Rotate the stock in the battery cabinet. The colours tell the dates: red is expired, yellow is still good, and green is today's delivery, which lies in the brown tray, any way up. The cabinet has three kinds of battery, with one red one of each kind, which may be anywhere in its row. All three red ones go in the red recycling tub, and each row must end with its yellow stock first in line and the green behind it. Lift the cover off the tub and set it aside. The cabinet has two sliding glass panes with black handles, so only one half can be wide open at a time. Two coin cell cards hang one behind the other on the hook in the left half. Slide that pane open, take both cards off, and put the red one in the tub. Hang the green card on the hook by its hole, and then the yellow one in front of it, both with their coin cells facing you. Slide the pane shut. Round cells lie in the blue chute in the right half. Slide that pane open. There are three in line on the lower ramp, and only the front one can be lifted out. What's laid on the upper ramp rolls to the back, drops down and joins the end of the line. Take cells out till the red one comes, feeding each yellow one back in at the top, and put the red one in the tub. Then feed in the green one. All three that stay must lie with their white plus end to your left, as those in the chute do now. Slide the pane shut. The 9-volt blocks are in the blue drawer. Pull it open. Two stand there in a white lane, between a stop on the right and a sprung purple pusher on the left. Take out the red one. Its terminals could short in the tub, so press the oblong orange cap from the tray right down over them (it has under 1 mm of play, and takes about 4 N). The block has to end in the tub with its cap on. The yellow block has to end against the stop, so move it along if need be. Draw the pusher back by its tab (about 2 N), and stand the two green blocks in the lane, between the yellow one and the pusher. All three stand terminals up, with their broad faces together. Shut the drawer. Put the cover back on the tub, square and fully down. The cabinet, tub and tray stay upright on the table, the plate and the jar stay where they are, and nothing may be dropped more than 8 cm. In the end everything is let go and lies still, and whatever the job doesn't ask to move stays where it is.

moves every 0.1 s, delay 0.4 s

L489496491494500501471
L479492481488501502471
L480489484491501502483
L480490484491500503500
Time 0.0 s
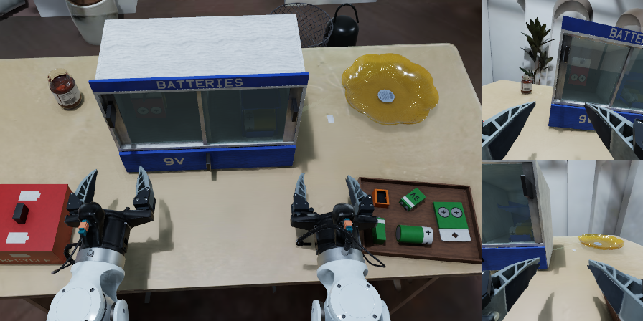C559 R541683351499514599600503501079e545656210 L445673351500506600599486501079e446655207

L476491480487501503500
L480491484491501502500
L478493486491500503500
L474498482487501503500
L478493487492501502500
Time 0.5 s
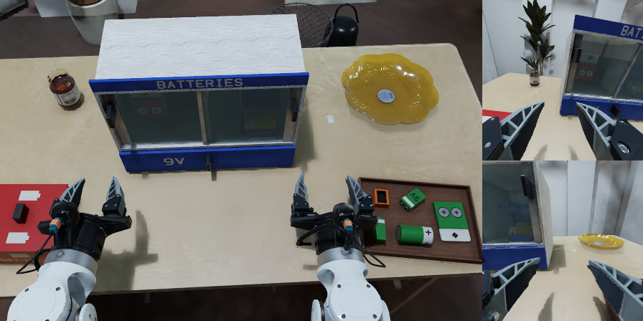C559 R541683351499514599600503501079e545656210 L437671344501525597599489502050e442653202

L476498488491500502484
L472504484487501502484
L474499489492500503491
L473501491492500503500
L474506489489501502500
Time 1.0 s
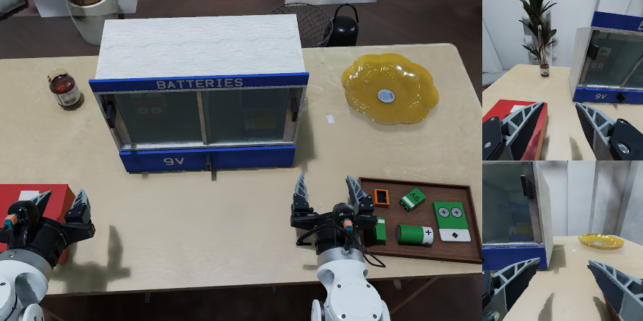C559 R541683351499514599600503501079e545656210 L425670335502545589600492502043e434651200

L472505491491500503500
L483502496495500502500e479494501
L487503496496500501500e480493500
L486505494495501502500
L485506494495500502500
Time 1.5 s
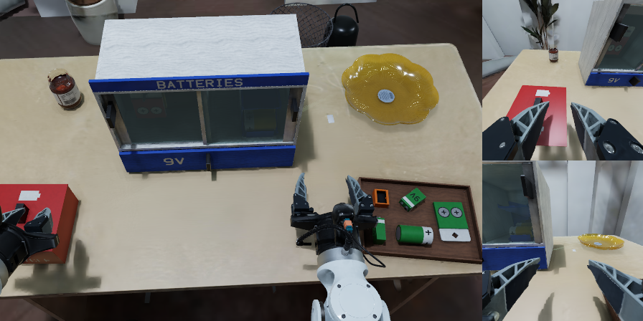C559 R541683351499514599600503501079e545656210 L413672329500560580600497502034e425650201

L488504496496500501500
L491503497496500500500
L492502497497500500500e483492500
L493501498498501501500e482490498
L491504496497501502500
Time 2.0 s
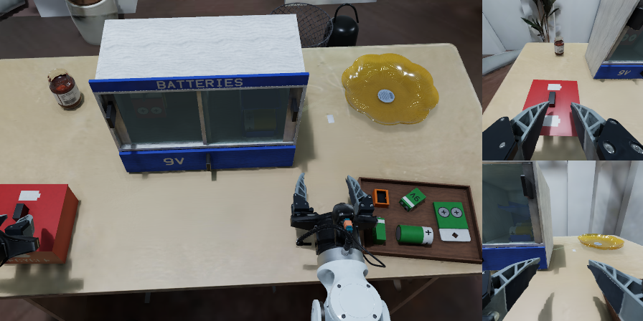C559 R541683351499514599600503501079e545656210 L405674326499567575600499502034e417647202

L492503497497500501500
L495502498
Le490493499
Le491494499
L499502499
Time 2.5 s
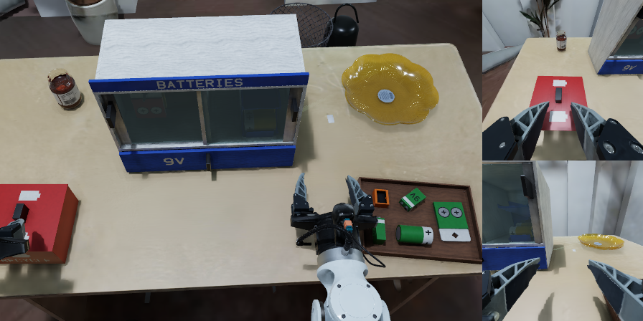C559 R541683351499514599600503501079e545656210 L402675325499570572600500501034e411644202

hold
hold
hold
hold
hold
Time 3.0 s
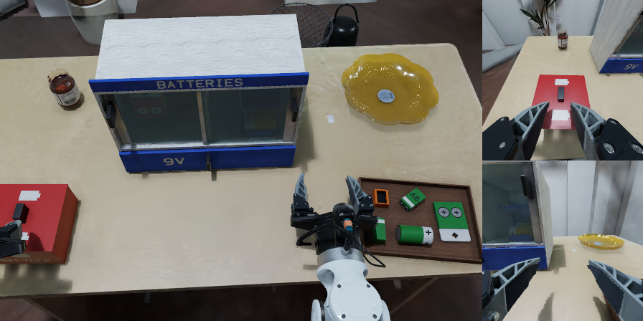C559 R541683351499514599600503501079e545656210 L401675325499570571600500501034e409643202

hold
R493487503501497500460 L500506506
R487474507502495499460 L500512512
R487472507502495499462 L500511512
R487472507502495500482 L500509511e488496509
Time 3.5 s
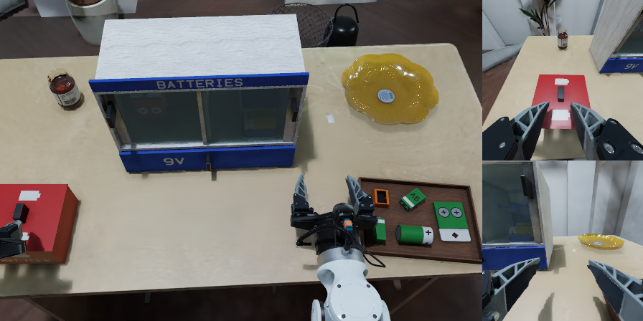C559 R541683351499514599600503501079e545656211 L401675325499571571600500501034e408643203

R485469507502494500493 L499510512e485494509
R487473507503495499500 L499509509
R487473507503496499500 L500506507
R486474506502495499500 L500504507
R487472507502495500500 L500504507e488494506
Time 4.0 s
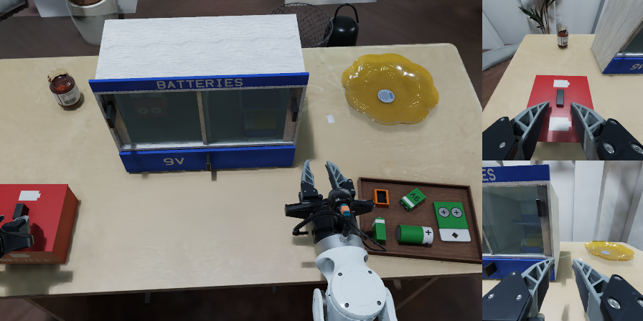C559 R535672354491512599600502509028e546656212 L401680330499570571600500502034e406643205

R493485504 L500502505e486491504
R494486503502498500500 L499502501
R493488503501497500500 L500502501
R493486503501497500500 L500502501
R494488503 Le489491502
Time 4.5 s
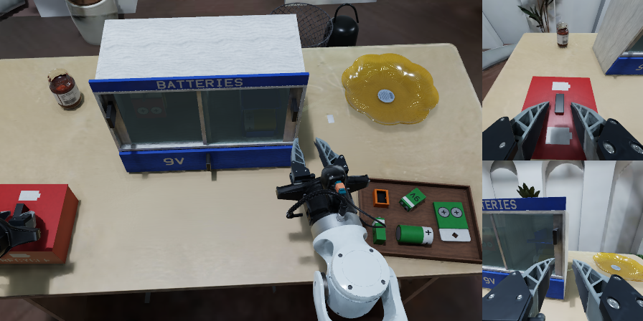C559 R529660357483509598599501517028e548657215 L401683333499570571600500502034e403641208

R495490502501498499500 L499500502e486489502
R496492502
R496492502 L500502500
R495492502501499500500
R496492502 L500500501e490491503
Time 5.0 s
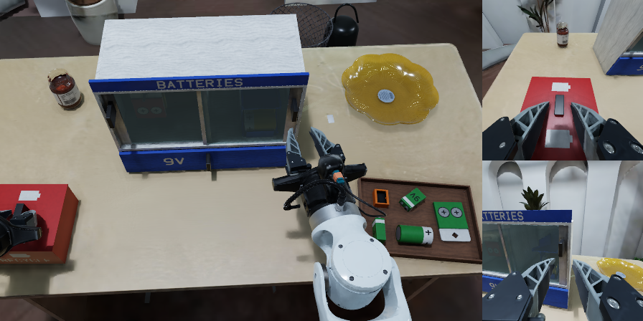C559 R527655358480508598598501520028e548658218 L401684334499570571600500502034e399639209

R498495501 L500500501500500501472e490491503
R499497500 L499501499499501502472
L501501500499500500485
L501500500500500499493
L500500500500500500493
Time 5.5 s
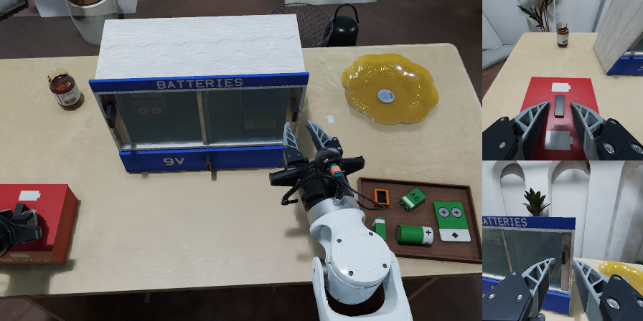C559 R525652359478507597598500522028e549658219 L401684334499570571600500501028e396636210

L500500500500500500493
hold
hold
hold
hold
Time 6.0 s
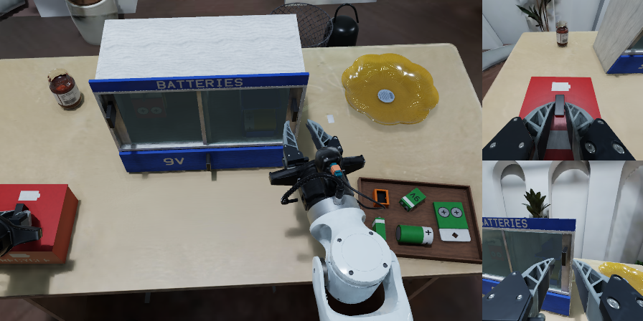C559 R525651359478507597598500522028e549658220 L401684334499571571600501501014e395635210

R498502513500499500500 L500486503
R496505527 L499472506
R493504524 L499475522
R489502514 L498487535e484494534
R488502510 L500495539e482491539
R481502505 L497495539
R473501501 L499496540
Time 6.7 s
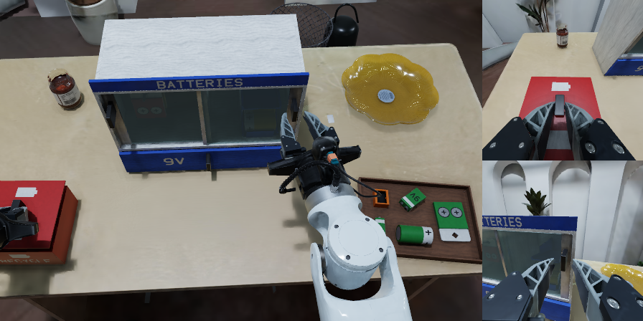C559 R524652365477507597597500523028e548658225 L401680335499572570600500501014e394635213

R468501498 L499496540
R481501499 L500495526e493491524
R481500499 L501495526e493489524
R476500499 L498498532
R467500498 L499496539
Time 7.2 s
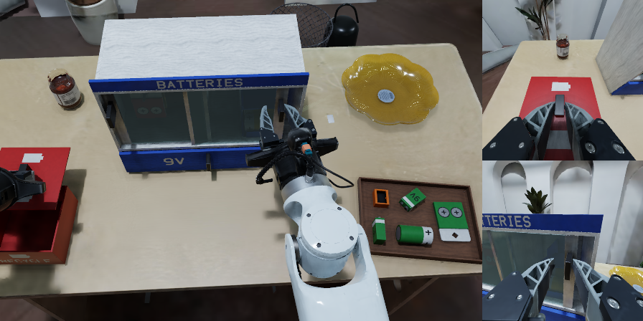C559 R514653368478507597598500522028e543659229 L401679353498572570600501501014e390634230

R479501499 L501495526
R480501499 L502504523e502495521
R476501499 L501515527e505496525
R473501498 L499515526
R480501499 L501518516
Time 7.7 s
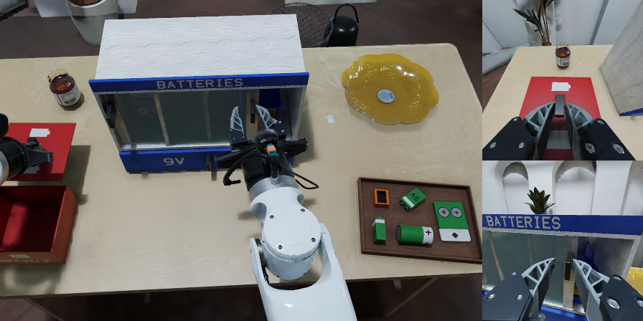C559 R503653368478507597597500523028e538659230 L400679367498571570600501501014e390632244

R486501500 L502522506
R492501500e503500504 L502516501e503502502
R494501500 L502512501
R493501500 L502512502
R492501499 L502514501
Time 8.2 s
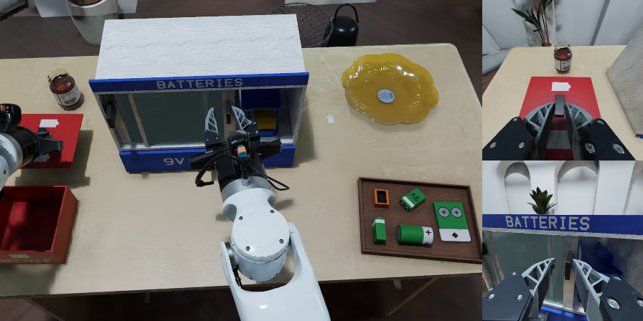C559 R493653367478507597597500522028e533658231 L400687377498571571600501501014e393632253

R495501499 L502508501
R496501500 L502506502
R496501500 L502505503
R496501500 L503506502
R496501500 L502505502
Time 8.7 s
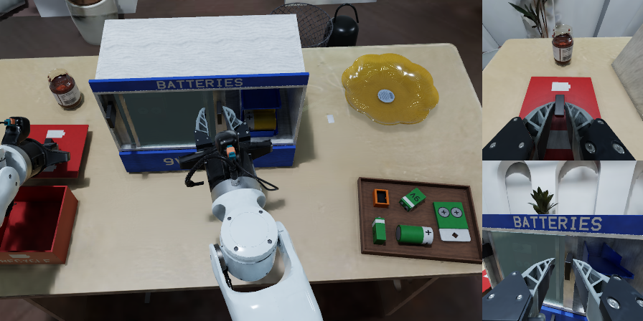C559 R489653367477507597597500523028e533658232 L400695376498571570600501501014e395634254

R497501500e506501504 L502502502e501501501
R498501500 L502502502
R497501500 L502503503
R497501500 L502503502
L502501501
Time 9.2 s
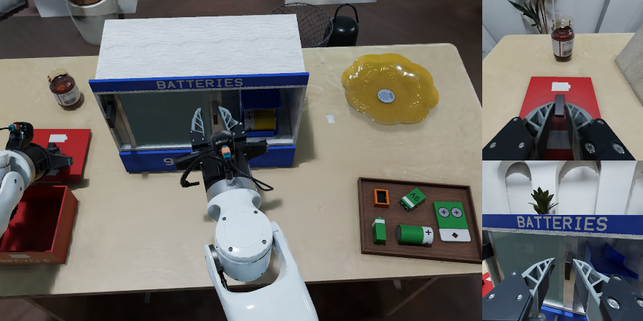C559 R487653367478507597597500522028e532658232 L400699376498571570600501501014e396635254

L502501500
L502501500
L502501501
hold
hold
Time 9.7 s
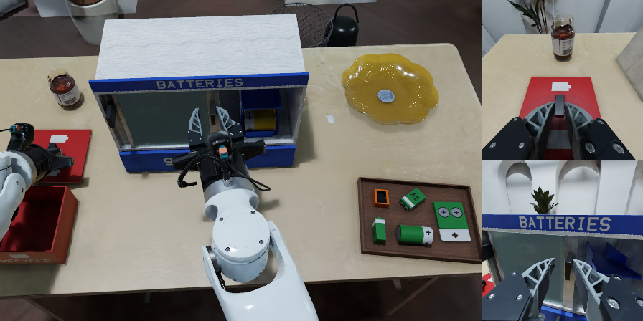C559 R487653367477507597597500523028e534658233 L400700377498571571600501501014e396635255

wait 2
R506499486 L501501499500501500523
R511498472 L501500499500501500523
R511499474 L499499500500500500516
R519502482496498499500 L498484494
R529504486494497498500 L499471487
R536503488494498498500 L499465485
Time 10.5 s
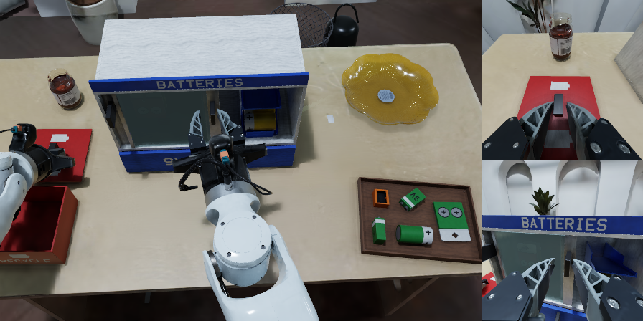C559 R489652362477507597597500523028e536658229 L401701377499571570600501500034e396634254

R523501492497499499500 L500478489
R525501494496499498500 L504480488502500500500
R531505492493497498500 L509477482503499500500
R540504493493497497500 L511473479503499500500
R527502495496498498500 L507483485
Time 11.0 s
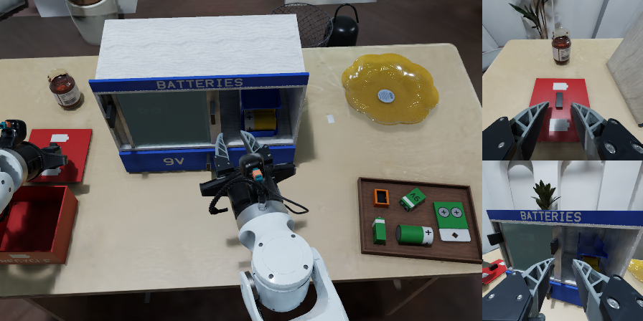C559 R499654355474515595596500527028e545658221 L401690372499571571600500501036e392632248

R526501495496499498500 L511485485503499501500
R531505492494498498500 L516482481505498501500
R539504493493498497500 L523481477506499499500
R527503495495499498500 L514488484504500500500
R526502495496500498500 L519491487504500500537
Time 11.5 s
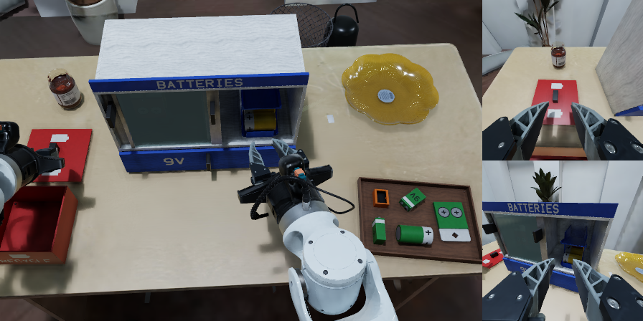C559 R511657351469525592595500532028e553657219 L405680365497568573600500503036e389631241

R530507491493500498500 L525489488505499500537
R538508491492501497500 L534489485506500500524
R525504494495500498500 L523493490504500500505
R524505493495502498500 L526497492503501499500
R529509489492503498500 L530495493505500500500
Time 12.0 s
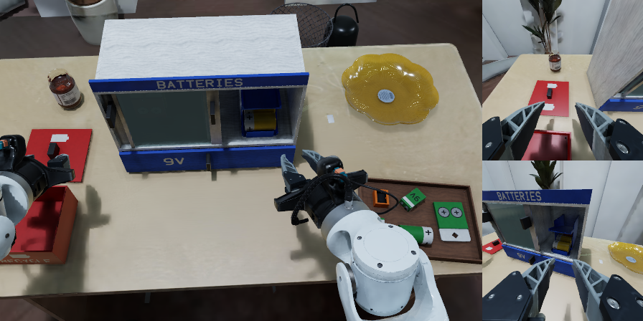C559 R525660348467537587594501535028e561655217 L413673357495561579600501506059e389632232

R535510488491504498500 L539496491505501499500
R524506493494503498500 L527498494503501499500
R523507493494504498540e512495498 L526498495503501500500
R527511489491505498540e512494497 L531496495505501500500
R534513487490507497532 L541495494505501499500
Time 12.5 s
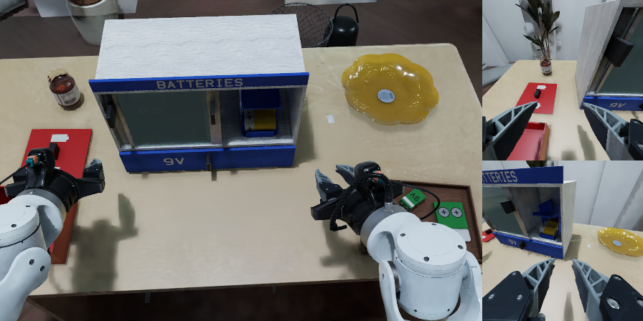C559 R542665343472551581595503531028e568653216 L429670352494553584600501507073e393638229

R521506493495504498513 L526497496503501499500
R521507493495505499500 L527497500503501499500
R526512489491507498500 L531497502504500500500
R532514487490508498500e547472497 L540498501504501499500
R521511490493504497500 L526498501
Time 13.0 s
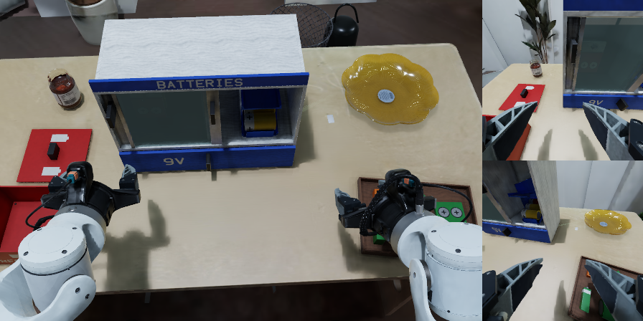C559 R554670338480562576597503523073e574650214 L443669349495548587600500506073e400644230

R519510491494504497500 L525500504502501500500
R522511490492505498500e523482501 L530500508
R527513489491506497500e527478502 L538501509502500499500e532516513
R518508493495504498500 L525499507e522510507
R515507494496503498500 L525501506501501499500
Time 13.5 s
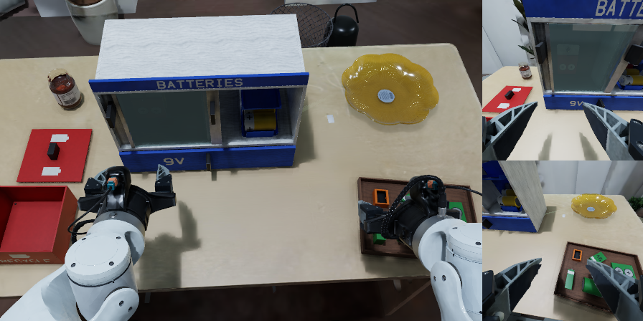C559 R564675334488571570599504513073e584644214 L455668349495544590600500506073e408649232

R518508492494504499500e512488502 L529501509
R522509491493505498500e517484503 L537501511502500500500
R516505495496503498500 L524499508
R510506496497502499500 L525500507
R511509496497503499500e511488502 L529500510502500500500
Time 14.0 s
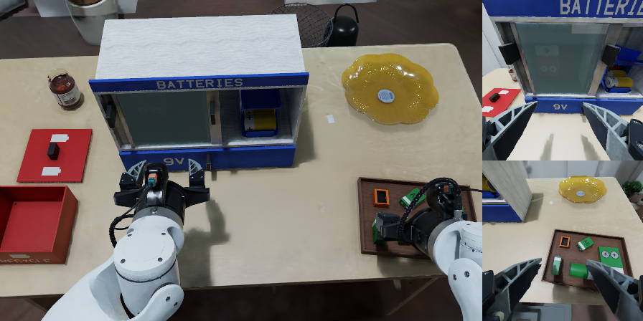C559 R573680329495579562600503505073e592637214 L470669353495541591600500506073e419654238

R513511495496503499500e515483504 L537500511
R509508495497501499500 L523500507
R504508497498501499500 L524500508502501500500
R503509498e511486504 L529501510
R503509499e515480506 L534501510502500500500e531500510
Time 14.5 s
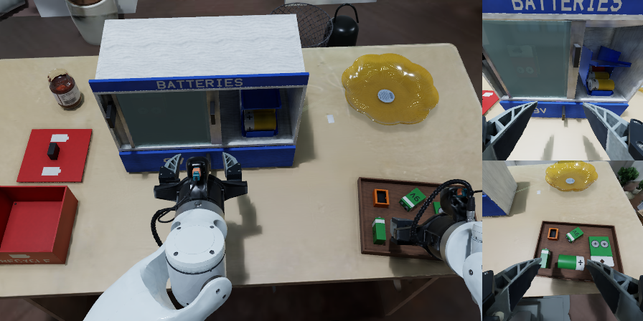C559 R580684327500583556600502498073e597632215 L484670357494539592600500506073e431656244

R504507497 L523499508e523500505
R501506498 L520501505
R500503500e511484507 L518500506
R500502500e514480509 L518499506502501500500
R502503498 L514499505
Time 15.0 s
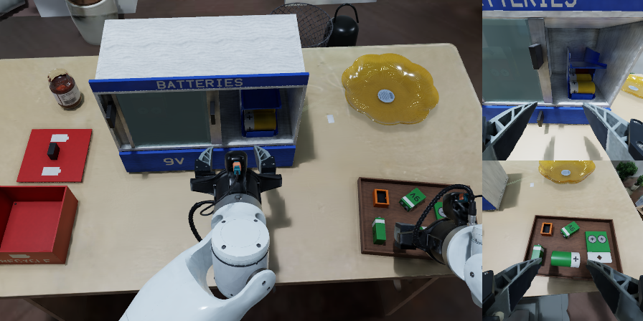C559 R583688326501584554600500497073e603625217 L498670361494536593600501506073e442657250

R500503498 L512500504
R500501499e506489506 L510499503
Re508486507 L508499503
R501501499 L507499503
R500502499 L507499503
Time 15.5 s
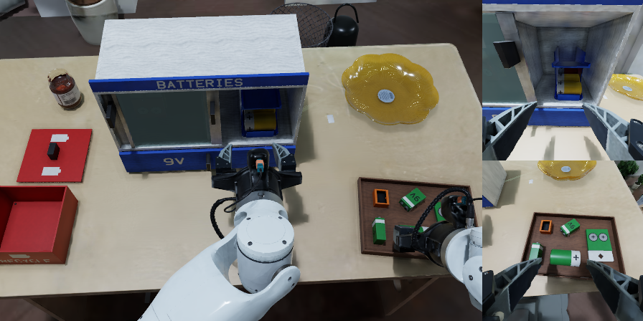C559 R583690326501584554600500497073e606620219 L506671363495535593600500506073e449656253

L507499503
Re505490506 L505498502
Re505490506 L502498502
hold
hold
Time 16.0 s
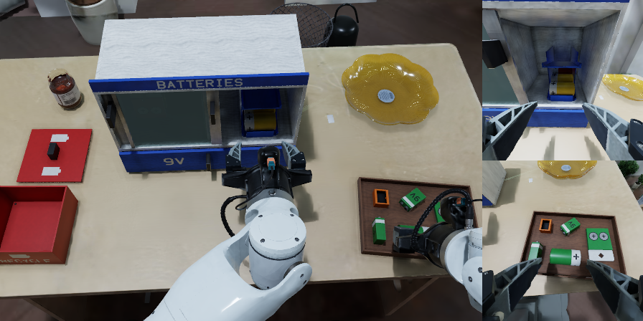C559 R583690325501585553600500497073e608617220 L510672364495535593600500505073e452655254

hold
hold
hold
hold
hold
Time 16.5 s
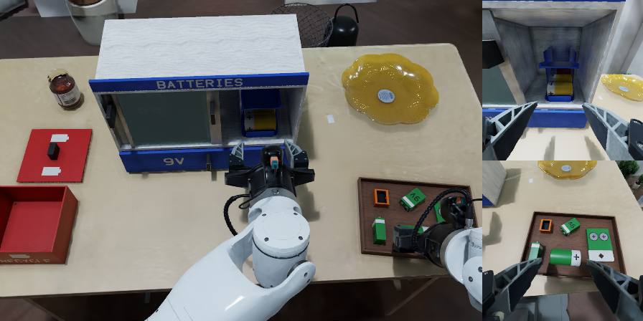C559 R583690326501584554600500497073e609615221 L511672365495535593600500505073e453655255

hold
R502511502499503500500 L498502513
R504520504499505500500 L496504523501500500500
R502515504500504500500 L494503520
R501510506 L496504516
R500509507 L498504515
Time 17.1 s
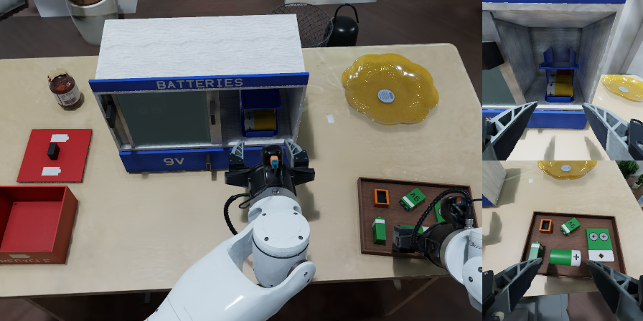C559 R583691326502585553600500496073e609615221 L511671366495535594600500505073e453654255

R499508507 L498503515
R499505505 L499502510
R499503504 L499502508
R500502503 L499503508
R499502502 L499503508
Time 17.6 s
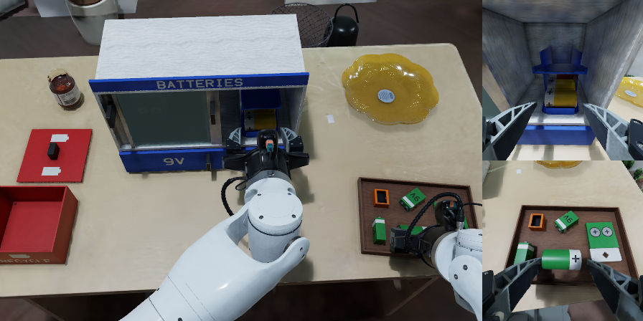C559 R584699328505585553600500492073e606621223 L509674375495534594600500505073e454652261

R499502502 L499502507
R499502502 L499502507
R500501503 L499502507
R499501502500500501479 L499502504500500500479
R499500501500500501479 L500501502500501500479
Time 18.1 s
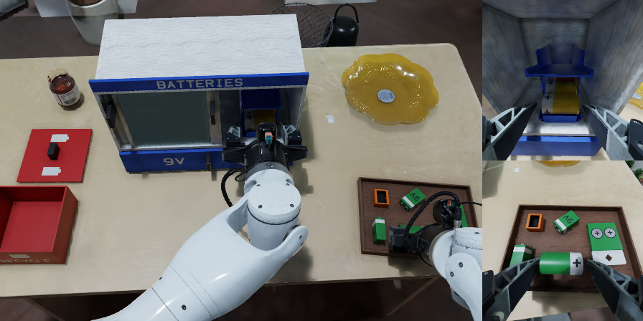C559 R584700329505585553600500492073e606622224 L509675379495534594600501505073e456650263

R499500500500500500488 L500501500500500500489
R499499500500500500492 L499501500500500500492
R499499500500500500492e502497502 L499501500500500500492
R499499500500499500492 L499501500500500500492
hold
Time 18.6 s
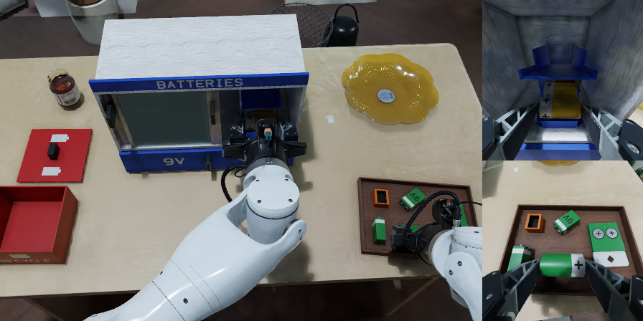C559 R584701329504585553600500491061e605623225 L509675381496534594600500505061e456650265

hold
hold
hold
hold
hold
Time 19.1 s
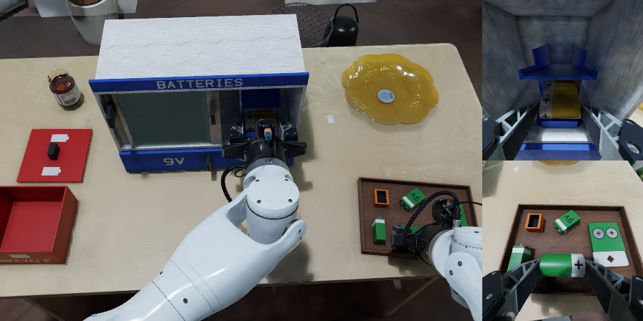C559 R584701329504585553600500492061e606621225 L509675381496534594600500505061e456650264

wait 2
R500476501 L499488494
R500453501 L499475489
R497449507505497500490 L503478483
R491460508508494501490 L504488481
R490473505507494501490 L503497481
R487479509511492501490 L503495479
R482482512514490502490 L503493477
R481486511513489503490 L504481483
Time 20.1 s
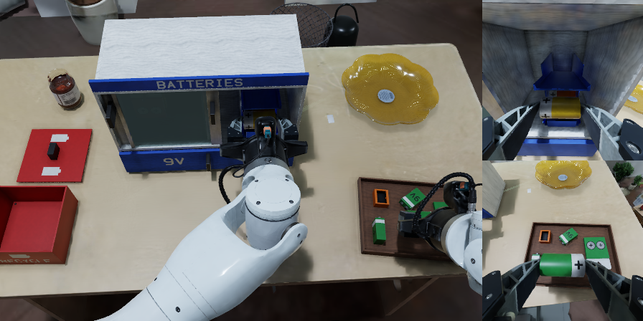C559 R582685331501583556600502495061e609615224 L509669376495534594600500505061e454651262

R482487511513490503490 L503468490
R490493507509494501490 L503469497
R489492507509493502490 L502469503
R485489511512491502490 L501467507
R491494507508494501490 L502471506e511497504
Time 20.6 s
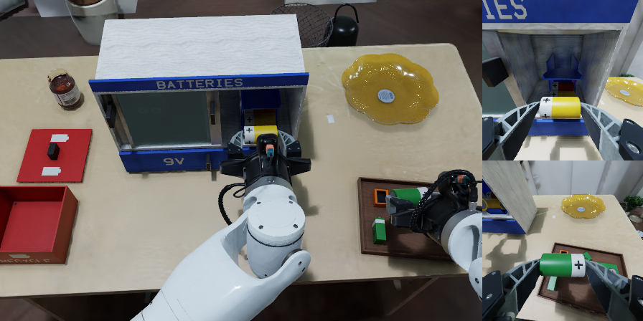C559 R573674337487568572599505513061e610611220 L509665367495535594600501505061e452654257

R491494506507494501490 L502485503e508499499
R489491509510493502490 L502496500
R490492509509494502490 L501497500
R496497505504497501490 L502497500
R497496505504497500490 L502497500
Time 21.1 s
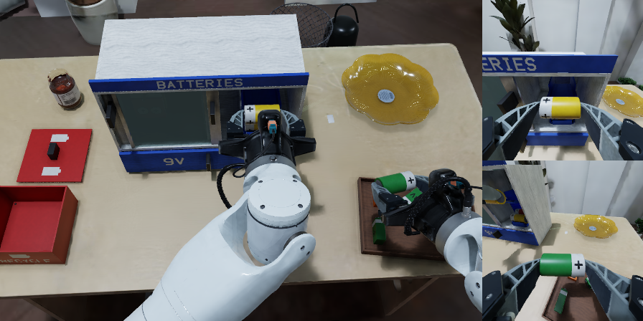C559 R566668341475553581596504527061e610611220 L509653368495534594600501505061e455653258

R496496505505497500490 L501498500
R496496505505497501490
R496497504504497501490
R497497504503498501490
R497497504504498501490
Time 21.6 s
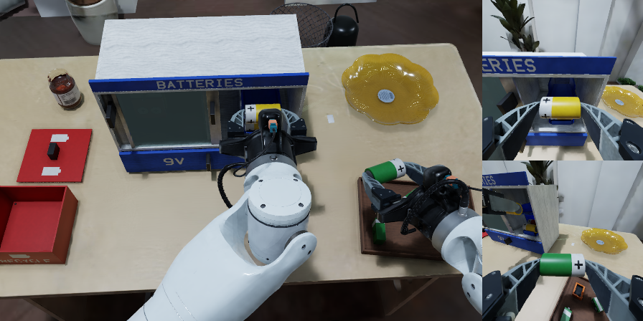C559 R562665345466543584593502537061e610612221 L509652368495534594600500505061e456653258

R497496504504497500490
R499499503
R501499502
hold
hold
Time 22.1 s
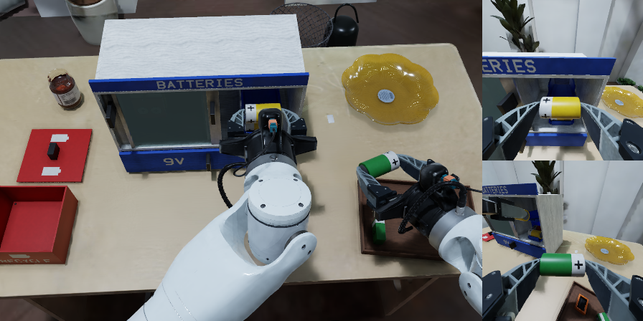C559 R559663347460536585591501542061e609614222 L509652368496534594600500505061e456653258

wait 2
L500499510
L499499519
L498499516
L499499513
L500500513
L499499513
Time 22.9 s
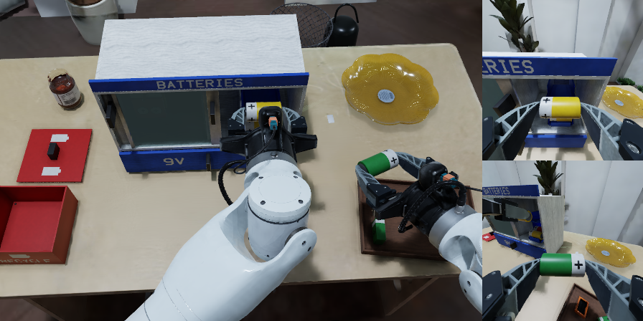C559 R558662347459535585590500543061e609614222 L510652370496534594600500504061e456652259

L499499511
L500499508
L499501506500500499490
L500504505
L499506506
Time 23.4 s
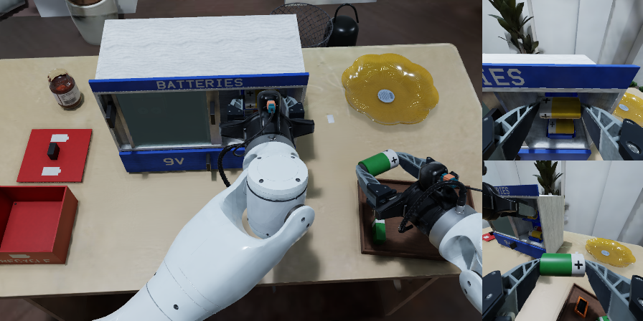C559 R559662347460535585590500543061e609614222 L509652377496534594600500505061e457650263

L499505505
L499502503
hold
hold
hold
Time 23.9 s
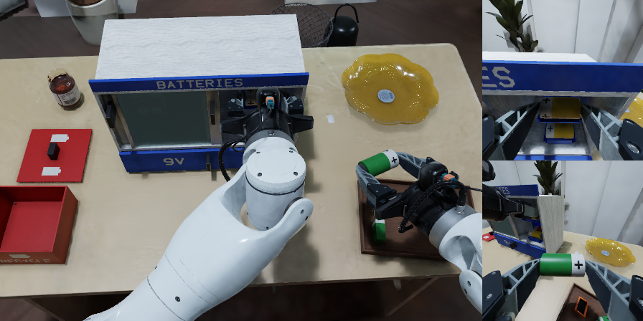C559 R559662347460535585590500543061e609614222 L509654380496534594600499504061e457649265

hold
R500500500510493481490 L499500500500500500514
R500500500519485462490 L499500500500500500512
R496502498520481457490 L500500500500500500508
R496501499520481457490 L500500499
R498501499520482457490 L501499484
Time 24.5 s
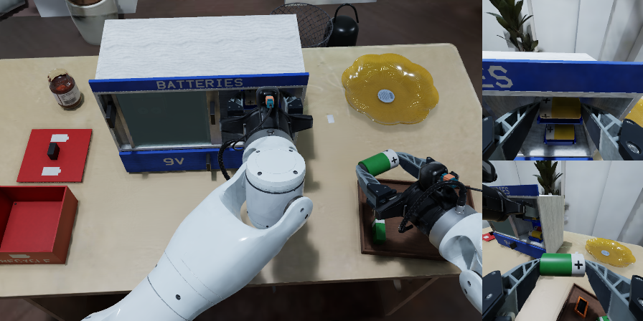C559 R559662347460534585589493545061e610613223 L509654380496534594600499504062e457649265

R498500499520482457490 L502498469
R498500499511490476490 L503501477
R498499500512491476490e500499501 L502501476
R499499500519485463490e500498502 L501499469
R498500500512490477490 L503501476
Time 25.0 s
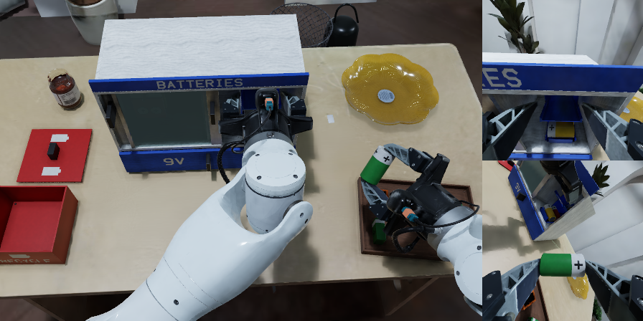C559 R559662347460534585534420549061e613604228 L509653376496533594600499505072e457650263

R500500500511491478490 L502517488
R501500500515488469490 L499527493
R501500501512490474490 L500529493499499502500
R501500501509493481490 L500523497
R501499501508494484490 L501519500
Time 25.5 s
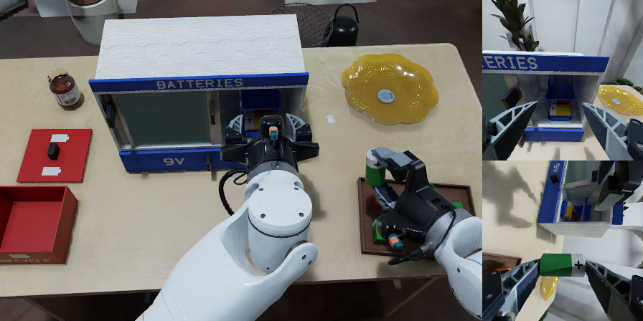C559 R558662347459534585480406528061e614602230 L510653365496533594600498505072e455654256

R501500500506496487490 L501516502
R501499501506497490490 L500514501
R499499500505497492490 L499511501
R500499500504497493490 L500509501
R500499501503497493490 L500509501
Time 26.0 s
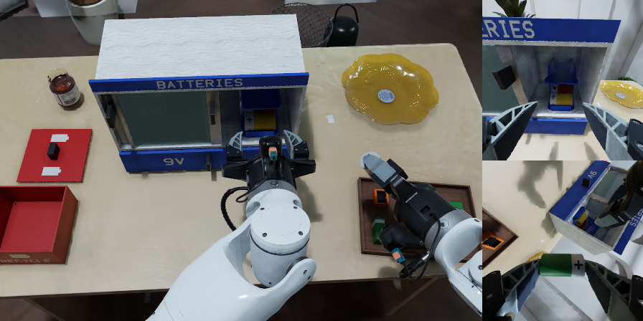C559 R558662347459535585441420505061e614600231 L510663364495533594600499506072e454655253

R501499501503498494490 L500509501
R500499501504498494490 L500508501
R500500501503498495490 L500506500
R501500501510492480490 L500503500
R501500500519485462490
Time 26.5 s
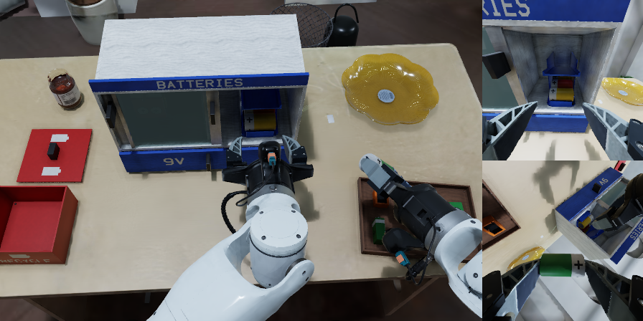C559 R558662347459535585429430494061e614600231 L510669365495534594600500506072e453655253

R501499501521483457490
R500499501521483457490
R501499501512491476490
R501500500503498495490
hold
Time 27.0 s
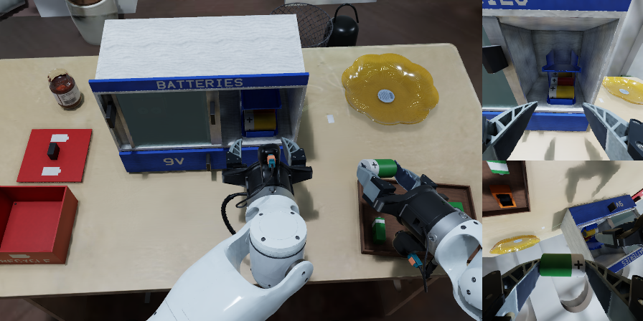C559 R558663347459534585410468470061e614600232 L510670365495534594600500506072e453655253

hold
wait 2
L499504513
L499507523
L497504519
L499503515
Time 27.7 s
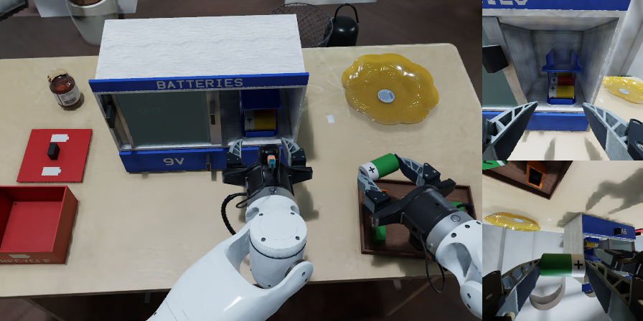C559 R559663347460534585410500457061e614599232 L510670365495534594600500506072e453655254

L500505515
L499504515500501500500
L499502510
L498502508
L499503508
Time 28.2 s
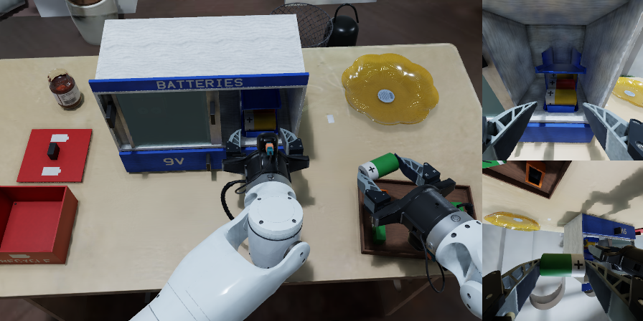C559 R558662347459534585410500457061e614599232 L509673373495534594600500505072e455653258

L499502508
L500501507
L500502507
L500502507
L500501504499499500480
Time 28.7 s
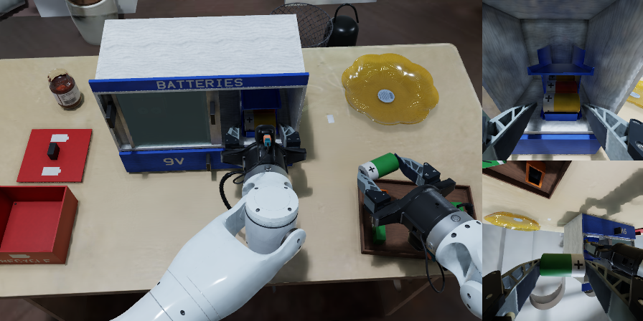C559 R559662347459534585410500457061e614599232 L509675378496533594600501504072e455651262

L501499501500499500480
L501499500500500499489
L500499500500500499492
L500499500500500500492
L500499500500500500492
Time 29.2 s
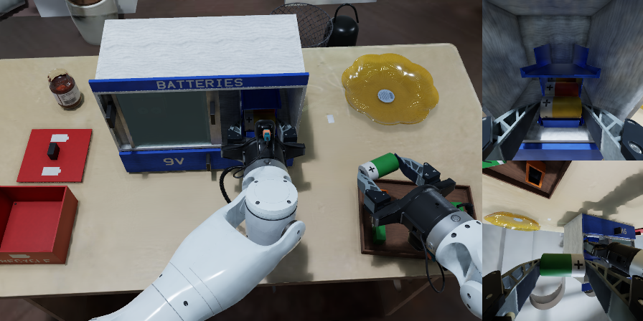C559 R559662347459534585410500457061e614599232 L509676381495534594600501505061e456650264

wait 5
L500489497
L500478494
L501480481
L501489469
L503498469
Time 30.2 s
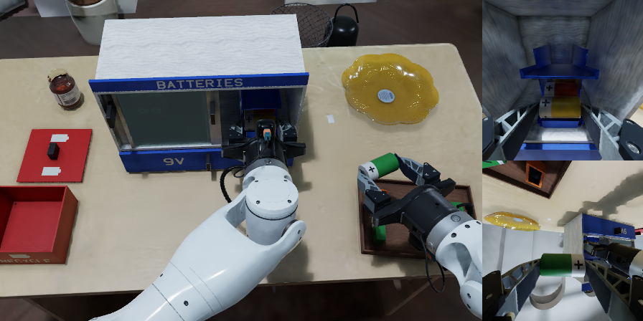C559 R559662347459534585410500457061e614599232 L509674380495534594600501505061e456651263

L504487476
L502475478
L502461492
L502457505
L501469508e511496506
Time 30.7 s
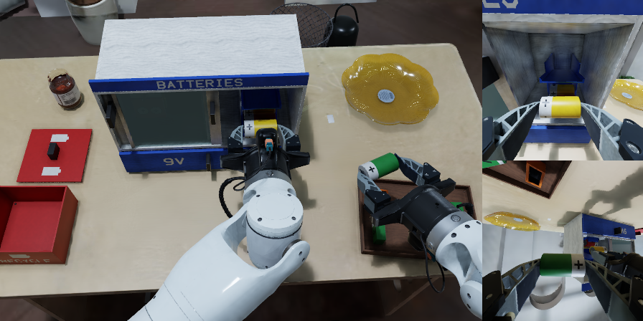C559 R559662347459534585410500457061e614599232 L509667370495534594600501505061e454653258

L501487503e507499500
L501502499
hold
hold
hold
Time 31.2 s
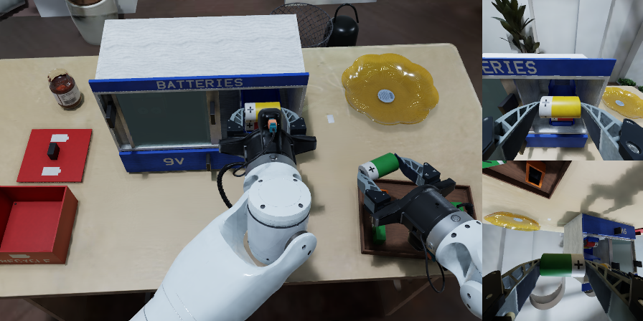C559 R559662347459534585410500457061e614599232 L509652368495533594600501505061e456653257

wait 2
L500500511
L500500519
L498498516
L499498513
L500499514
L499498514500501499490
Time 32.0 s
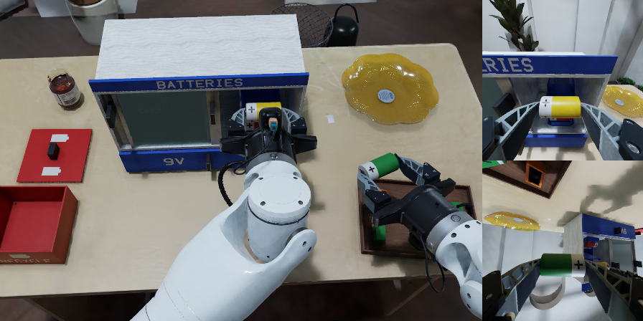C559 R559662347459534585410500457061e614599232 L509653372496534594600501504061e457653258

L499498511
L498498508
L498501506
L499503506
L499505506
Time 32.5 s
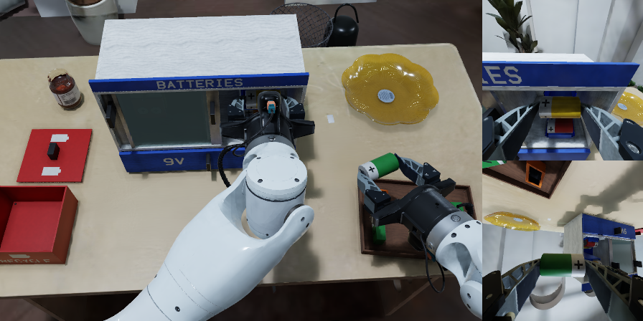C559 R559662347459534585410500457061e614599232 L509653377497534594600500503061e458651262

L499504505
L499502503
L499500502
L499499501
L499498501
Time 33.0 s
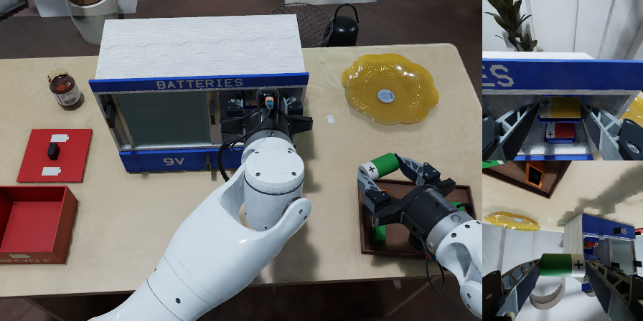C559 R559662347459534585410500457061e614599232 L509654380497534594600500503061e457650264

L499498501
L499498501
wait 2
L500500500501500500514
L500500500501500500512
L501501499500500500508
hold
L502499484
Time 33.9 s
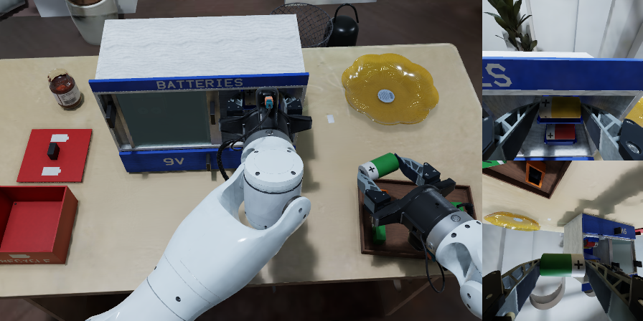C559 R559662347459534585410500457061e614599232 L509654380497534594600500504062e457650264

L502498469
L503499462
L503501463
L503515474
L501527485499499500500
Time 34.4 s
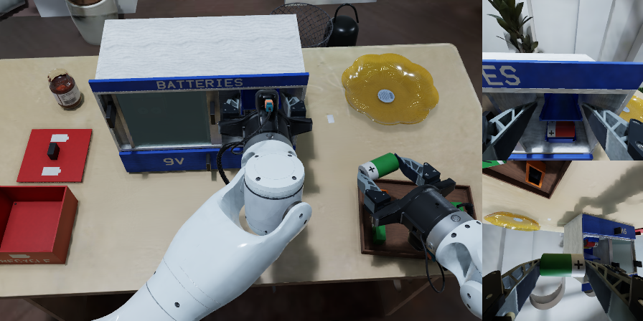C559 R559662347459534585410500457061e614599232 L509653377496533594600500504072e457651262

L499527492
L500521497
L499519501
L499517502
L499514502
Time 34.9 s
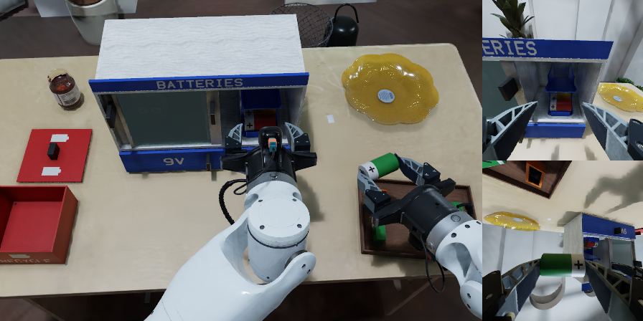C559 R559662347459534585410500457061e614599232 L510659364496534594600499505072e455655253

L500511502
L499510501500499501500
L500508501
L500508501
L500507502
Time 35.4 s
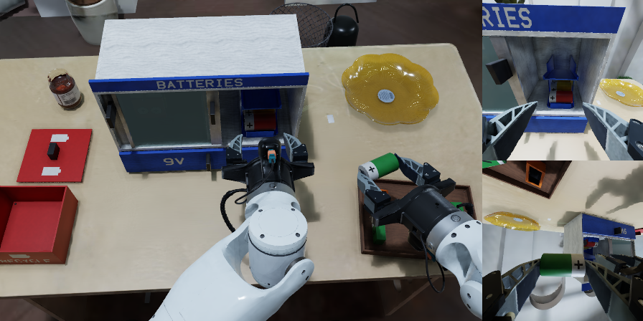C559 R559662347459534585410500457061e614599232 L510666365496534594600499505072e454655252

L500505501
L500502501
hold
hold
hold
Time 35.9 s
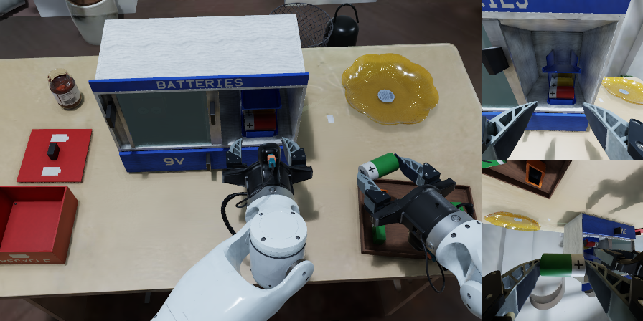C559 R559662347459534585410500457061e614599232 L510670365495534594600500506072e454655253

L500504512
L499508523
L497505519
L498504516
L500504515
L498504515
L499503510
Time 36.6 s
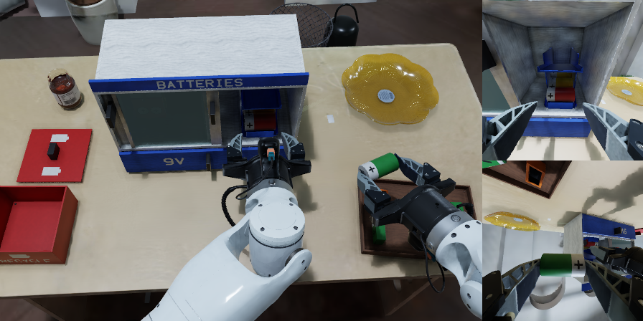C559 R559662347459534585410500457061e614599232 L509672370495534594600500505072e455654256

L499503508
L500502508
L499502508
L500502507
L499503507
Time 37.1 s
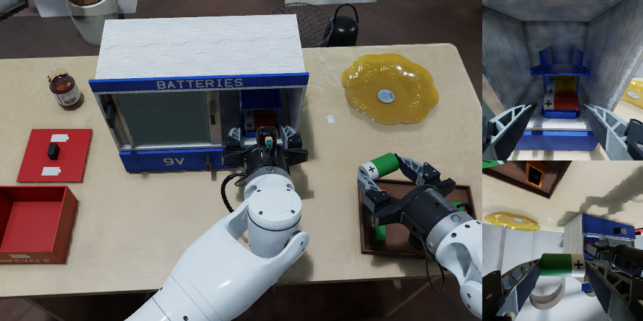C559 R559662347459534585410500457061e614599232 L509674377495534594600500505072e457652260

L500502507
L499501505500501500480
L500500502500501500480
L498500500500500500489
L499500500500500500492
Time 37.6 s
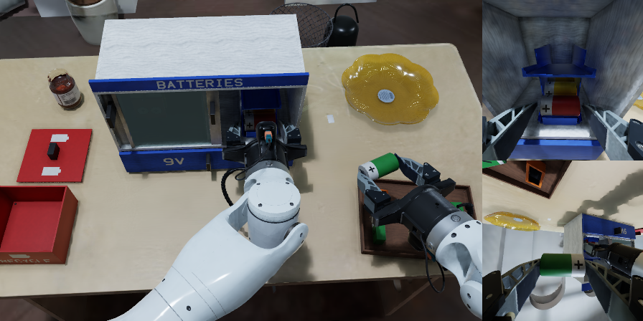C559 R559662347459534585410500457061e614599232 L509675380495534594600500505072e457651262

L499500500500500500492
L499501500500500500492
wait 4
L500488494
L500475488
L502478476
L502489468
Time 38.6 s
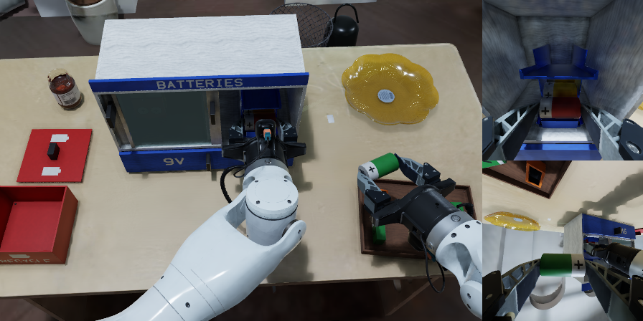C559 R559662347459534585410500457061e614599232 L509675381496533594600500504061e457651262

L502498463
L491497468498500500490
L479498473496500499490
L473498477496500499490
L470499481496499500490
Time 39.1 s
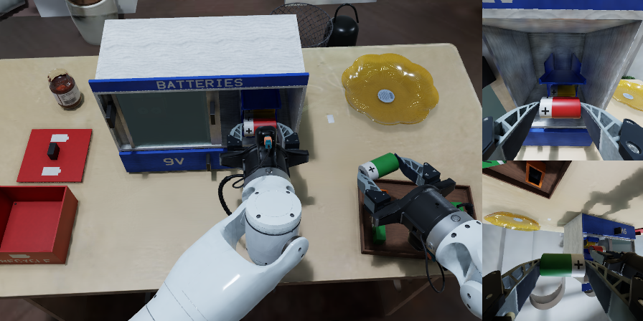C559 R559662347459534585410500457061e614599232 L509668371495533594600500505061e454654256

L468499483495499500490e483505478
L466499484495499499490
L466499484495500499490
L465500485496500500490
L465499487496500499490
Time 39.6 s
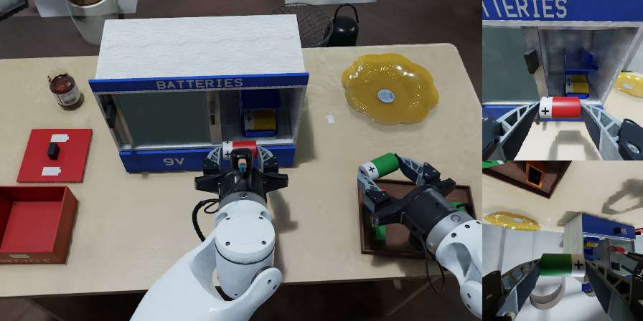C559 R559662347459534585410500457061e614599232 L496668358495541591600501505061e444658245

L465500489495500499490
L463499491496499500490
L463500491496499500490
R486497503500503500490 L463502493496500500490
R472494507500506500490 L462502496496500500490
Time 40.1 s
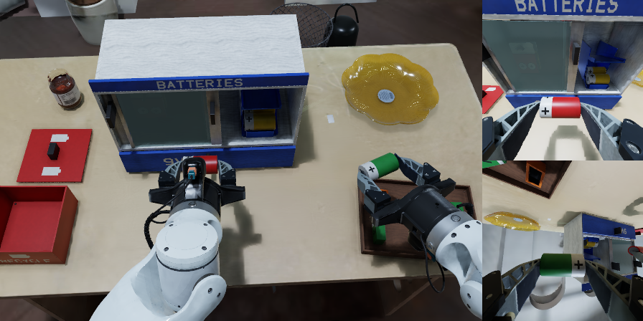C559 R559662347459534585410500457061e614600232 L481668351497548587600500504061e434658236

R461489507501506502490 L461502497496500501490
R462489508501506502490 L462501497496500500490
R462490507500506501490 L462501498496500500490e470488497
R462489507501506501490 L461501498496499501490e466486499
R462488507501506502490 L459500499497499502490
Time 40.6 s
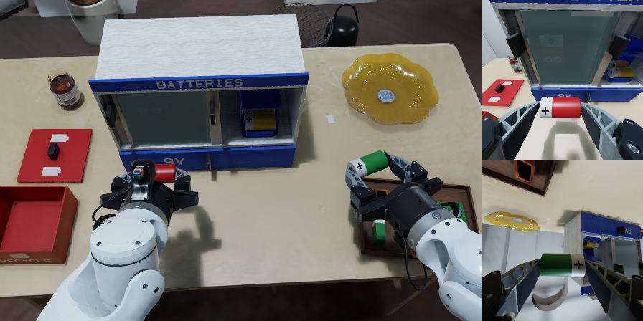C559 R552662349465535587407501463061e612606232 L462670348497555583600500503061e423656230

R464490507501506502490 L461501499496500501490
R465489508501506501490 L461503498496500500490
R468492509500505501490 L461502498496499500490e466477498
R471491510501504501490 L460503497495499501490e463472499
R475493512501505500490 L459501499496500503490
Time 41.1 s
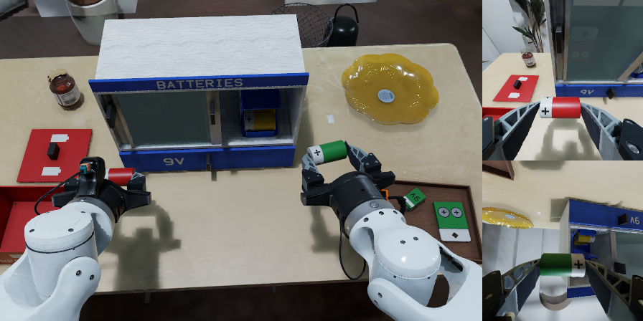C559 R535658353477535591403500475061e603626236 L444671346498562578600500503061e410650228

R478495513500505500490 L461503499496500501490
R480496513500504501490 L461504498496500500490e472470497
R483496514501504500490 L460503498496500501490e470466498
R485497513500504500490 L459506498496500502490
R487497512500503500490 L462511498496500501490
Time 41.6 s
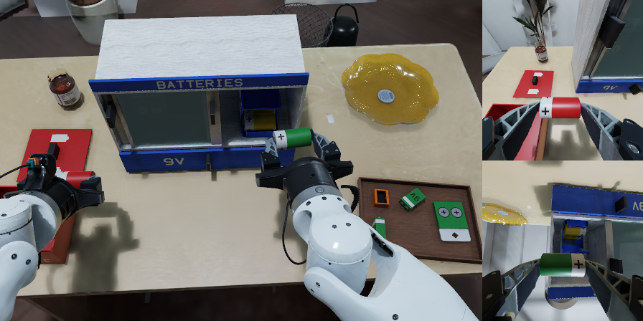C559 R521655358486534593401500485061e589640245 L426672345498568573600500502061e395639227

R488497512500503500490 L464513497496499501490
R491498510 L475519498e488481501
R493498507 L485524499e492487503
R496499506500502500490 L492527497
R496499505 L494521499
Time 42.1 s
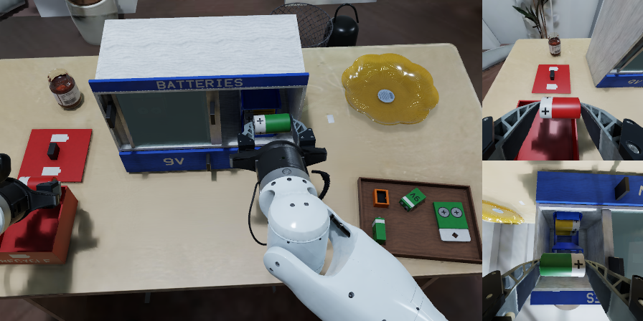C559 R513653365493534594400499492061e577646253 L406677344499574568600501501061e385626225

R496499503 L497513500
R498499502 L499510501
R498499502 L500510501
R498499502 L500509501
R499500502500501499490 L500507501
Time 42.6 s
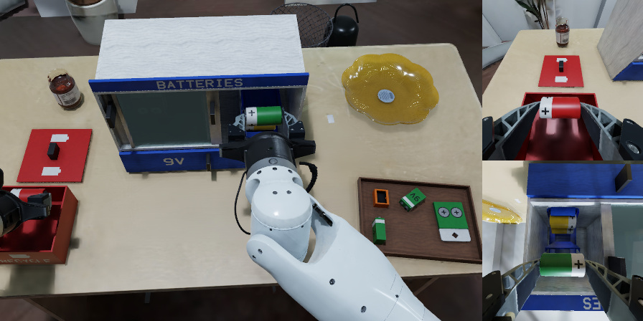C559 R511653367494534594400499494061e573647256 L401687344498574567600501502061e383623225

R499500501 L501506501
R498499501 L501507501
R498499502 L501507501
L500504501
hold
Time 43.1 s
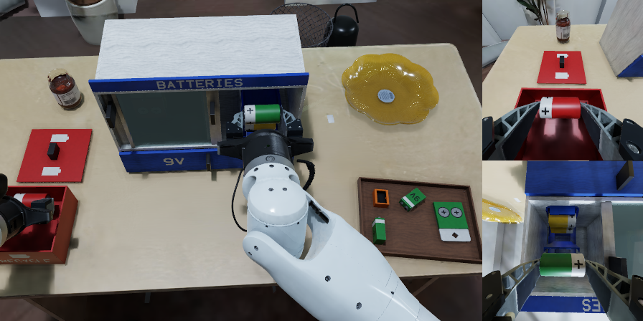C559 R510653368495534594400499495061e571647257 L401691343498574567600502502061e383624226

L500499502
L501499502
hold
hold
hold
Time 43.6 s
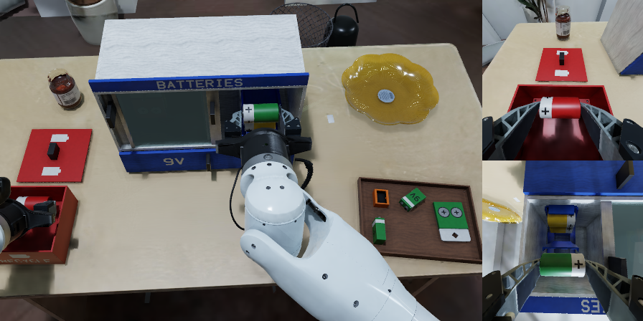C559 R509653369495534594400500495061e571648257 L401694343498574567600501502061e384625226

hold
R501500511 L500499500499500500514
R501500522 L500499500499500500511
R502499525500501501490 L500499499500500500507
R502499523
R502501516 L499486498
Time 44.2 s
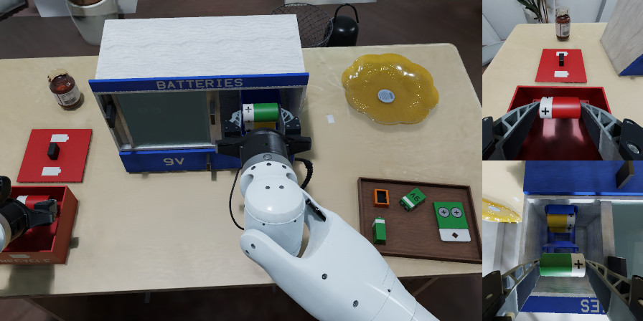C559 R509653369495534594400500495061e570647258 L401693344498574567600501502062e384625226

R502502511 L499473499
R501502508 L499470500
R500501505 L500484499
R499501502 L500488499
R499501501 L500487498
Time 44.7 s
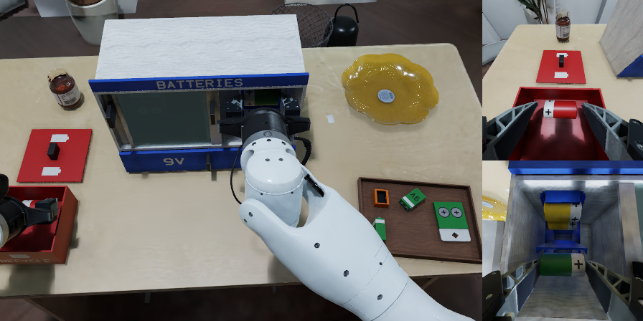C559 R510653379496534594400499496061e568646263 L401689344498574567600501502071e383624226

R499501501 L500485499
R500501501 L500489499
L500491499e494489502
R499501500 L499492499e494487502
L499493499
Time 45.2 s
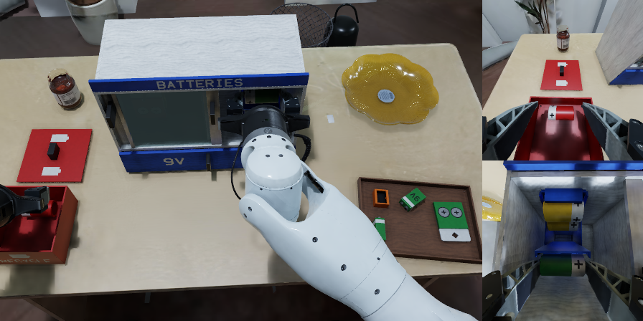C559 R510654381496534594400499496061e567645264 L401679344498574567600501502071e381621225

L500494498
R500501500 L500494498
L500496499
Le496492502
Le496492502
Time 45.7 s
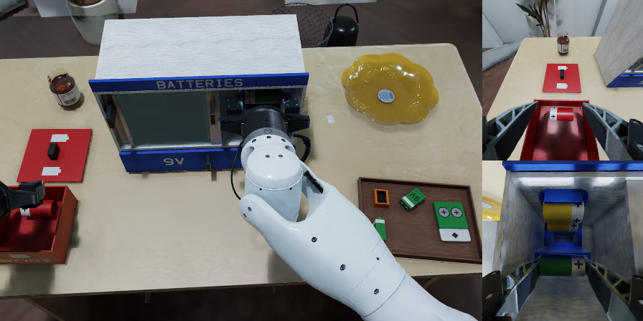C559 R510655381496534594400499496061e567645264 L401675344498574567600501502071e380617225

hold
L501502498
L501501498
L501501498
hold
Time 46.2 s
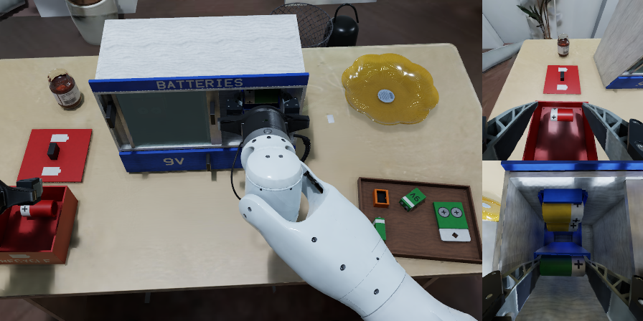C559 R510655381496534594400499496061e567645264 L401674344498574568600501502071e379615226

hold
hold
R500500500500500500514 L513493504507501499460
R500500500500500500512 L526486507513503499460
R500500500500500500508 L527490504511503498470
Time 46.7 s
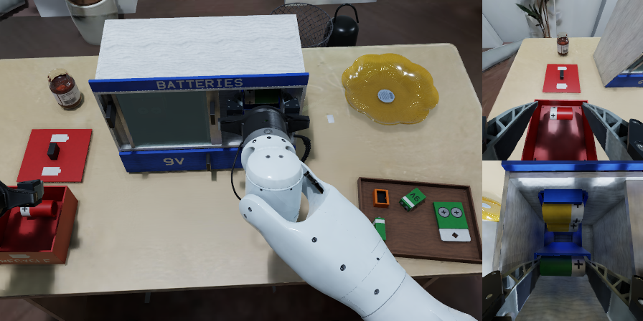C559 R510655381496534594400499496061e567645264 L401674344498574567600501502071e379615225

L527490504511503498489
R500500499 L531488506514503499500
L529491504511502498500
R500498487 L528490504511502498500
R501497476 L530484508515503499500
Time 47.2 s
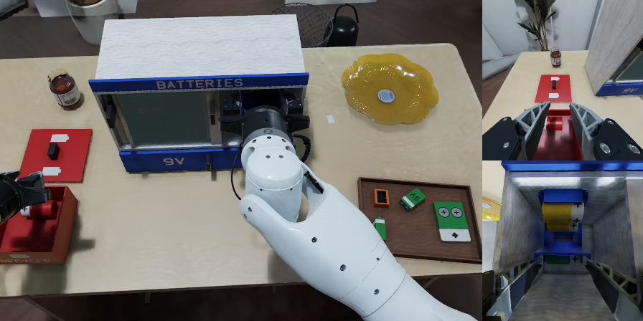C559 R510655381496534594400499496072e567646264 L410668347501561579600500499028e380618223

R500499477 L527489505512503498500
R500499475 L528489505512503498500
R500498471 L531485508514503498500
R499499476 L527490505511502498500e514520501
R488498478504497501460 L524490506511502498500e514519501
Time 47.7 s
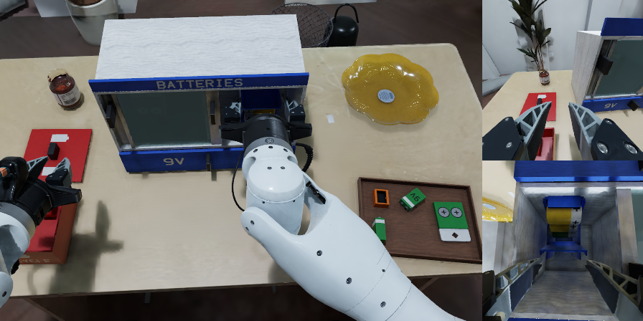C559 R511654376496534594400499496072e569646261 L423662350505542590600500495027e384624221

R479496476509495501460 L526488507512502498500
R483502482505495500469 L518493504507502499500
R482502490505495500489 L512495503505501499500
R480497494508495501500 L510494503506501499500
R478501493507494501500 L511496502505501499500
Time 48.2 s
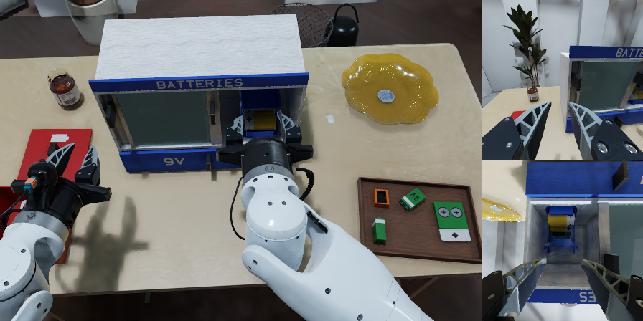C559 R508652364494529596400499494049e573648255 L436655353510521597600500490027e389632222

R488502496504497500500 L507498502
R490502497503498500500 L505498502
R489500497504497501500 L504497502502500500500
R489501496504497500500 L504498501
R492501497503498500500 L503499501502501499500
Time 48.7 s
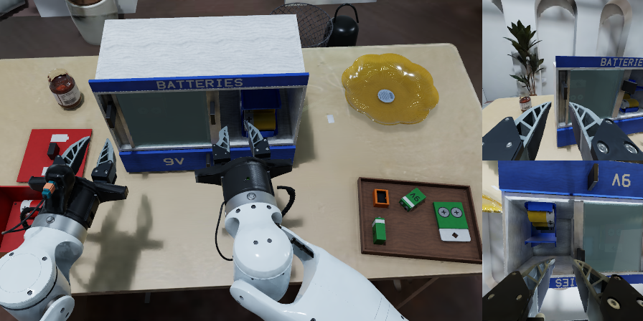C559 R499651359485517597401499485028e574648253 L442653354512511599599500488027e392636223

R492501498502498500500 L503498501
R493500498503498500500 L503499501
R492500498503498500500 L503499501501500500500
R492501498502498500500 L503498501
R495500499 L502499501
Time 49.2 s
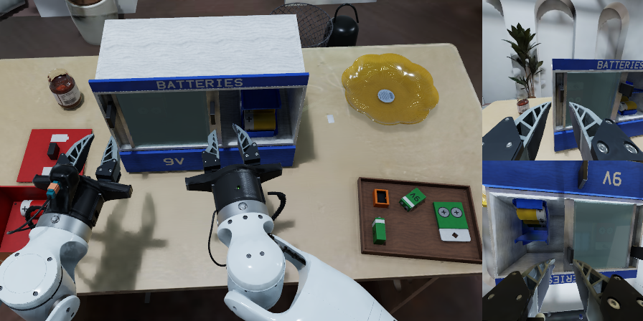C559 R494651357481510598402500481028e573649252 L443652354512509599599500488027e393637224

hold
hold
hold
R497500513
R494501526
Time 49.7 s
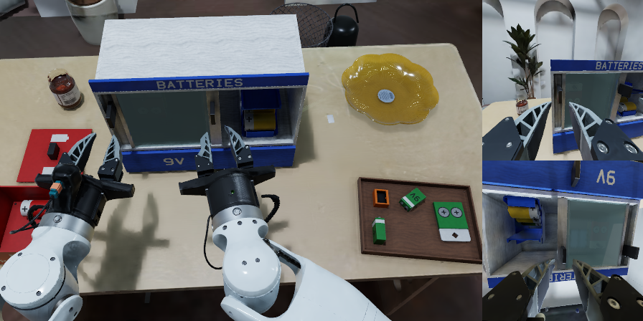C559 R491651357478507597402500478028e572649253 L444651355512508599599500488027e394638224

R502500528
R509500523
R523501513 L501501512
R534500506 L501501524501500500500
R530500503 L500499522
R528499501 L505499516
R532499501 L511500515
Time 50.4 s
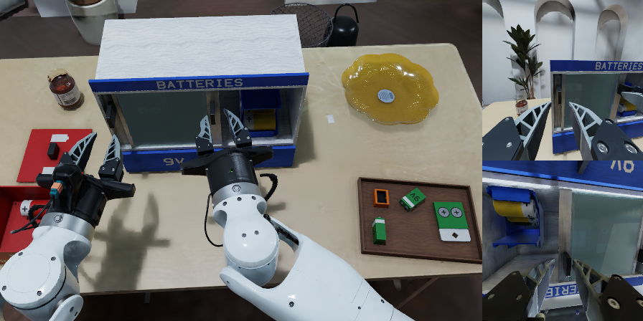C559 R492652366477507597403500477028e570648257 L445652355512508599599500488027e394638225

R529499502 L510500512
R525499501 L520499507
R526499501 L532500503
R524500502 L532499501
R520500501 L531499501
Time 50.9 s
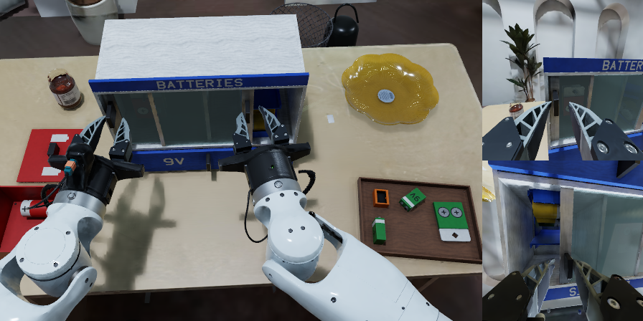C559 R507652368478507597403500478028e581643254 L447652364512507599599500488027e399643232

R519500500 L534499502
R518499501 L534499502
R513499501 L530499502e524512508
R510499500 L527499502e523510506
R509499500 L525500501
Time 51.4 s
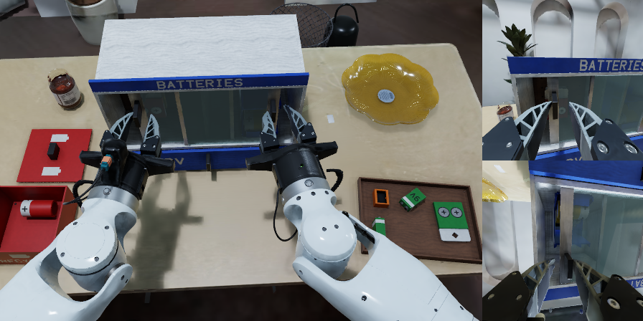C559 R518652368478507597403500478028e587640251 L460652366512507599599501488027e407648237

R507500500 L519500501
R506500500 L515500501
R505500500 L512500501
R505500500 L510500500
R504500500 L509500500
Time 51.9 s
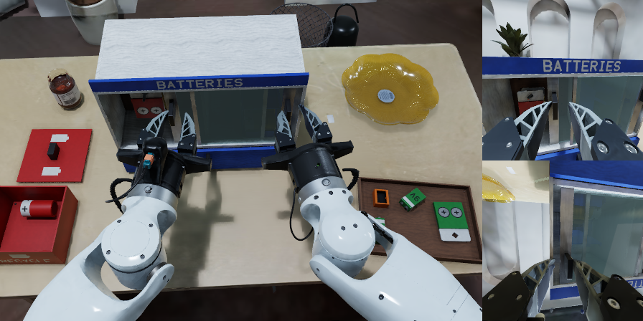C559 R524652369478507597402500478028e591637249 L475652367512507599599500488027e417653241

R504500500 L509500500
R503500500 L508500500
R503500500 L508500500
R503500500 L506500500
R502500500 L503500500
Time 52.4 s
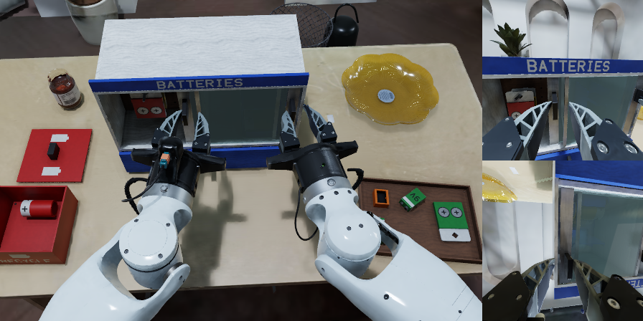C559 R525652369478507597402500478028e592637248 L479652367512507599599500488027e421654242

hold
hold
hold
R504499485 L498500490
R506498471 L496499480
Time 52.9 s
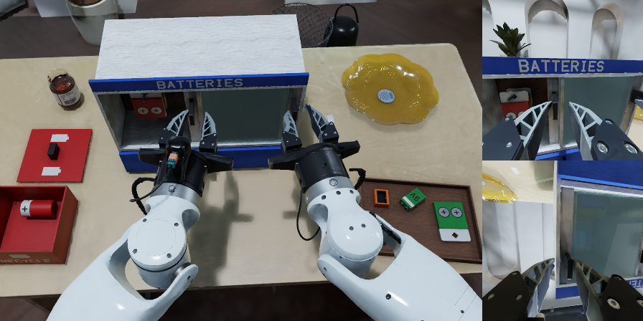C559 R526652369478507597402500478028e593635247 L481652367512507599599500488027e422654242

R505500473 L496501481
R513508483493500499500 L493503485500499501500
R524515488487501498500 L489503486500498501500
R524512492489501497500 L490503487500498500500
R523513494489501498500 L487504495501497499538
R527517495486502497500 L483507502502496500538
R524514497489501497500 L484508504501496501524
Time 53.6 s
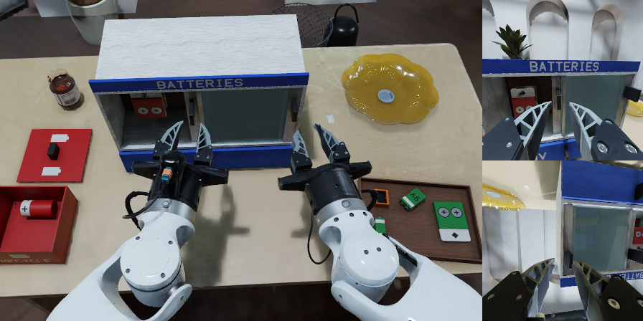C559 R531654359479514597402499479029e599631242 L479652360511507599599501488027e419654238

R524513497489501498500 L485508504500496500505
R528518495486502497500 L485507505501496500500
R525513497489501497500 L486507504501497500500
R526512497489501497500 L487506504501497500500
R531515496487502497500 L487506504501497500500
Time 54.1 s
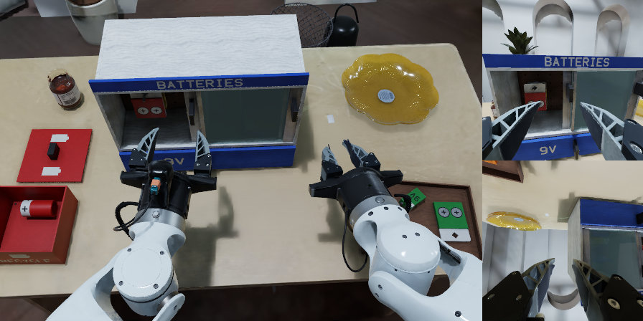C559 R544663356482536591402498482029e606621239 L473654359506505600600501494064e417654235

R528512497489502497500 L488506504501497500500
R528511496489503498500 L489505503501497500500
R531512493487503498500 L489504503501497500500
R531510494488502498500 L490504503
R530508494489502498536 L491504503500498500500
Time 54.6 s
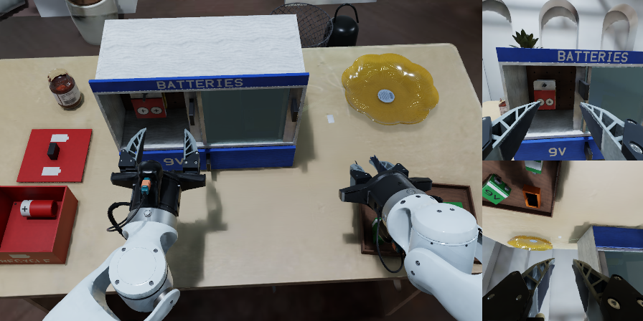C559 R558671353487558581401499485029e610613238 L467657361501503600600500499064e417654235

R533509491488503498536 L491504503500497500500e504502498
R533508491488504498523 L491503503
R533507491488504498505 L493503502501498500500
R533506490488503499500 L493503502
R534505490489504499500 L493504502500498500500
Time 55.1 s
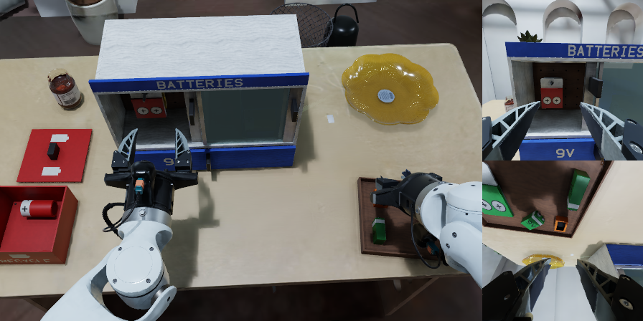C559 R574678348492576564401498489059e612607238 L463659363497501600600501503064e417654235

R535506489489504498500 L494502502
R534506489488504499500 L495501501
R531505491489504499500 L496500501
R520502496494502499500 L497501501501499500500
R513507497496501500500 L497501501
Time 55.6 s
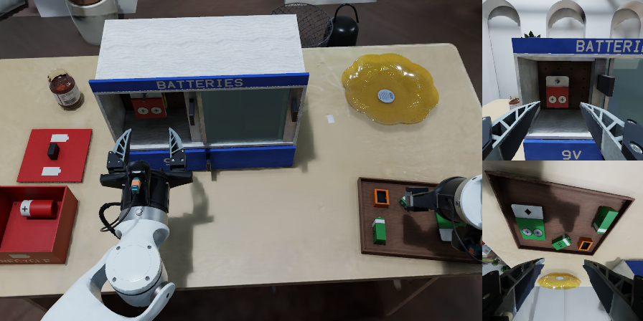C559 R590682341497589546400499496064e613603238 L460660364494501600600501506064e418654235

R511512496496501500500 L497500501
R510513495496502500500 L498500500
R507510497497501500500 L498500500
R506508498497501500500e500496505 L497500501
R505507498e501494506 L497500501
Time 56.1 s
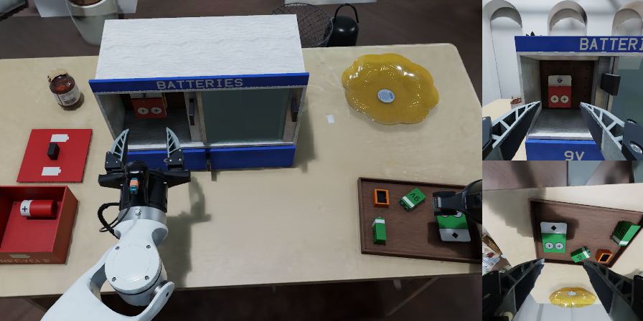C559 R600686338500594534400500500064e612604240 L459661364493500600600501507064e418654235

R507505498498500499500 L498500501
R506505498 L498500500
R504506498498501500500 L498500500
R503505498
R502503499
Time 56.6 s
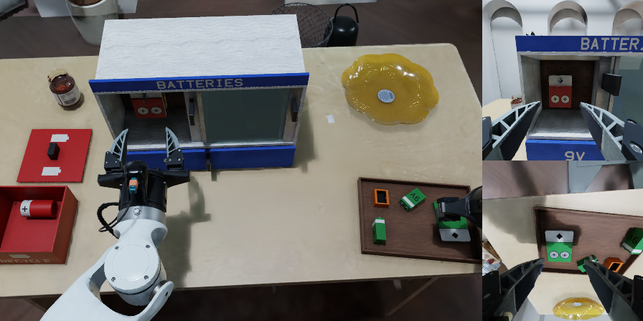C559 R603690337500595530400500501064e612604242 L459661365493500600600501507064e418654235

hold
hold
hold
hold
R499510505 L499498512
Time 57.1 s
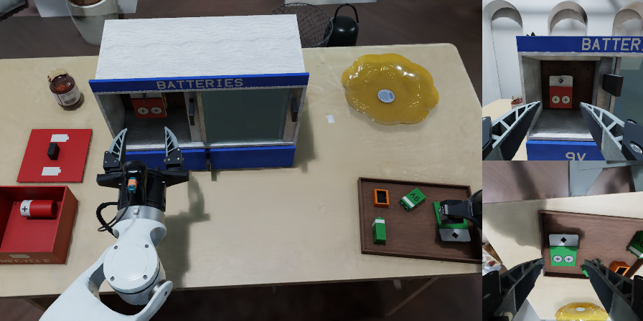C559 R605692336500596528400500502064e612605242 L458661365493500600600501507064e418654235

R499518509 L498497523
R498515506 L498495519
R500510504 L498496516
R500509504 L499498516
R500510503e498499508 L499496517
R500507503e500495507 L500497511
R502503502 L500498509
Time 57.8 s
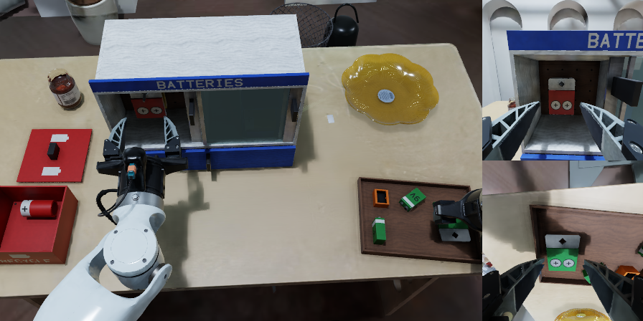C559 R604697338500596528400500502064e610609245 L457660371493500600600501507064e419654239

R501502501 L500500508
R500502501 L500499509
R500503501 L501498508
R500503501 L501498508
R500502501 L500499508
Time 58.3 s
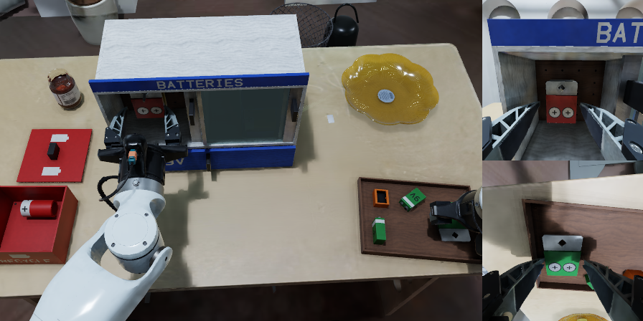C559 R604701340500596528400500502064e609609248 L457660377493500600600501507064e421654244

Re501494504 L500498506
R500501501500500500483e501493504 L501498503501500499483
R502500500500500499483 L501499501501500499483
R501499500500500500491 L501499501500500500490
R500500500500500500493 L501499501500500500492
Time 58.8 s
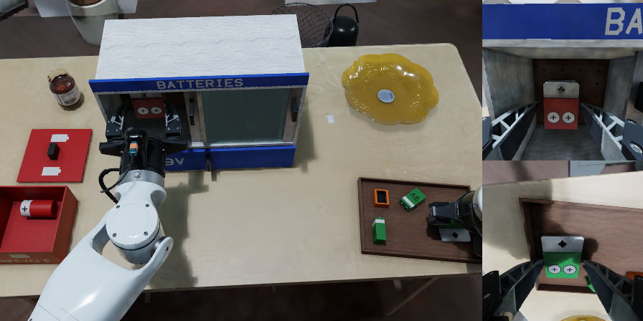C559 R604702340500596528400500502064e609610248 L457660380493500600600501507064e422654246

R500500500500500500492 L500499501500500500492
R500500500500500500492 L500499500500500500492
hold
hold
hold
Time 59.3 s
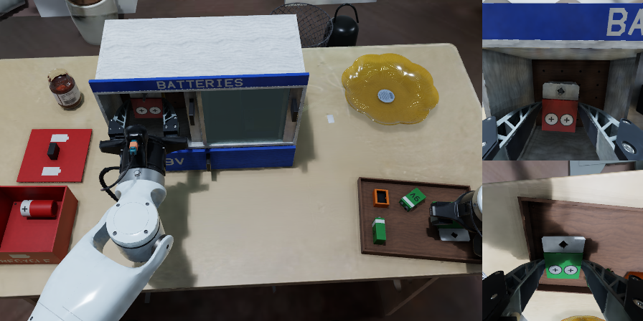C559 R604702340500596528400500502056e609608249 L457660381493500600600500507056e422654247

hold
R498485501 L501498494
R497470503 L501497488
R496462506 L501499484
R496477504 L500501489
R486482505504497500490 L501501483
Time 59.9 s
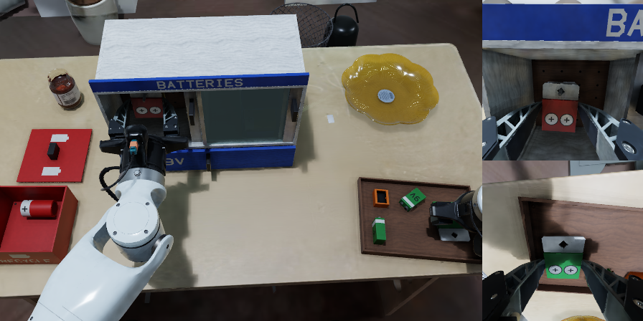C559 R604700339500596527400500502056e610607249 L457659380493500600600500507056e422654246

R476481505506494501490 L501499474
R472478507507493501490 L502499470
R469485506507492501490 L498503468497500500490
R465491507508492502490 L493504466495500500490
R463494506509491502490e501495499 L490504465495500500490
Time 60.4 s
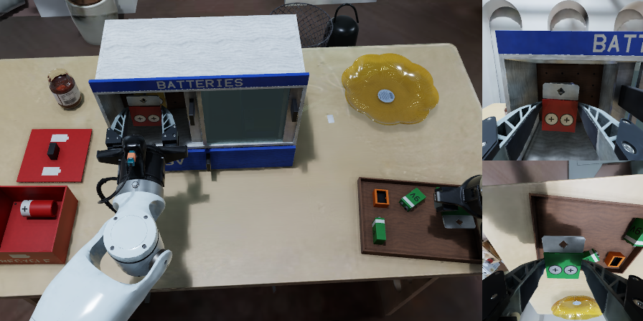C559 R600688342499595531400500500056e611603247 L457658373493499600600500507056e420654241

R478497502505494501490e501495500 L494503479497500500490
R478497502505494501490 L486506486493500500490
R471494506508493501490 L476508487489500499490
R462494504508491502490 L471507485488500499490e483489480
R476497501504495501490 L483504490493500500490e492494486
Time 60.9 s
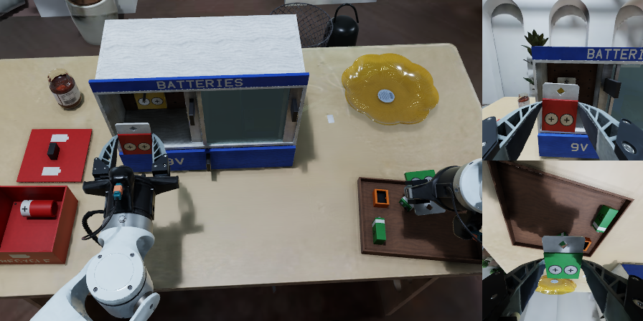C559 R585682346492590543401498486056e612601245 L455658358493504600600500507056e413652229

R476497500505495502490 L482504490493500500490
R469494501508493502490 L476509488489501499490
R464494499508492503490 L470507487488500500490
R464493499509492504490 L470507486488500500490
R462493497509492504490 L471507485488500500490
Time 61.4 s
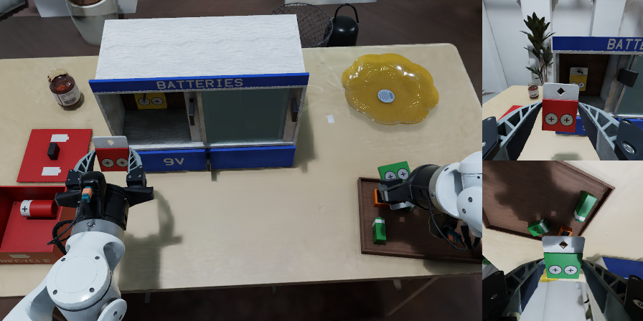C559 R572679348485584553403498476056e612601245 L445661352493521598600500507056e407648222

R463493495508492504490 L470508485488499500490
R464492494509492504490 L471507486488500500490
R464492494509492505490 L470507486488500500490
R464493492508493505490 L470507487488500500490e493491492
R465492492508493505490 L470508486488500500490e493491494
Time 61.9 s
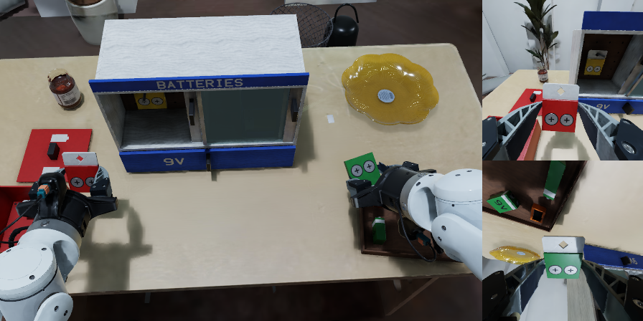C559 R555674349473572563407498463056e612602244 L431666346494542590600500507056e399641217

R464491491509493505490 L468508486488499500490
R467492492508493505490 L469508486488499500490
R470494492507494505490 L469511487488499500490
R472493493507494505490 L468515487488500500490e478473503
R474494492506495504490 L470516488489500500490e475468504
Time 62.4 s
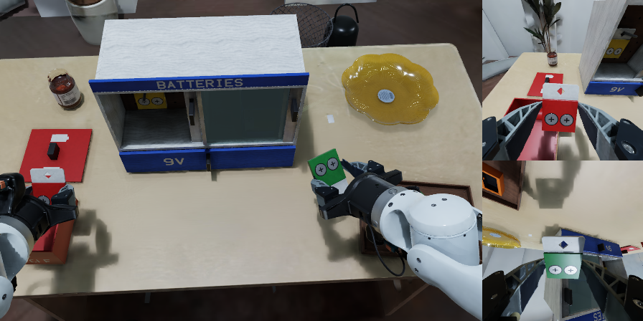C559 R537668347459558571413499451056e612604244 L417670338495562578600500506056e394635214

R479495494505496503490 L477522492493500501490
R484497496503497503490 L488527496497500501490
R487498497503497502490 L493528496e492489503
R490498497502498501490 L495523496e492488504
R493500498501499501490 L495517496498500500490
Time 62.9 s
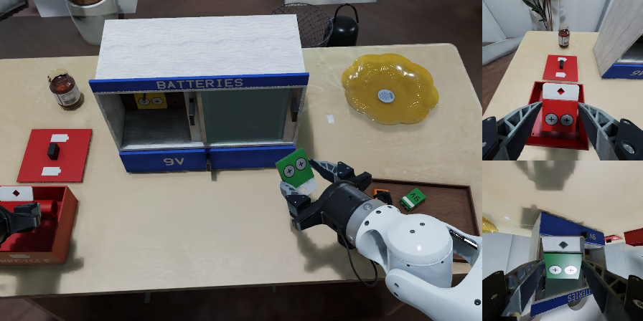C559 R523664344448544573418499442056e610608245 L403676333496576565600500506056e386626214

R494499498 L498515497
R495500498501499501490 L499512499
R496500498 L500510500
R497501499 L500509500
R497500499501499500490 L500508500
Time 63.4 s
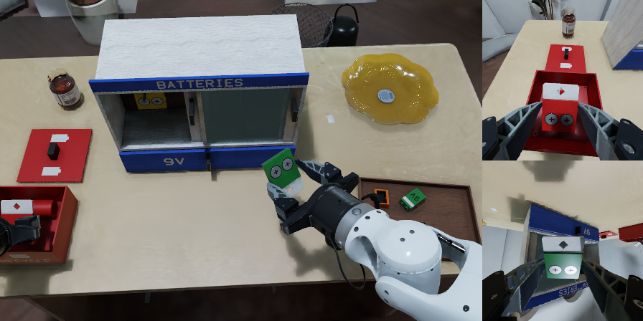C559 R518663343444540573420500440056e609610246 L399687332495577563600500507056e384622215

R497500499 L500509499
R497501499 L500509499
R498501499 L501506499
L501503500
hold
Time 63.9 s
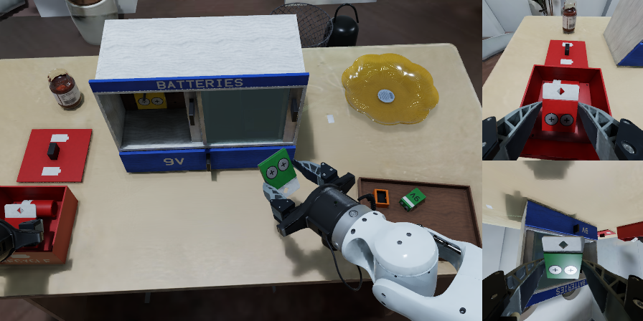C559 R517662343443538573421500438056e609610247 L399691332495577563600500507056e384623216

hold
hold
hold
hold
hold
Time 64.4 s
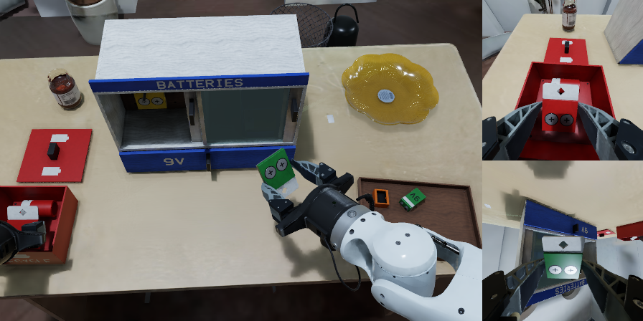C559 R516662342443538573421500438056e609611247 L399693332496577563600500507056e384623216

hold
R500500500487508517490 L500499500500500500514
R500500500474517533490 L500499499500500500507
R500498501471520537490
R499498501472519537490
R500498501476517533490 L500485500
R501498501480514527490 L500469500
R500498501481513525490 L499461501
R500498502480514526490 L507465505504500501500
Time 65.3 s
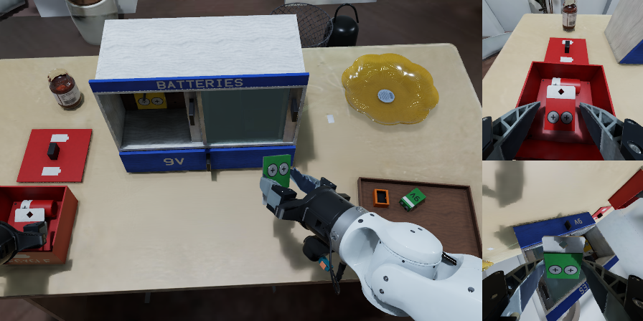C559 R516663342442538572426438474056e609613245 L399693331495577563600500507063e384623216

R500498502479514527490 L515468510507500501500
R501497502482513524490 L518474509507500500500e497496503
R501497502482513524490 L522481514510500501500e498500506
R501498501479514526490e496511491 L529490516512501502500
R501498502481513524490e496512491 L532495515511501500500
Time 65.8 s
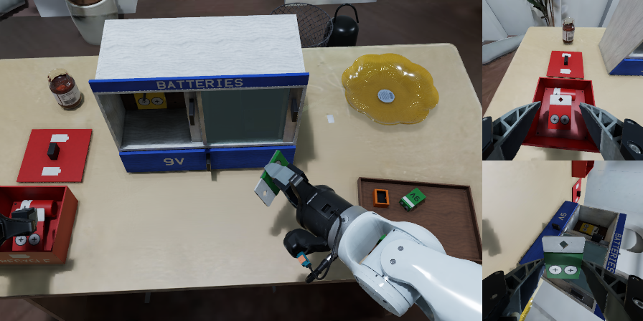C559 R516663342442538572460410516056e608615244 L401678332495576565600501507063e383621215

R502498501482513524490 L532495515511500500500
R502499502480515526490 L533493517513500501500
R502499502481514524490 L532494516512501500500
R501499502481513525490 L531494516511500500500
R502499502479514527490 L531494517512499501500
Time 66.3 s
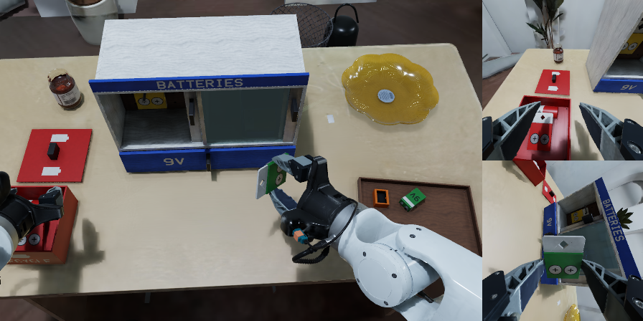C559 R515663342442538572511416553056e606620241 L413671340493561579600501508063e385625218

R504500502481514523490 L532495516512500500500
R504500502481514523490 L531496516511501500500
R502500502479514526490 L531495517512500500500
R503500502481513524490 L530495516512500500500e525522511
R504500503491508512490e491512491 L531496515511500500500
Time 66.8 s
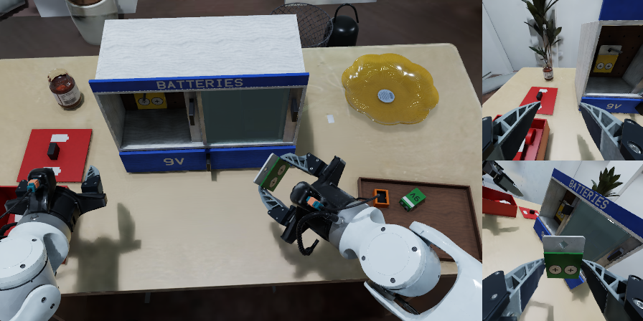C559 R515662342442538572558458569056e604625237 L428667348491542590600502509063e393636223

R503501502498503502490e495507495 L530496516511500500500
R502501501 L528496515511500501500
R502500501 L517498509506500501500
L514499508505500500500
L513496509506499500500
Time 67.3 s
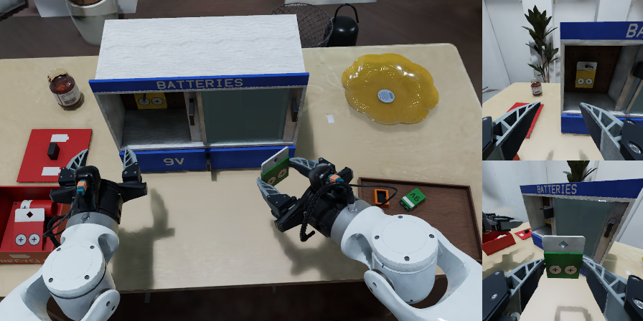C559 R515662342442537573578500562056e600631233 L443664357491521597600501509063e403646228

L514499507505500500500
L512498506504500500500
L509499505503500501500
L508498505503500500500
L506499504503500500500
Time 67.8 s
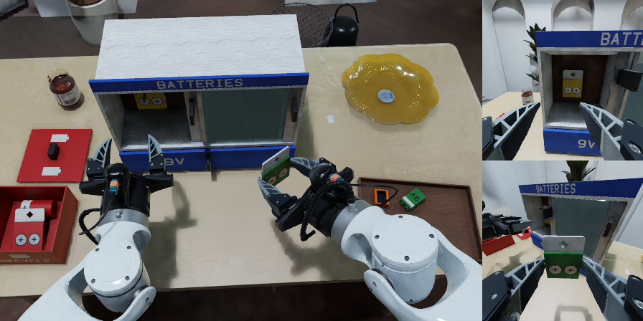C559 R516662342443538573578500562056e600631233 L452662361490508599599500510063e411651234

L506499504503500500500
L506500504502500500500
L506499503502500500500
L503499501
hold
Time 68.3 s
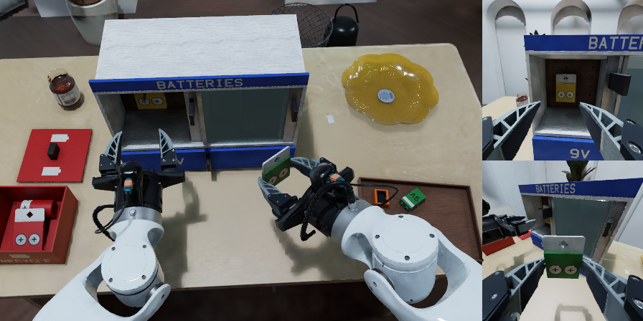C559 R516662342443538573578500562056e600631233 L456661364490502599600500510063e415653236

hold
hold
R495499503501507501490 L499502515
R491498506502514501490 L498504530
R483496503502515502490 L497502534
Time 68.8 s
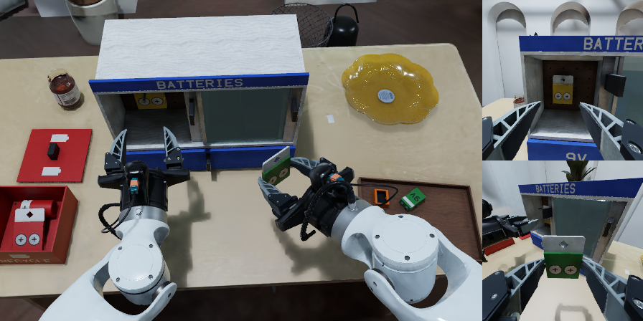C559 R516662342443538573579500562056e598633232 L458661365490499600600500510063e417653239

R483496504502515502490 L496501530
R488497501502509502490 L498501519
R488496502502509502490 L498500516
R491496505502512502490 L499500516
R487497502501508502490 L498499514
R490498503501509501490 L499499511
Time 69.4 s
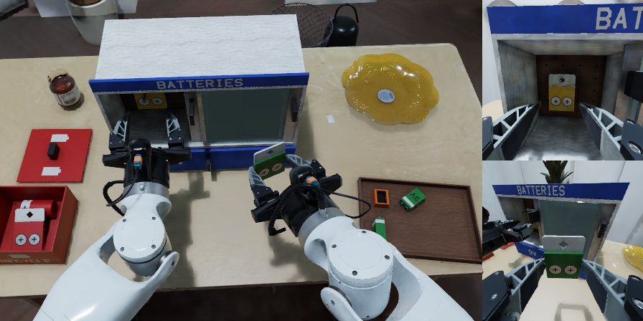C559 R512662346461535585591499541056e589642232 L457663377490500600600500510063e421653246

R491498504502511501490 L499499510
R489498503502510502490 L499499510
R493499502501505501490 L499499506
R494498502501505501490 L500499504
R495498503501508501490 L500499503
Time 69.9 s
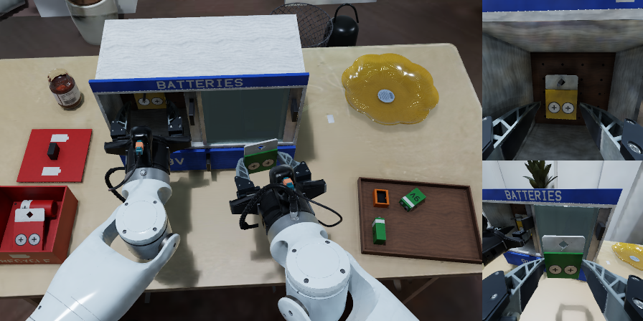C559 R509660348478531592597499523056e577650232 L457663383490500600600500510063e423653251

R491498503501508501490 L500499504
R492498503501508501490 L499500504
R494498502501504501490 L499500502500500500485
R496499501 L499500501500500500485
L500499501500500500492
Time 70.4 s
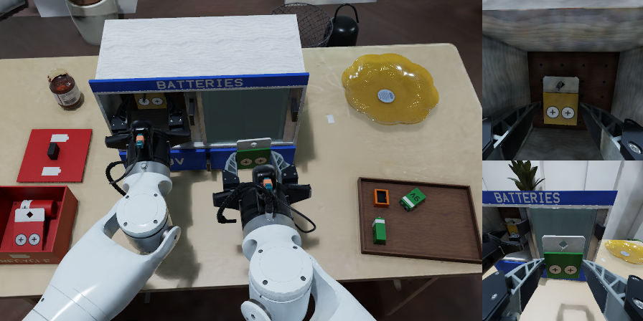C559 R506660349491529595600500510056e567655233 L457663386490499599599500510063e424652253

L500499500500500500492
L500500500500500500492
hold
hold
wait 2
L501498491
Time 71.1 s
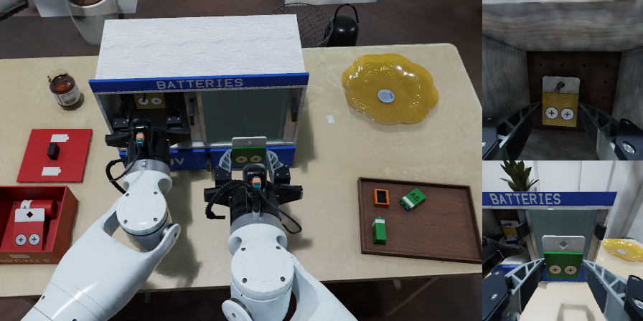C559 R505660350495529596600501505056e562656233 L456663387490499599599500510056e424652253

L501496482
L501497474
L501499470
L502499466
L502499463
L502500472
L495502473
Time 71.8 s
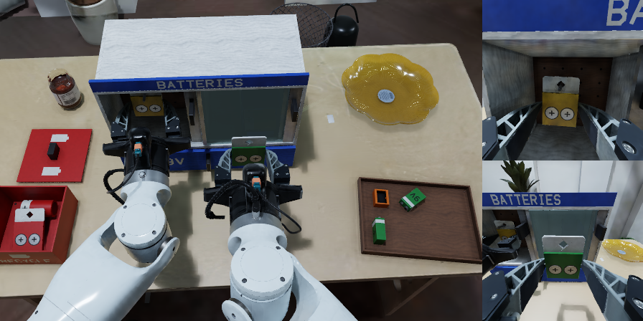C559 R504660350495528596600501505056e562656234 L457661379490499599599500510056e421653248

L487501469
L485502471e486495471
R488500503 L477505484e487494479
R475500506 L468507494
R469501508 L462507498500499500490
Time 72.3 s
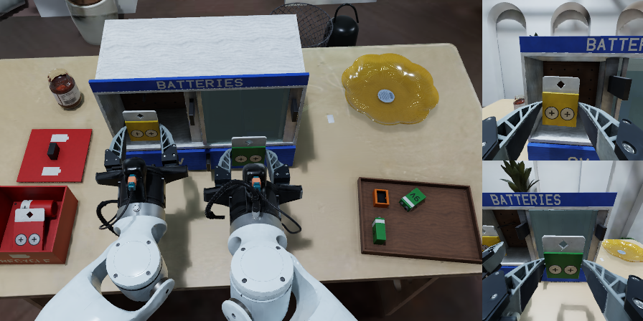C559 R504660350495528596600501505056e561656234 L456660364490499600600500510056e415653237

R469501508 L463507498
R469501508 L462508498500500500490
R469501508 L462508499
R469502509 L462508499
R468501510 L462508499500500500490
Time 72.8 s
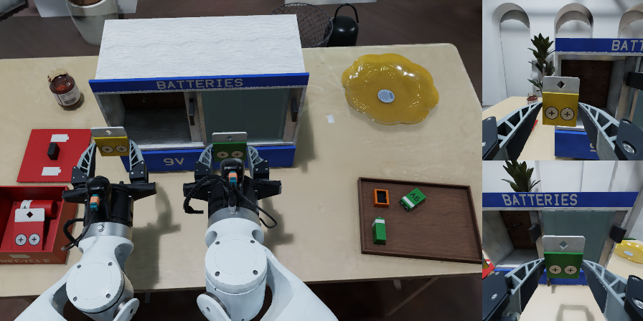C559 R495660352495528596600501505056e554657238 L442662358490499599599499510056e407648228

R470501508 L465507499
R469500508 L469506499
R469501509 L475505499e495495494
R471500508 L479505499e497497495
R484501505e483496504 L487503498
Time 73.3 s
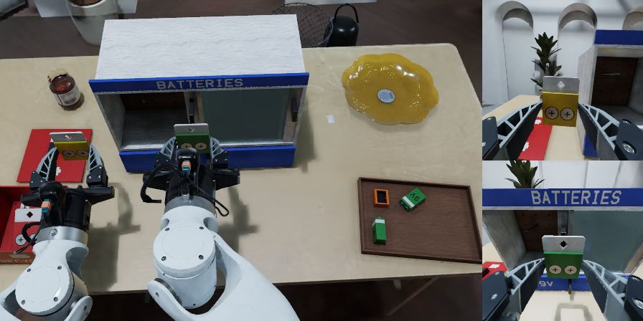C559 R479660357495528596600501505056e541657245 L424666358491499600600498509056e399643225

R487501504 L492502499
R487502504 L494501500500500499490
R486500504 L494501500
R489500503 L495501499
R491501502 L496501499
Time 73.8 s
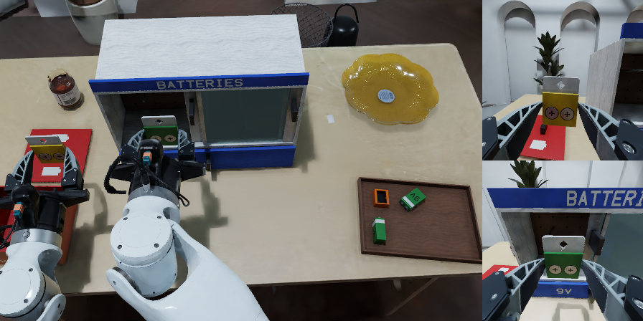C559 R466660360495528596600501505056e530655250 L414668358490499600600498510056e396640224

R492500502 L497501499
R493500502 L497500500
R493500502e499496509 L497501500
R493500502e499496510 L496500500
R495498502 L497500500
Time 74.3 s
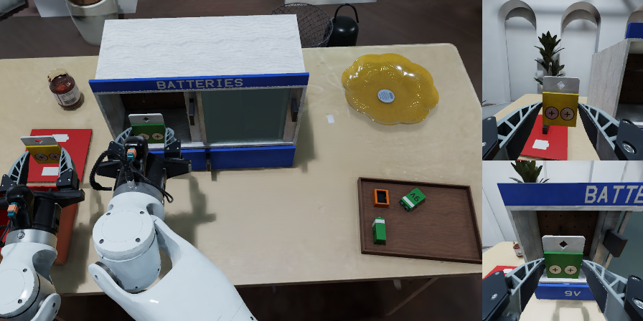C559 R461661362495528596600501505056e525653252 L412668358490499600599497510056e396639223

hold
hold
hold
hold
R502503508500498499490
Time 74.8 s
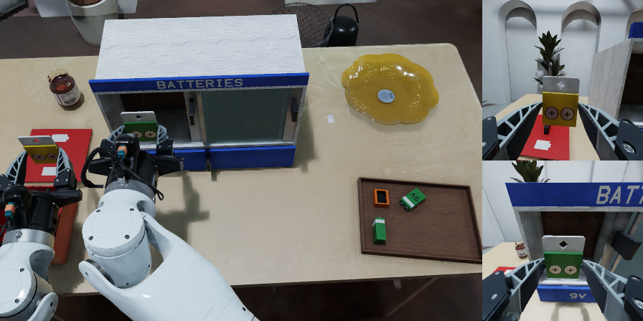C559 R458661363495528596600501505056e524651255 L411668358490499600599497510056e395639223

R503506517499496499490
R505506522
R503503521
R501502519
R500501518
R501501512e502494512
R500500510e503494512
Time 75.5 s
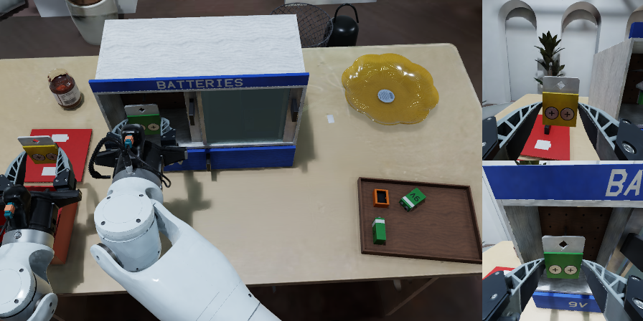C559 R458663369492529595600500508056e525650259 L411668358490499600599497510056e395639223

R500500511
R500500511
R500500508
R500501507
R500501507
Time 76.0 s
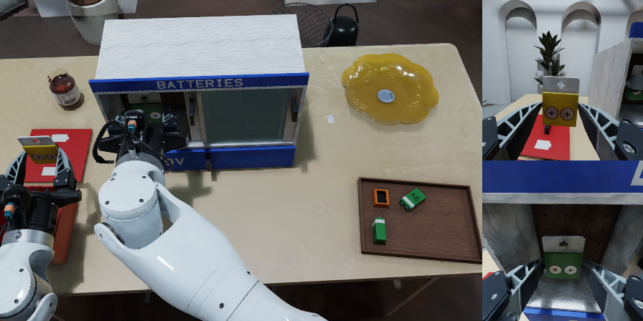C559 R458663376492529595600500508056e524647265 L411668358490499600599497510056e395639223

R500502507
R500501508
R500501506e504495509
R500501502e505497507
hold
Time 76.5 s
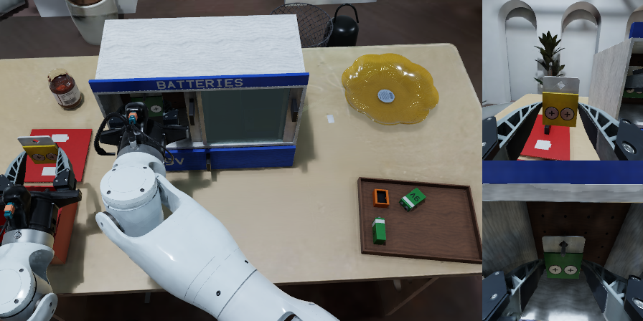C559 R458664380492529595600500508056e523645267 L411668358490499600599497510056e395639223

hold
hold
hold
R501500500500499500514
R501500500500499500508
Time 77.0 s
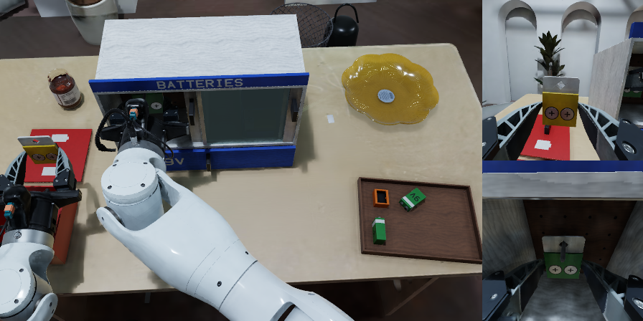C559 R458664382492529595600500508056e524644270 L411668358490499600599497510056e395639223

R500500499
hold
R500500484
R501499470
R500501473
R500501473
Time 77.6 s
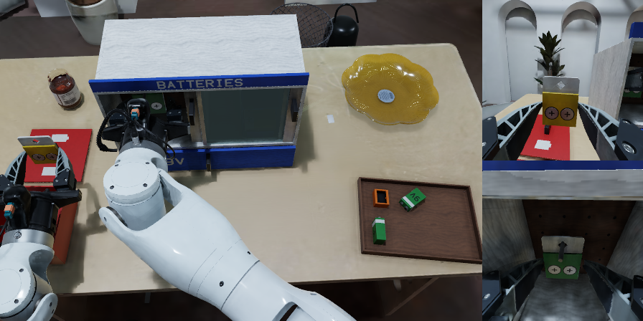C559 R458664382492529595600500509063e525644269 L411668358490499600599497510056e395639223

R502500468
R501502473
R510501476
R521501475
R519502478
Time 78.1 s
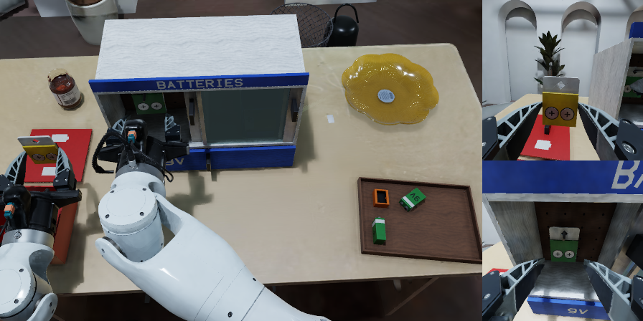C559 R459664369492529595600500509063e529649263 L411668358490499600599497510056e395639223

R523501485 L513498501
R531500489 L525496503
R537502490 L534494504
R522501493 L521495503
R522501493 L521495503
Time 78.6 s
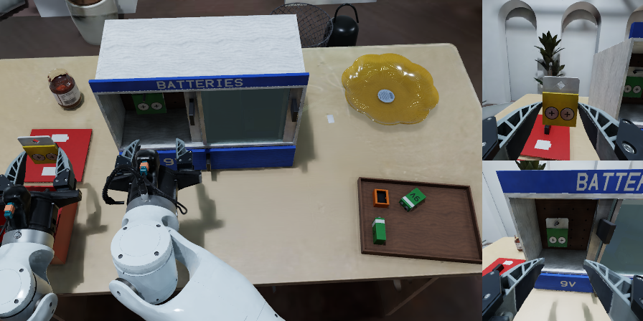C559 R465664357491529595600500509063e537654254 L412668358490499600599498510056e396639223

R530501492 L525495504
R537502491 L533493505
R522500494 L521495503
R522502496499501500500 L521494503
R530504496498501500500 L526495504
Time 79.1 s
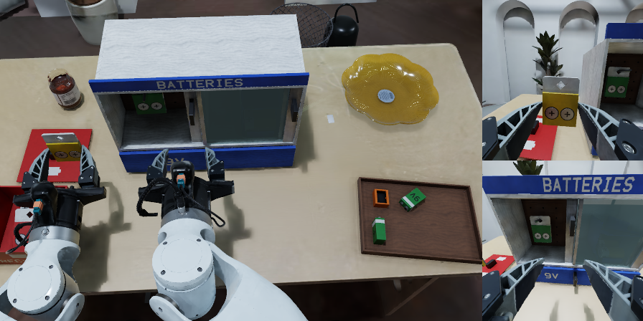C559 R479665353491529595600500509063e550656248 L423667359490499599599498510056e400643225

R538507496497501499500 L534493505
R523503498 L521495503
R523505501498501500463 L520494503
R529510502496501500463 L525494504
R535511503495502499477 L531494504
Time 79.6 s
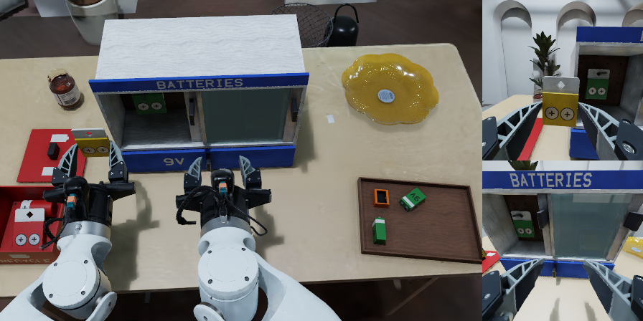C559 R496667350492532594600500508063e563655243 L438665361490500600599498510056e406648228

R522506502497501499495 L521495503e516508503
R518505502498501500500 L516496503e514507502
R517507502497501500500 L515497503
R517506503497501500500 L515497503
R513504502 L513497502500501499490
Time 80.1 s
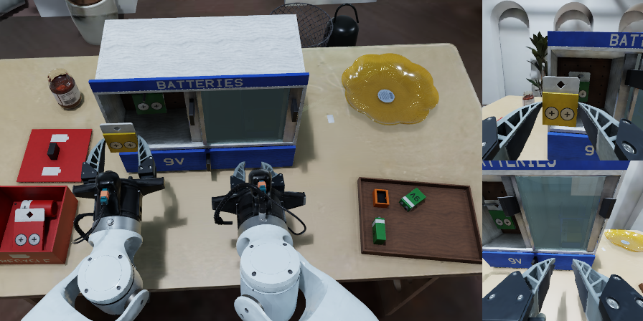C559 R508671350494537593600500506027e571653239 L448663362490499600600498509056e412652231

R512503501498500499500e502500495 L510497502
R509502501e500500495 L508497502
R508501501 L508497501
R507502501499501500500 L507498501
R508503501 L507498501
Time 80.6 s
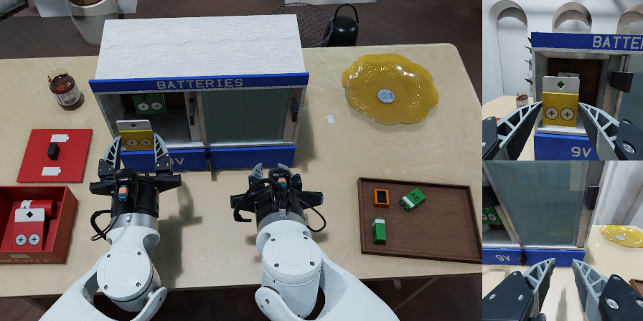C559 R515674351495542591600500506027e574651238 L455663363491499600600497509056e417654232

R508502502499501500500 L506497502
R506502501 L504498501
R503501500 L502498501
hold
hold
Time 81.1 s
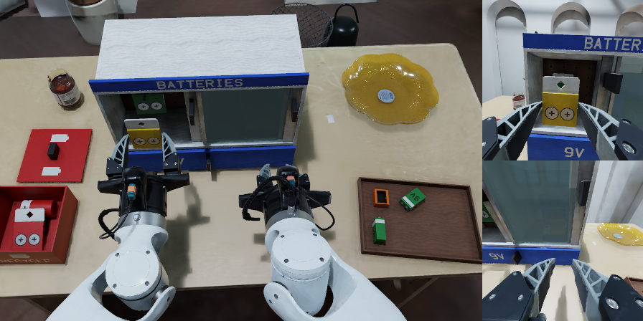C559 R518675352496544590600500505027e575651237 L458662363491499600600497509056e419654233

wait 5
L498499508
L496498515501500501490
L495497519
L496498519
L497499518
L498499517
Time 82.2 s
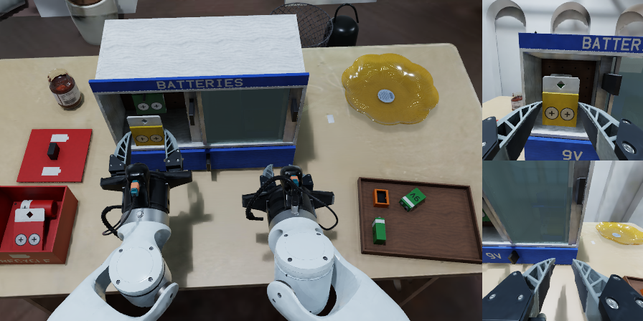C559 R519676352496544590600500504027e575651237 L459662365491499600600497509056e420655235

L498499510
L499499508
L499500509
L499499510
L499499507
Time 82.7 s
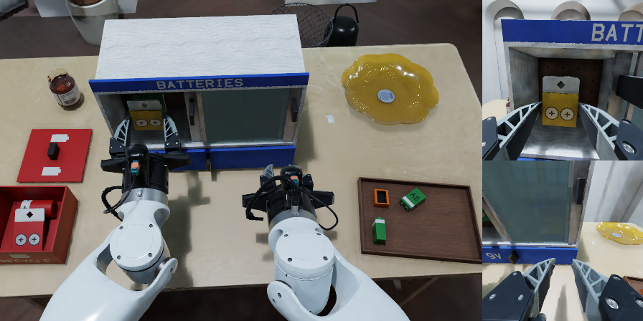C559 R519676352496544590600500504027e575651237 L457661373491499600600498509056e422655241

L499500506
L499501507
L499501508
L499500507
L499500503
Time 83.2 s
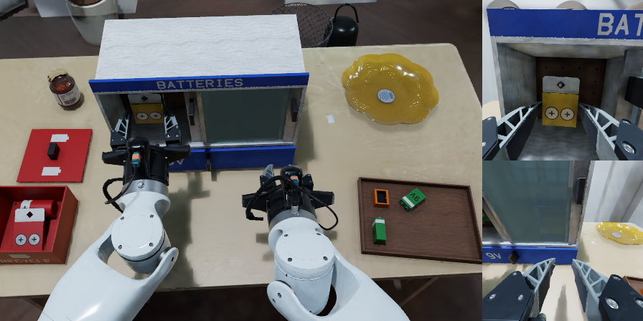C559 R519676352496544590600500504027e575651237 L457662377491499600600498509056e423655245

hold
hold
hold
L499500500501500500514
L499500500501500500507
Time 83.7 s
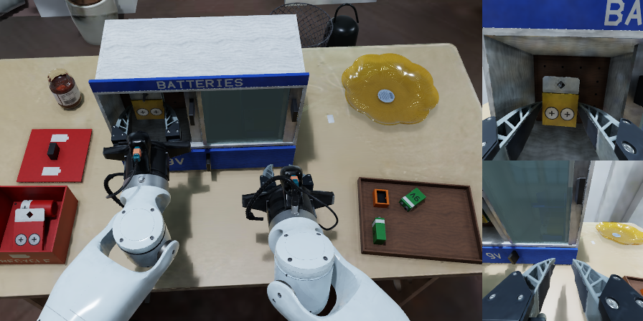C559 R519676352496544590600500504027e575651237 L457662380491498600600498509056e424654246

L500501499
hold
L501500484
L502500470
L502503473
L504503472
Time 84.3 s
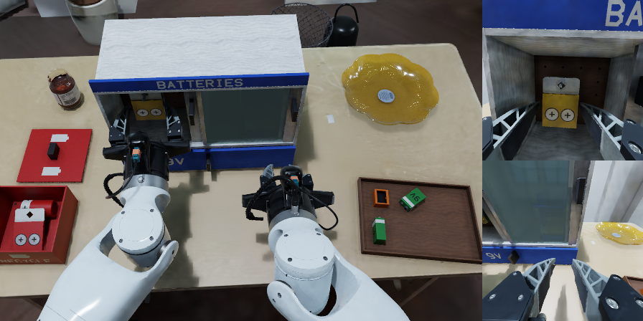C559 R519676352496544590600500504027e575651237 L457662380491498600600498509063e424654246

L504499467
L505502471498501500500
L516495481497505501465
L526487487497508501465
L530484489497509500478
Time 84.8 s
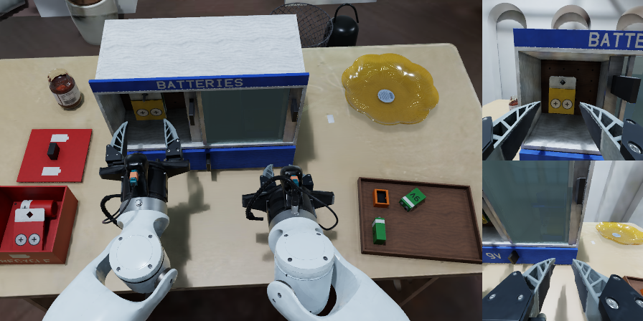C559 R519676352496544590600500504027e575651236 L458661367491497600600498509063e421655238

L518491493498506500500
L515492495499505501500
L516493496498505501500e503501498
L516491496499505500500e504502499
L512492497499503500500
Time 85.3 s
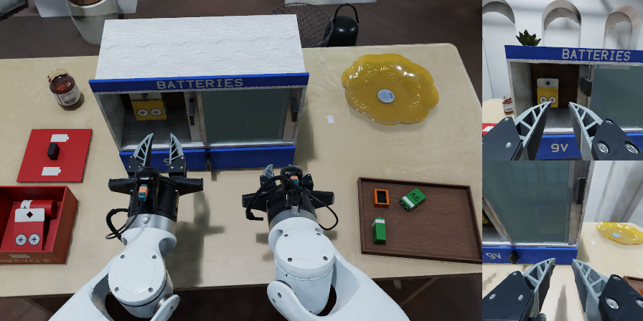C559 R519676352496544590600500504027e575651236 L467657359501502600600499499028e418654232

L510495498499502501500
L509495498499502500500
L508495498499502500500
L508495499500503500500
L508495499
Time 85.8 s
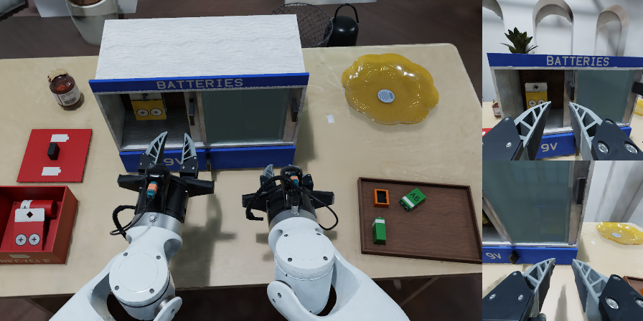C559 R519676352496544590600500504027e575651236 L474654357508505600600500492028e418654232

L507495499500502500500
L505497499
L502498500
hold
hold
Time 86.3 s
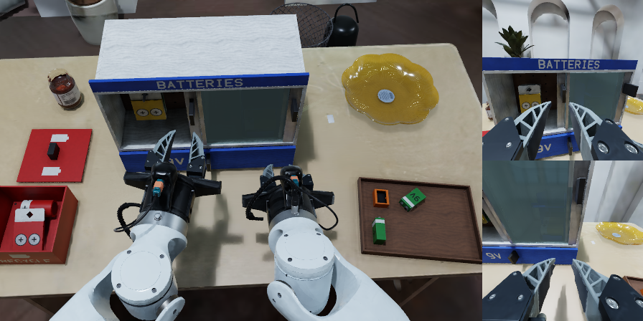C559 R519676352496544590600500504027e575651236 L477652357511506599599501489028e418654233

hold
L503500514
L504501527
R485504501499500500500 L499500525499499500500
R471507503 L493499517
R462508503498499500500 L491499512
R477506502 L493500507
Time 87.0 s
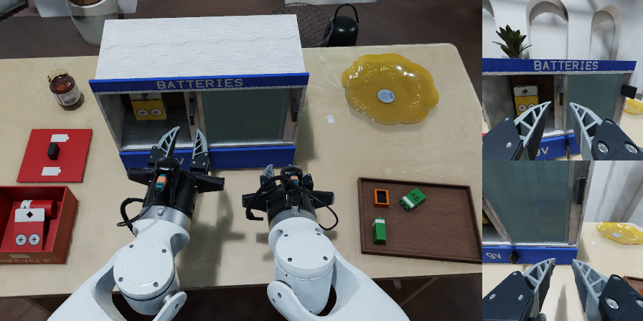C559 R519676352496544590600500504027e574651237 L479652360513506599599500487028e419654235

R477505502499499500500 L482500502
R471507503498500500500 L470500500
R467507502 L466500499
R471507502 L466501498
R473507502499500499500 L463501498
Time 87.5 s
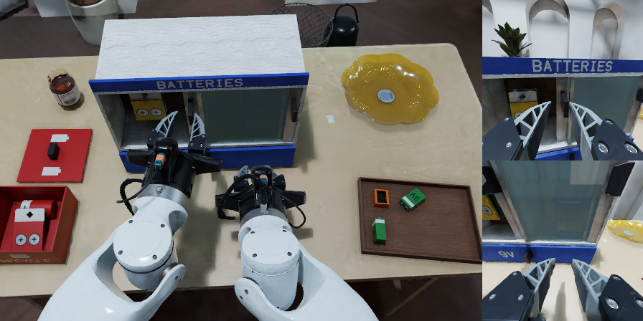C559 R507679353496546589600500505027e566654241 L476652366513507599599500487028e420654240

R476506502 L464501498
R482503502499500500500 L468501498
R487503501 L472501498e490494488
R490502501 L475501499e492495489
R492502501499500500500 L479501499
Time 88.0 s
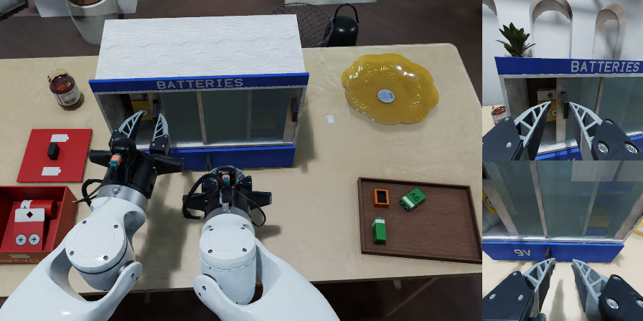C559 R492682354496548587600500505027e554656245 L459652366512507599599500488028e410650235

R493501501 L484500499
R494500501 L487500499
R495501500 L489500499
R496500501 L490500499
R496500501 L491501499
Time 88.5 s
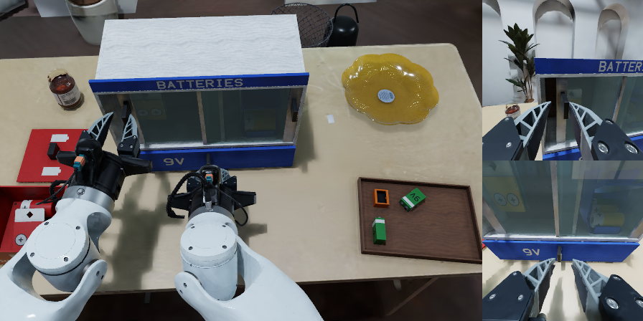C559 R487684354496550587600501505027e550657247 L449652366512507599599500488028e405647231

R496500501 L491501499
R496500500 L491501499
R497500500 L493501500
L495501500
L497501500
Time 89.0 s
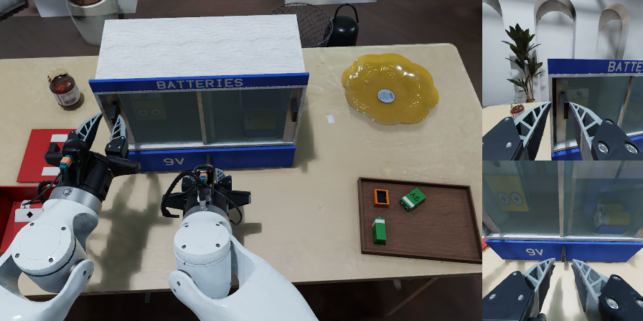C559 R485684354495550587600501505027e548657248 L445652365512507599599500488028e403646229

L498501500
L498501500
L498501500
L498501500
L498501500
L498501500
R502505507 L498500485
R503510514 L498499470
R503509512 L499500474499501501500
R502508512 L504504482496507504507
R501509514 L507506485493513507507
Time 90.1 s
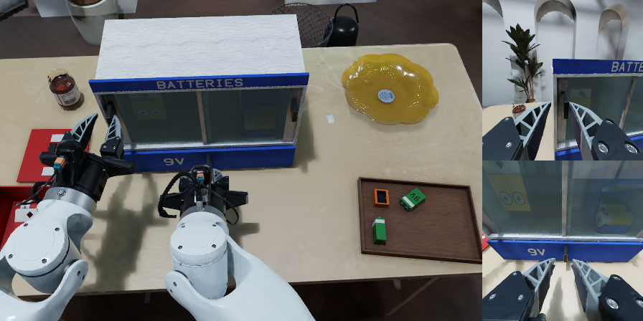C559 R484685355496550587600501505027e547656248 L443652364512507599599500488028e401644228

R501509516 L506507488492514508505
R500509515 L506507491492514508500
R500505509499500499474 L507507493492515509500
R501502503499500499474 L506507494492515509500
R501500500500500500487 L505506495492514509500
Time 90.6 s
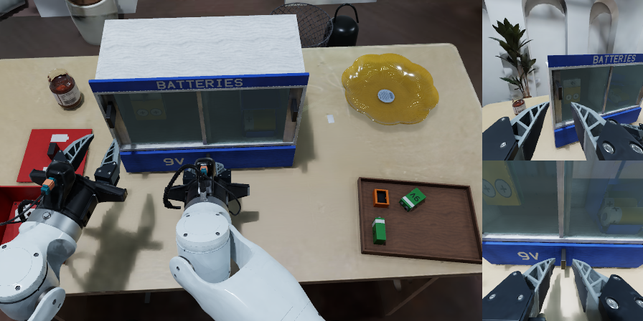C559 R485689361496550587600500505027e546655252 L444653354523515596597505476034e393636221

R500500500500500500493 L505506495492514509500
R500500500500500500493 L506506495492514508500
R500500500500500500493 L505507495492514508500
R501500490 L505506495492514508500
R501500480 L505506495492515509500
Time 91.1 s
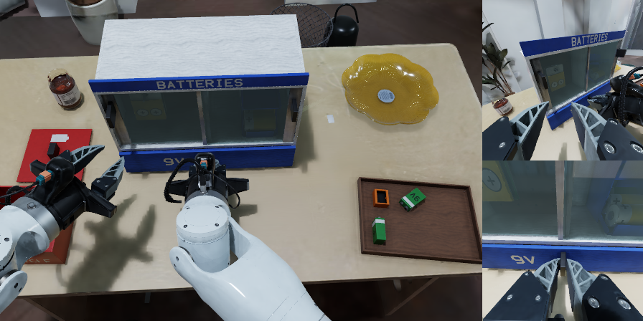C559 R485691364496550586600500505008e545655254 L447658350543534583586513450035e384625226

R502500470 L505505496493514508500
R502500465 L505504497493512507500
R502500473 L504503498495508505500
R501500473 L504502499496509505500
R502500468 L506505495494512506500
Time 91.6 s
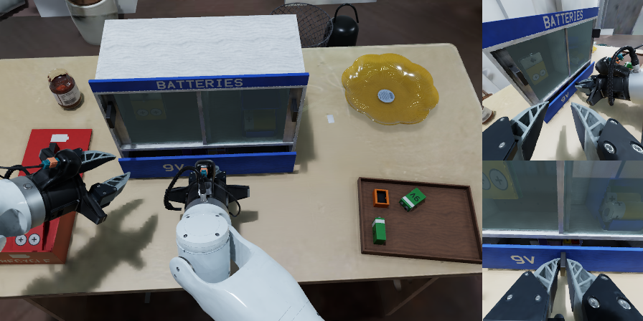C559 R485691359496550586600500505008e546656251 L451663346557553563567515427035e380618234

R502500473e505503477 L504502499496508504500
R501500477e503502479 L505502499496508504500
R501500479 L505505496494510505500
R501500480 L505502498495509505500
R501500488 L504500500498505503500
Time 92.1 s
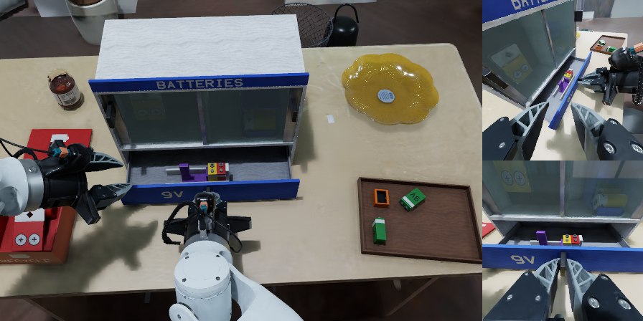C559 R486691343496550587600499505008e551658240 L452665344560566545550513415035e381617243

R501500490 L505501499497505502500
R501500489 L504504496495507504500
R501500489 L504502498496507504500
R501500491 L504501499497506503500
R500500494 L503501499498504502500
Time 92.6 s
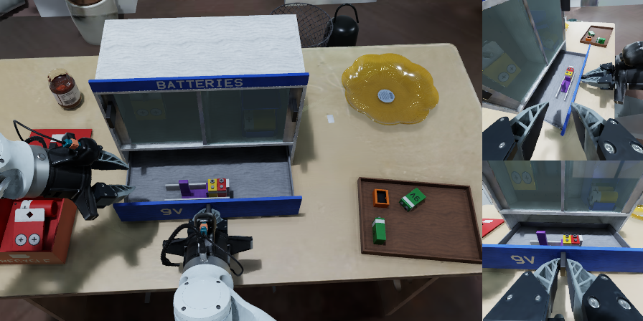C559 R486691336496550586600500505008e552658233 L454668341560574531537508408035e382617250

R500500495 L504502498497505503500
R501500494 L505504496495508504500
R500500495e504499500 L505501499497506502500e506502512
R500500495 L504501499497506503500
R500500496 L503502498498505502500
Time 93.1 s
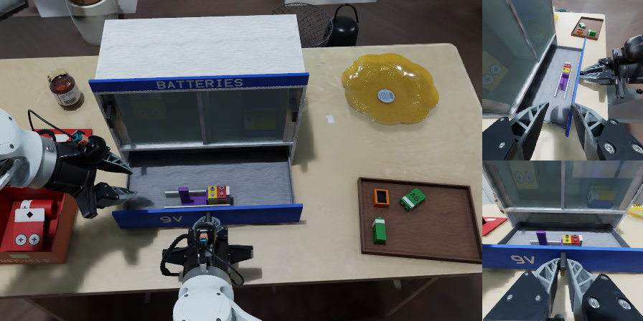C559 R487691332496550586600500505008e553658231 L455669340558578521528505404035e384618255

R500500497 L504499501
hold
hold
hold
hold
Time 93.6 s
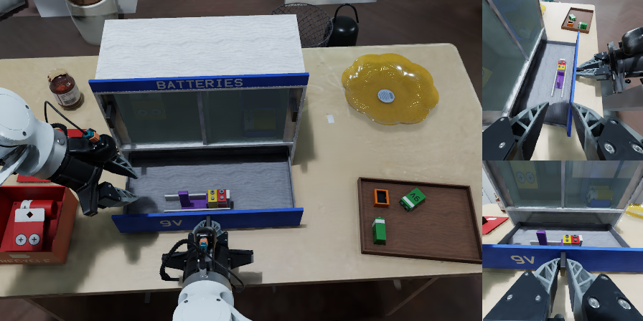C559 R487691331496550586600500505008e554658231 L456671339556582512519501402035e387618261

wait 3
R500500500500500500519 L512504502499501504500
R500500500500500500519 L523508504499503507500
R500500499500500500515 L530507504499505506500
L527507505499504506500
Re504499504 L516504504500502504500e510500514
Re506499509 L506500501e503499505
R506489491499498500500 L505502502500500502500
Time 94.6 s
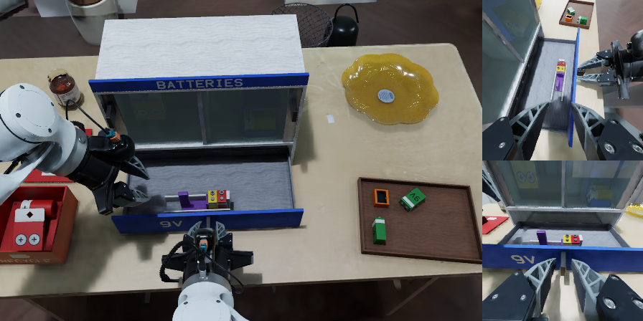C559 R487691330496550586600500505025e555658231 L462673340551586509516501401035e390619265

R506490490e516497501 L505502502e504499506
R503496495e513497508 L504500500e502499504
R506491489499497500500 L505502503500501503500
R506491490e517495503 L505502502e505499507
R508491487499498500500 L510502501500501502500
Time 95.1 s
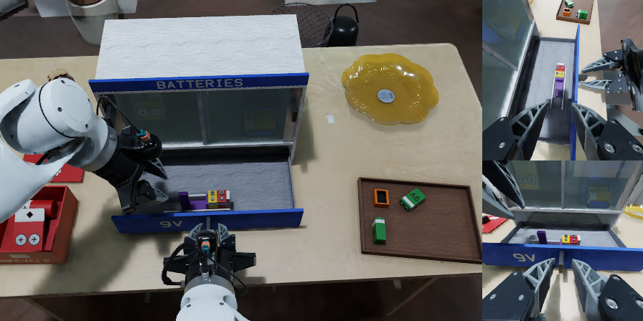C559 R488689327495551586600500506026e559657232 L469675341546588506512501401035e395620271

R518489492497493499500 L510504502499501503500
R529487497494489498500 L514504503499502503500
R533485503495490498500 L512503504500502503500
R532484504496490498500 L511503503500501503500
R534485503495489498500 L511504502499501503500
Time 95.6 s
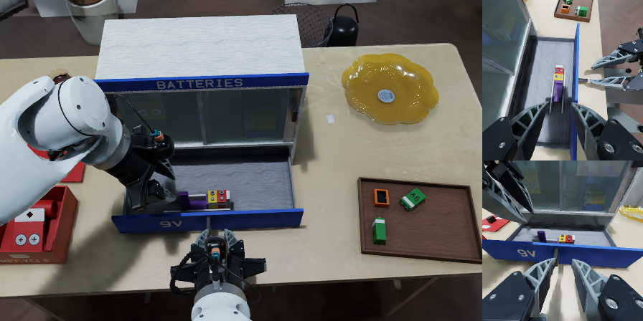C559 R492685322489554583599499514026e569653232 L472676342542590505511501401035e398620275

R532485504496490498500 L511503502500501503500e508493511
R533486506496489497500 L510503502500501503500e507492511
R535488506495488497500 L508503503500502503500
R533488508497491497500 L507502503
R532491509497490496500 L507502502500501502500
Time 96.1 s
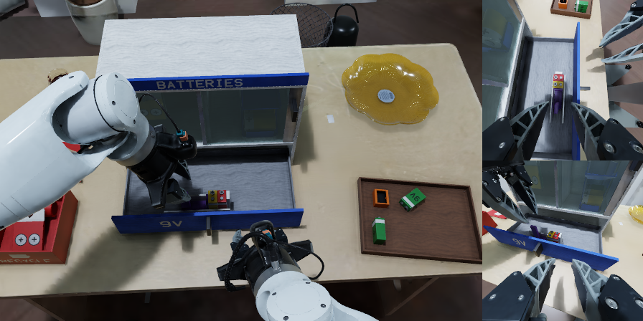C559 R507679323475562574595499532026e589642233 L478678343538592503508500400035e403619280

R534494509495487496500 L507503502500501503500
R532496510497491496500 L506502501
R531498512497491495500 L504501501
R532500512496487495500 L503502501499500502500e503493506
R531499514498492496500 L503501501e503492506
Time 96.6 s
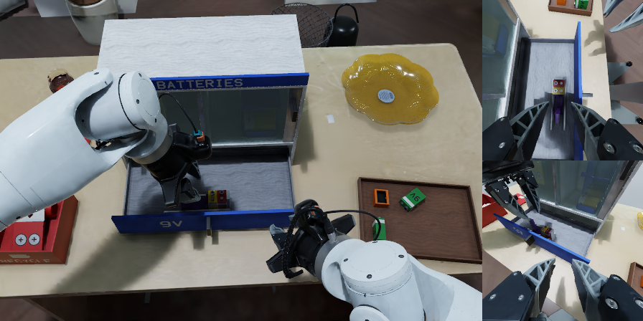C559 R521674324462569561585499553026e605623236 L482679344534594502506500400035e407617284

R529502514497492496519 L503500503
R530505514496487495519 L503501502501500501500
R527502515498492496511 L503502501
R526503516499492496500
R529506516498487495500
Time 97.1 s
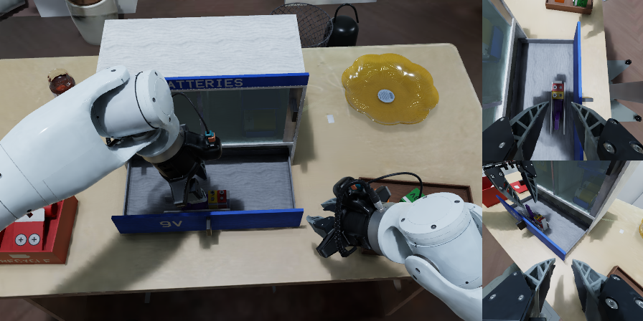C559 R535674328456576548571497570030e611609238 L484680344532595501505500400035e409616286

R525504516498492497500
R523503516498492497500
R527506517498487495500 Le499494502
R523503516499492496500 Le499494503
R523503516498492497500 L497499501
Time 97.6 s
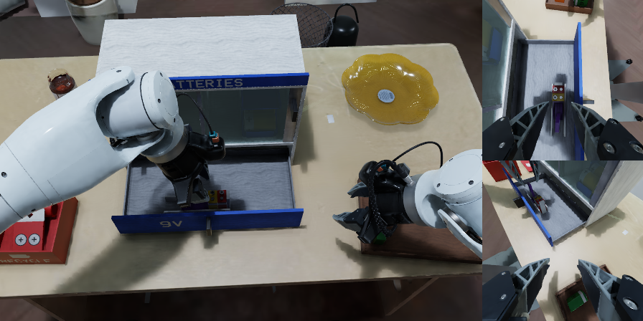C559 R548677334453582534554496584045e610608244 L485680344531595502505500400035e410616287

R527506517497487496500
R524503517499492497500
R522502516499492497500
R524504514498488496500
R523503515499491497500
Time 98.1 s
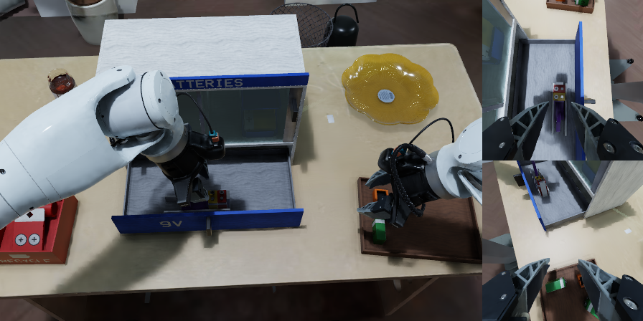C559 R561681341455587518532498595045e607611254 L485680344531595502505501400035e410614287

R517506512499495498500
R511509508499496499500
R507509507500497499500
R507507506501498499500
R505505505e498493508
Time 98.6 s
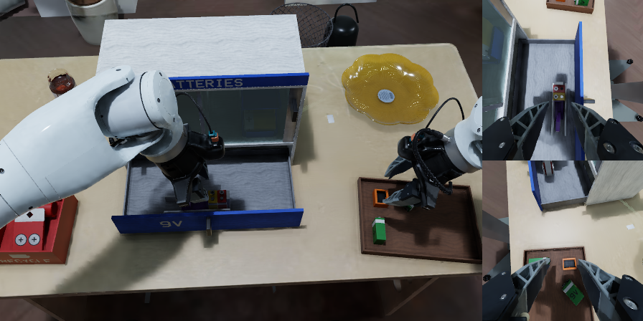C559 R571684346458590508517499599045e602612263 L485680344531595502505500400035e410614287

R505504504500499500500e498492508
R508504504500498499500
R506504504
R505504504500499500500
R503502504
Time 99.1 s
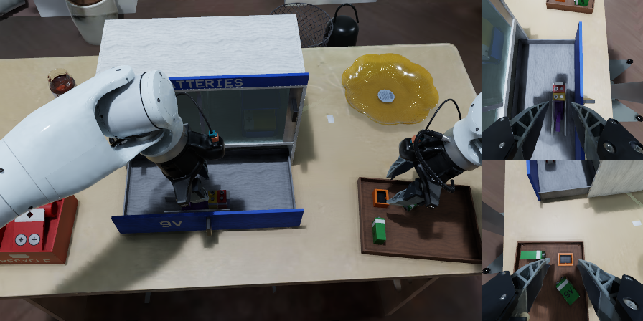C559 R573688348459591505512500599045e598613268 L485680344531595502505500400035e410614287

R501499504 Le500495502
R501498502 Le500495502
R501498502
R501498502
R501498502
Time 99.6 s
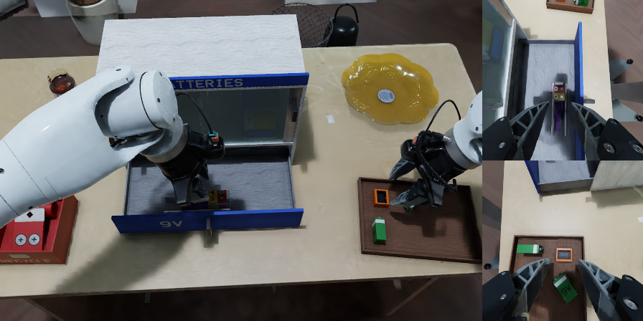C559 R575691349460591503509501600045e596612271 L485680344531595502505500400035e410614287

R501499501
hold
hold
hold
hold
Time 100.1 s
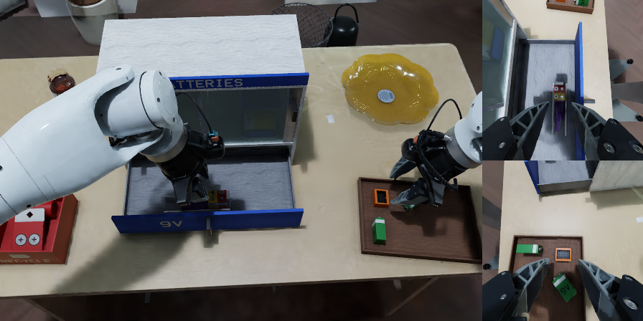C559 R575691349459591503509500600045e597612271 L485680344531595502505500400035e409613288

R498511500 L510507503
R495521500500499500500 L518512504
R495519498 L516511501
R496514498 L510512501
R496512500 L507514502
R495513499 L507514499
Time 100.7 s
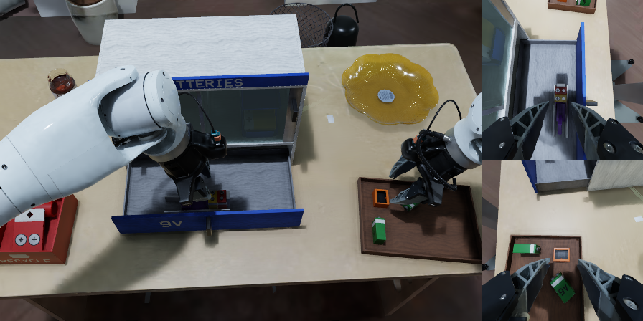C559 R575693350459591504509499600045e596613271 L487682345531595502505501400035e411613288

R496508499 L505509499
R498506499 L503508499
R498504499 L502508499
R498504499 L501510499
R498504499 L501509499
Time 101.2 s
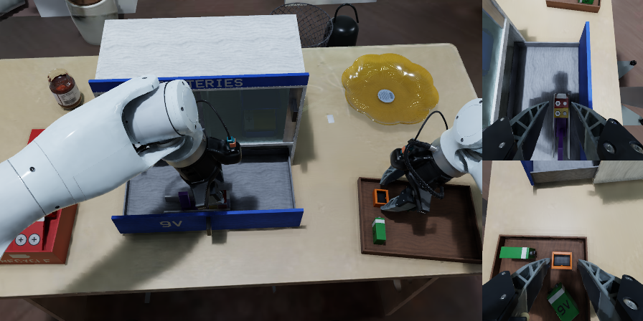C559 R573699350459591503508500600045e593616273 L492687346531595502505500400035e416616290

R498505499 L501509499
R498504499e501496502 L502508499
R499503499500500500479e501496501 L501505499499500500483
R502501499500499499479 L501502499499500500483
R500500499500499499488 L501501499500500500490
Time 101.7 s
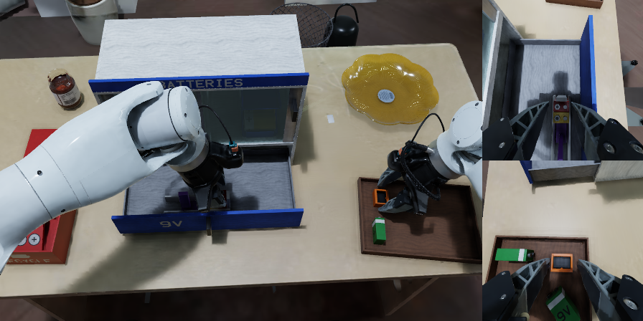C559 R572701350459591504508500600045e593616274 L492691346531595502505501400035e417618290

R499500499500500499492 L501501499500500500492
R499500499500500500492 L500501499500500500492
R500500500500500500492 L500501499500500500492
hold
hold
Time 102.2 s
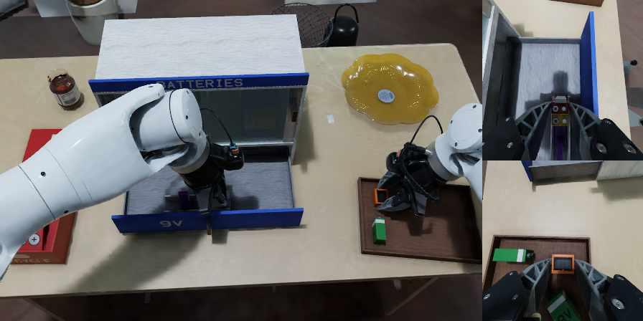C559 R572702349460591504508500600033e593615274 L492692346531595502505500400026e418618290

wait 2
L500490499
L500480499
L500468501
L500462502
L500461503
L493468492501506500490
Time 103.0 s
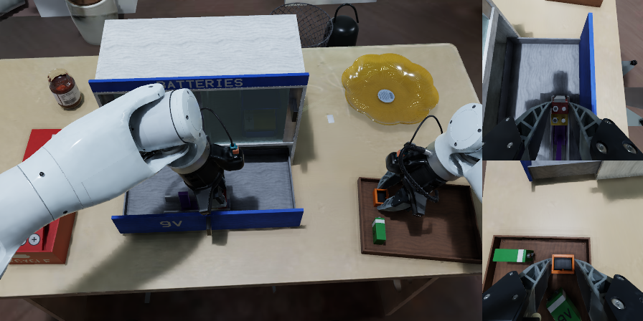C559 R572702349460591504508500600033e593615274 L492690346531595501505500400026e417617290

L486475481501512500490
L487486484501510500490
L485493482501511500490
L482498473500515500490
L484499479500511501490
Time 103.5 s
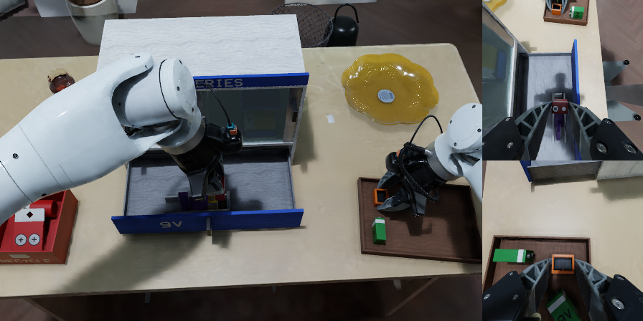C559 R572702349460591504508500600033e593615274 L491674343531595499499500400026e413610291

L484499479500511501490e484486493
L482498474500516500490e481484490
L483499481501512501490
L484499479500511501490
L482499473500515500490
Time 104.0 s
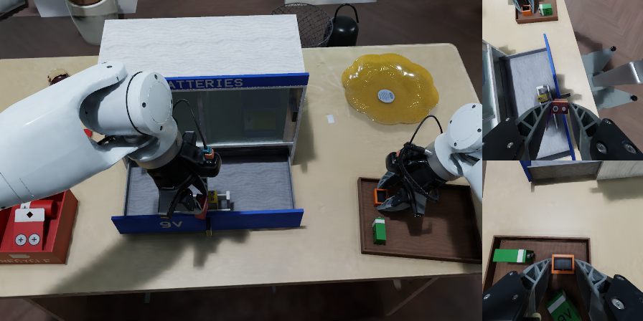C559 R572702349460591504508500600033e593615274 L484672331531595493477500403026e404607286

L484499480500511500490
L489513486500507500490e492494494
L491526488500507500490e495499496
Re501495502 L490527488499506501490
Re501495503 L495529494
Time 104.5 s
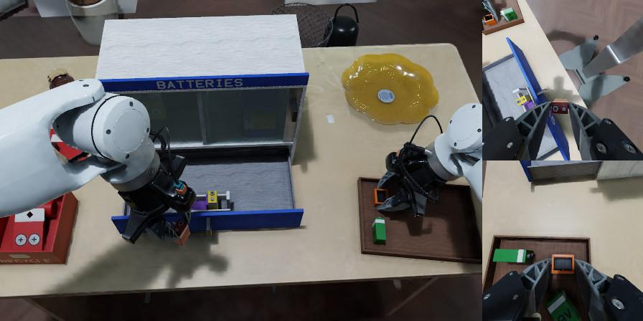C559 R572702349460591504508500600033e593615274 L476672320528595486454500411026e396603281

L498534498
L499537497
R499486498 L500526497
R499471497 L500516498
R499462499 L500511500
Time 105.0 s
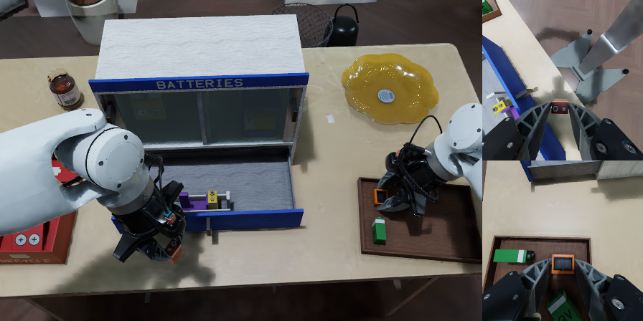C559 R572702349460592503508500600033e594614274 L472684316527595484446501416026e394604279

R498476501 L499507500
R491479497496501504490 L500502500
R484474492492503508490
R484473497494504507490
R481480494492505508490 L500499500501500500514
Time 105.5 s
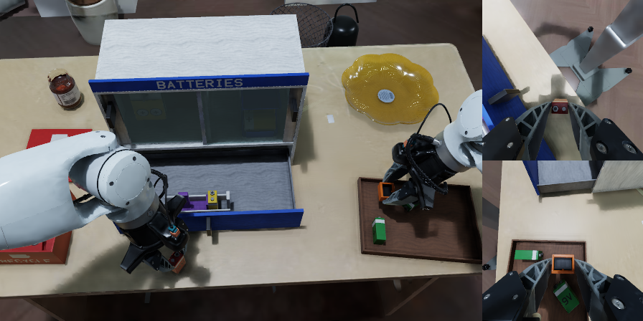C559 R572691348460592504508500600033e597610271 L472694315526595483447500415026e396608279

R474483491489505512490 L500499500501500500514
R472486491487506513490 L499499500500500500510
R473487492487507512490e494496509
R476489492489506511490e496495507 L496485503500499497500
R481491492490504508490 L493470505500498494500
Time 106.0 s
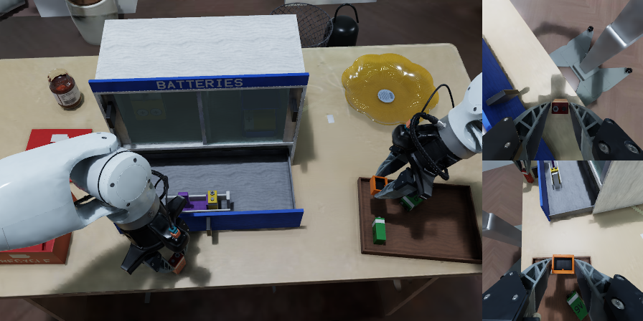C559 R563680345448585494513515598033e597608272 L472695315527595483446500416033e396608279

R484492493491504507490 L492468508501498495500
R479491493490505509490 L496477506501496490500
R475489491488506512490 L501483504501494484500
R472489490487506513490 L498487503501492483500
R472489490486506512490e498502502 L499488501500492483500
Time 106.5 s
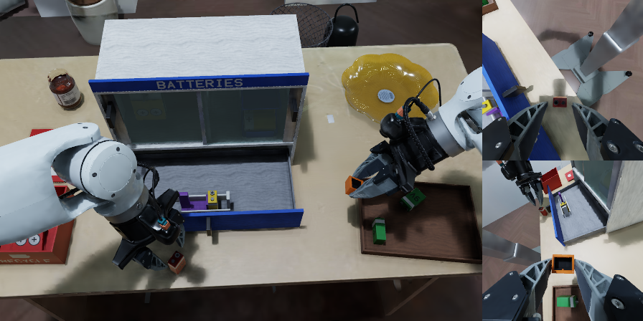C559 R550674340431570484517537591033e595608275 L471688316531593483448502415039e393606276

R471490490486506512490e498501501 L499488501500492482500
R472492490487505511490 L499489501500493482500
R470492490487505512490 L498489501500493483500
R469492490486506512490 L498489502500492483500
R468493491486506512490 L498489501500492483500
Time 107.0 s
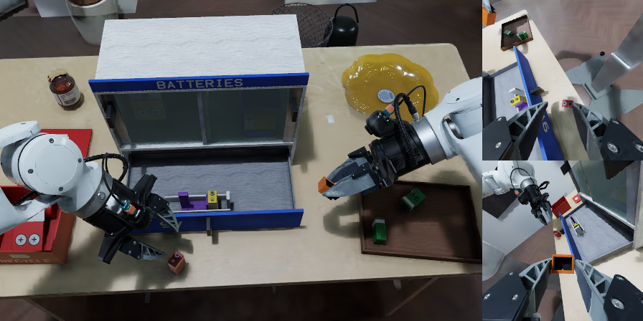C559 R536667336415548479515560579033e593611276 L471678318559580490461517410039e385604267

R467494491487506512490 L498490501500492483500
R466494490487505512490 L499490501500492483500
R467494490487505512490 L499490501500493483500
R465496491486506513490 L498490501500493483500
R465497491486505513490 L498490502500493483500
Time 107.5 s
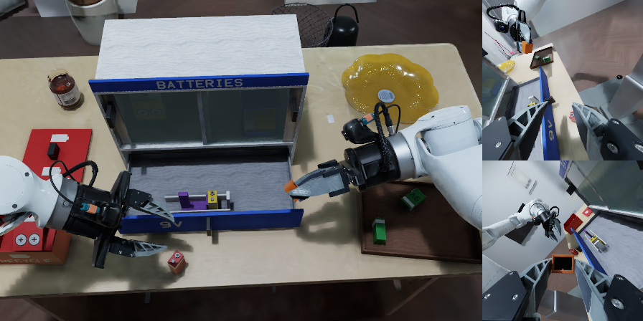C559 R520661332405523480506579561033e592617274 L472671319582557500480528406039e380604257

R464497490486505512490e492517493 L499490501499493483500
R464496491486505512490 L499491501499493483500e501512492
R479500492492502507490 L499497499499496490500e501510493
R481500493493502506490 L500497499499496491500
R479497497492504507490 L501491501500495489500
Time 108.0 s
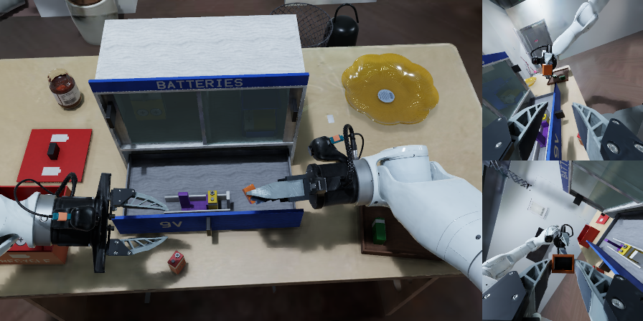C559 R503658329401496489492591541033e589626270 L472664321596527511502532405039e379606252

R477499493491503508490 L501494500500496489500
R487500496495502504490 L501498499500498494500
R489501497496501503490 L501499500499498495500
R489499498495501504490 L500496500500498494500
R488501496495501504490 L501498500500498495500
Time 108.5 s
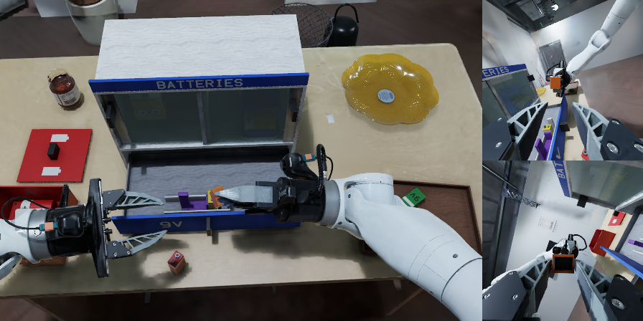C559 R491656326402480498480594528033e585633267 L472659321598506520517530406039e379610250

R490500497496501503490 L501499500499498496500
R491500498497501502490 L501498499499498496500
R492500498497501502490 L500498499500498496500e502508494
R492500498496501503490 L501498499500499496500e502510494
R491500497496501503490 L501499499500499496500
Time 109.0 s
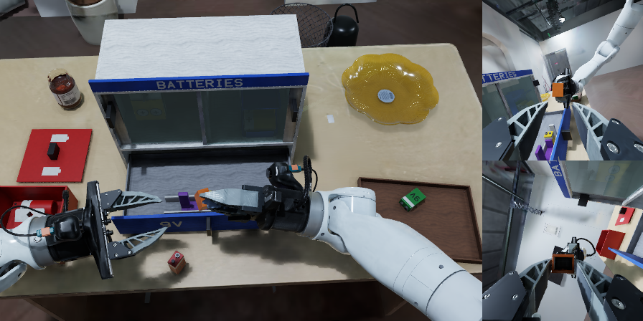C559 R485655325404473502474594521033e582636265 L472657322597496524524528407039e380612250

R494501498
R497501498
hold
hold
hold
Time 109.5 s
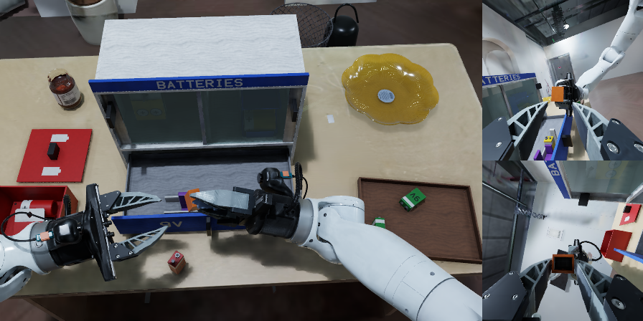C559 R482655324405468506470594518033e581639263 L472656321596490526528526408039e381615248

hold
hold
hold
hold
hold
L508498505
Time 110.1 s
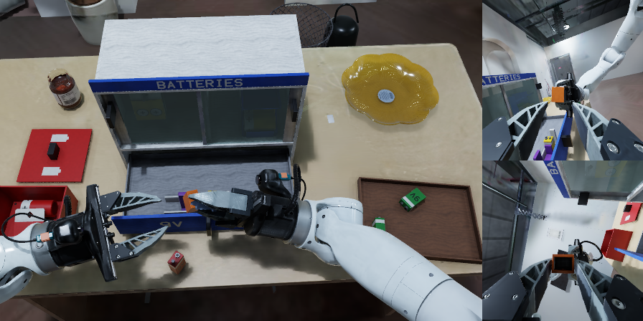C559 R481655324405468506470594517033e580639263 L472656321596490526528526408039e381615249

L514497508
L515496508
L511496506
L510497504
L509498503
L508498502e503508497
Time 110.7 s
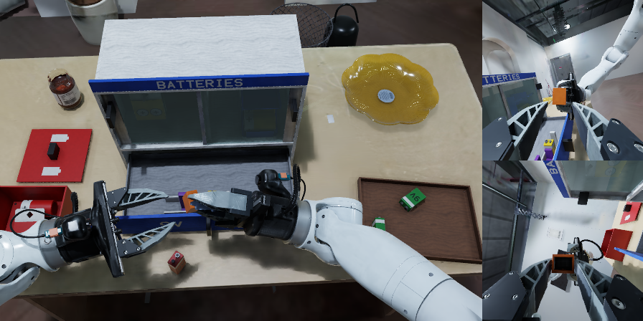C559 R481655324405468506470594517033e580639263 L476656324596490527528526408039e382617250

L508498502e503508496
L508499501
L508499501
L505499501
L503499500501500501479
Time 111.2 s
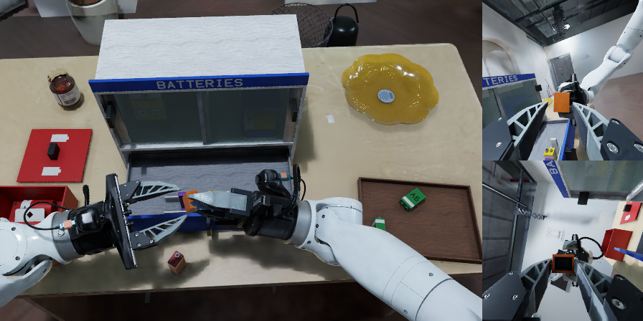C559 R481655324405468506470594517033e580639263 L480655326596490526528526408039e383619251

L501499500501500501479
L500499500500500500488
L500500500500500500492
L500500500500500500492
L500500500500500500492
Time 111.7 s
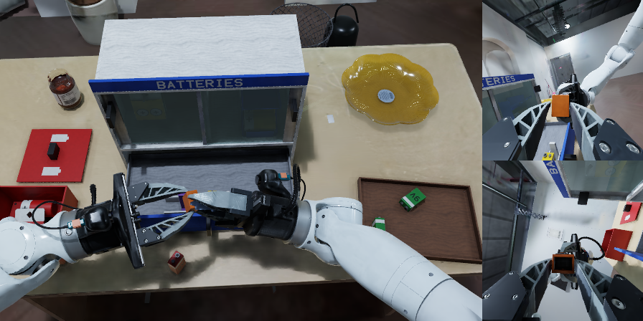C559 R481655324405468506470594517033e580639263 L482655326596490527528526408028e384620251

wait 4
R500500500500500500515
R501500500500500500515
R501500500500500500510
hold
R514507498503501499500 L497504498495498503490
R527513496505502497500 L494507495490495507490
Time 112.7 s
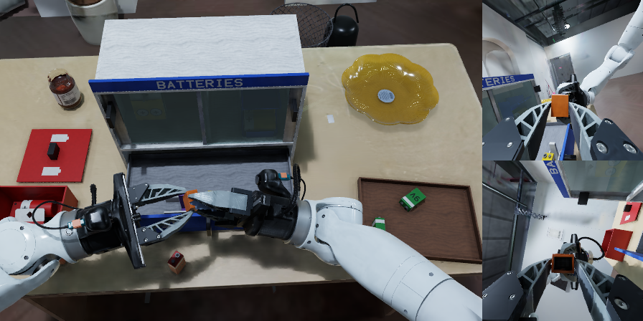C559 R481655324405468506470594517040e581639263 L482655326596490527528526408027e384620251

R528515498504503496500 L494507492490495506490
R514513496508505494500 L494509490489494507490
R503514493513506492500 L492512489486493509490
R499512491515506492500 L491511487485493509490
R499511492514507492500 L492511488485492509490
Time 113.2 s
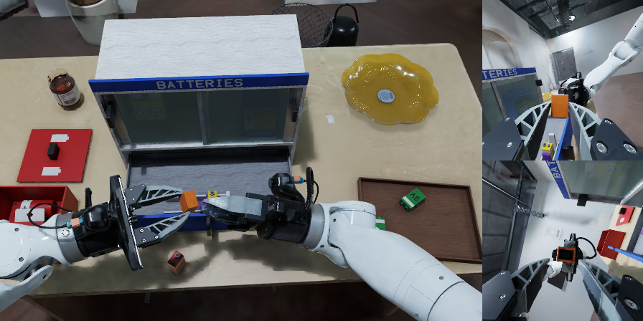C559 R488658323405471506472594522046e584637262 L481656326595498532532520407027e382616248

R498510492514507492500 L492512488485492509490
R498510491515506492500 L492511488485492509490
R498510491515506492500 L492511488485492509490
R498511491514507491500 L492511488486493509490
R498511491514507491500 L492510489486493509490
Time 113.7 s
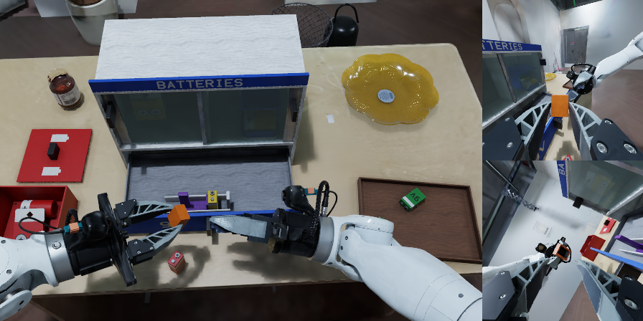C559 R490665320402483512490588546046e589635257 L476662322588522543543503410027e376606242

R498510491515506492500e506500484 L491509490486492510490
R498510491514506492500e505501484 L492508491486492509490
R498510492514507492500 L493508491486493509490
R498510491514507492500 L492508491486493509490
R497511490514506492500 L492507492487492509490
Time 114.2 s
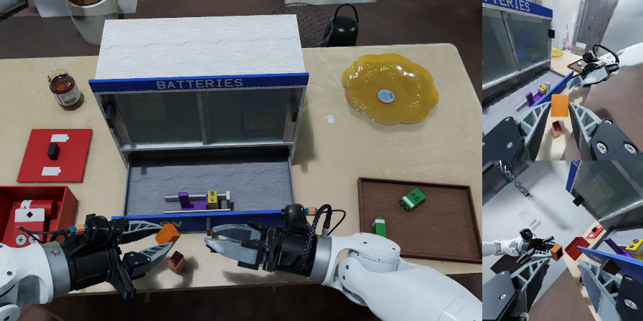C559 R489672316402496521511572569046e594633251 L471669316574549545558487419027e374598238

R497511490514506492500 L492508492487492509490
R498511491514506492500 L495508491486493509490
R498511490514506492500 L498512495487494508490
R498510490513506493500 L502514499491495506490
R498506492508504496500 L502511501495496503490
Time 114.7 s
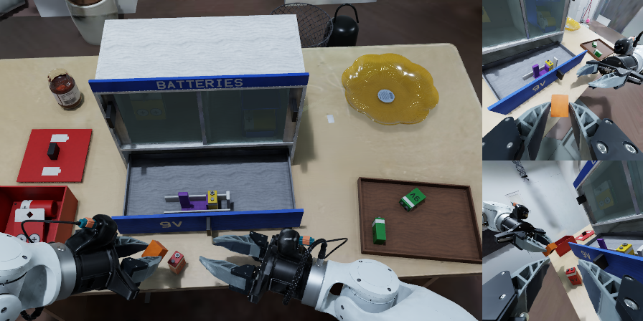C559 R488678312406505534533544583046e596633244 L465676311555575538574478436027e374598239

R498506494506503496500 L505508502e504515504
R498506495508504495500 L504509502499500501490e504515503
R498506494508504496500 L505510501
R498504495505502497500 L503507501
R498504496505502497500 L502505501
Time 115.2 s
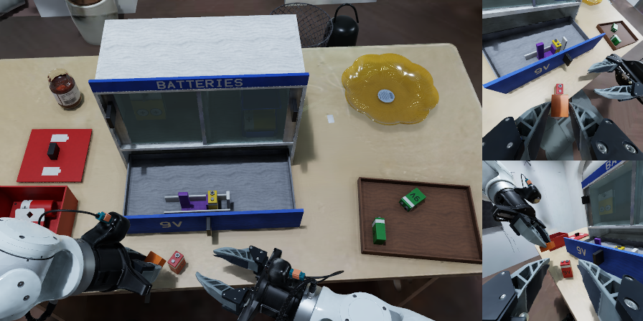C559 R487683309410508543544523587046e597634240 L465681309545584531581477446027e376604243

R498504496507503496500 L502505500
R498506494507504497500 L502505500
R498505495506503497500 L502505500
R499504496503502498500 L501503499
R500502499 L501502499
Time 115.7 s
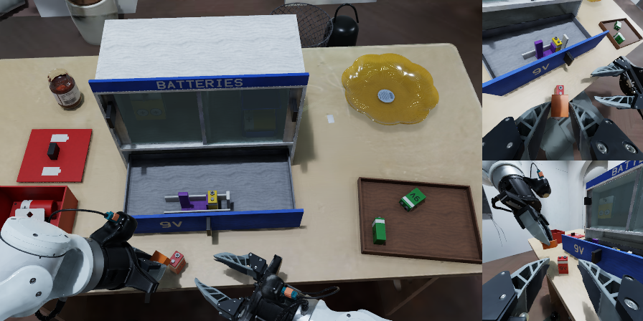C559 R487686307414509549550508586046e596635238 L466684311544585530581477446027e377608245

hold
hold
hold
hold
L504505505
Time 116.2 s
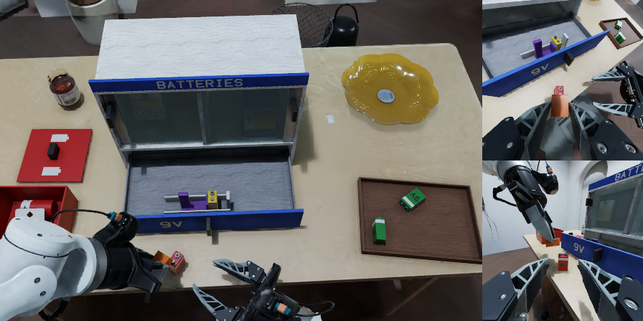C559 R486687306416509553554500584046e595636236 L467685311544585530581477446027e378610245

L508508511
L509509513
L508509513
L505508507
L503507503
L503504501
L505502500
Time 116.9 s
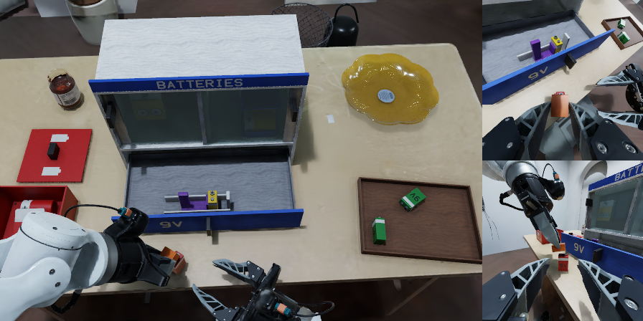C559 R486687306416509553554500584046e595636236 L469689315544585530581477446027e380614248

L506500501
L506500501e502499507
L504501501499500505490e505502512
L502500502500500510490
L505498501500501509490
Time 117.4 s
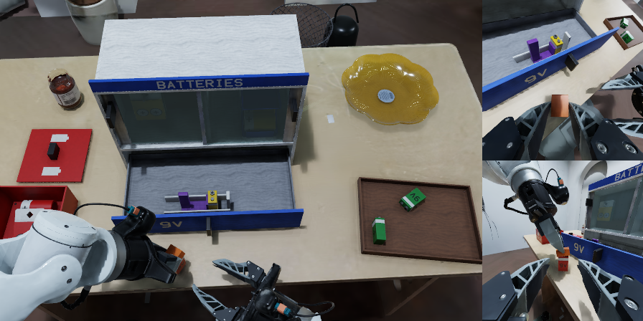C559 R486687306416509553554500584046e595636236 L471691316544585530581477446027e382617250

L505498500500501508490
L503499501501501509490
L504499500500501508490e509501519
L504499500500501508490e509498521
L502500502501501509490
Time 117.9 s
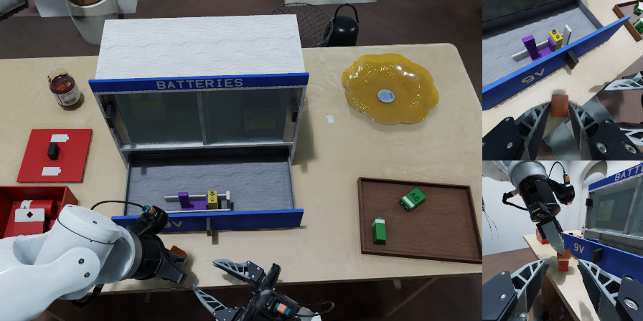C559 R486687306416509553554500584046e595636236 L472692316532590529584487447027e386620256

L502502501500500505490
L502505500
L500506500e500493507
L501507499e499491507
L499505499
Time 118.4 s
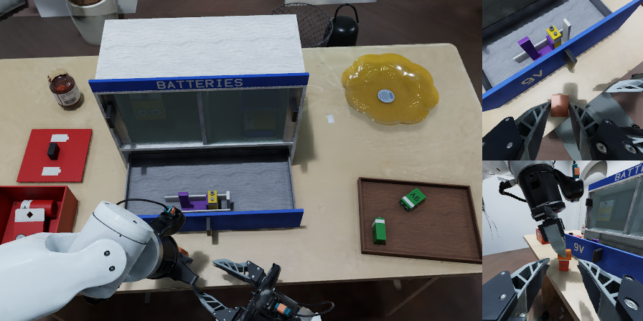C559 R486687306416509553554500584046e595636236 L472692316519594529584500446027e390621263

L498504498
L498504498
L498504498
L498504498
L498504498
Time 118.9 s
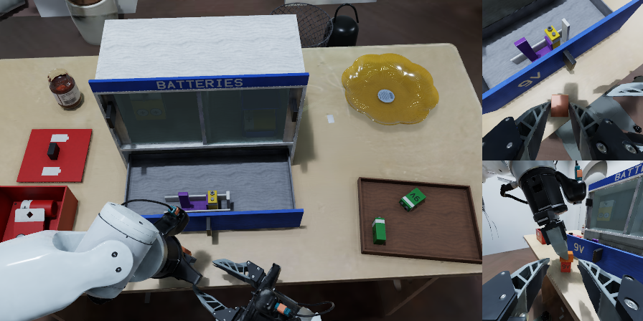C559 R486687306416509553554500584046e596635236 L473693317519594530584501446027e391620265

L498504498
L498504498
L498504498
L498504498
R515496503495504495500 L496493498
R529491505491508490500 L495482498
R520489503495505493500 L497482501
R513490502496504495500 L495476504502501500490
R519493503493506493500 L490469501501502500490e488475500
R522489504493506492500 L488462505502502500490e486470499
R512492502496503496500 L492476505
R514492503496504496500 L484484506501506500490
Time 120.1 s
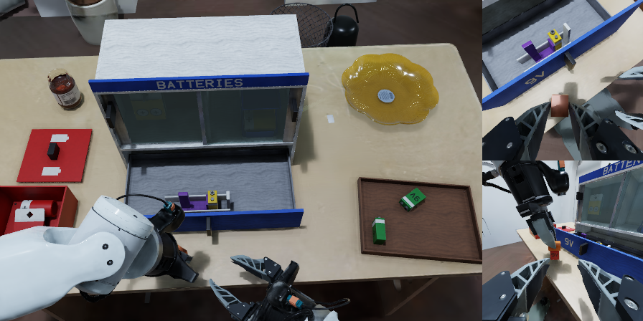C559 R494686307422522559561501580046e602628234 L472689315518594528584500446027e389617265

R522493505493507493500 L474485506500512500490
R521490505493506493500 L469484510501510500490
R522490506492506493500 L468490509501511500490e485467483
R528491509491508492500 L464494510501514501490
R520491507494506494500 L469495510501510501490
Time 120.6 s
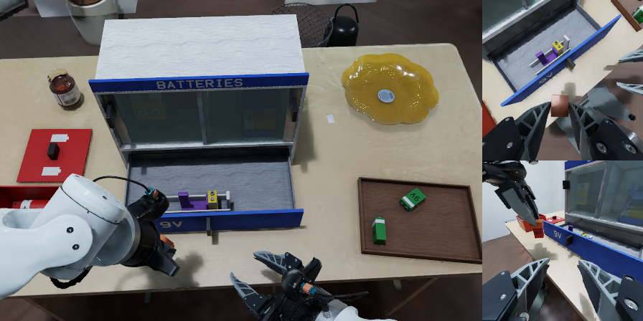C559 R504683309432538563569503573046e607619234 L466677316521594526579500438027e384607263

R519493507494507494500 L469495509501511501490
R525495509491509494500 L466496508500515500490
R519493509494506496500 L472497508500510500490
R520494510493507495500 L471497509500510501490
R526496510490509494500 L468496508500514500490
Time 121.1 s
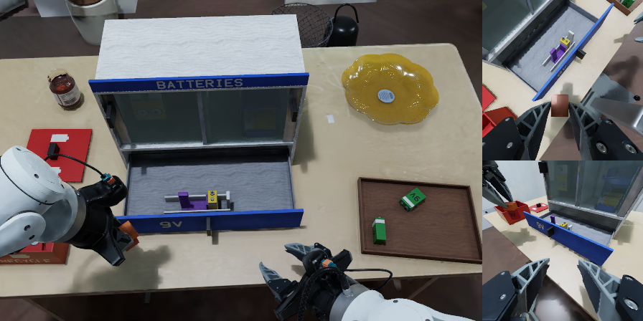C559 R517681312447556563578504562046e611609234 L452674319527594522563500422027e378595255

R519493511494507496500 L472496509501509500490
R519495511494507497484 L473497508501510500490
R524499511490510497484 L470497507500515500490
R521498512493508497491 L472497508500509501490
R520497513494508497500 L473496508500510500490
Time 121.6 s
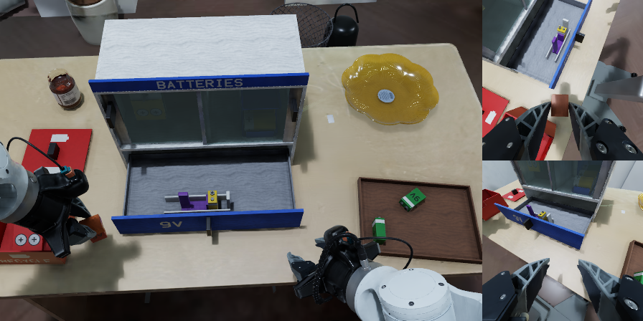C559 R529680315462571560587506548046e613604235 L437673323531594514542500409027e376591250

R524500512490510496500 L469497507500515499490
R519498513493508497500e497511503 L473497508501510500490
R520497514493508498500e496513504 L476504507501510500490
R527501512489511497500 L472510507500514500490
R520499512494508497500 L478509505499508501490
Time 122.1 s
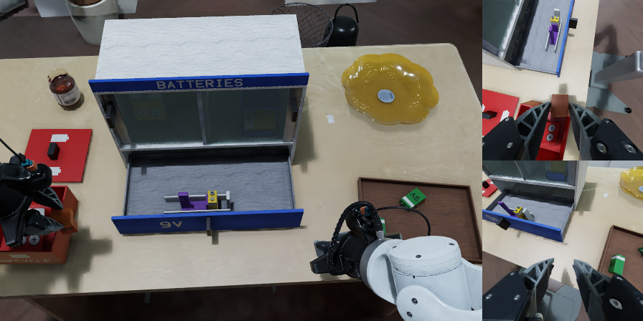C559 R540681319475582552594508533031e613604237 L424672325534594507520500402026e376590250

R519498514494508498500 L492518502
R526501513489511497500 L500528500
R531499518489513496500 L499530498
R526498516491511497500 L500523498
R519499513493508498500e496499518 L501515499
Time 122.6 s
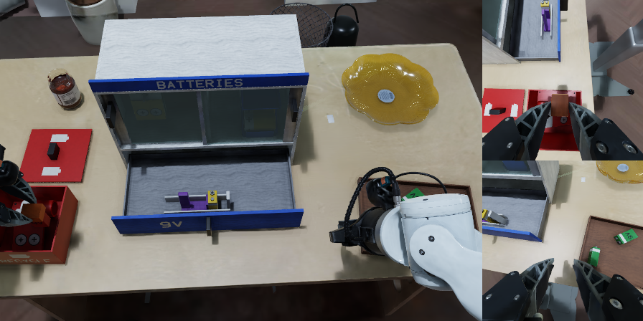C559 R551682324487590541598507516031e610610241 L412675329534594502502501400026e377591254

R513504509495506498500e497497514 L501509499
R510508507497504498500 L501505500
R506509504497503499500 L501503500
R506507503497502499500 L501503500
R505505503498502500500 L501502500
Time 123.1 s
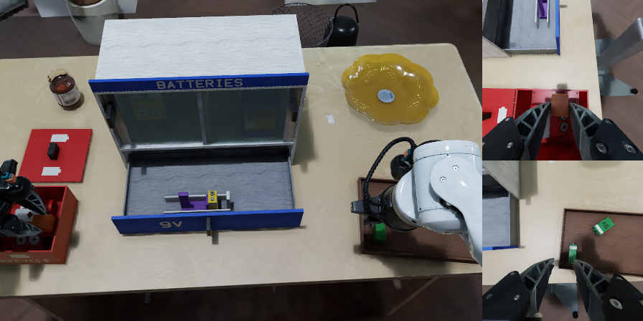C559 R563683330498597526600503497031e607614248 L412686329534594501502500400026e378593256

R504505502e501494505 L501502499
R504505502498502500500e501493506 L501502500
R506504503498502499500
R504503503 L501501500
R501502501
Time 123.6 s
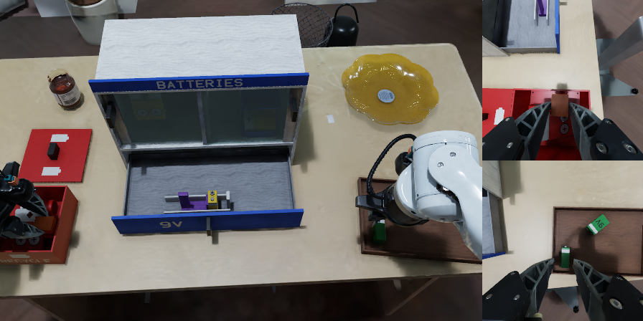C559 R566687331501598521600501492031e606615251 L412687329534594501502500400026e378594257

hold
hold
hold
hold
hold
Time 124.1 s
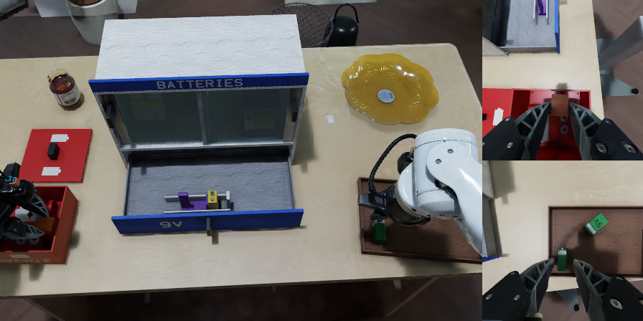C559 R568689332502598519599500490031e606614253 L412688329534594501502500400026e378594257

R500509502 L500504500
R499516503 L500507500
R499517500499499500500 L500508499
R499511500 L500506500
R500509501 L500504500
R500508502e500496505 L500503500
R500508501e501494506 L500502499
R502506502 L500502499
R501506502 L500502500
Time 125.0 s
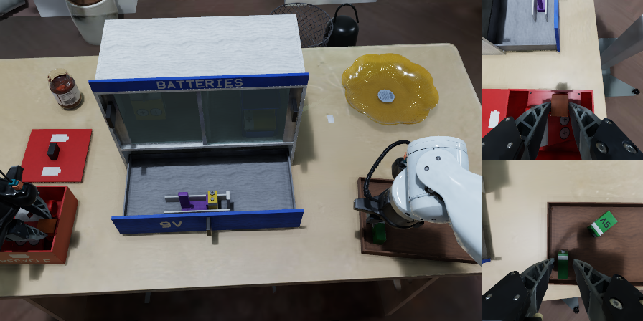C559 R568695333502598519600500491031e604617254 L412691329534594501502500400026e379595258

R500506502 L500503500
R500505501
R500503501500500500479
R500500501500500500479e501496503
R500500500500500500489e501495503
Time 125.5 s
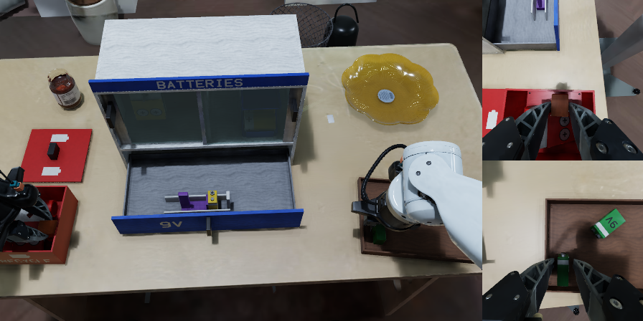C559 R568699334501598519600500491031e604616256 L412692329534594501502500400026e379595258

R501499500500500500493
R501499500500500500493
R500499500500500500493
R500500500
hold
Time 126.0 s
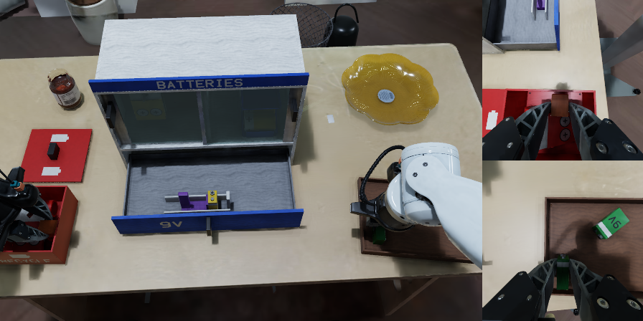C559 R568700334501598519600500491017e604616256 L412692329534594501502501400026e379595259

hold
hold
L500499499
L500498499
L500498499500501500514
L500498500500501500514
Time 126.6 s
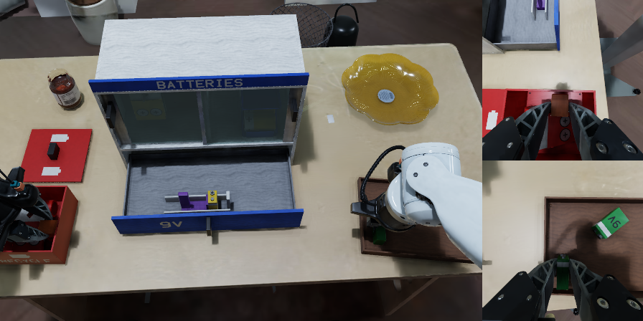C559 R568700334501598519600500491017e604615256 L412692329534594501502501400026e379595259

R500485502 L499498500500500500510
R499470503e506484502 L499498501
R499461506e507481502 L499498501
R490461506505501505490 L495481501
R479461506508502510490 L490464500501499499500
R474471504509503512490 L502460506504496494500
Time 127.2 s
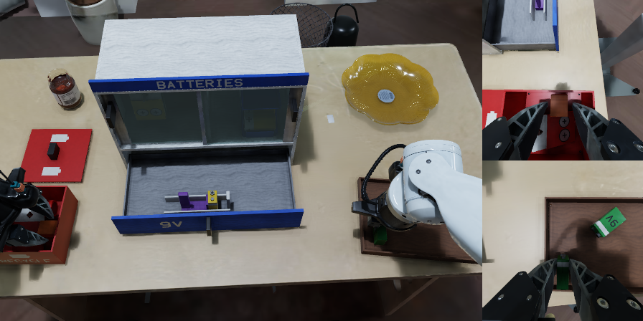C559 R568696333501598518600501491017e604614256 L412692329534594501501500400039e379595258

R473483504510503513490 L517466507505493489500
R482493500506501509490 L516478504504495491500
R482494499506501509490 L519484504505494491500
R476491502508503512490 L529485506506492488500
R483495499505502508490 L522491502503495491500
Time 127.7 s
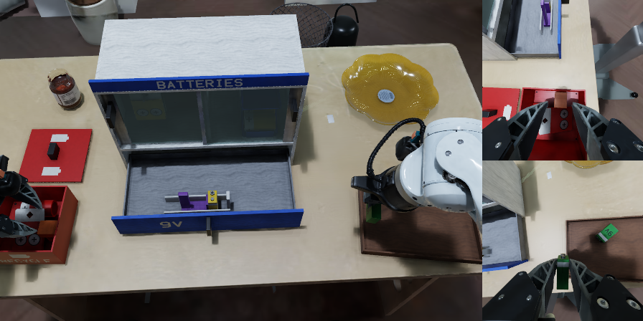C559 R559679337488595529598516487017e608607253 L412680329540592504505502400039e377592254

R483495499506502508490 L521491501503495491500
R476491501508503512490 L528487504505492487500
R482495499505501509490 L521491501504494491500
R481495500506502509490 L522493500504494491500
R475492501508503512490 L530489502505492487500
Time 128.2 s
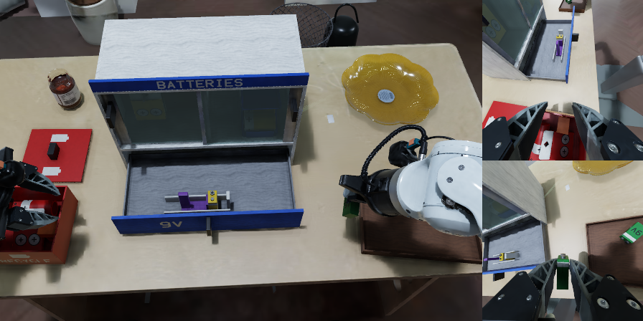C559 R549676338473587542593535487017e611605248 L424672331554582516517508402039e375591248

R481495497505501508490 L522493498503495491500
R482496498505502509490 L522495496503495491500
R475492500508503513490 L530491499505492487500
R482497496505501508490 L522496495503496491500
R481497497505502508490 L522497494503495491500
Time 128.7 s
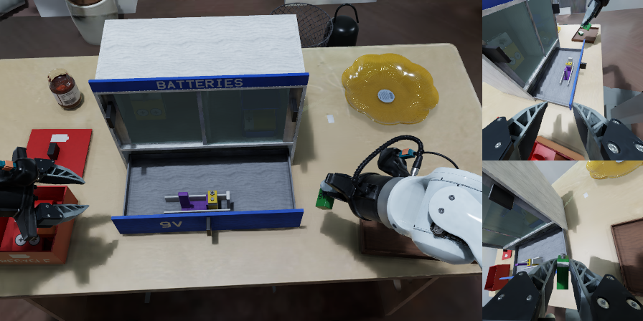C559 R538672339460574554584553488017e612604244 L437666333567568531532511406039e374591243

R473492500508503513490 L528493497505491487500
R478497496504501509490 L523498493502496491500
R480497496505501508490 L522499493502496491500
R474491499509503513490 L530494495505492486500
R479497495504502509490 L525499491502495490500
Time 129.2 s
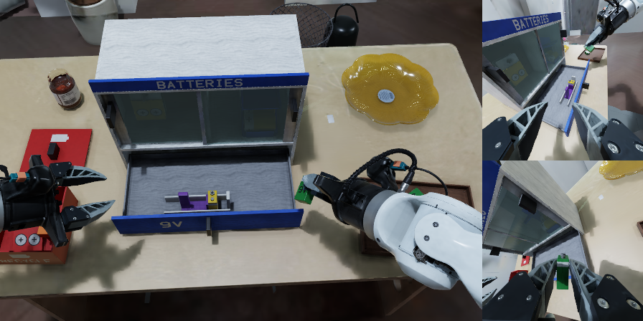C559 R528667340451558565572569493017e611606243 L449662334574551545545512412039e374592241

R479498496504502509490 L524501490502496491500
R472491499509503513490 L529496494505492487500
R466494496509503515490 L534499488504493486500
R468495496509503515490e481537497 L530500488503495488500
R470495497508503514490e480536495 L523500492502496491500e504518507
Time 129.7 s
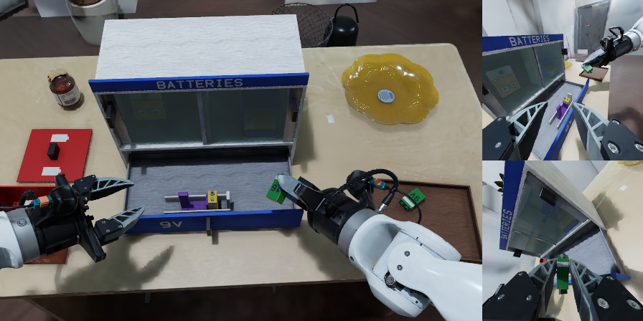C559 R518664339445541573559581499017e609612243 L461659331576534555556509418039e374594241

R476497498506503512490 L517501494501497494500e504516503
R481496499505503509490 L512500495501497495500
R490500499502502505490 L507500496
R491500499502501504490 L505500498
R490499499503501504490 L503500500500500499500
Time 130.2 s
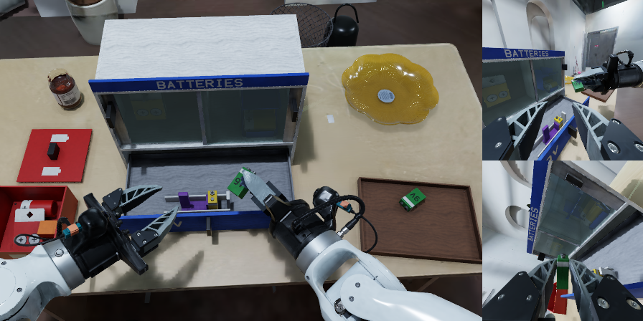C559 R501659339442510581535593513017e601627243 L474657329573513567567503426039e376600247

R489499498503501505490 L503499499500500498500
R492499499502501504490 L502500499
R493500500501501503490 L502501500500499499500
R493499500502501503490 L502501500
R493499499502501503490 L502500499
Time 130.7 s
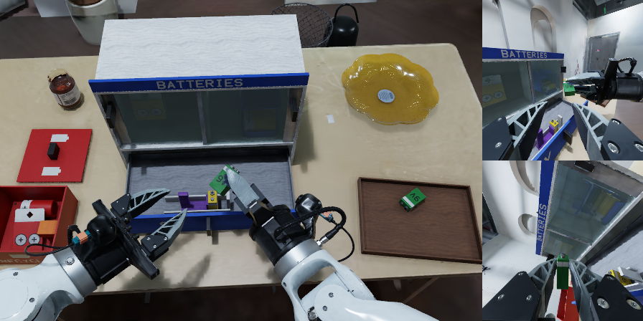C559 R496657338444501583527595517017e596634243 L477657328573511567568501426039e377603248

R494500499501500503490 L502500499500499499500
R496500499
R499502500 L502501499
hold
hold
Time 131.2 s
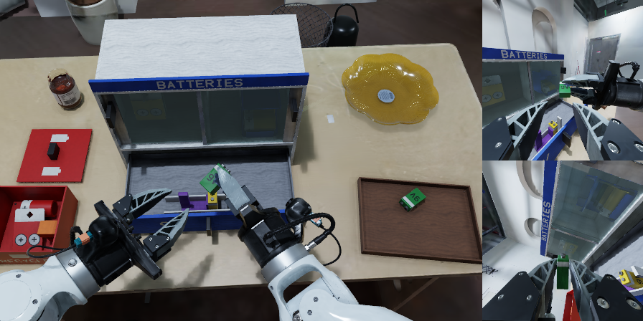C559 R492656338445495584522595520017e592638243 L477657328572509568569500427039e377604248

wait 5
L507500505
L514501509501500500500
L512499507
L510499507
L509500509
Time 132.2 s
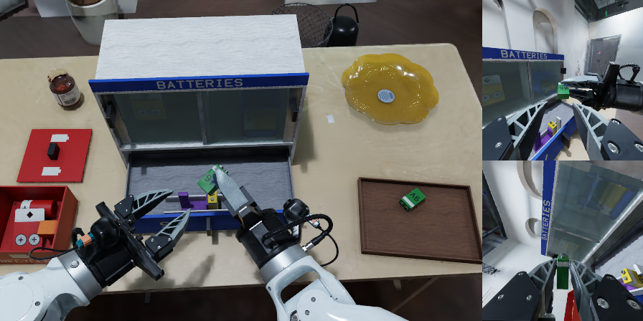C559 R492657338445494583521596520017e592639243 L478657328572509569569500428039e377604249

L510499509
L506499506
L504498505
L504499506
L505499507
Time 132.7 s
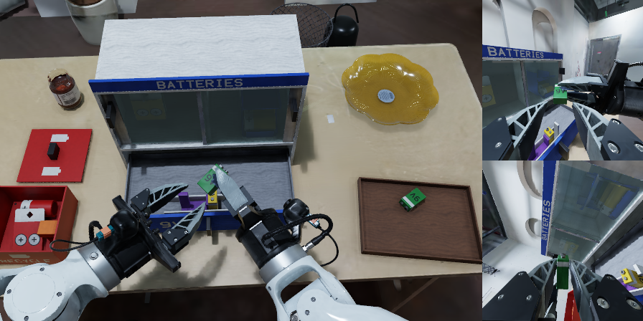C559 R492657338445494583521596520017e592639243 L484658331572509569569500427039e380608253

L505499507
L505499507
L503499504501500499478
L501499502501500499478
L500500501500500500488
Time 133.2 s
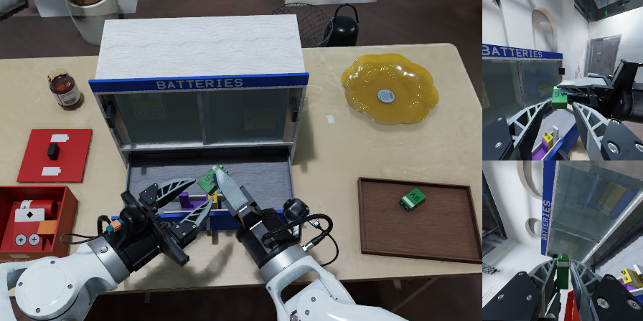C559 R492657338445494583521596520017e592639243 L486658333572508568569500427039e381610256

L500500501500500501492
L500500501500500501492
L500499501500500500492
L499499500
hold
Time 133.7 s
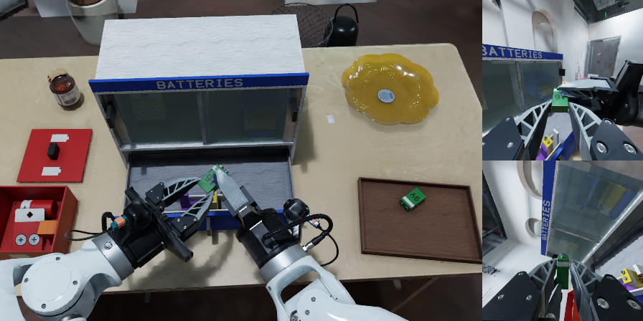C559 R492657338445495584521596520017e592639243 L488658335572508569569500427026e382611257

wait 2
R500499499501500500516
R500499499500500500516
R500501499500501500512
hold
R509502487503497498511
R517502478505495496511
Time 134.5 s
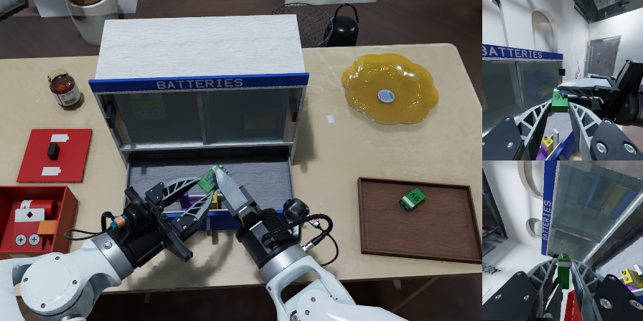C559 R492656338445494583521596521026e592638243 L487658335572508569569500427026e382611257

R515504480503497496506
R507500490507494495500
R503498498512490493500
R505500504513489491500 L501500500501507498490
R505499505513489491500 L501500500502515496490
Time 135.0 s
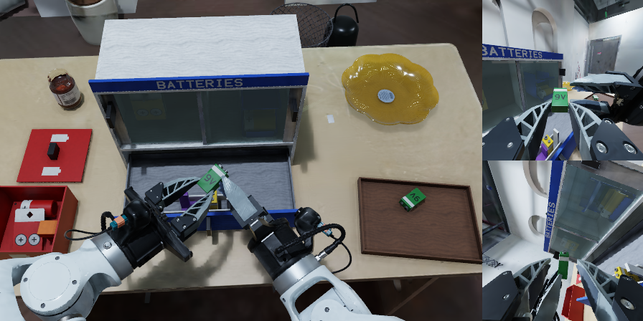C559 R496657333442492581523594526042e596635241 L487658335572508569569500427026e382610257

R505499505514489491500 L498501504502517497490
R505499505514490491500 L498500504503517497490
R505500505513490491500 L498499504503517496490
R504499504513489491500 L499501504502517496490
R505499505514489490500 L499500504503516496490
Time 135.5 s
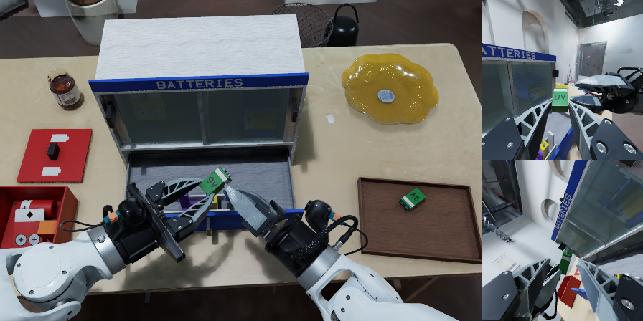C559 R497655331425484564528581552043e599630244 L488658334584503554554498416026e383611259

R505499505514489491500 L499500504503517496490
R504499505514489491500e496500512 L500501503502517496490
R503499505513490491500 L500500504503517496490e523519519
R504497507513490492500 L501500503502510497490e515514510
R504497506514489492500 L500502505
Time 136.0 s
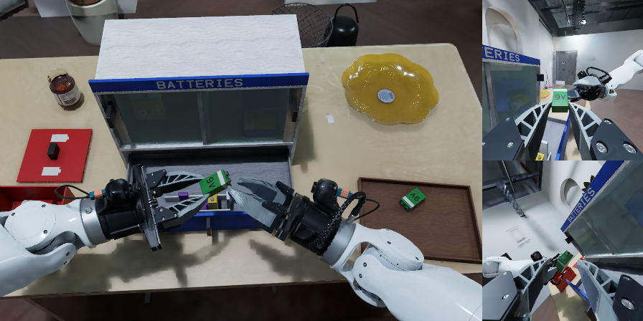C559 R499655332411485543526560575043e599628250 L488658333597494524524498403026e388613266

R504498506514489491500 L500503500
R504498505514489491500
R504497505514490492500
R504498505514490492500
R503498505514489491500
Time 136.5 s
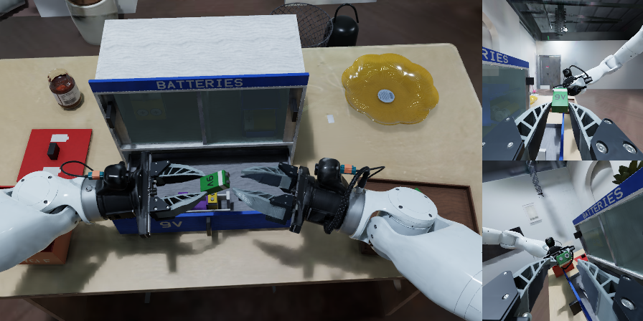C559 R501655333403491522517539591043e597627256 L487658334599490509509500400026e394618271

R503497505514489491500
R503497505514489492500
R504498505513489492500
R502498504508494495500
R500498503503499499500
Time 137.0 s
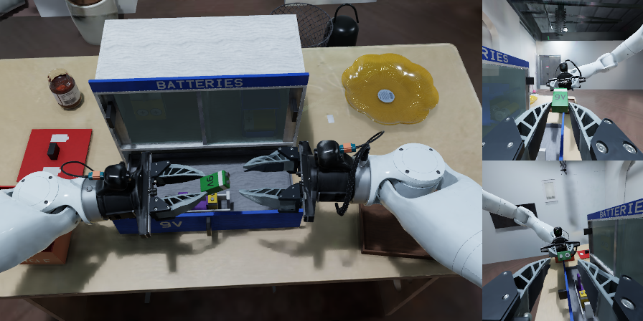C559 R502654334400504501501514599043e594624265 L488658334599489509509500400026e394618271

hold
hold
R491504499500500499500
R485507499
R483506496500499499500
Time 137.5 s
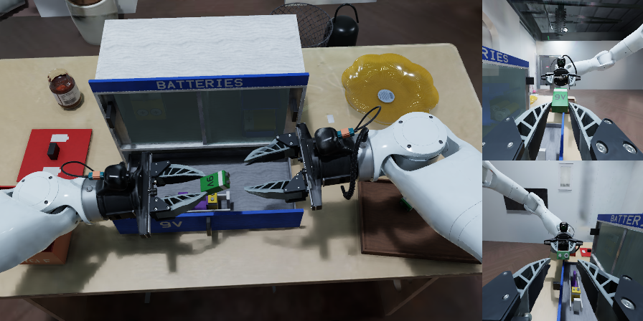C559 R504653335401513490490500600043e592621271 L488658334599489509509500400026e394618271

R488504497
R490502498
R491502498
R491502498
R491502498
R491502498
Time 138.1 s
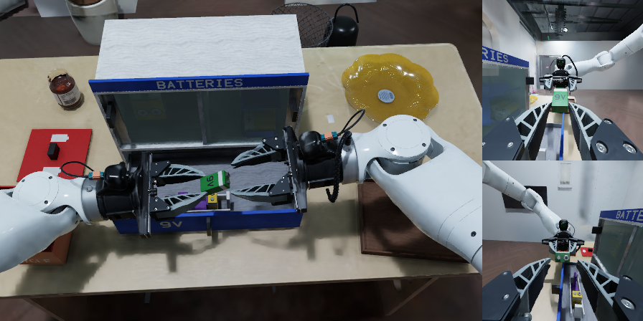C559 R498656335402515491491500600043e590622272 L488658334599489509509500400026e394618271

R492502498
R494501498
R496501498500500499475
R498501499500500499475
R500500499500500500486
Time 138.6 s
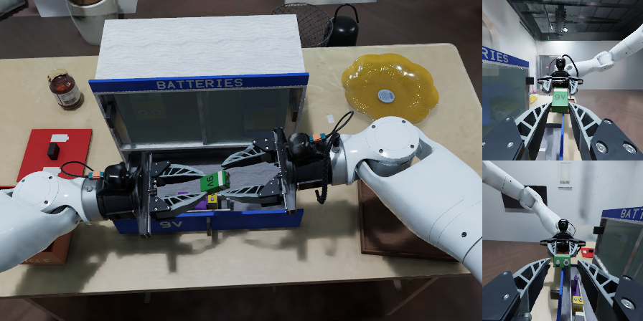C559 R494656335402515491491500600043e589623272 L488658334599489509509500400026e394618271

R500500500500500500492
R500500500500500500492
R500500500500500500492
hold
hold
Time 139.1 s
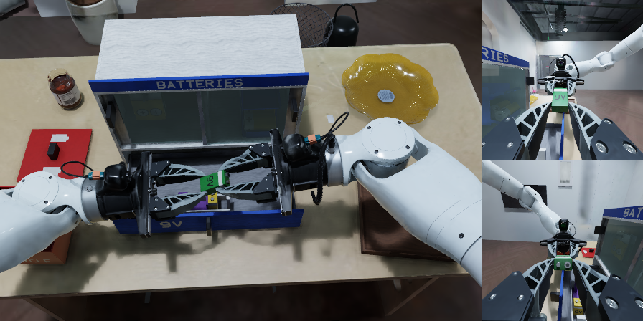C559 R493656334402516491491500600026e589623272 L488658334599489509509500400026e394618271

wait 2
L500500499500500500518
L500500499500500500518
L499500500500500500512
hold
L484504500500499503500
L470508500500500505500
L466510501499500506500
L477515507499500512479
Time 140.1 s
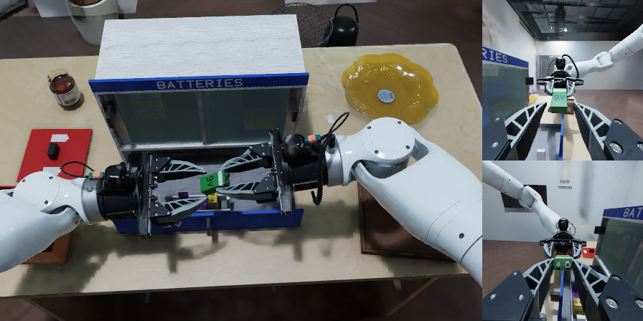C559 R493656334402516491491500600026e589623272 L488658334599489509509500400043e394618271

L484519510499500518479
L488518513499501519489
L489518512499501519500e497491502
R496504503501500492490 L490518512499501520500e499492503
R492508505502500484490 L490516512499500519500
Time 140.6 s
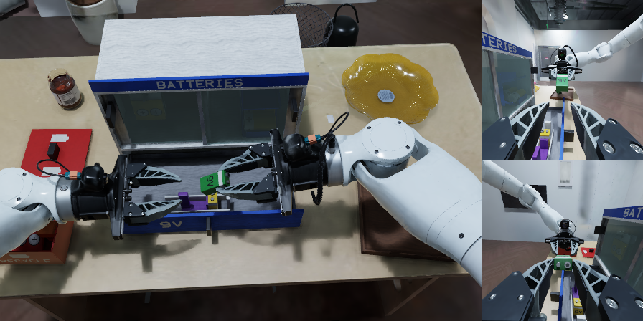C559 R493656334402516491491500600026e589623273 L476664335600504508508500400029e391615269

R489505506503500482490 L490516513500501519500
R489506506502500482490 L490517512500501519500
R489506506502500482490 L498519512499501516500
R488505507502500482490 L505521509499501514500
R488505506502500482490 L514520506500501509500
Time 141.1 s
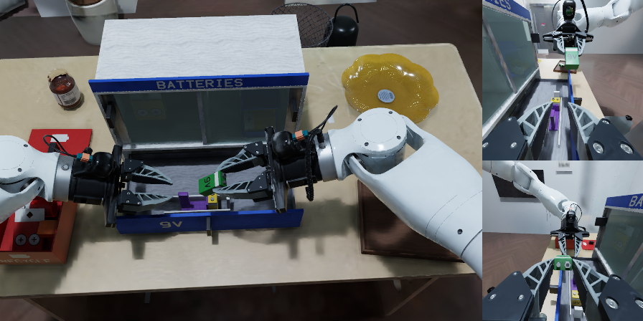C559 R491660336405531492492501600026e588621275 L470675340591540506507500400023e390610272

R488505506503499482490 L520515503
R489506506503499482490 L513510500500501500478
R489506507502500482490 L504505498499500500478
R489506507502500482490 L500502500499500500490
R490507508502500482490 L499501500500500500493
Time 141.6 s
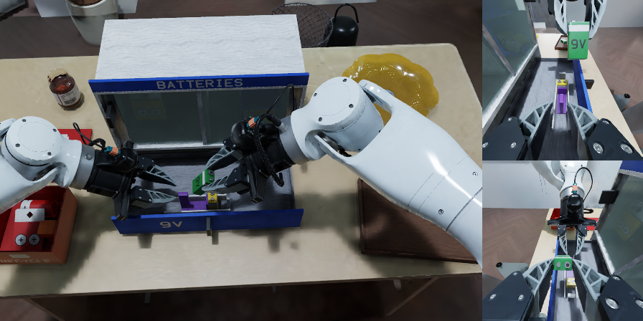C559 R487665339421561494493502600026e584614282 L471685345580560505506501400023e394608277

R490507508502500481490e469489519 L499501500500500500493
R490507508502500481490e466488518 L499501500500500501493
R491512506501500486490 L493501500
R495516505501501490490 L488501499
R498517503501501492490 L486501499
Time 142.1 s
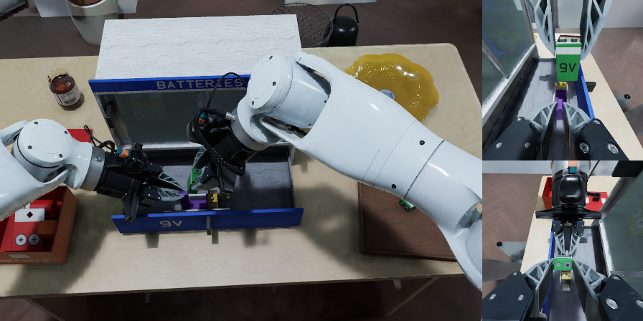C559 R482669343446584496494501600026e573608292 L474687345580560504505500400008e395609278

R498509502501500495490 L492501500
R500507502 L493501500
R501508502 L492501500
R500509501 L492501499
R500508500 L493501500
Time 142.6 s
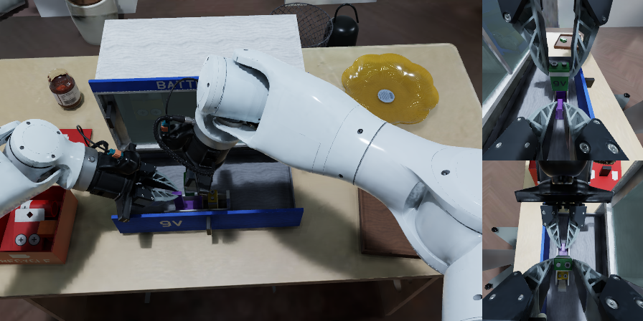C559 R478676345465594498495500600026e561605297 L471687345580560504505500400008e395609277

R500508500 L493501500
R500508500 L492501500
R499508500 L492501499
R499504500 L495501500
L497501500
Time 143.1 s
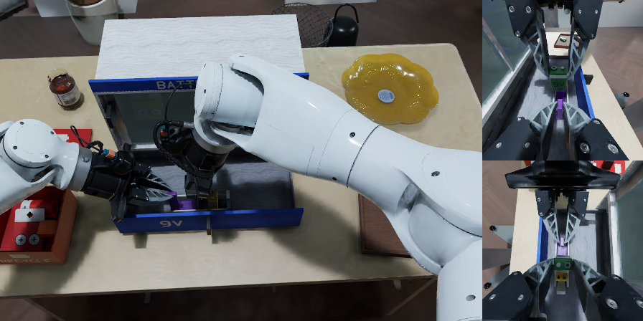C559 R479679345466594498495500600026e559607297 L468687345580560504505500400008e394608277

L498501500
L498501500
L498501500
hold
hold
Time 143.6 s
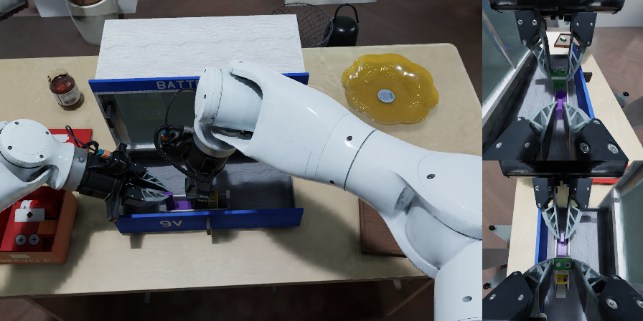C559 R479682345466594498495500600026e559608297 L467687345580560504505501400008e394608276

hold
R503501500
R506501499499500500490
R505501499
R505501499498500500490
R506501499
R506501500
R502503500
R500506499
R500508499
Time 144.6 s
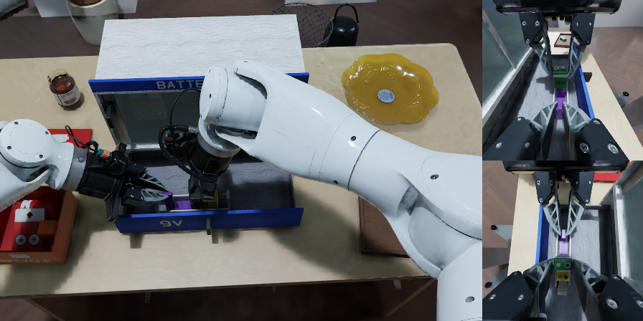C559 R481682345466594497495502600026e560608297 L466687345580560504505500400008e394608276

R501509499
R500506500
R501506500
R500507500
R501509500
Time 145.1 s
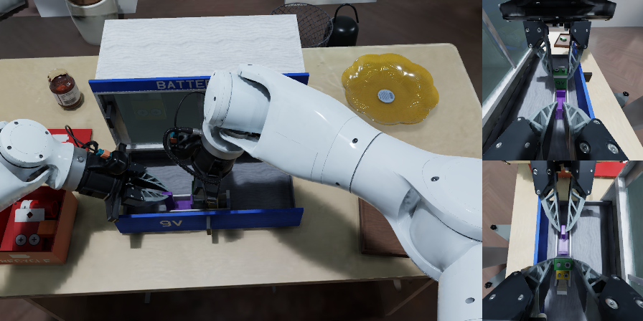C559 R481685345466594497495502600026e560609296 L466687345580560504505500400008e394608276

R500508500
R501506500
R500506499
R501508500
R501508500
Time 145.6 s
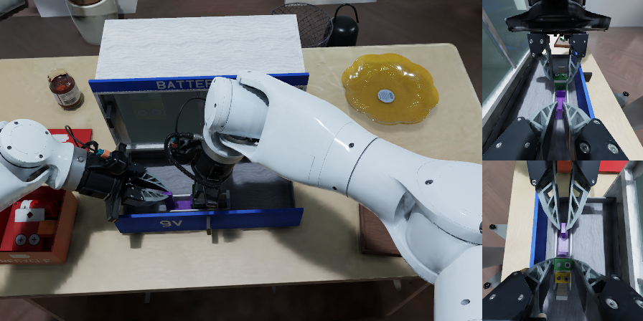C559 R481688345466594497495502600026e559610296 L466687345580560504505500400008e394608276

R501508500
R500506500
R500504500
hold
hold
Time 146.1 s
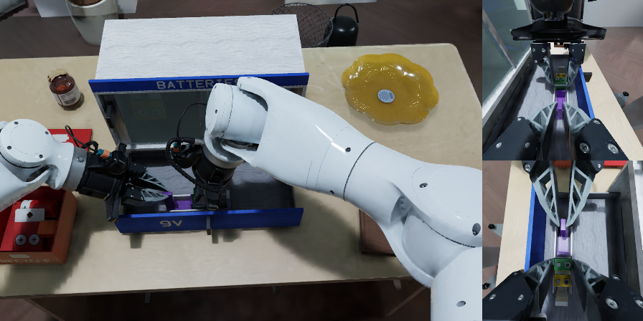C559 R482691345466594496495502600026e559612296 L466687345580560504505500400008e394608276

hold
R501500500500500500514
R501500500500500500510
R501499500500500500506
hold
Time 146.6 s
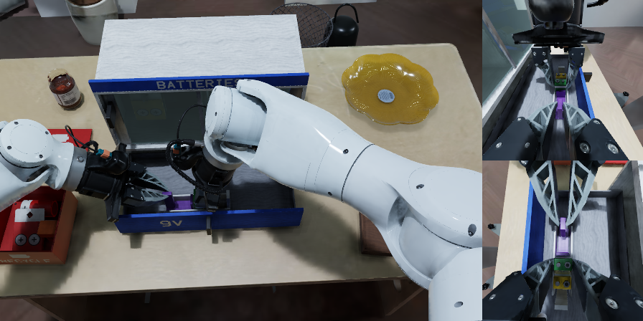C559 R481692345466594496495502600026e558612296 L466687345580560504505500400008e394608276

R500484499
R500469499
R499470502
R507474499502507503500
R515473494502514504500
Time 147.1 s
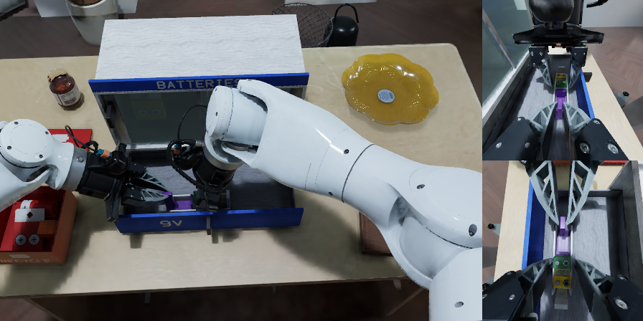C559 R482692345466594496495502600036e559612295 L466687345580560504505500400008e394608276

R520479492503517506500 L503501500
R518488491503517507500 L507501500
R520495489502517507500 L510501500
R519493489503517507500 L511501500
R521493489503517506500 L511501500
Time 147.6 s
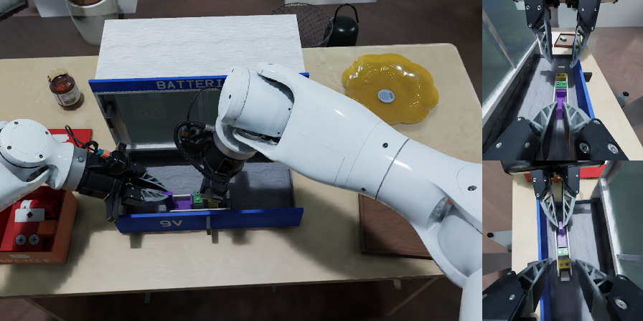C559 R486678344463593504509499600036e569609293 L466687345580560504505500400008e394608277

R522493490504517505500 L510501500
R523494490504517505500 L509501500
R522495489503517506500 L508501500
R522495490503518506500 L507501500
R521495491503518506500e520501472 L505501500
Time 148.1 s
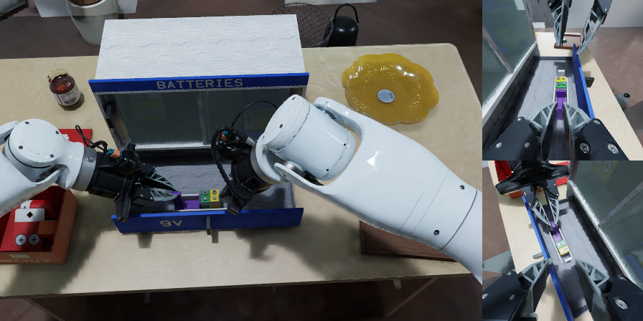C559 R497674341457587524542496591036e587616279 L471687345580560504505500400008e395609278

R521496491503517506500e520493476 L503501500
R524497493504517503500 L502501499
R523499493504517503500
R522500494504517504500
R524502495504518503500
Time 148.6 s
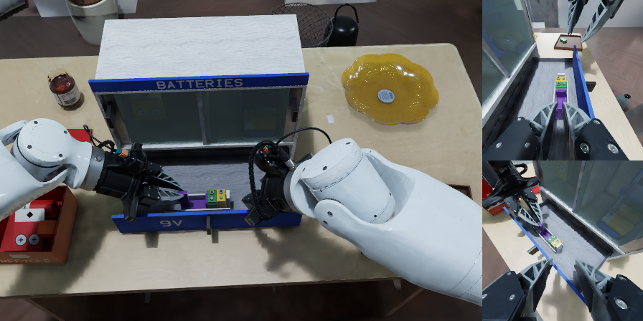C559 R509671338460580544570496572036e598619264 L474687345580560504505500400008e396609278

R524503495504518502500e508496485
R524504496504518502500e506497488
R524505497504518501500
R524507498504518501500
R523507499504517500500
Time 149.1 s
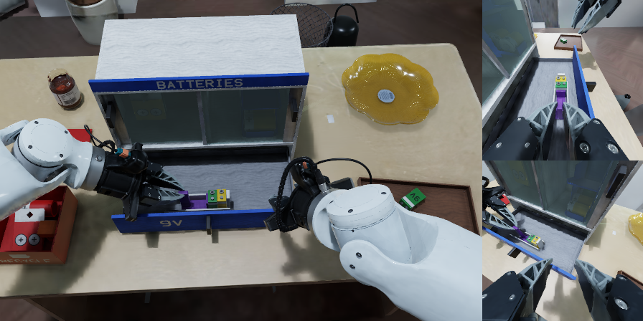C559 R522671336473574562590496544036e604618253 L474687345580560505505500400008e396609278

R524509501504518499500
R524509501504518500500
R525511501504518500500
R526511502504518499500
R525511502503518499500
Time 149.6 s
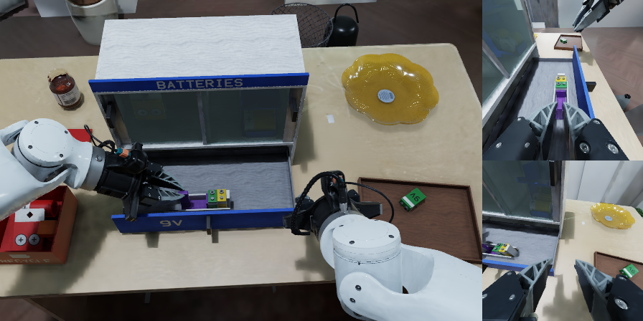C559 R536673337497567574599494510036e605619249 L474687345580560505505500400008e396609278

R525510503504518499500
R525510503505518499500e486521497
R526510503504519499500e485522496
R527511502503519500500
R527509504504519499500
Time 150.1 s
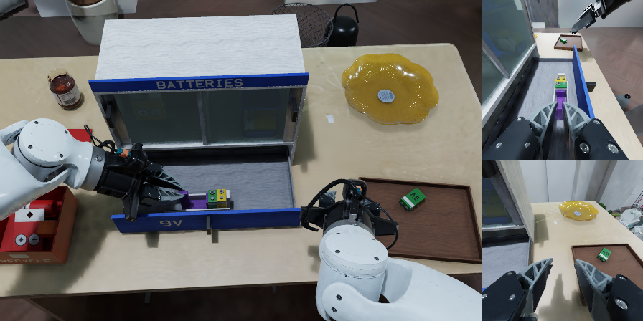C559 R549677338523561576597493476036e601626248 L474687345580560505505500400008e396609278

R527509503505519499500
R526509503505519499500e470532485
R527510503504519499500e458541475
R526516498502519501500
R519510499502512500500
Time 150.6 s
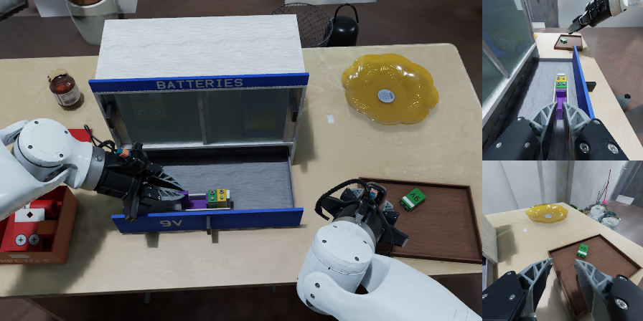C559 R564682340552553567581496441036e591637247 L474687345580560505505500400008e396609278

R511510500501507500500
R508511500501505500500e479512491
R507510501501504500500e476514489
R507513497500505501500
R506509500500504500500
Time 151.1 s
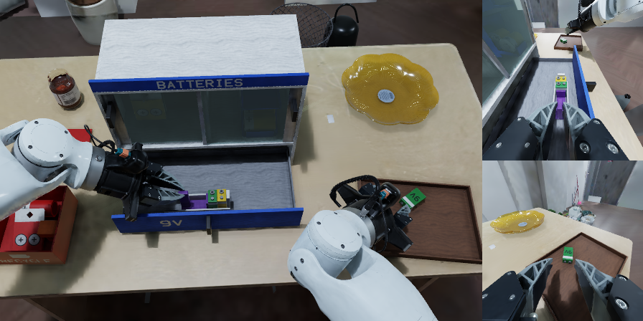C559 R574687341568549555564499423036e577649242 L474687345580560505505500400008e396609278

R504507501e483508495
R504505502501502499500e480509492
R505509498500504500500
R504507499
R502502501e490504497
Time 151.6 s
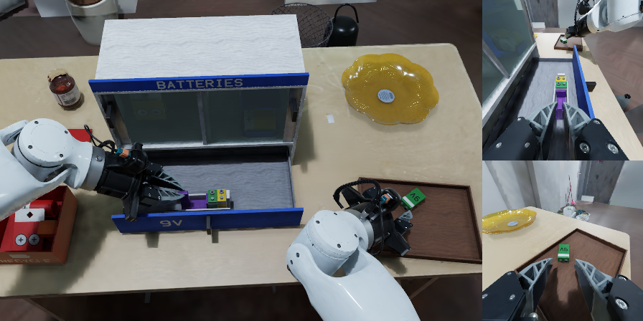C559 R576691341571547552560500420036e571653240 L474687345580560505505500400008e396609278

Re491503496
R501502499
hold
hold
hold
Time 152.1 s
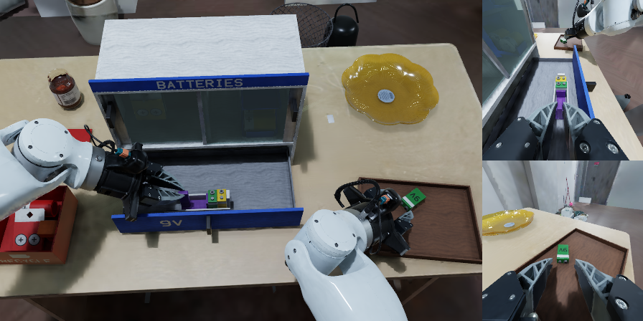C559 R578693342573546550557500418036e565655238 L474687345580560505505500400008e396609278

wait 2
R505506505
R510512508
R509508506
R508506505500499500500e490503497
R507507507e487504497
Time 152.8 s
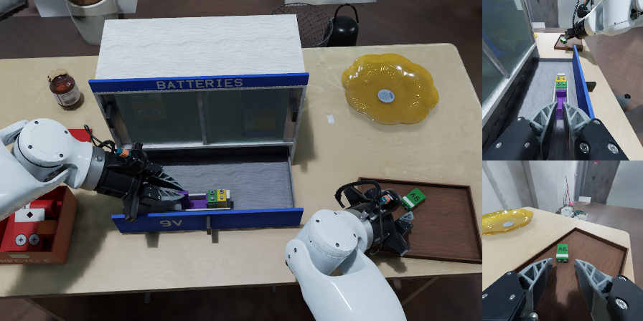C559 R578694342573547550557500418036e564655238 L474687345580560505505500400008e396609278

R508511502
R505506502
R504503503
R504503504
R505504503e492502500
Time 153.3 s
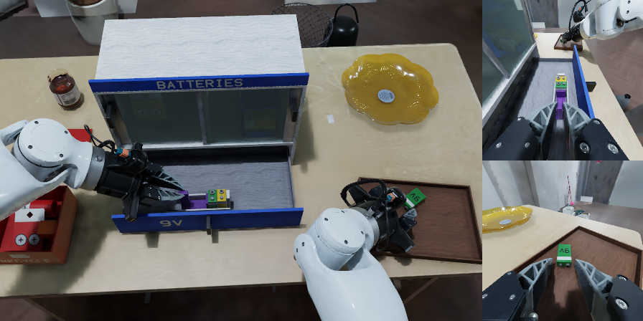C559 R582698345572547551558500419036e561656238 L474687345580560505505500400008e396609278

R505504504e491502500
R505506502
R504503501
R501500501501501500482
R500499501501500500482
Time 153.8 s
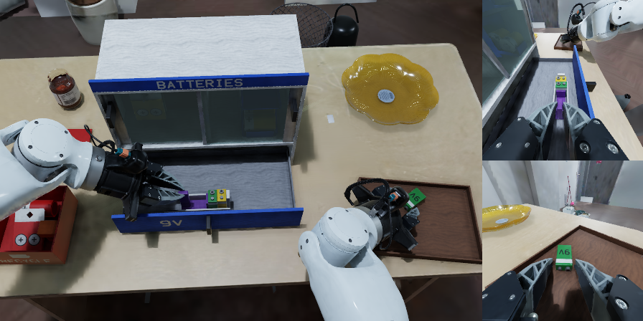C559 R584700347572547552558500419036e560656239 L474687345580560505505500400008e396609278

R500499501500500500490
R500499501500500500492
R500499500500500500492
R500499500500500500492
hold
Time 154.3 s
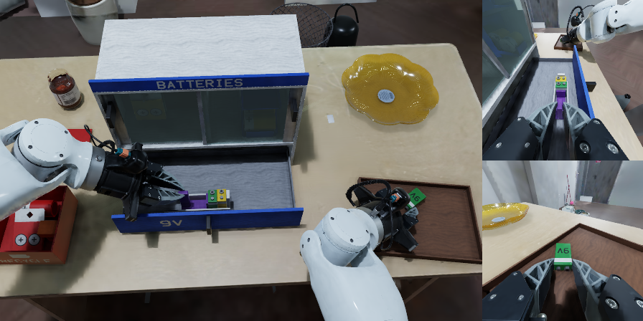C559 R585702347572547551558500418026e559657239 L474687345580560505505500400008e396609278

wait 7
R498485500501500502490
R496470500502500504490
R495462501504499505490
R497476500503499503490
R489479499502497506490e490503489
R480477497502494511490e486504486
R482478498503495511490
R479486497503494512490
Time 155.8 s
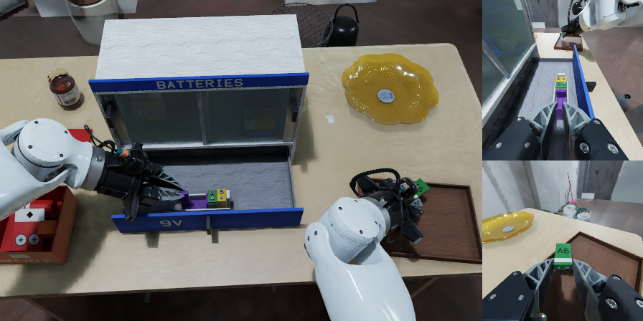C559 R583691347569549553559505419026e559657237 L474687345580560505505500400008e396609278

R470491497503491515490
R467491496503490516490
R468490496502490516490e489501485
R468490496502490516490e488501487
R469491496503490517490
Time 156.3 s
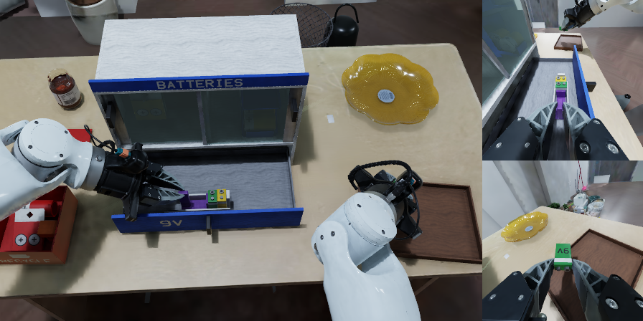C559 R573682346552559562565519426026e556658231 L474687345580560505505500400008e396609278

R469491495503490516490
R469491495502490516490
R467492496500491517490
R468492497499493517490
R467492498497495517490
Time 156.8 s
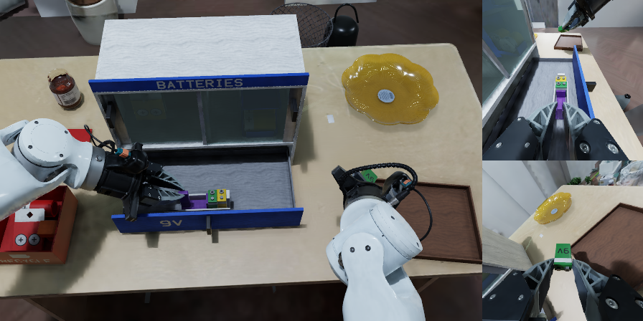C559 R555678345519567571569543441026e552658225 L474687345580560505505500400008e396609278

R467493499495496518490
R468494500492498517490
R471497501490500516490
R471497503489501516490
R474499502487503515490
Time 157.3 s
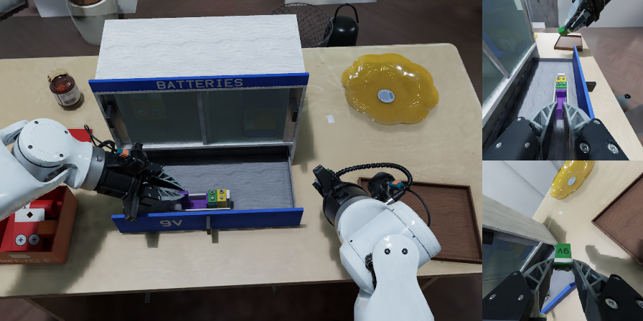C559 R536675342487570570560562449026e546658225 L474687345580560505505500400008e396609278

R474498502486503514490
R474498503486503513490e527499525
R474499503486503513490e557498525
R477503501486502510490
R473502502485502510490
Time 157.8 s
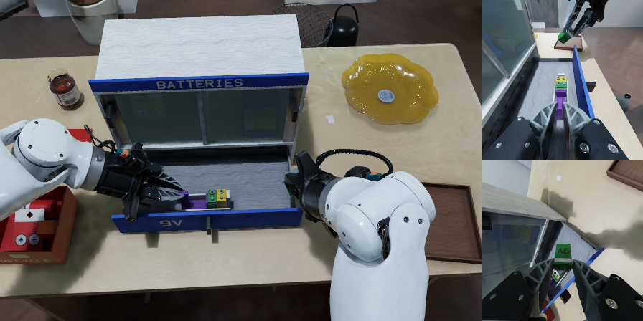C559 R521674341466577554541564435026e537658236 L474687345580560505505500400008e396609278

R471500502484503509490e530488531
R472500503483504506490e528484535
R471500504482505505490
R470500505482506502490
R469499504482506499490
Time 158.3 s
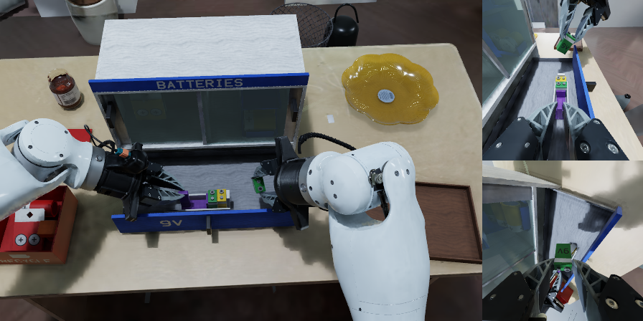C559 R507673342450579535522551417026e552655249 L474687345580560505505500400008e396609278

R470499505483505496490e507469546 L496501499
R472499506483505495490 L491501499
R485500506491503496490 L492501499
R487505504493502497490 L492501499
R487512502491503497490e495485517 L491501499
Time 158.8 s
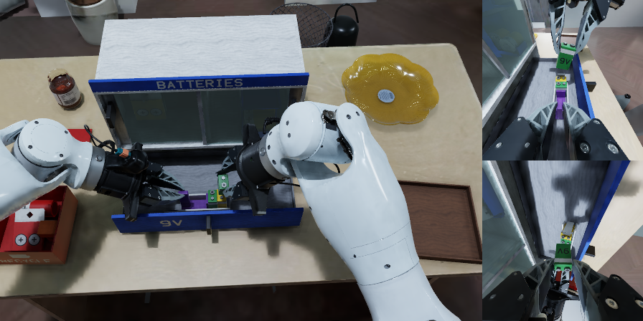C559 R489673343448585511509518402026e559645269 L474687345580560505505500400008e395609278

R486511502492503498490e495484517 L491501499
R495507503496502498490 L495501499
R498508501 L496501499
R499509501 L495501499
R500510500e507495503 L495501499
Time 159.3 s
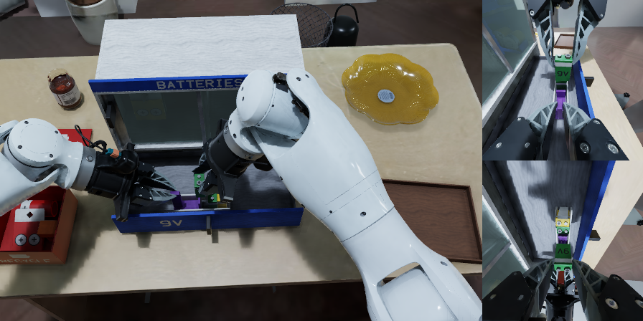C559 R481675344452588499505502400026e557636280 L470687345580560504505500400008e394608277

R500510500e509493504 L496501499
R503510502 L496501499
R501508501 L495501499
R500508500 L496501499
R500506499 L497501499
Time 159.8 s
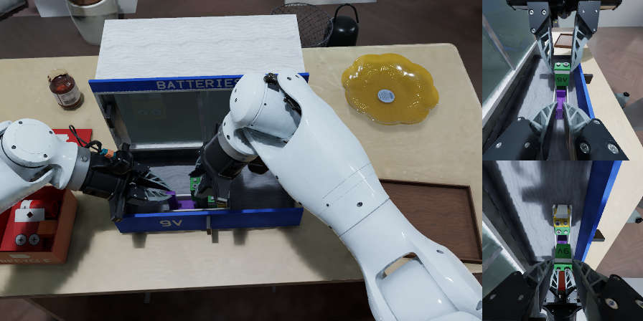C559 R480679344453588498504500400026e557634282 L468687345580560504505501400008e394608277

R500503499 L498501499
hold
hold
hold
R501502502499500500490
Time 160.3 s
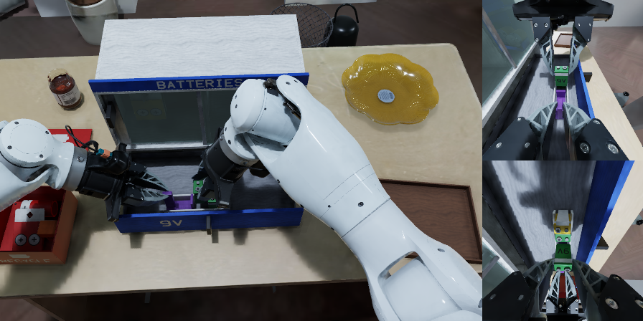C559 R481682344453588498504500400026e558634283 L466687345580560504505501400008e394608277

R502503502498499500490
R501504502
R500505501
R500507500
R500507499
R499508499
R499508500
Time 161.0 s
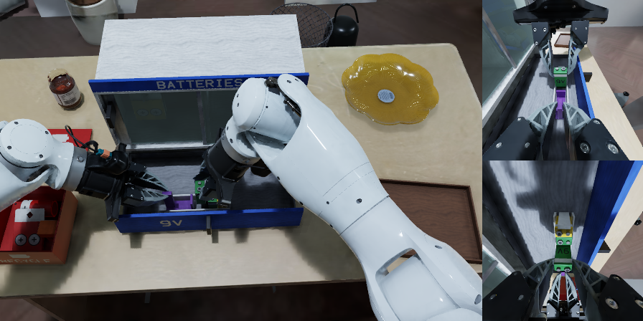C559 R481684345453588496505498400026e557634283 L466687345580560504505501400008e394608277

R500508500
R500507500
R500508499
R500508500
R500508500
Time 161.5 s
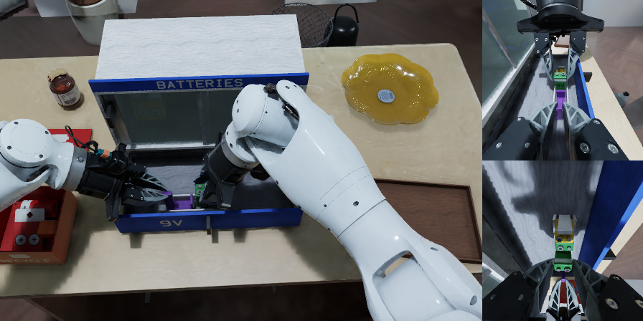C559 R481687345453588496505498400026e556634282 L466687345580560504505501400008e394608277

R499507500
R500505500
R500502500
hold
hold
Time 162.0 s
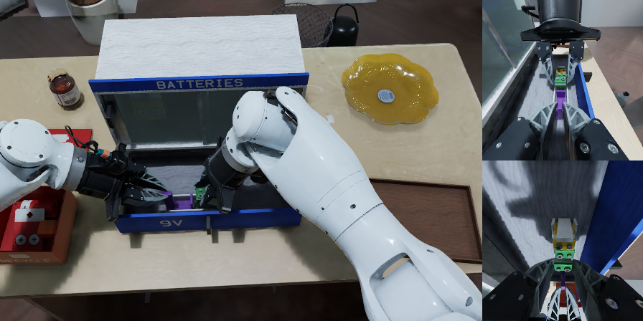C559 R481691345453588496505498400026e556635282 L466687345580560504505501400008e394608277

R500500500500500500514
R500500500500500500510
R501499500500500500506
hold
R501484500
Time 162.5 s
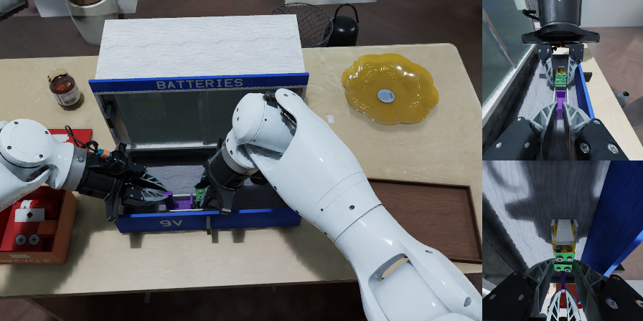C559 R481692345453588496505498400028e556635282 L466687345580560504505501400008e394608277

R500469500
R499471502
R506474499508497501500
R514472494513495501500
R517478492516494501500 L503501500
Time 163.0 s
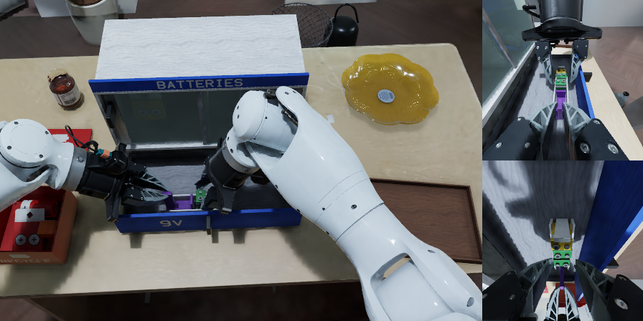C559 R481688344454588495505497400036e557635282 L466687345580560504505501400008e394608277

R517487490518493501500 L507501500
R518492488517493501500 L510501500
R519492488517493501500 L510501500
R517492489517492500500 L506501500500500500515
R516494488517491499500 L503500499500500500515
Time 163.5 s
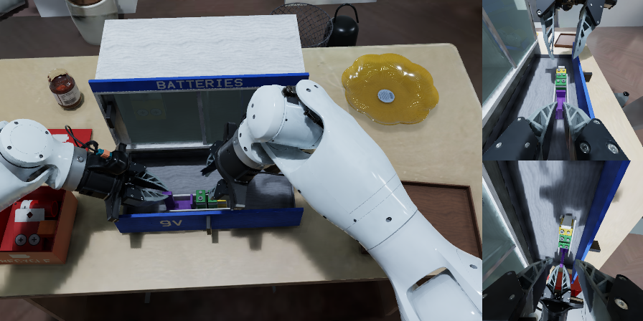C559 R486676343452588509512517402036e568635278 L467687345580560504505501400008e394608277

R512496489516490497500 L502499499500500500512
R510499489515490495500 L503497501
R506500491512491495471 L494485501500499499500
R503502492509492495471 L486472500500498499500
R502502494508493494484 L480465501501497500500
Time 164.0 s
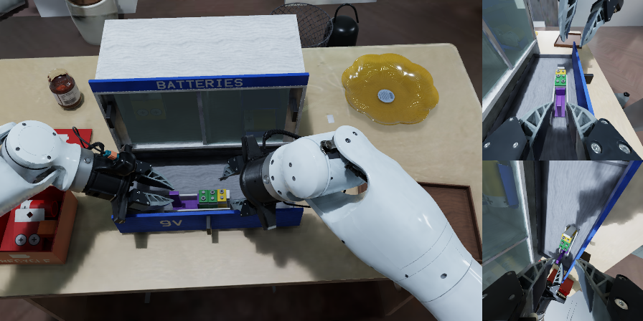C559 R495672338450582529526546415036e582636265 L469688344579561504506500400021e394608277

R501503492510492492500 L478470499500490501500
R500504492512490491500 L475476498499484502500
R499504491512488490500 L474481495499482503500
R500504492511489490500 L476481496500482503500
R500504492512489490500 L477482495499483503500
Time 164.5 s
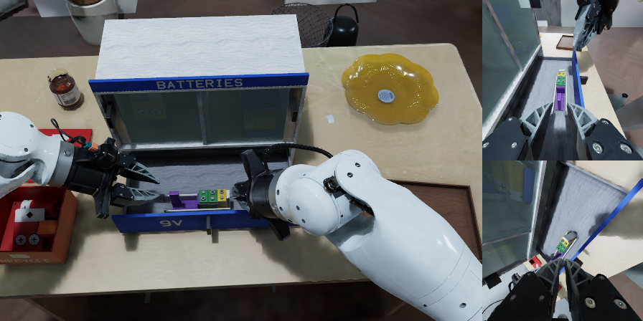C559 R498673335454580539543558431004e588634260 L462679344578562508511499401022e388604271

R500504492512489490500 L477483495499483503500
R499505491511489490500 L477484496500483502500
R499504492512489490500 L477486495499482502500
R500504491512489490500 L476488494498482503500
R500504491511489490500 L477489493498483503500
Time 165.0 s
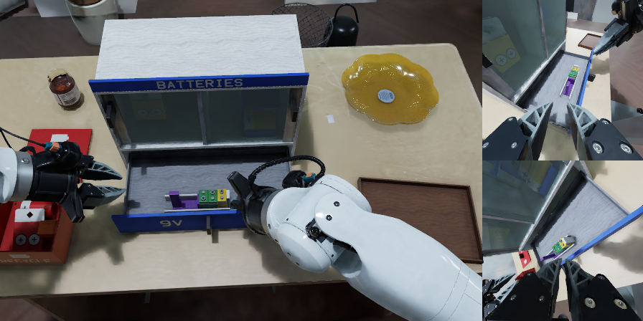C559 R499675332460578548565561455004e591632259 L448672342567567531543498410022e378596255

R500504491511489490500 L477490495499483502500
R499504492512489491500 L478492494499482502500
R499505491512489491500 L478495493498482502500
R500506490511489490500 L479497492497483502500
R500507490511489490500 L478499492497483502512
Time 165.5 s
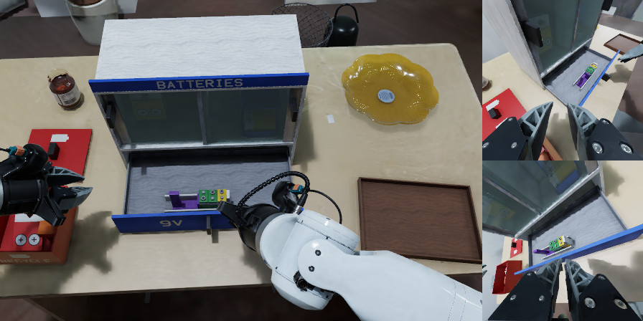C559 R499677329464573558583554483004e594630258 L434667339550572548571498429022e374591240

R500506492511489490500e503501493 L479500493497483501512
R501508493511490489500e500504494 L478503492497482501507
R500511494511492489500 L478505491497483501500
R500515497509494488500 L481505491497485501500
R500516500507496489500 L485503493497487501500
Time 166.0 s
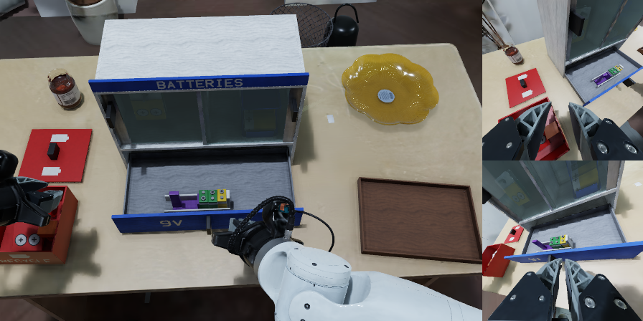C559 R499679326465565567592538511004e596628257 L421667336529576558590499457030e373588231

R500513502507498492500 L489502495498489500500
R501508501504499495500 L495500498499494500500
R501508501503499496500 L496500498499496500500
R501507503504499495500 L495500498499495500500
R501509503503500495500 L495500498500495500500
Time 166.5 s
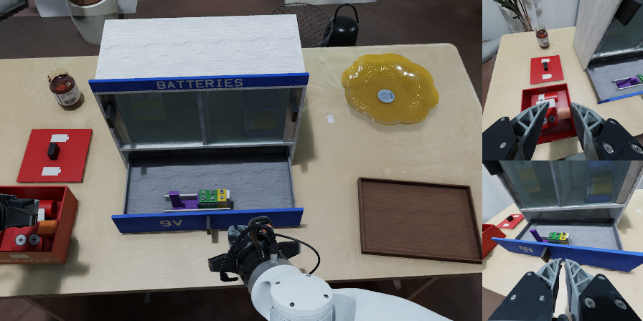C559 R499685326469559574595516527004e594631256 L410669332510580559599499485034e373587228

R500507503503500496500 L496500499500495500500
R500507503503499496500 L496501498499495500500
R501507502503499496500 L496501498499495500500
R501506502503500496500 L498500499500496500500
R501503501
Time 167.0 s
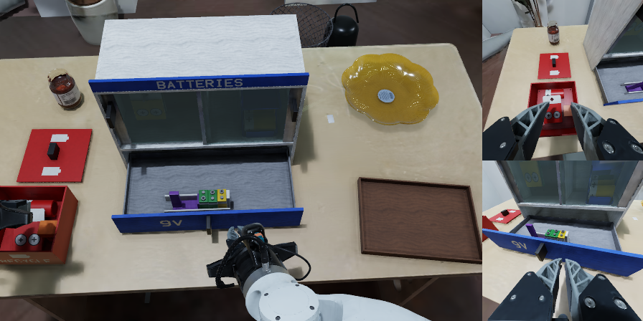C559 R499688327472556578595506530004e591633257 L406670331503581558600500495034e373587227

L503499500
L503499501
L503499501
L502499501
hold
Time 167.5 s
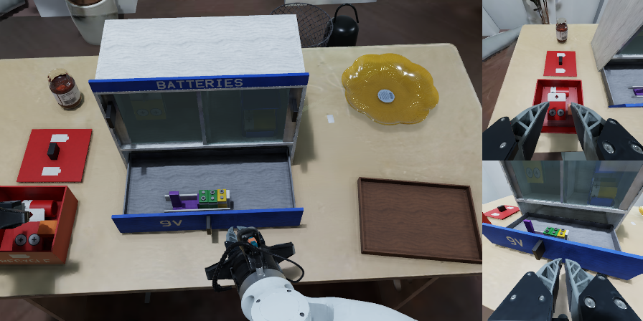C559 R499691327474554580595500531004e590635257 L403671330498582557600500502034e373587227

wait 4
R500501506 L499506514
R500502513 L497513527
R500501517 L497515531
R499499516 L497516530
R499499515 L497517531
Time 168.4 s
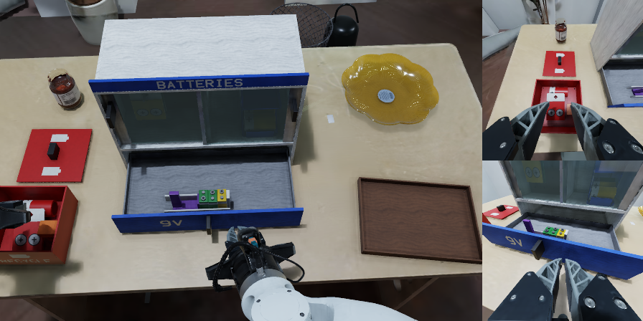C559 R499691328475555580595500530004e589635258 L404671331499582558600500502034e373587229

R499499514 L496517530
R499498525 L496516530
R498498535 L496517531
R499496532 L497514524
R500496531 L496512520
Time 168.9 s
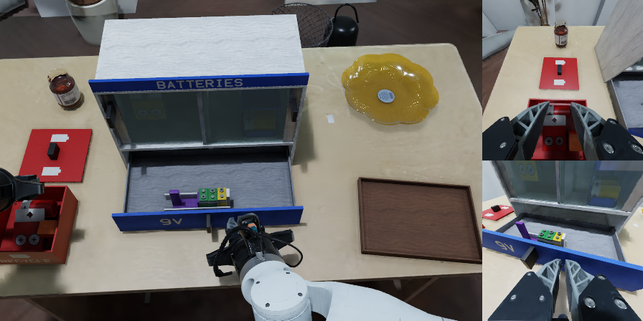C559 R499692334474555580595500531004e588635260 L403678347499581558600500502034e374592243

R499498534 L496512520
R500496534e489503508 L497511517
R500496529e489504506 L498509511
R499498524 L498507508e504508506
R499499521 L498506506e503508504
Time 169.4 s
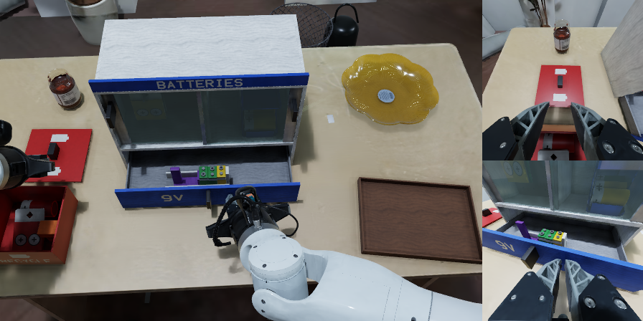C559 R498692350474555579595500531004e584635266 L401684362499581558600500502034e378597256

R500498518 L499505504
R500498514 L499504503
R500498512 L499502503
R500498510 L499502503
R500498510 L498503504
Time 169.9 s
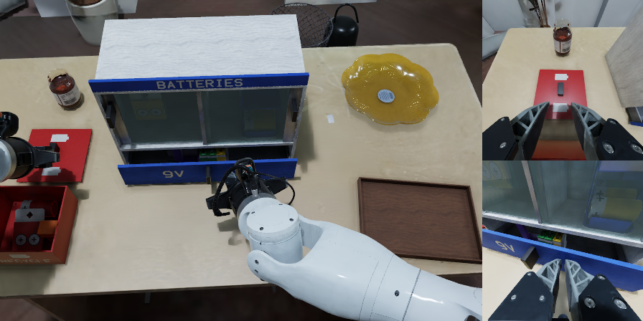C559 R498692360474555580595500531004e579635269 L401687366499581558600500502034e381600260

R500498510 L499503504
R500498510 L499503504
R500498508 L499503503
R500498505 L499502501
R500498503
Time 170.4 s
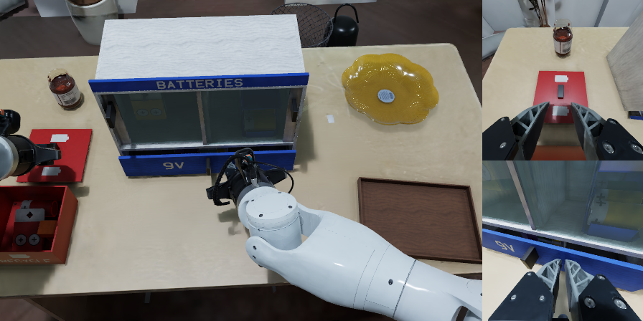C559 R498692364475555580595500531004e577635271 L400688368499581558600500502034e382601262

R500498502
R500498502
R500498502
R500498501
R500498501
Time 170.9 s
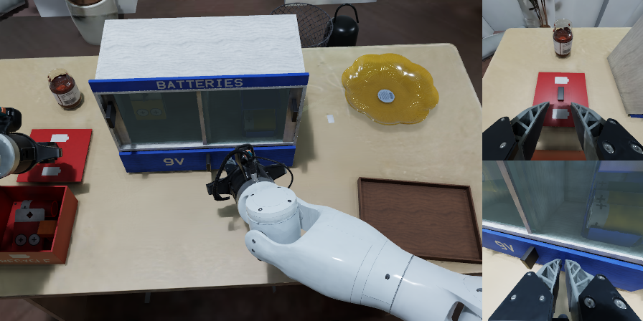C559 R498692366475555580595500530004e577635272 L400688369499582558600500502034e383602263

R500498501
R502494487 L499509505
R504491473 L499518511
R501495474 L500515509
R504491476499499501540 L500511507
R511484474499500500540 L499510508
R513482473500499500540 L500511507
R507488481500499501540 L500508504
R507491484499500501530 L500506504
R506490485499500500514 L499505504
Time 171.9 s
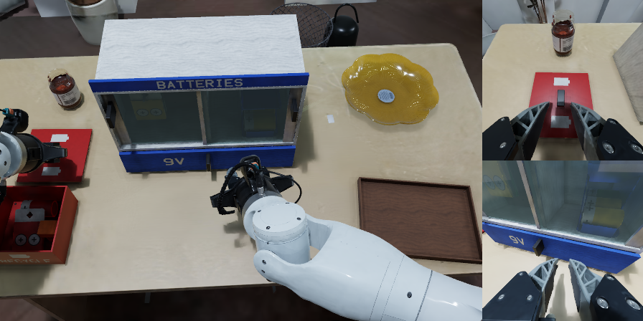C559 R501687357475555580595500530027e583633268 L400694373499582558600500502034e385605267

R506490486 L500504504
R505492488e508499489 L499504503
R504495489e507500489 L500503502
R503496491 L500503502
R503496492 L500502502
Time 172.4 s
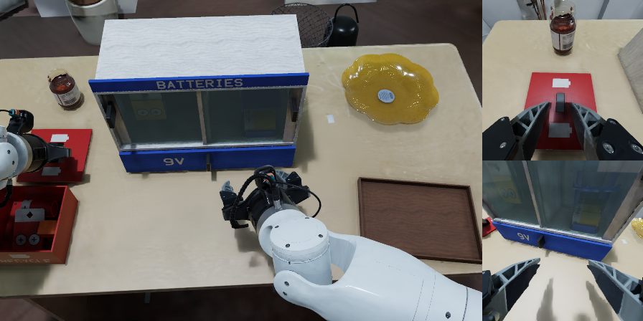C559 R506680348475555580595500530078e591630262 L400698376499582557600500502034e388607270

R503497493 L500502502
R502497493 L499502501
R502497493 L500502501
R501498495
R500500496 L500500501500501500472
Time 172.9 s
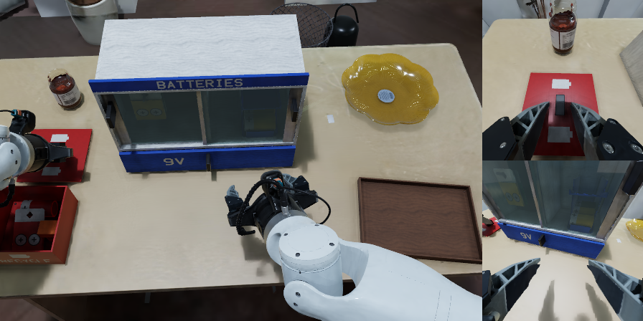C559 R508677345475555580595500530078e594629259 L400699377499582557600500502034e389608271

R500500497 L500500501500500500472
R500501498 L500500501500500500485
R499501498 L500499501500500500493
R499501498 L500499501500500500493
L500499500500500500493
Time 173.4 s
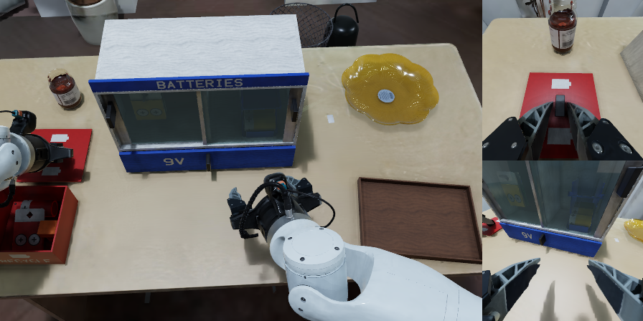C559 R509676343475555580595500530078e595628258 L400700377499582557600500501014e389607271

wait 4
L500476500
L499453500
L499440499
L501443492
L502466479
L502486470
L501499463
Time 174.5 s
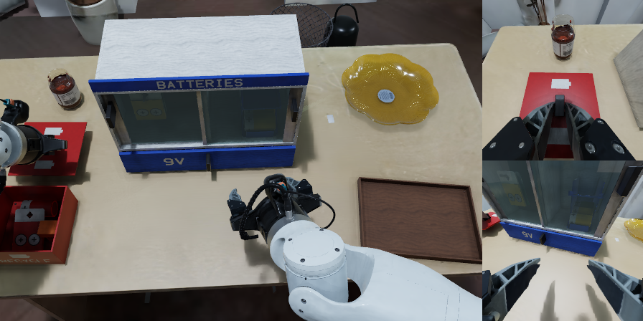C559 R509676343475555580595500530078e595628258 L400689376499583556600500502014e386603268

L500501475
L501502476
L501501469
L501503461
L500502475
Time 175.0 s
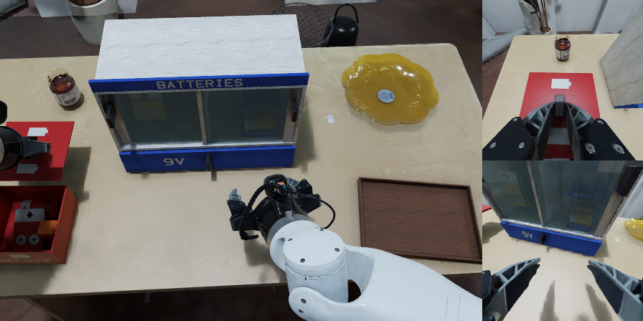C559 R509676343475555580595500530078e595628258 L400677363499582557600500501014e378596255

L501502475
L501500469
L500502464
L500502475
L500506481
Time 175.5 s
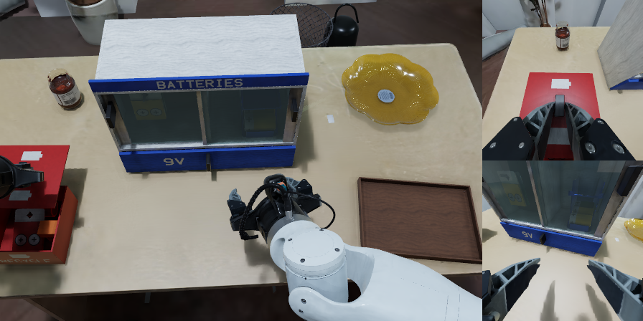C559 R509676343475555580595500530078e595628258 L401677350499582557600500501014e375593245

L500508483
L500509483
L501507486
L501504491
L501506496
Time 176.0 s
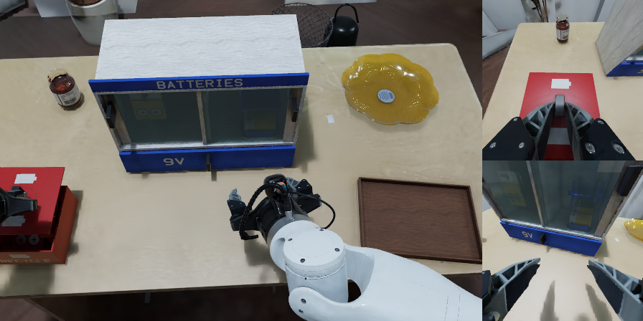C559 R509676343475555580595500530078e595628258 L401678338499582558600500502014e373590236

L500507500
L500509499
L500506500
L501507499
L501507500
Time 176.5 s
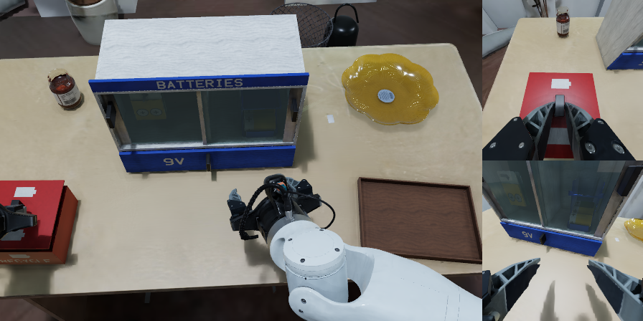C559 R509676343475555580595500530078e595628258 L401681333499582557600500502014e373589233

L501507499
L500503500
hold
hold
hold
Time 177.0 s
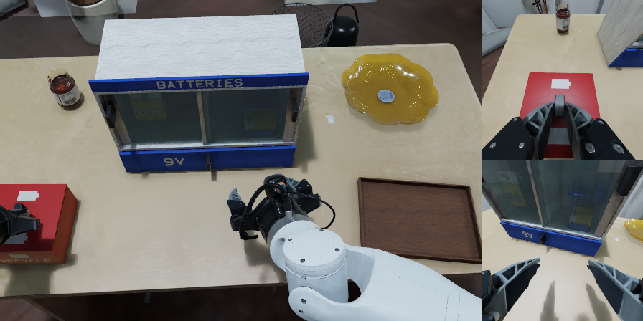C559 R509676343475555580595500530078e595628258 L401684333499582557600500502014e373590235

L501501500500500501525
L501500500500500501525
L501500499500500500517
hold
L500482487
L501464476
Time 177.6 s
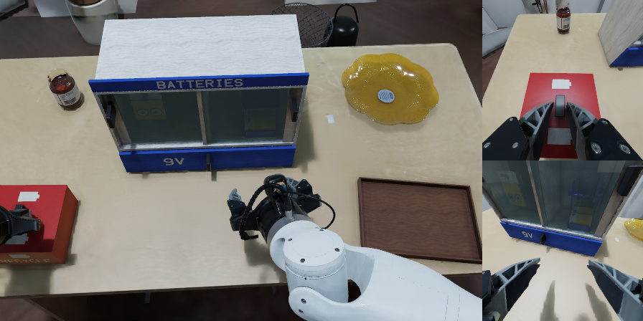C559 R509676343475555580595500530078e595628258 L401685333498582557600501502028e373590234

L500452474501500500540
L501451476501500500540
L500470488501500500527
L499489498501500501508
hold
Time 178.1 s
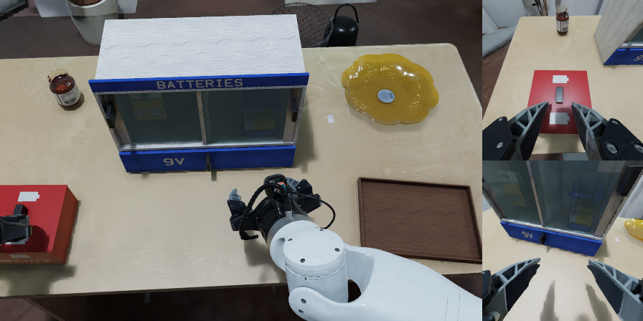C559 R509676343475555580595500530078e595628258 L402676326499582557600500501044e373586227

hold
hold
hold
hold
hold
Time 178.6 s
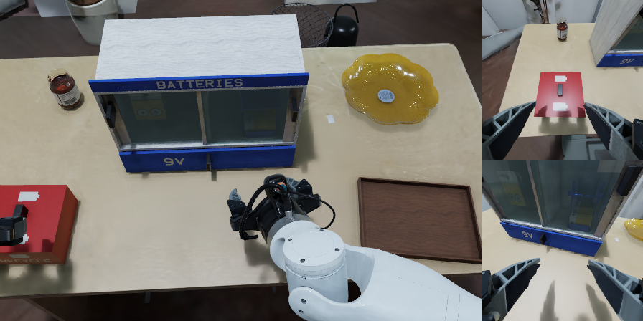C559 R509676343475555580595500530078e595628258 L402666322499582557600500501078e374582218

hold
hold
hold
hold
hold
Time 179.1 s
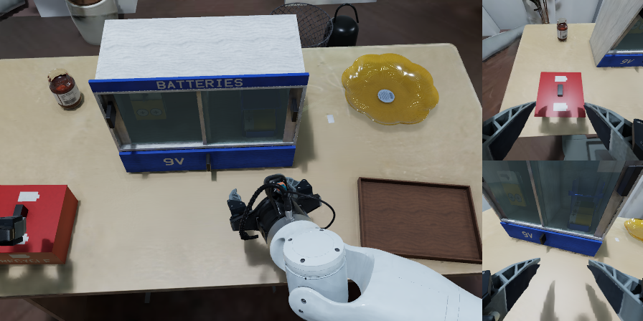C559 R509676343475555580595500530078e595628258 L402666322499582557600501501078e374582218

hold
hold
hold
hold
hold
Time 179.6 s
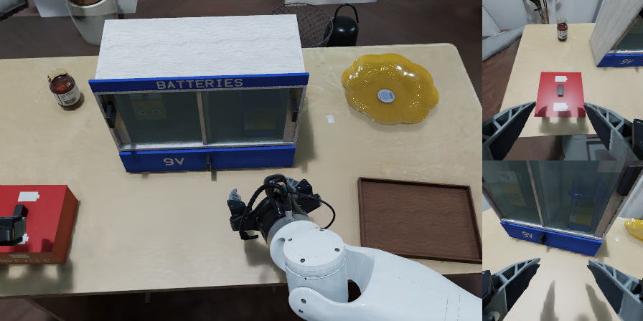C559 R509676343475555580595500530078e595628258 L402666322499582557600501501078e374582218

done
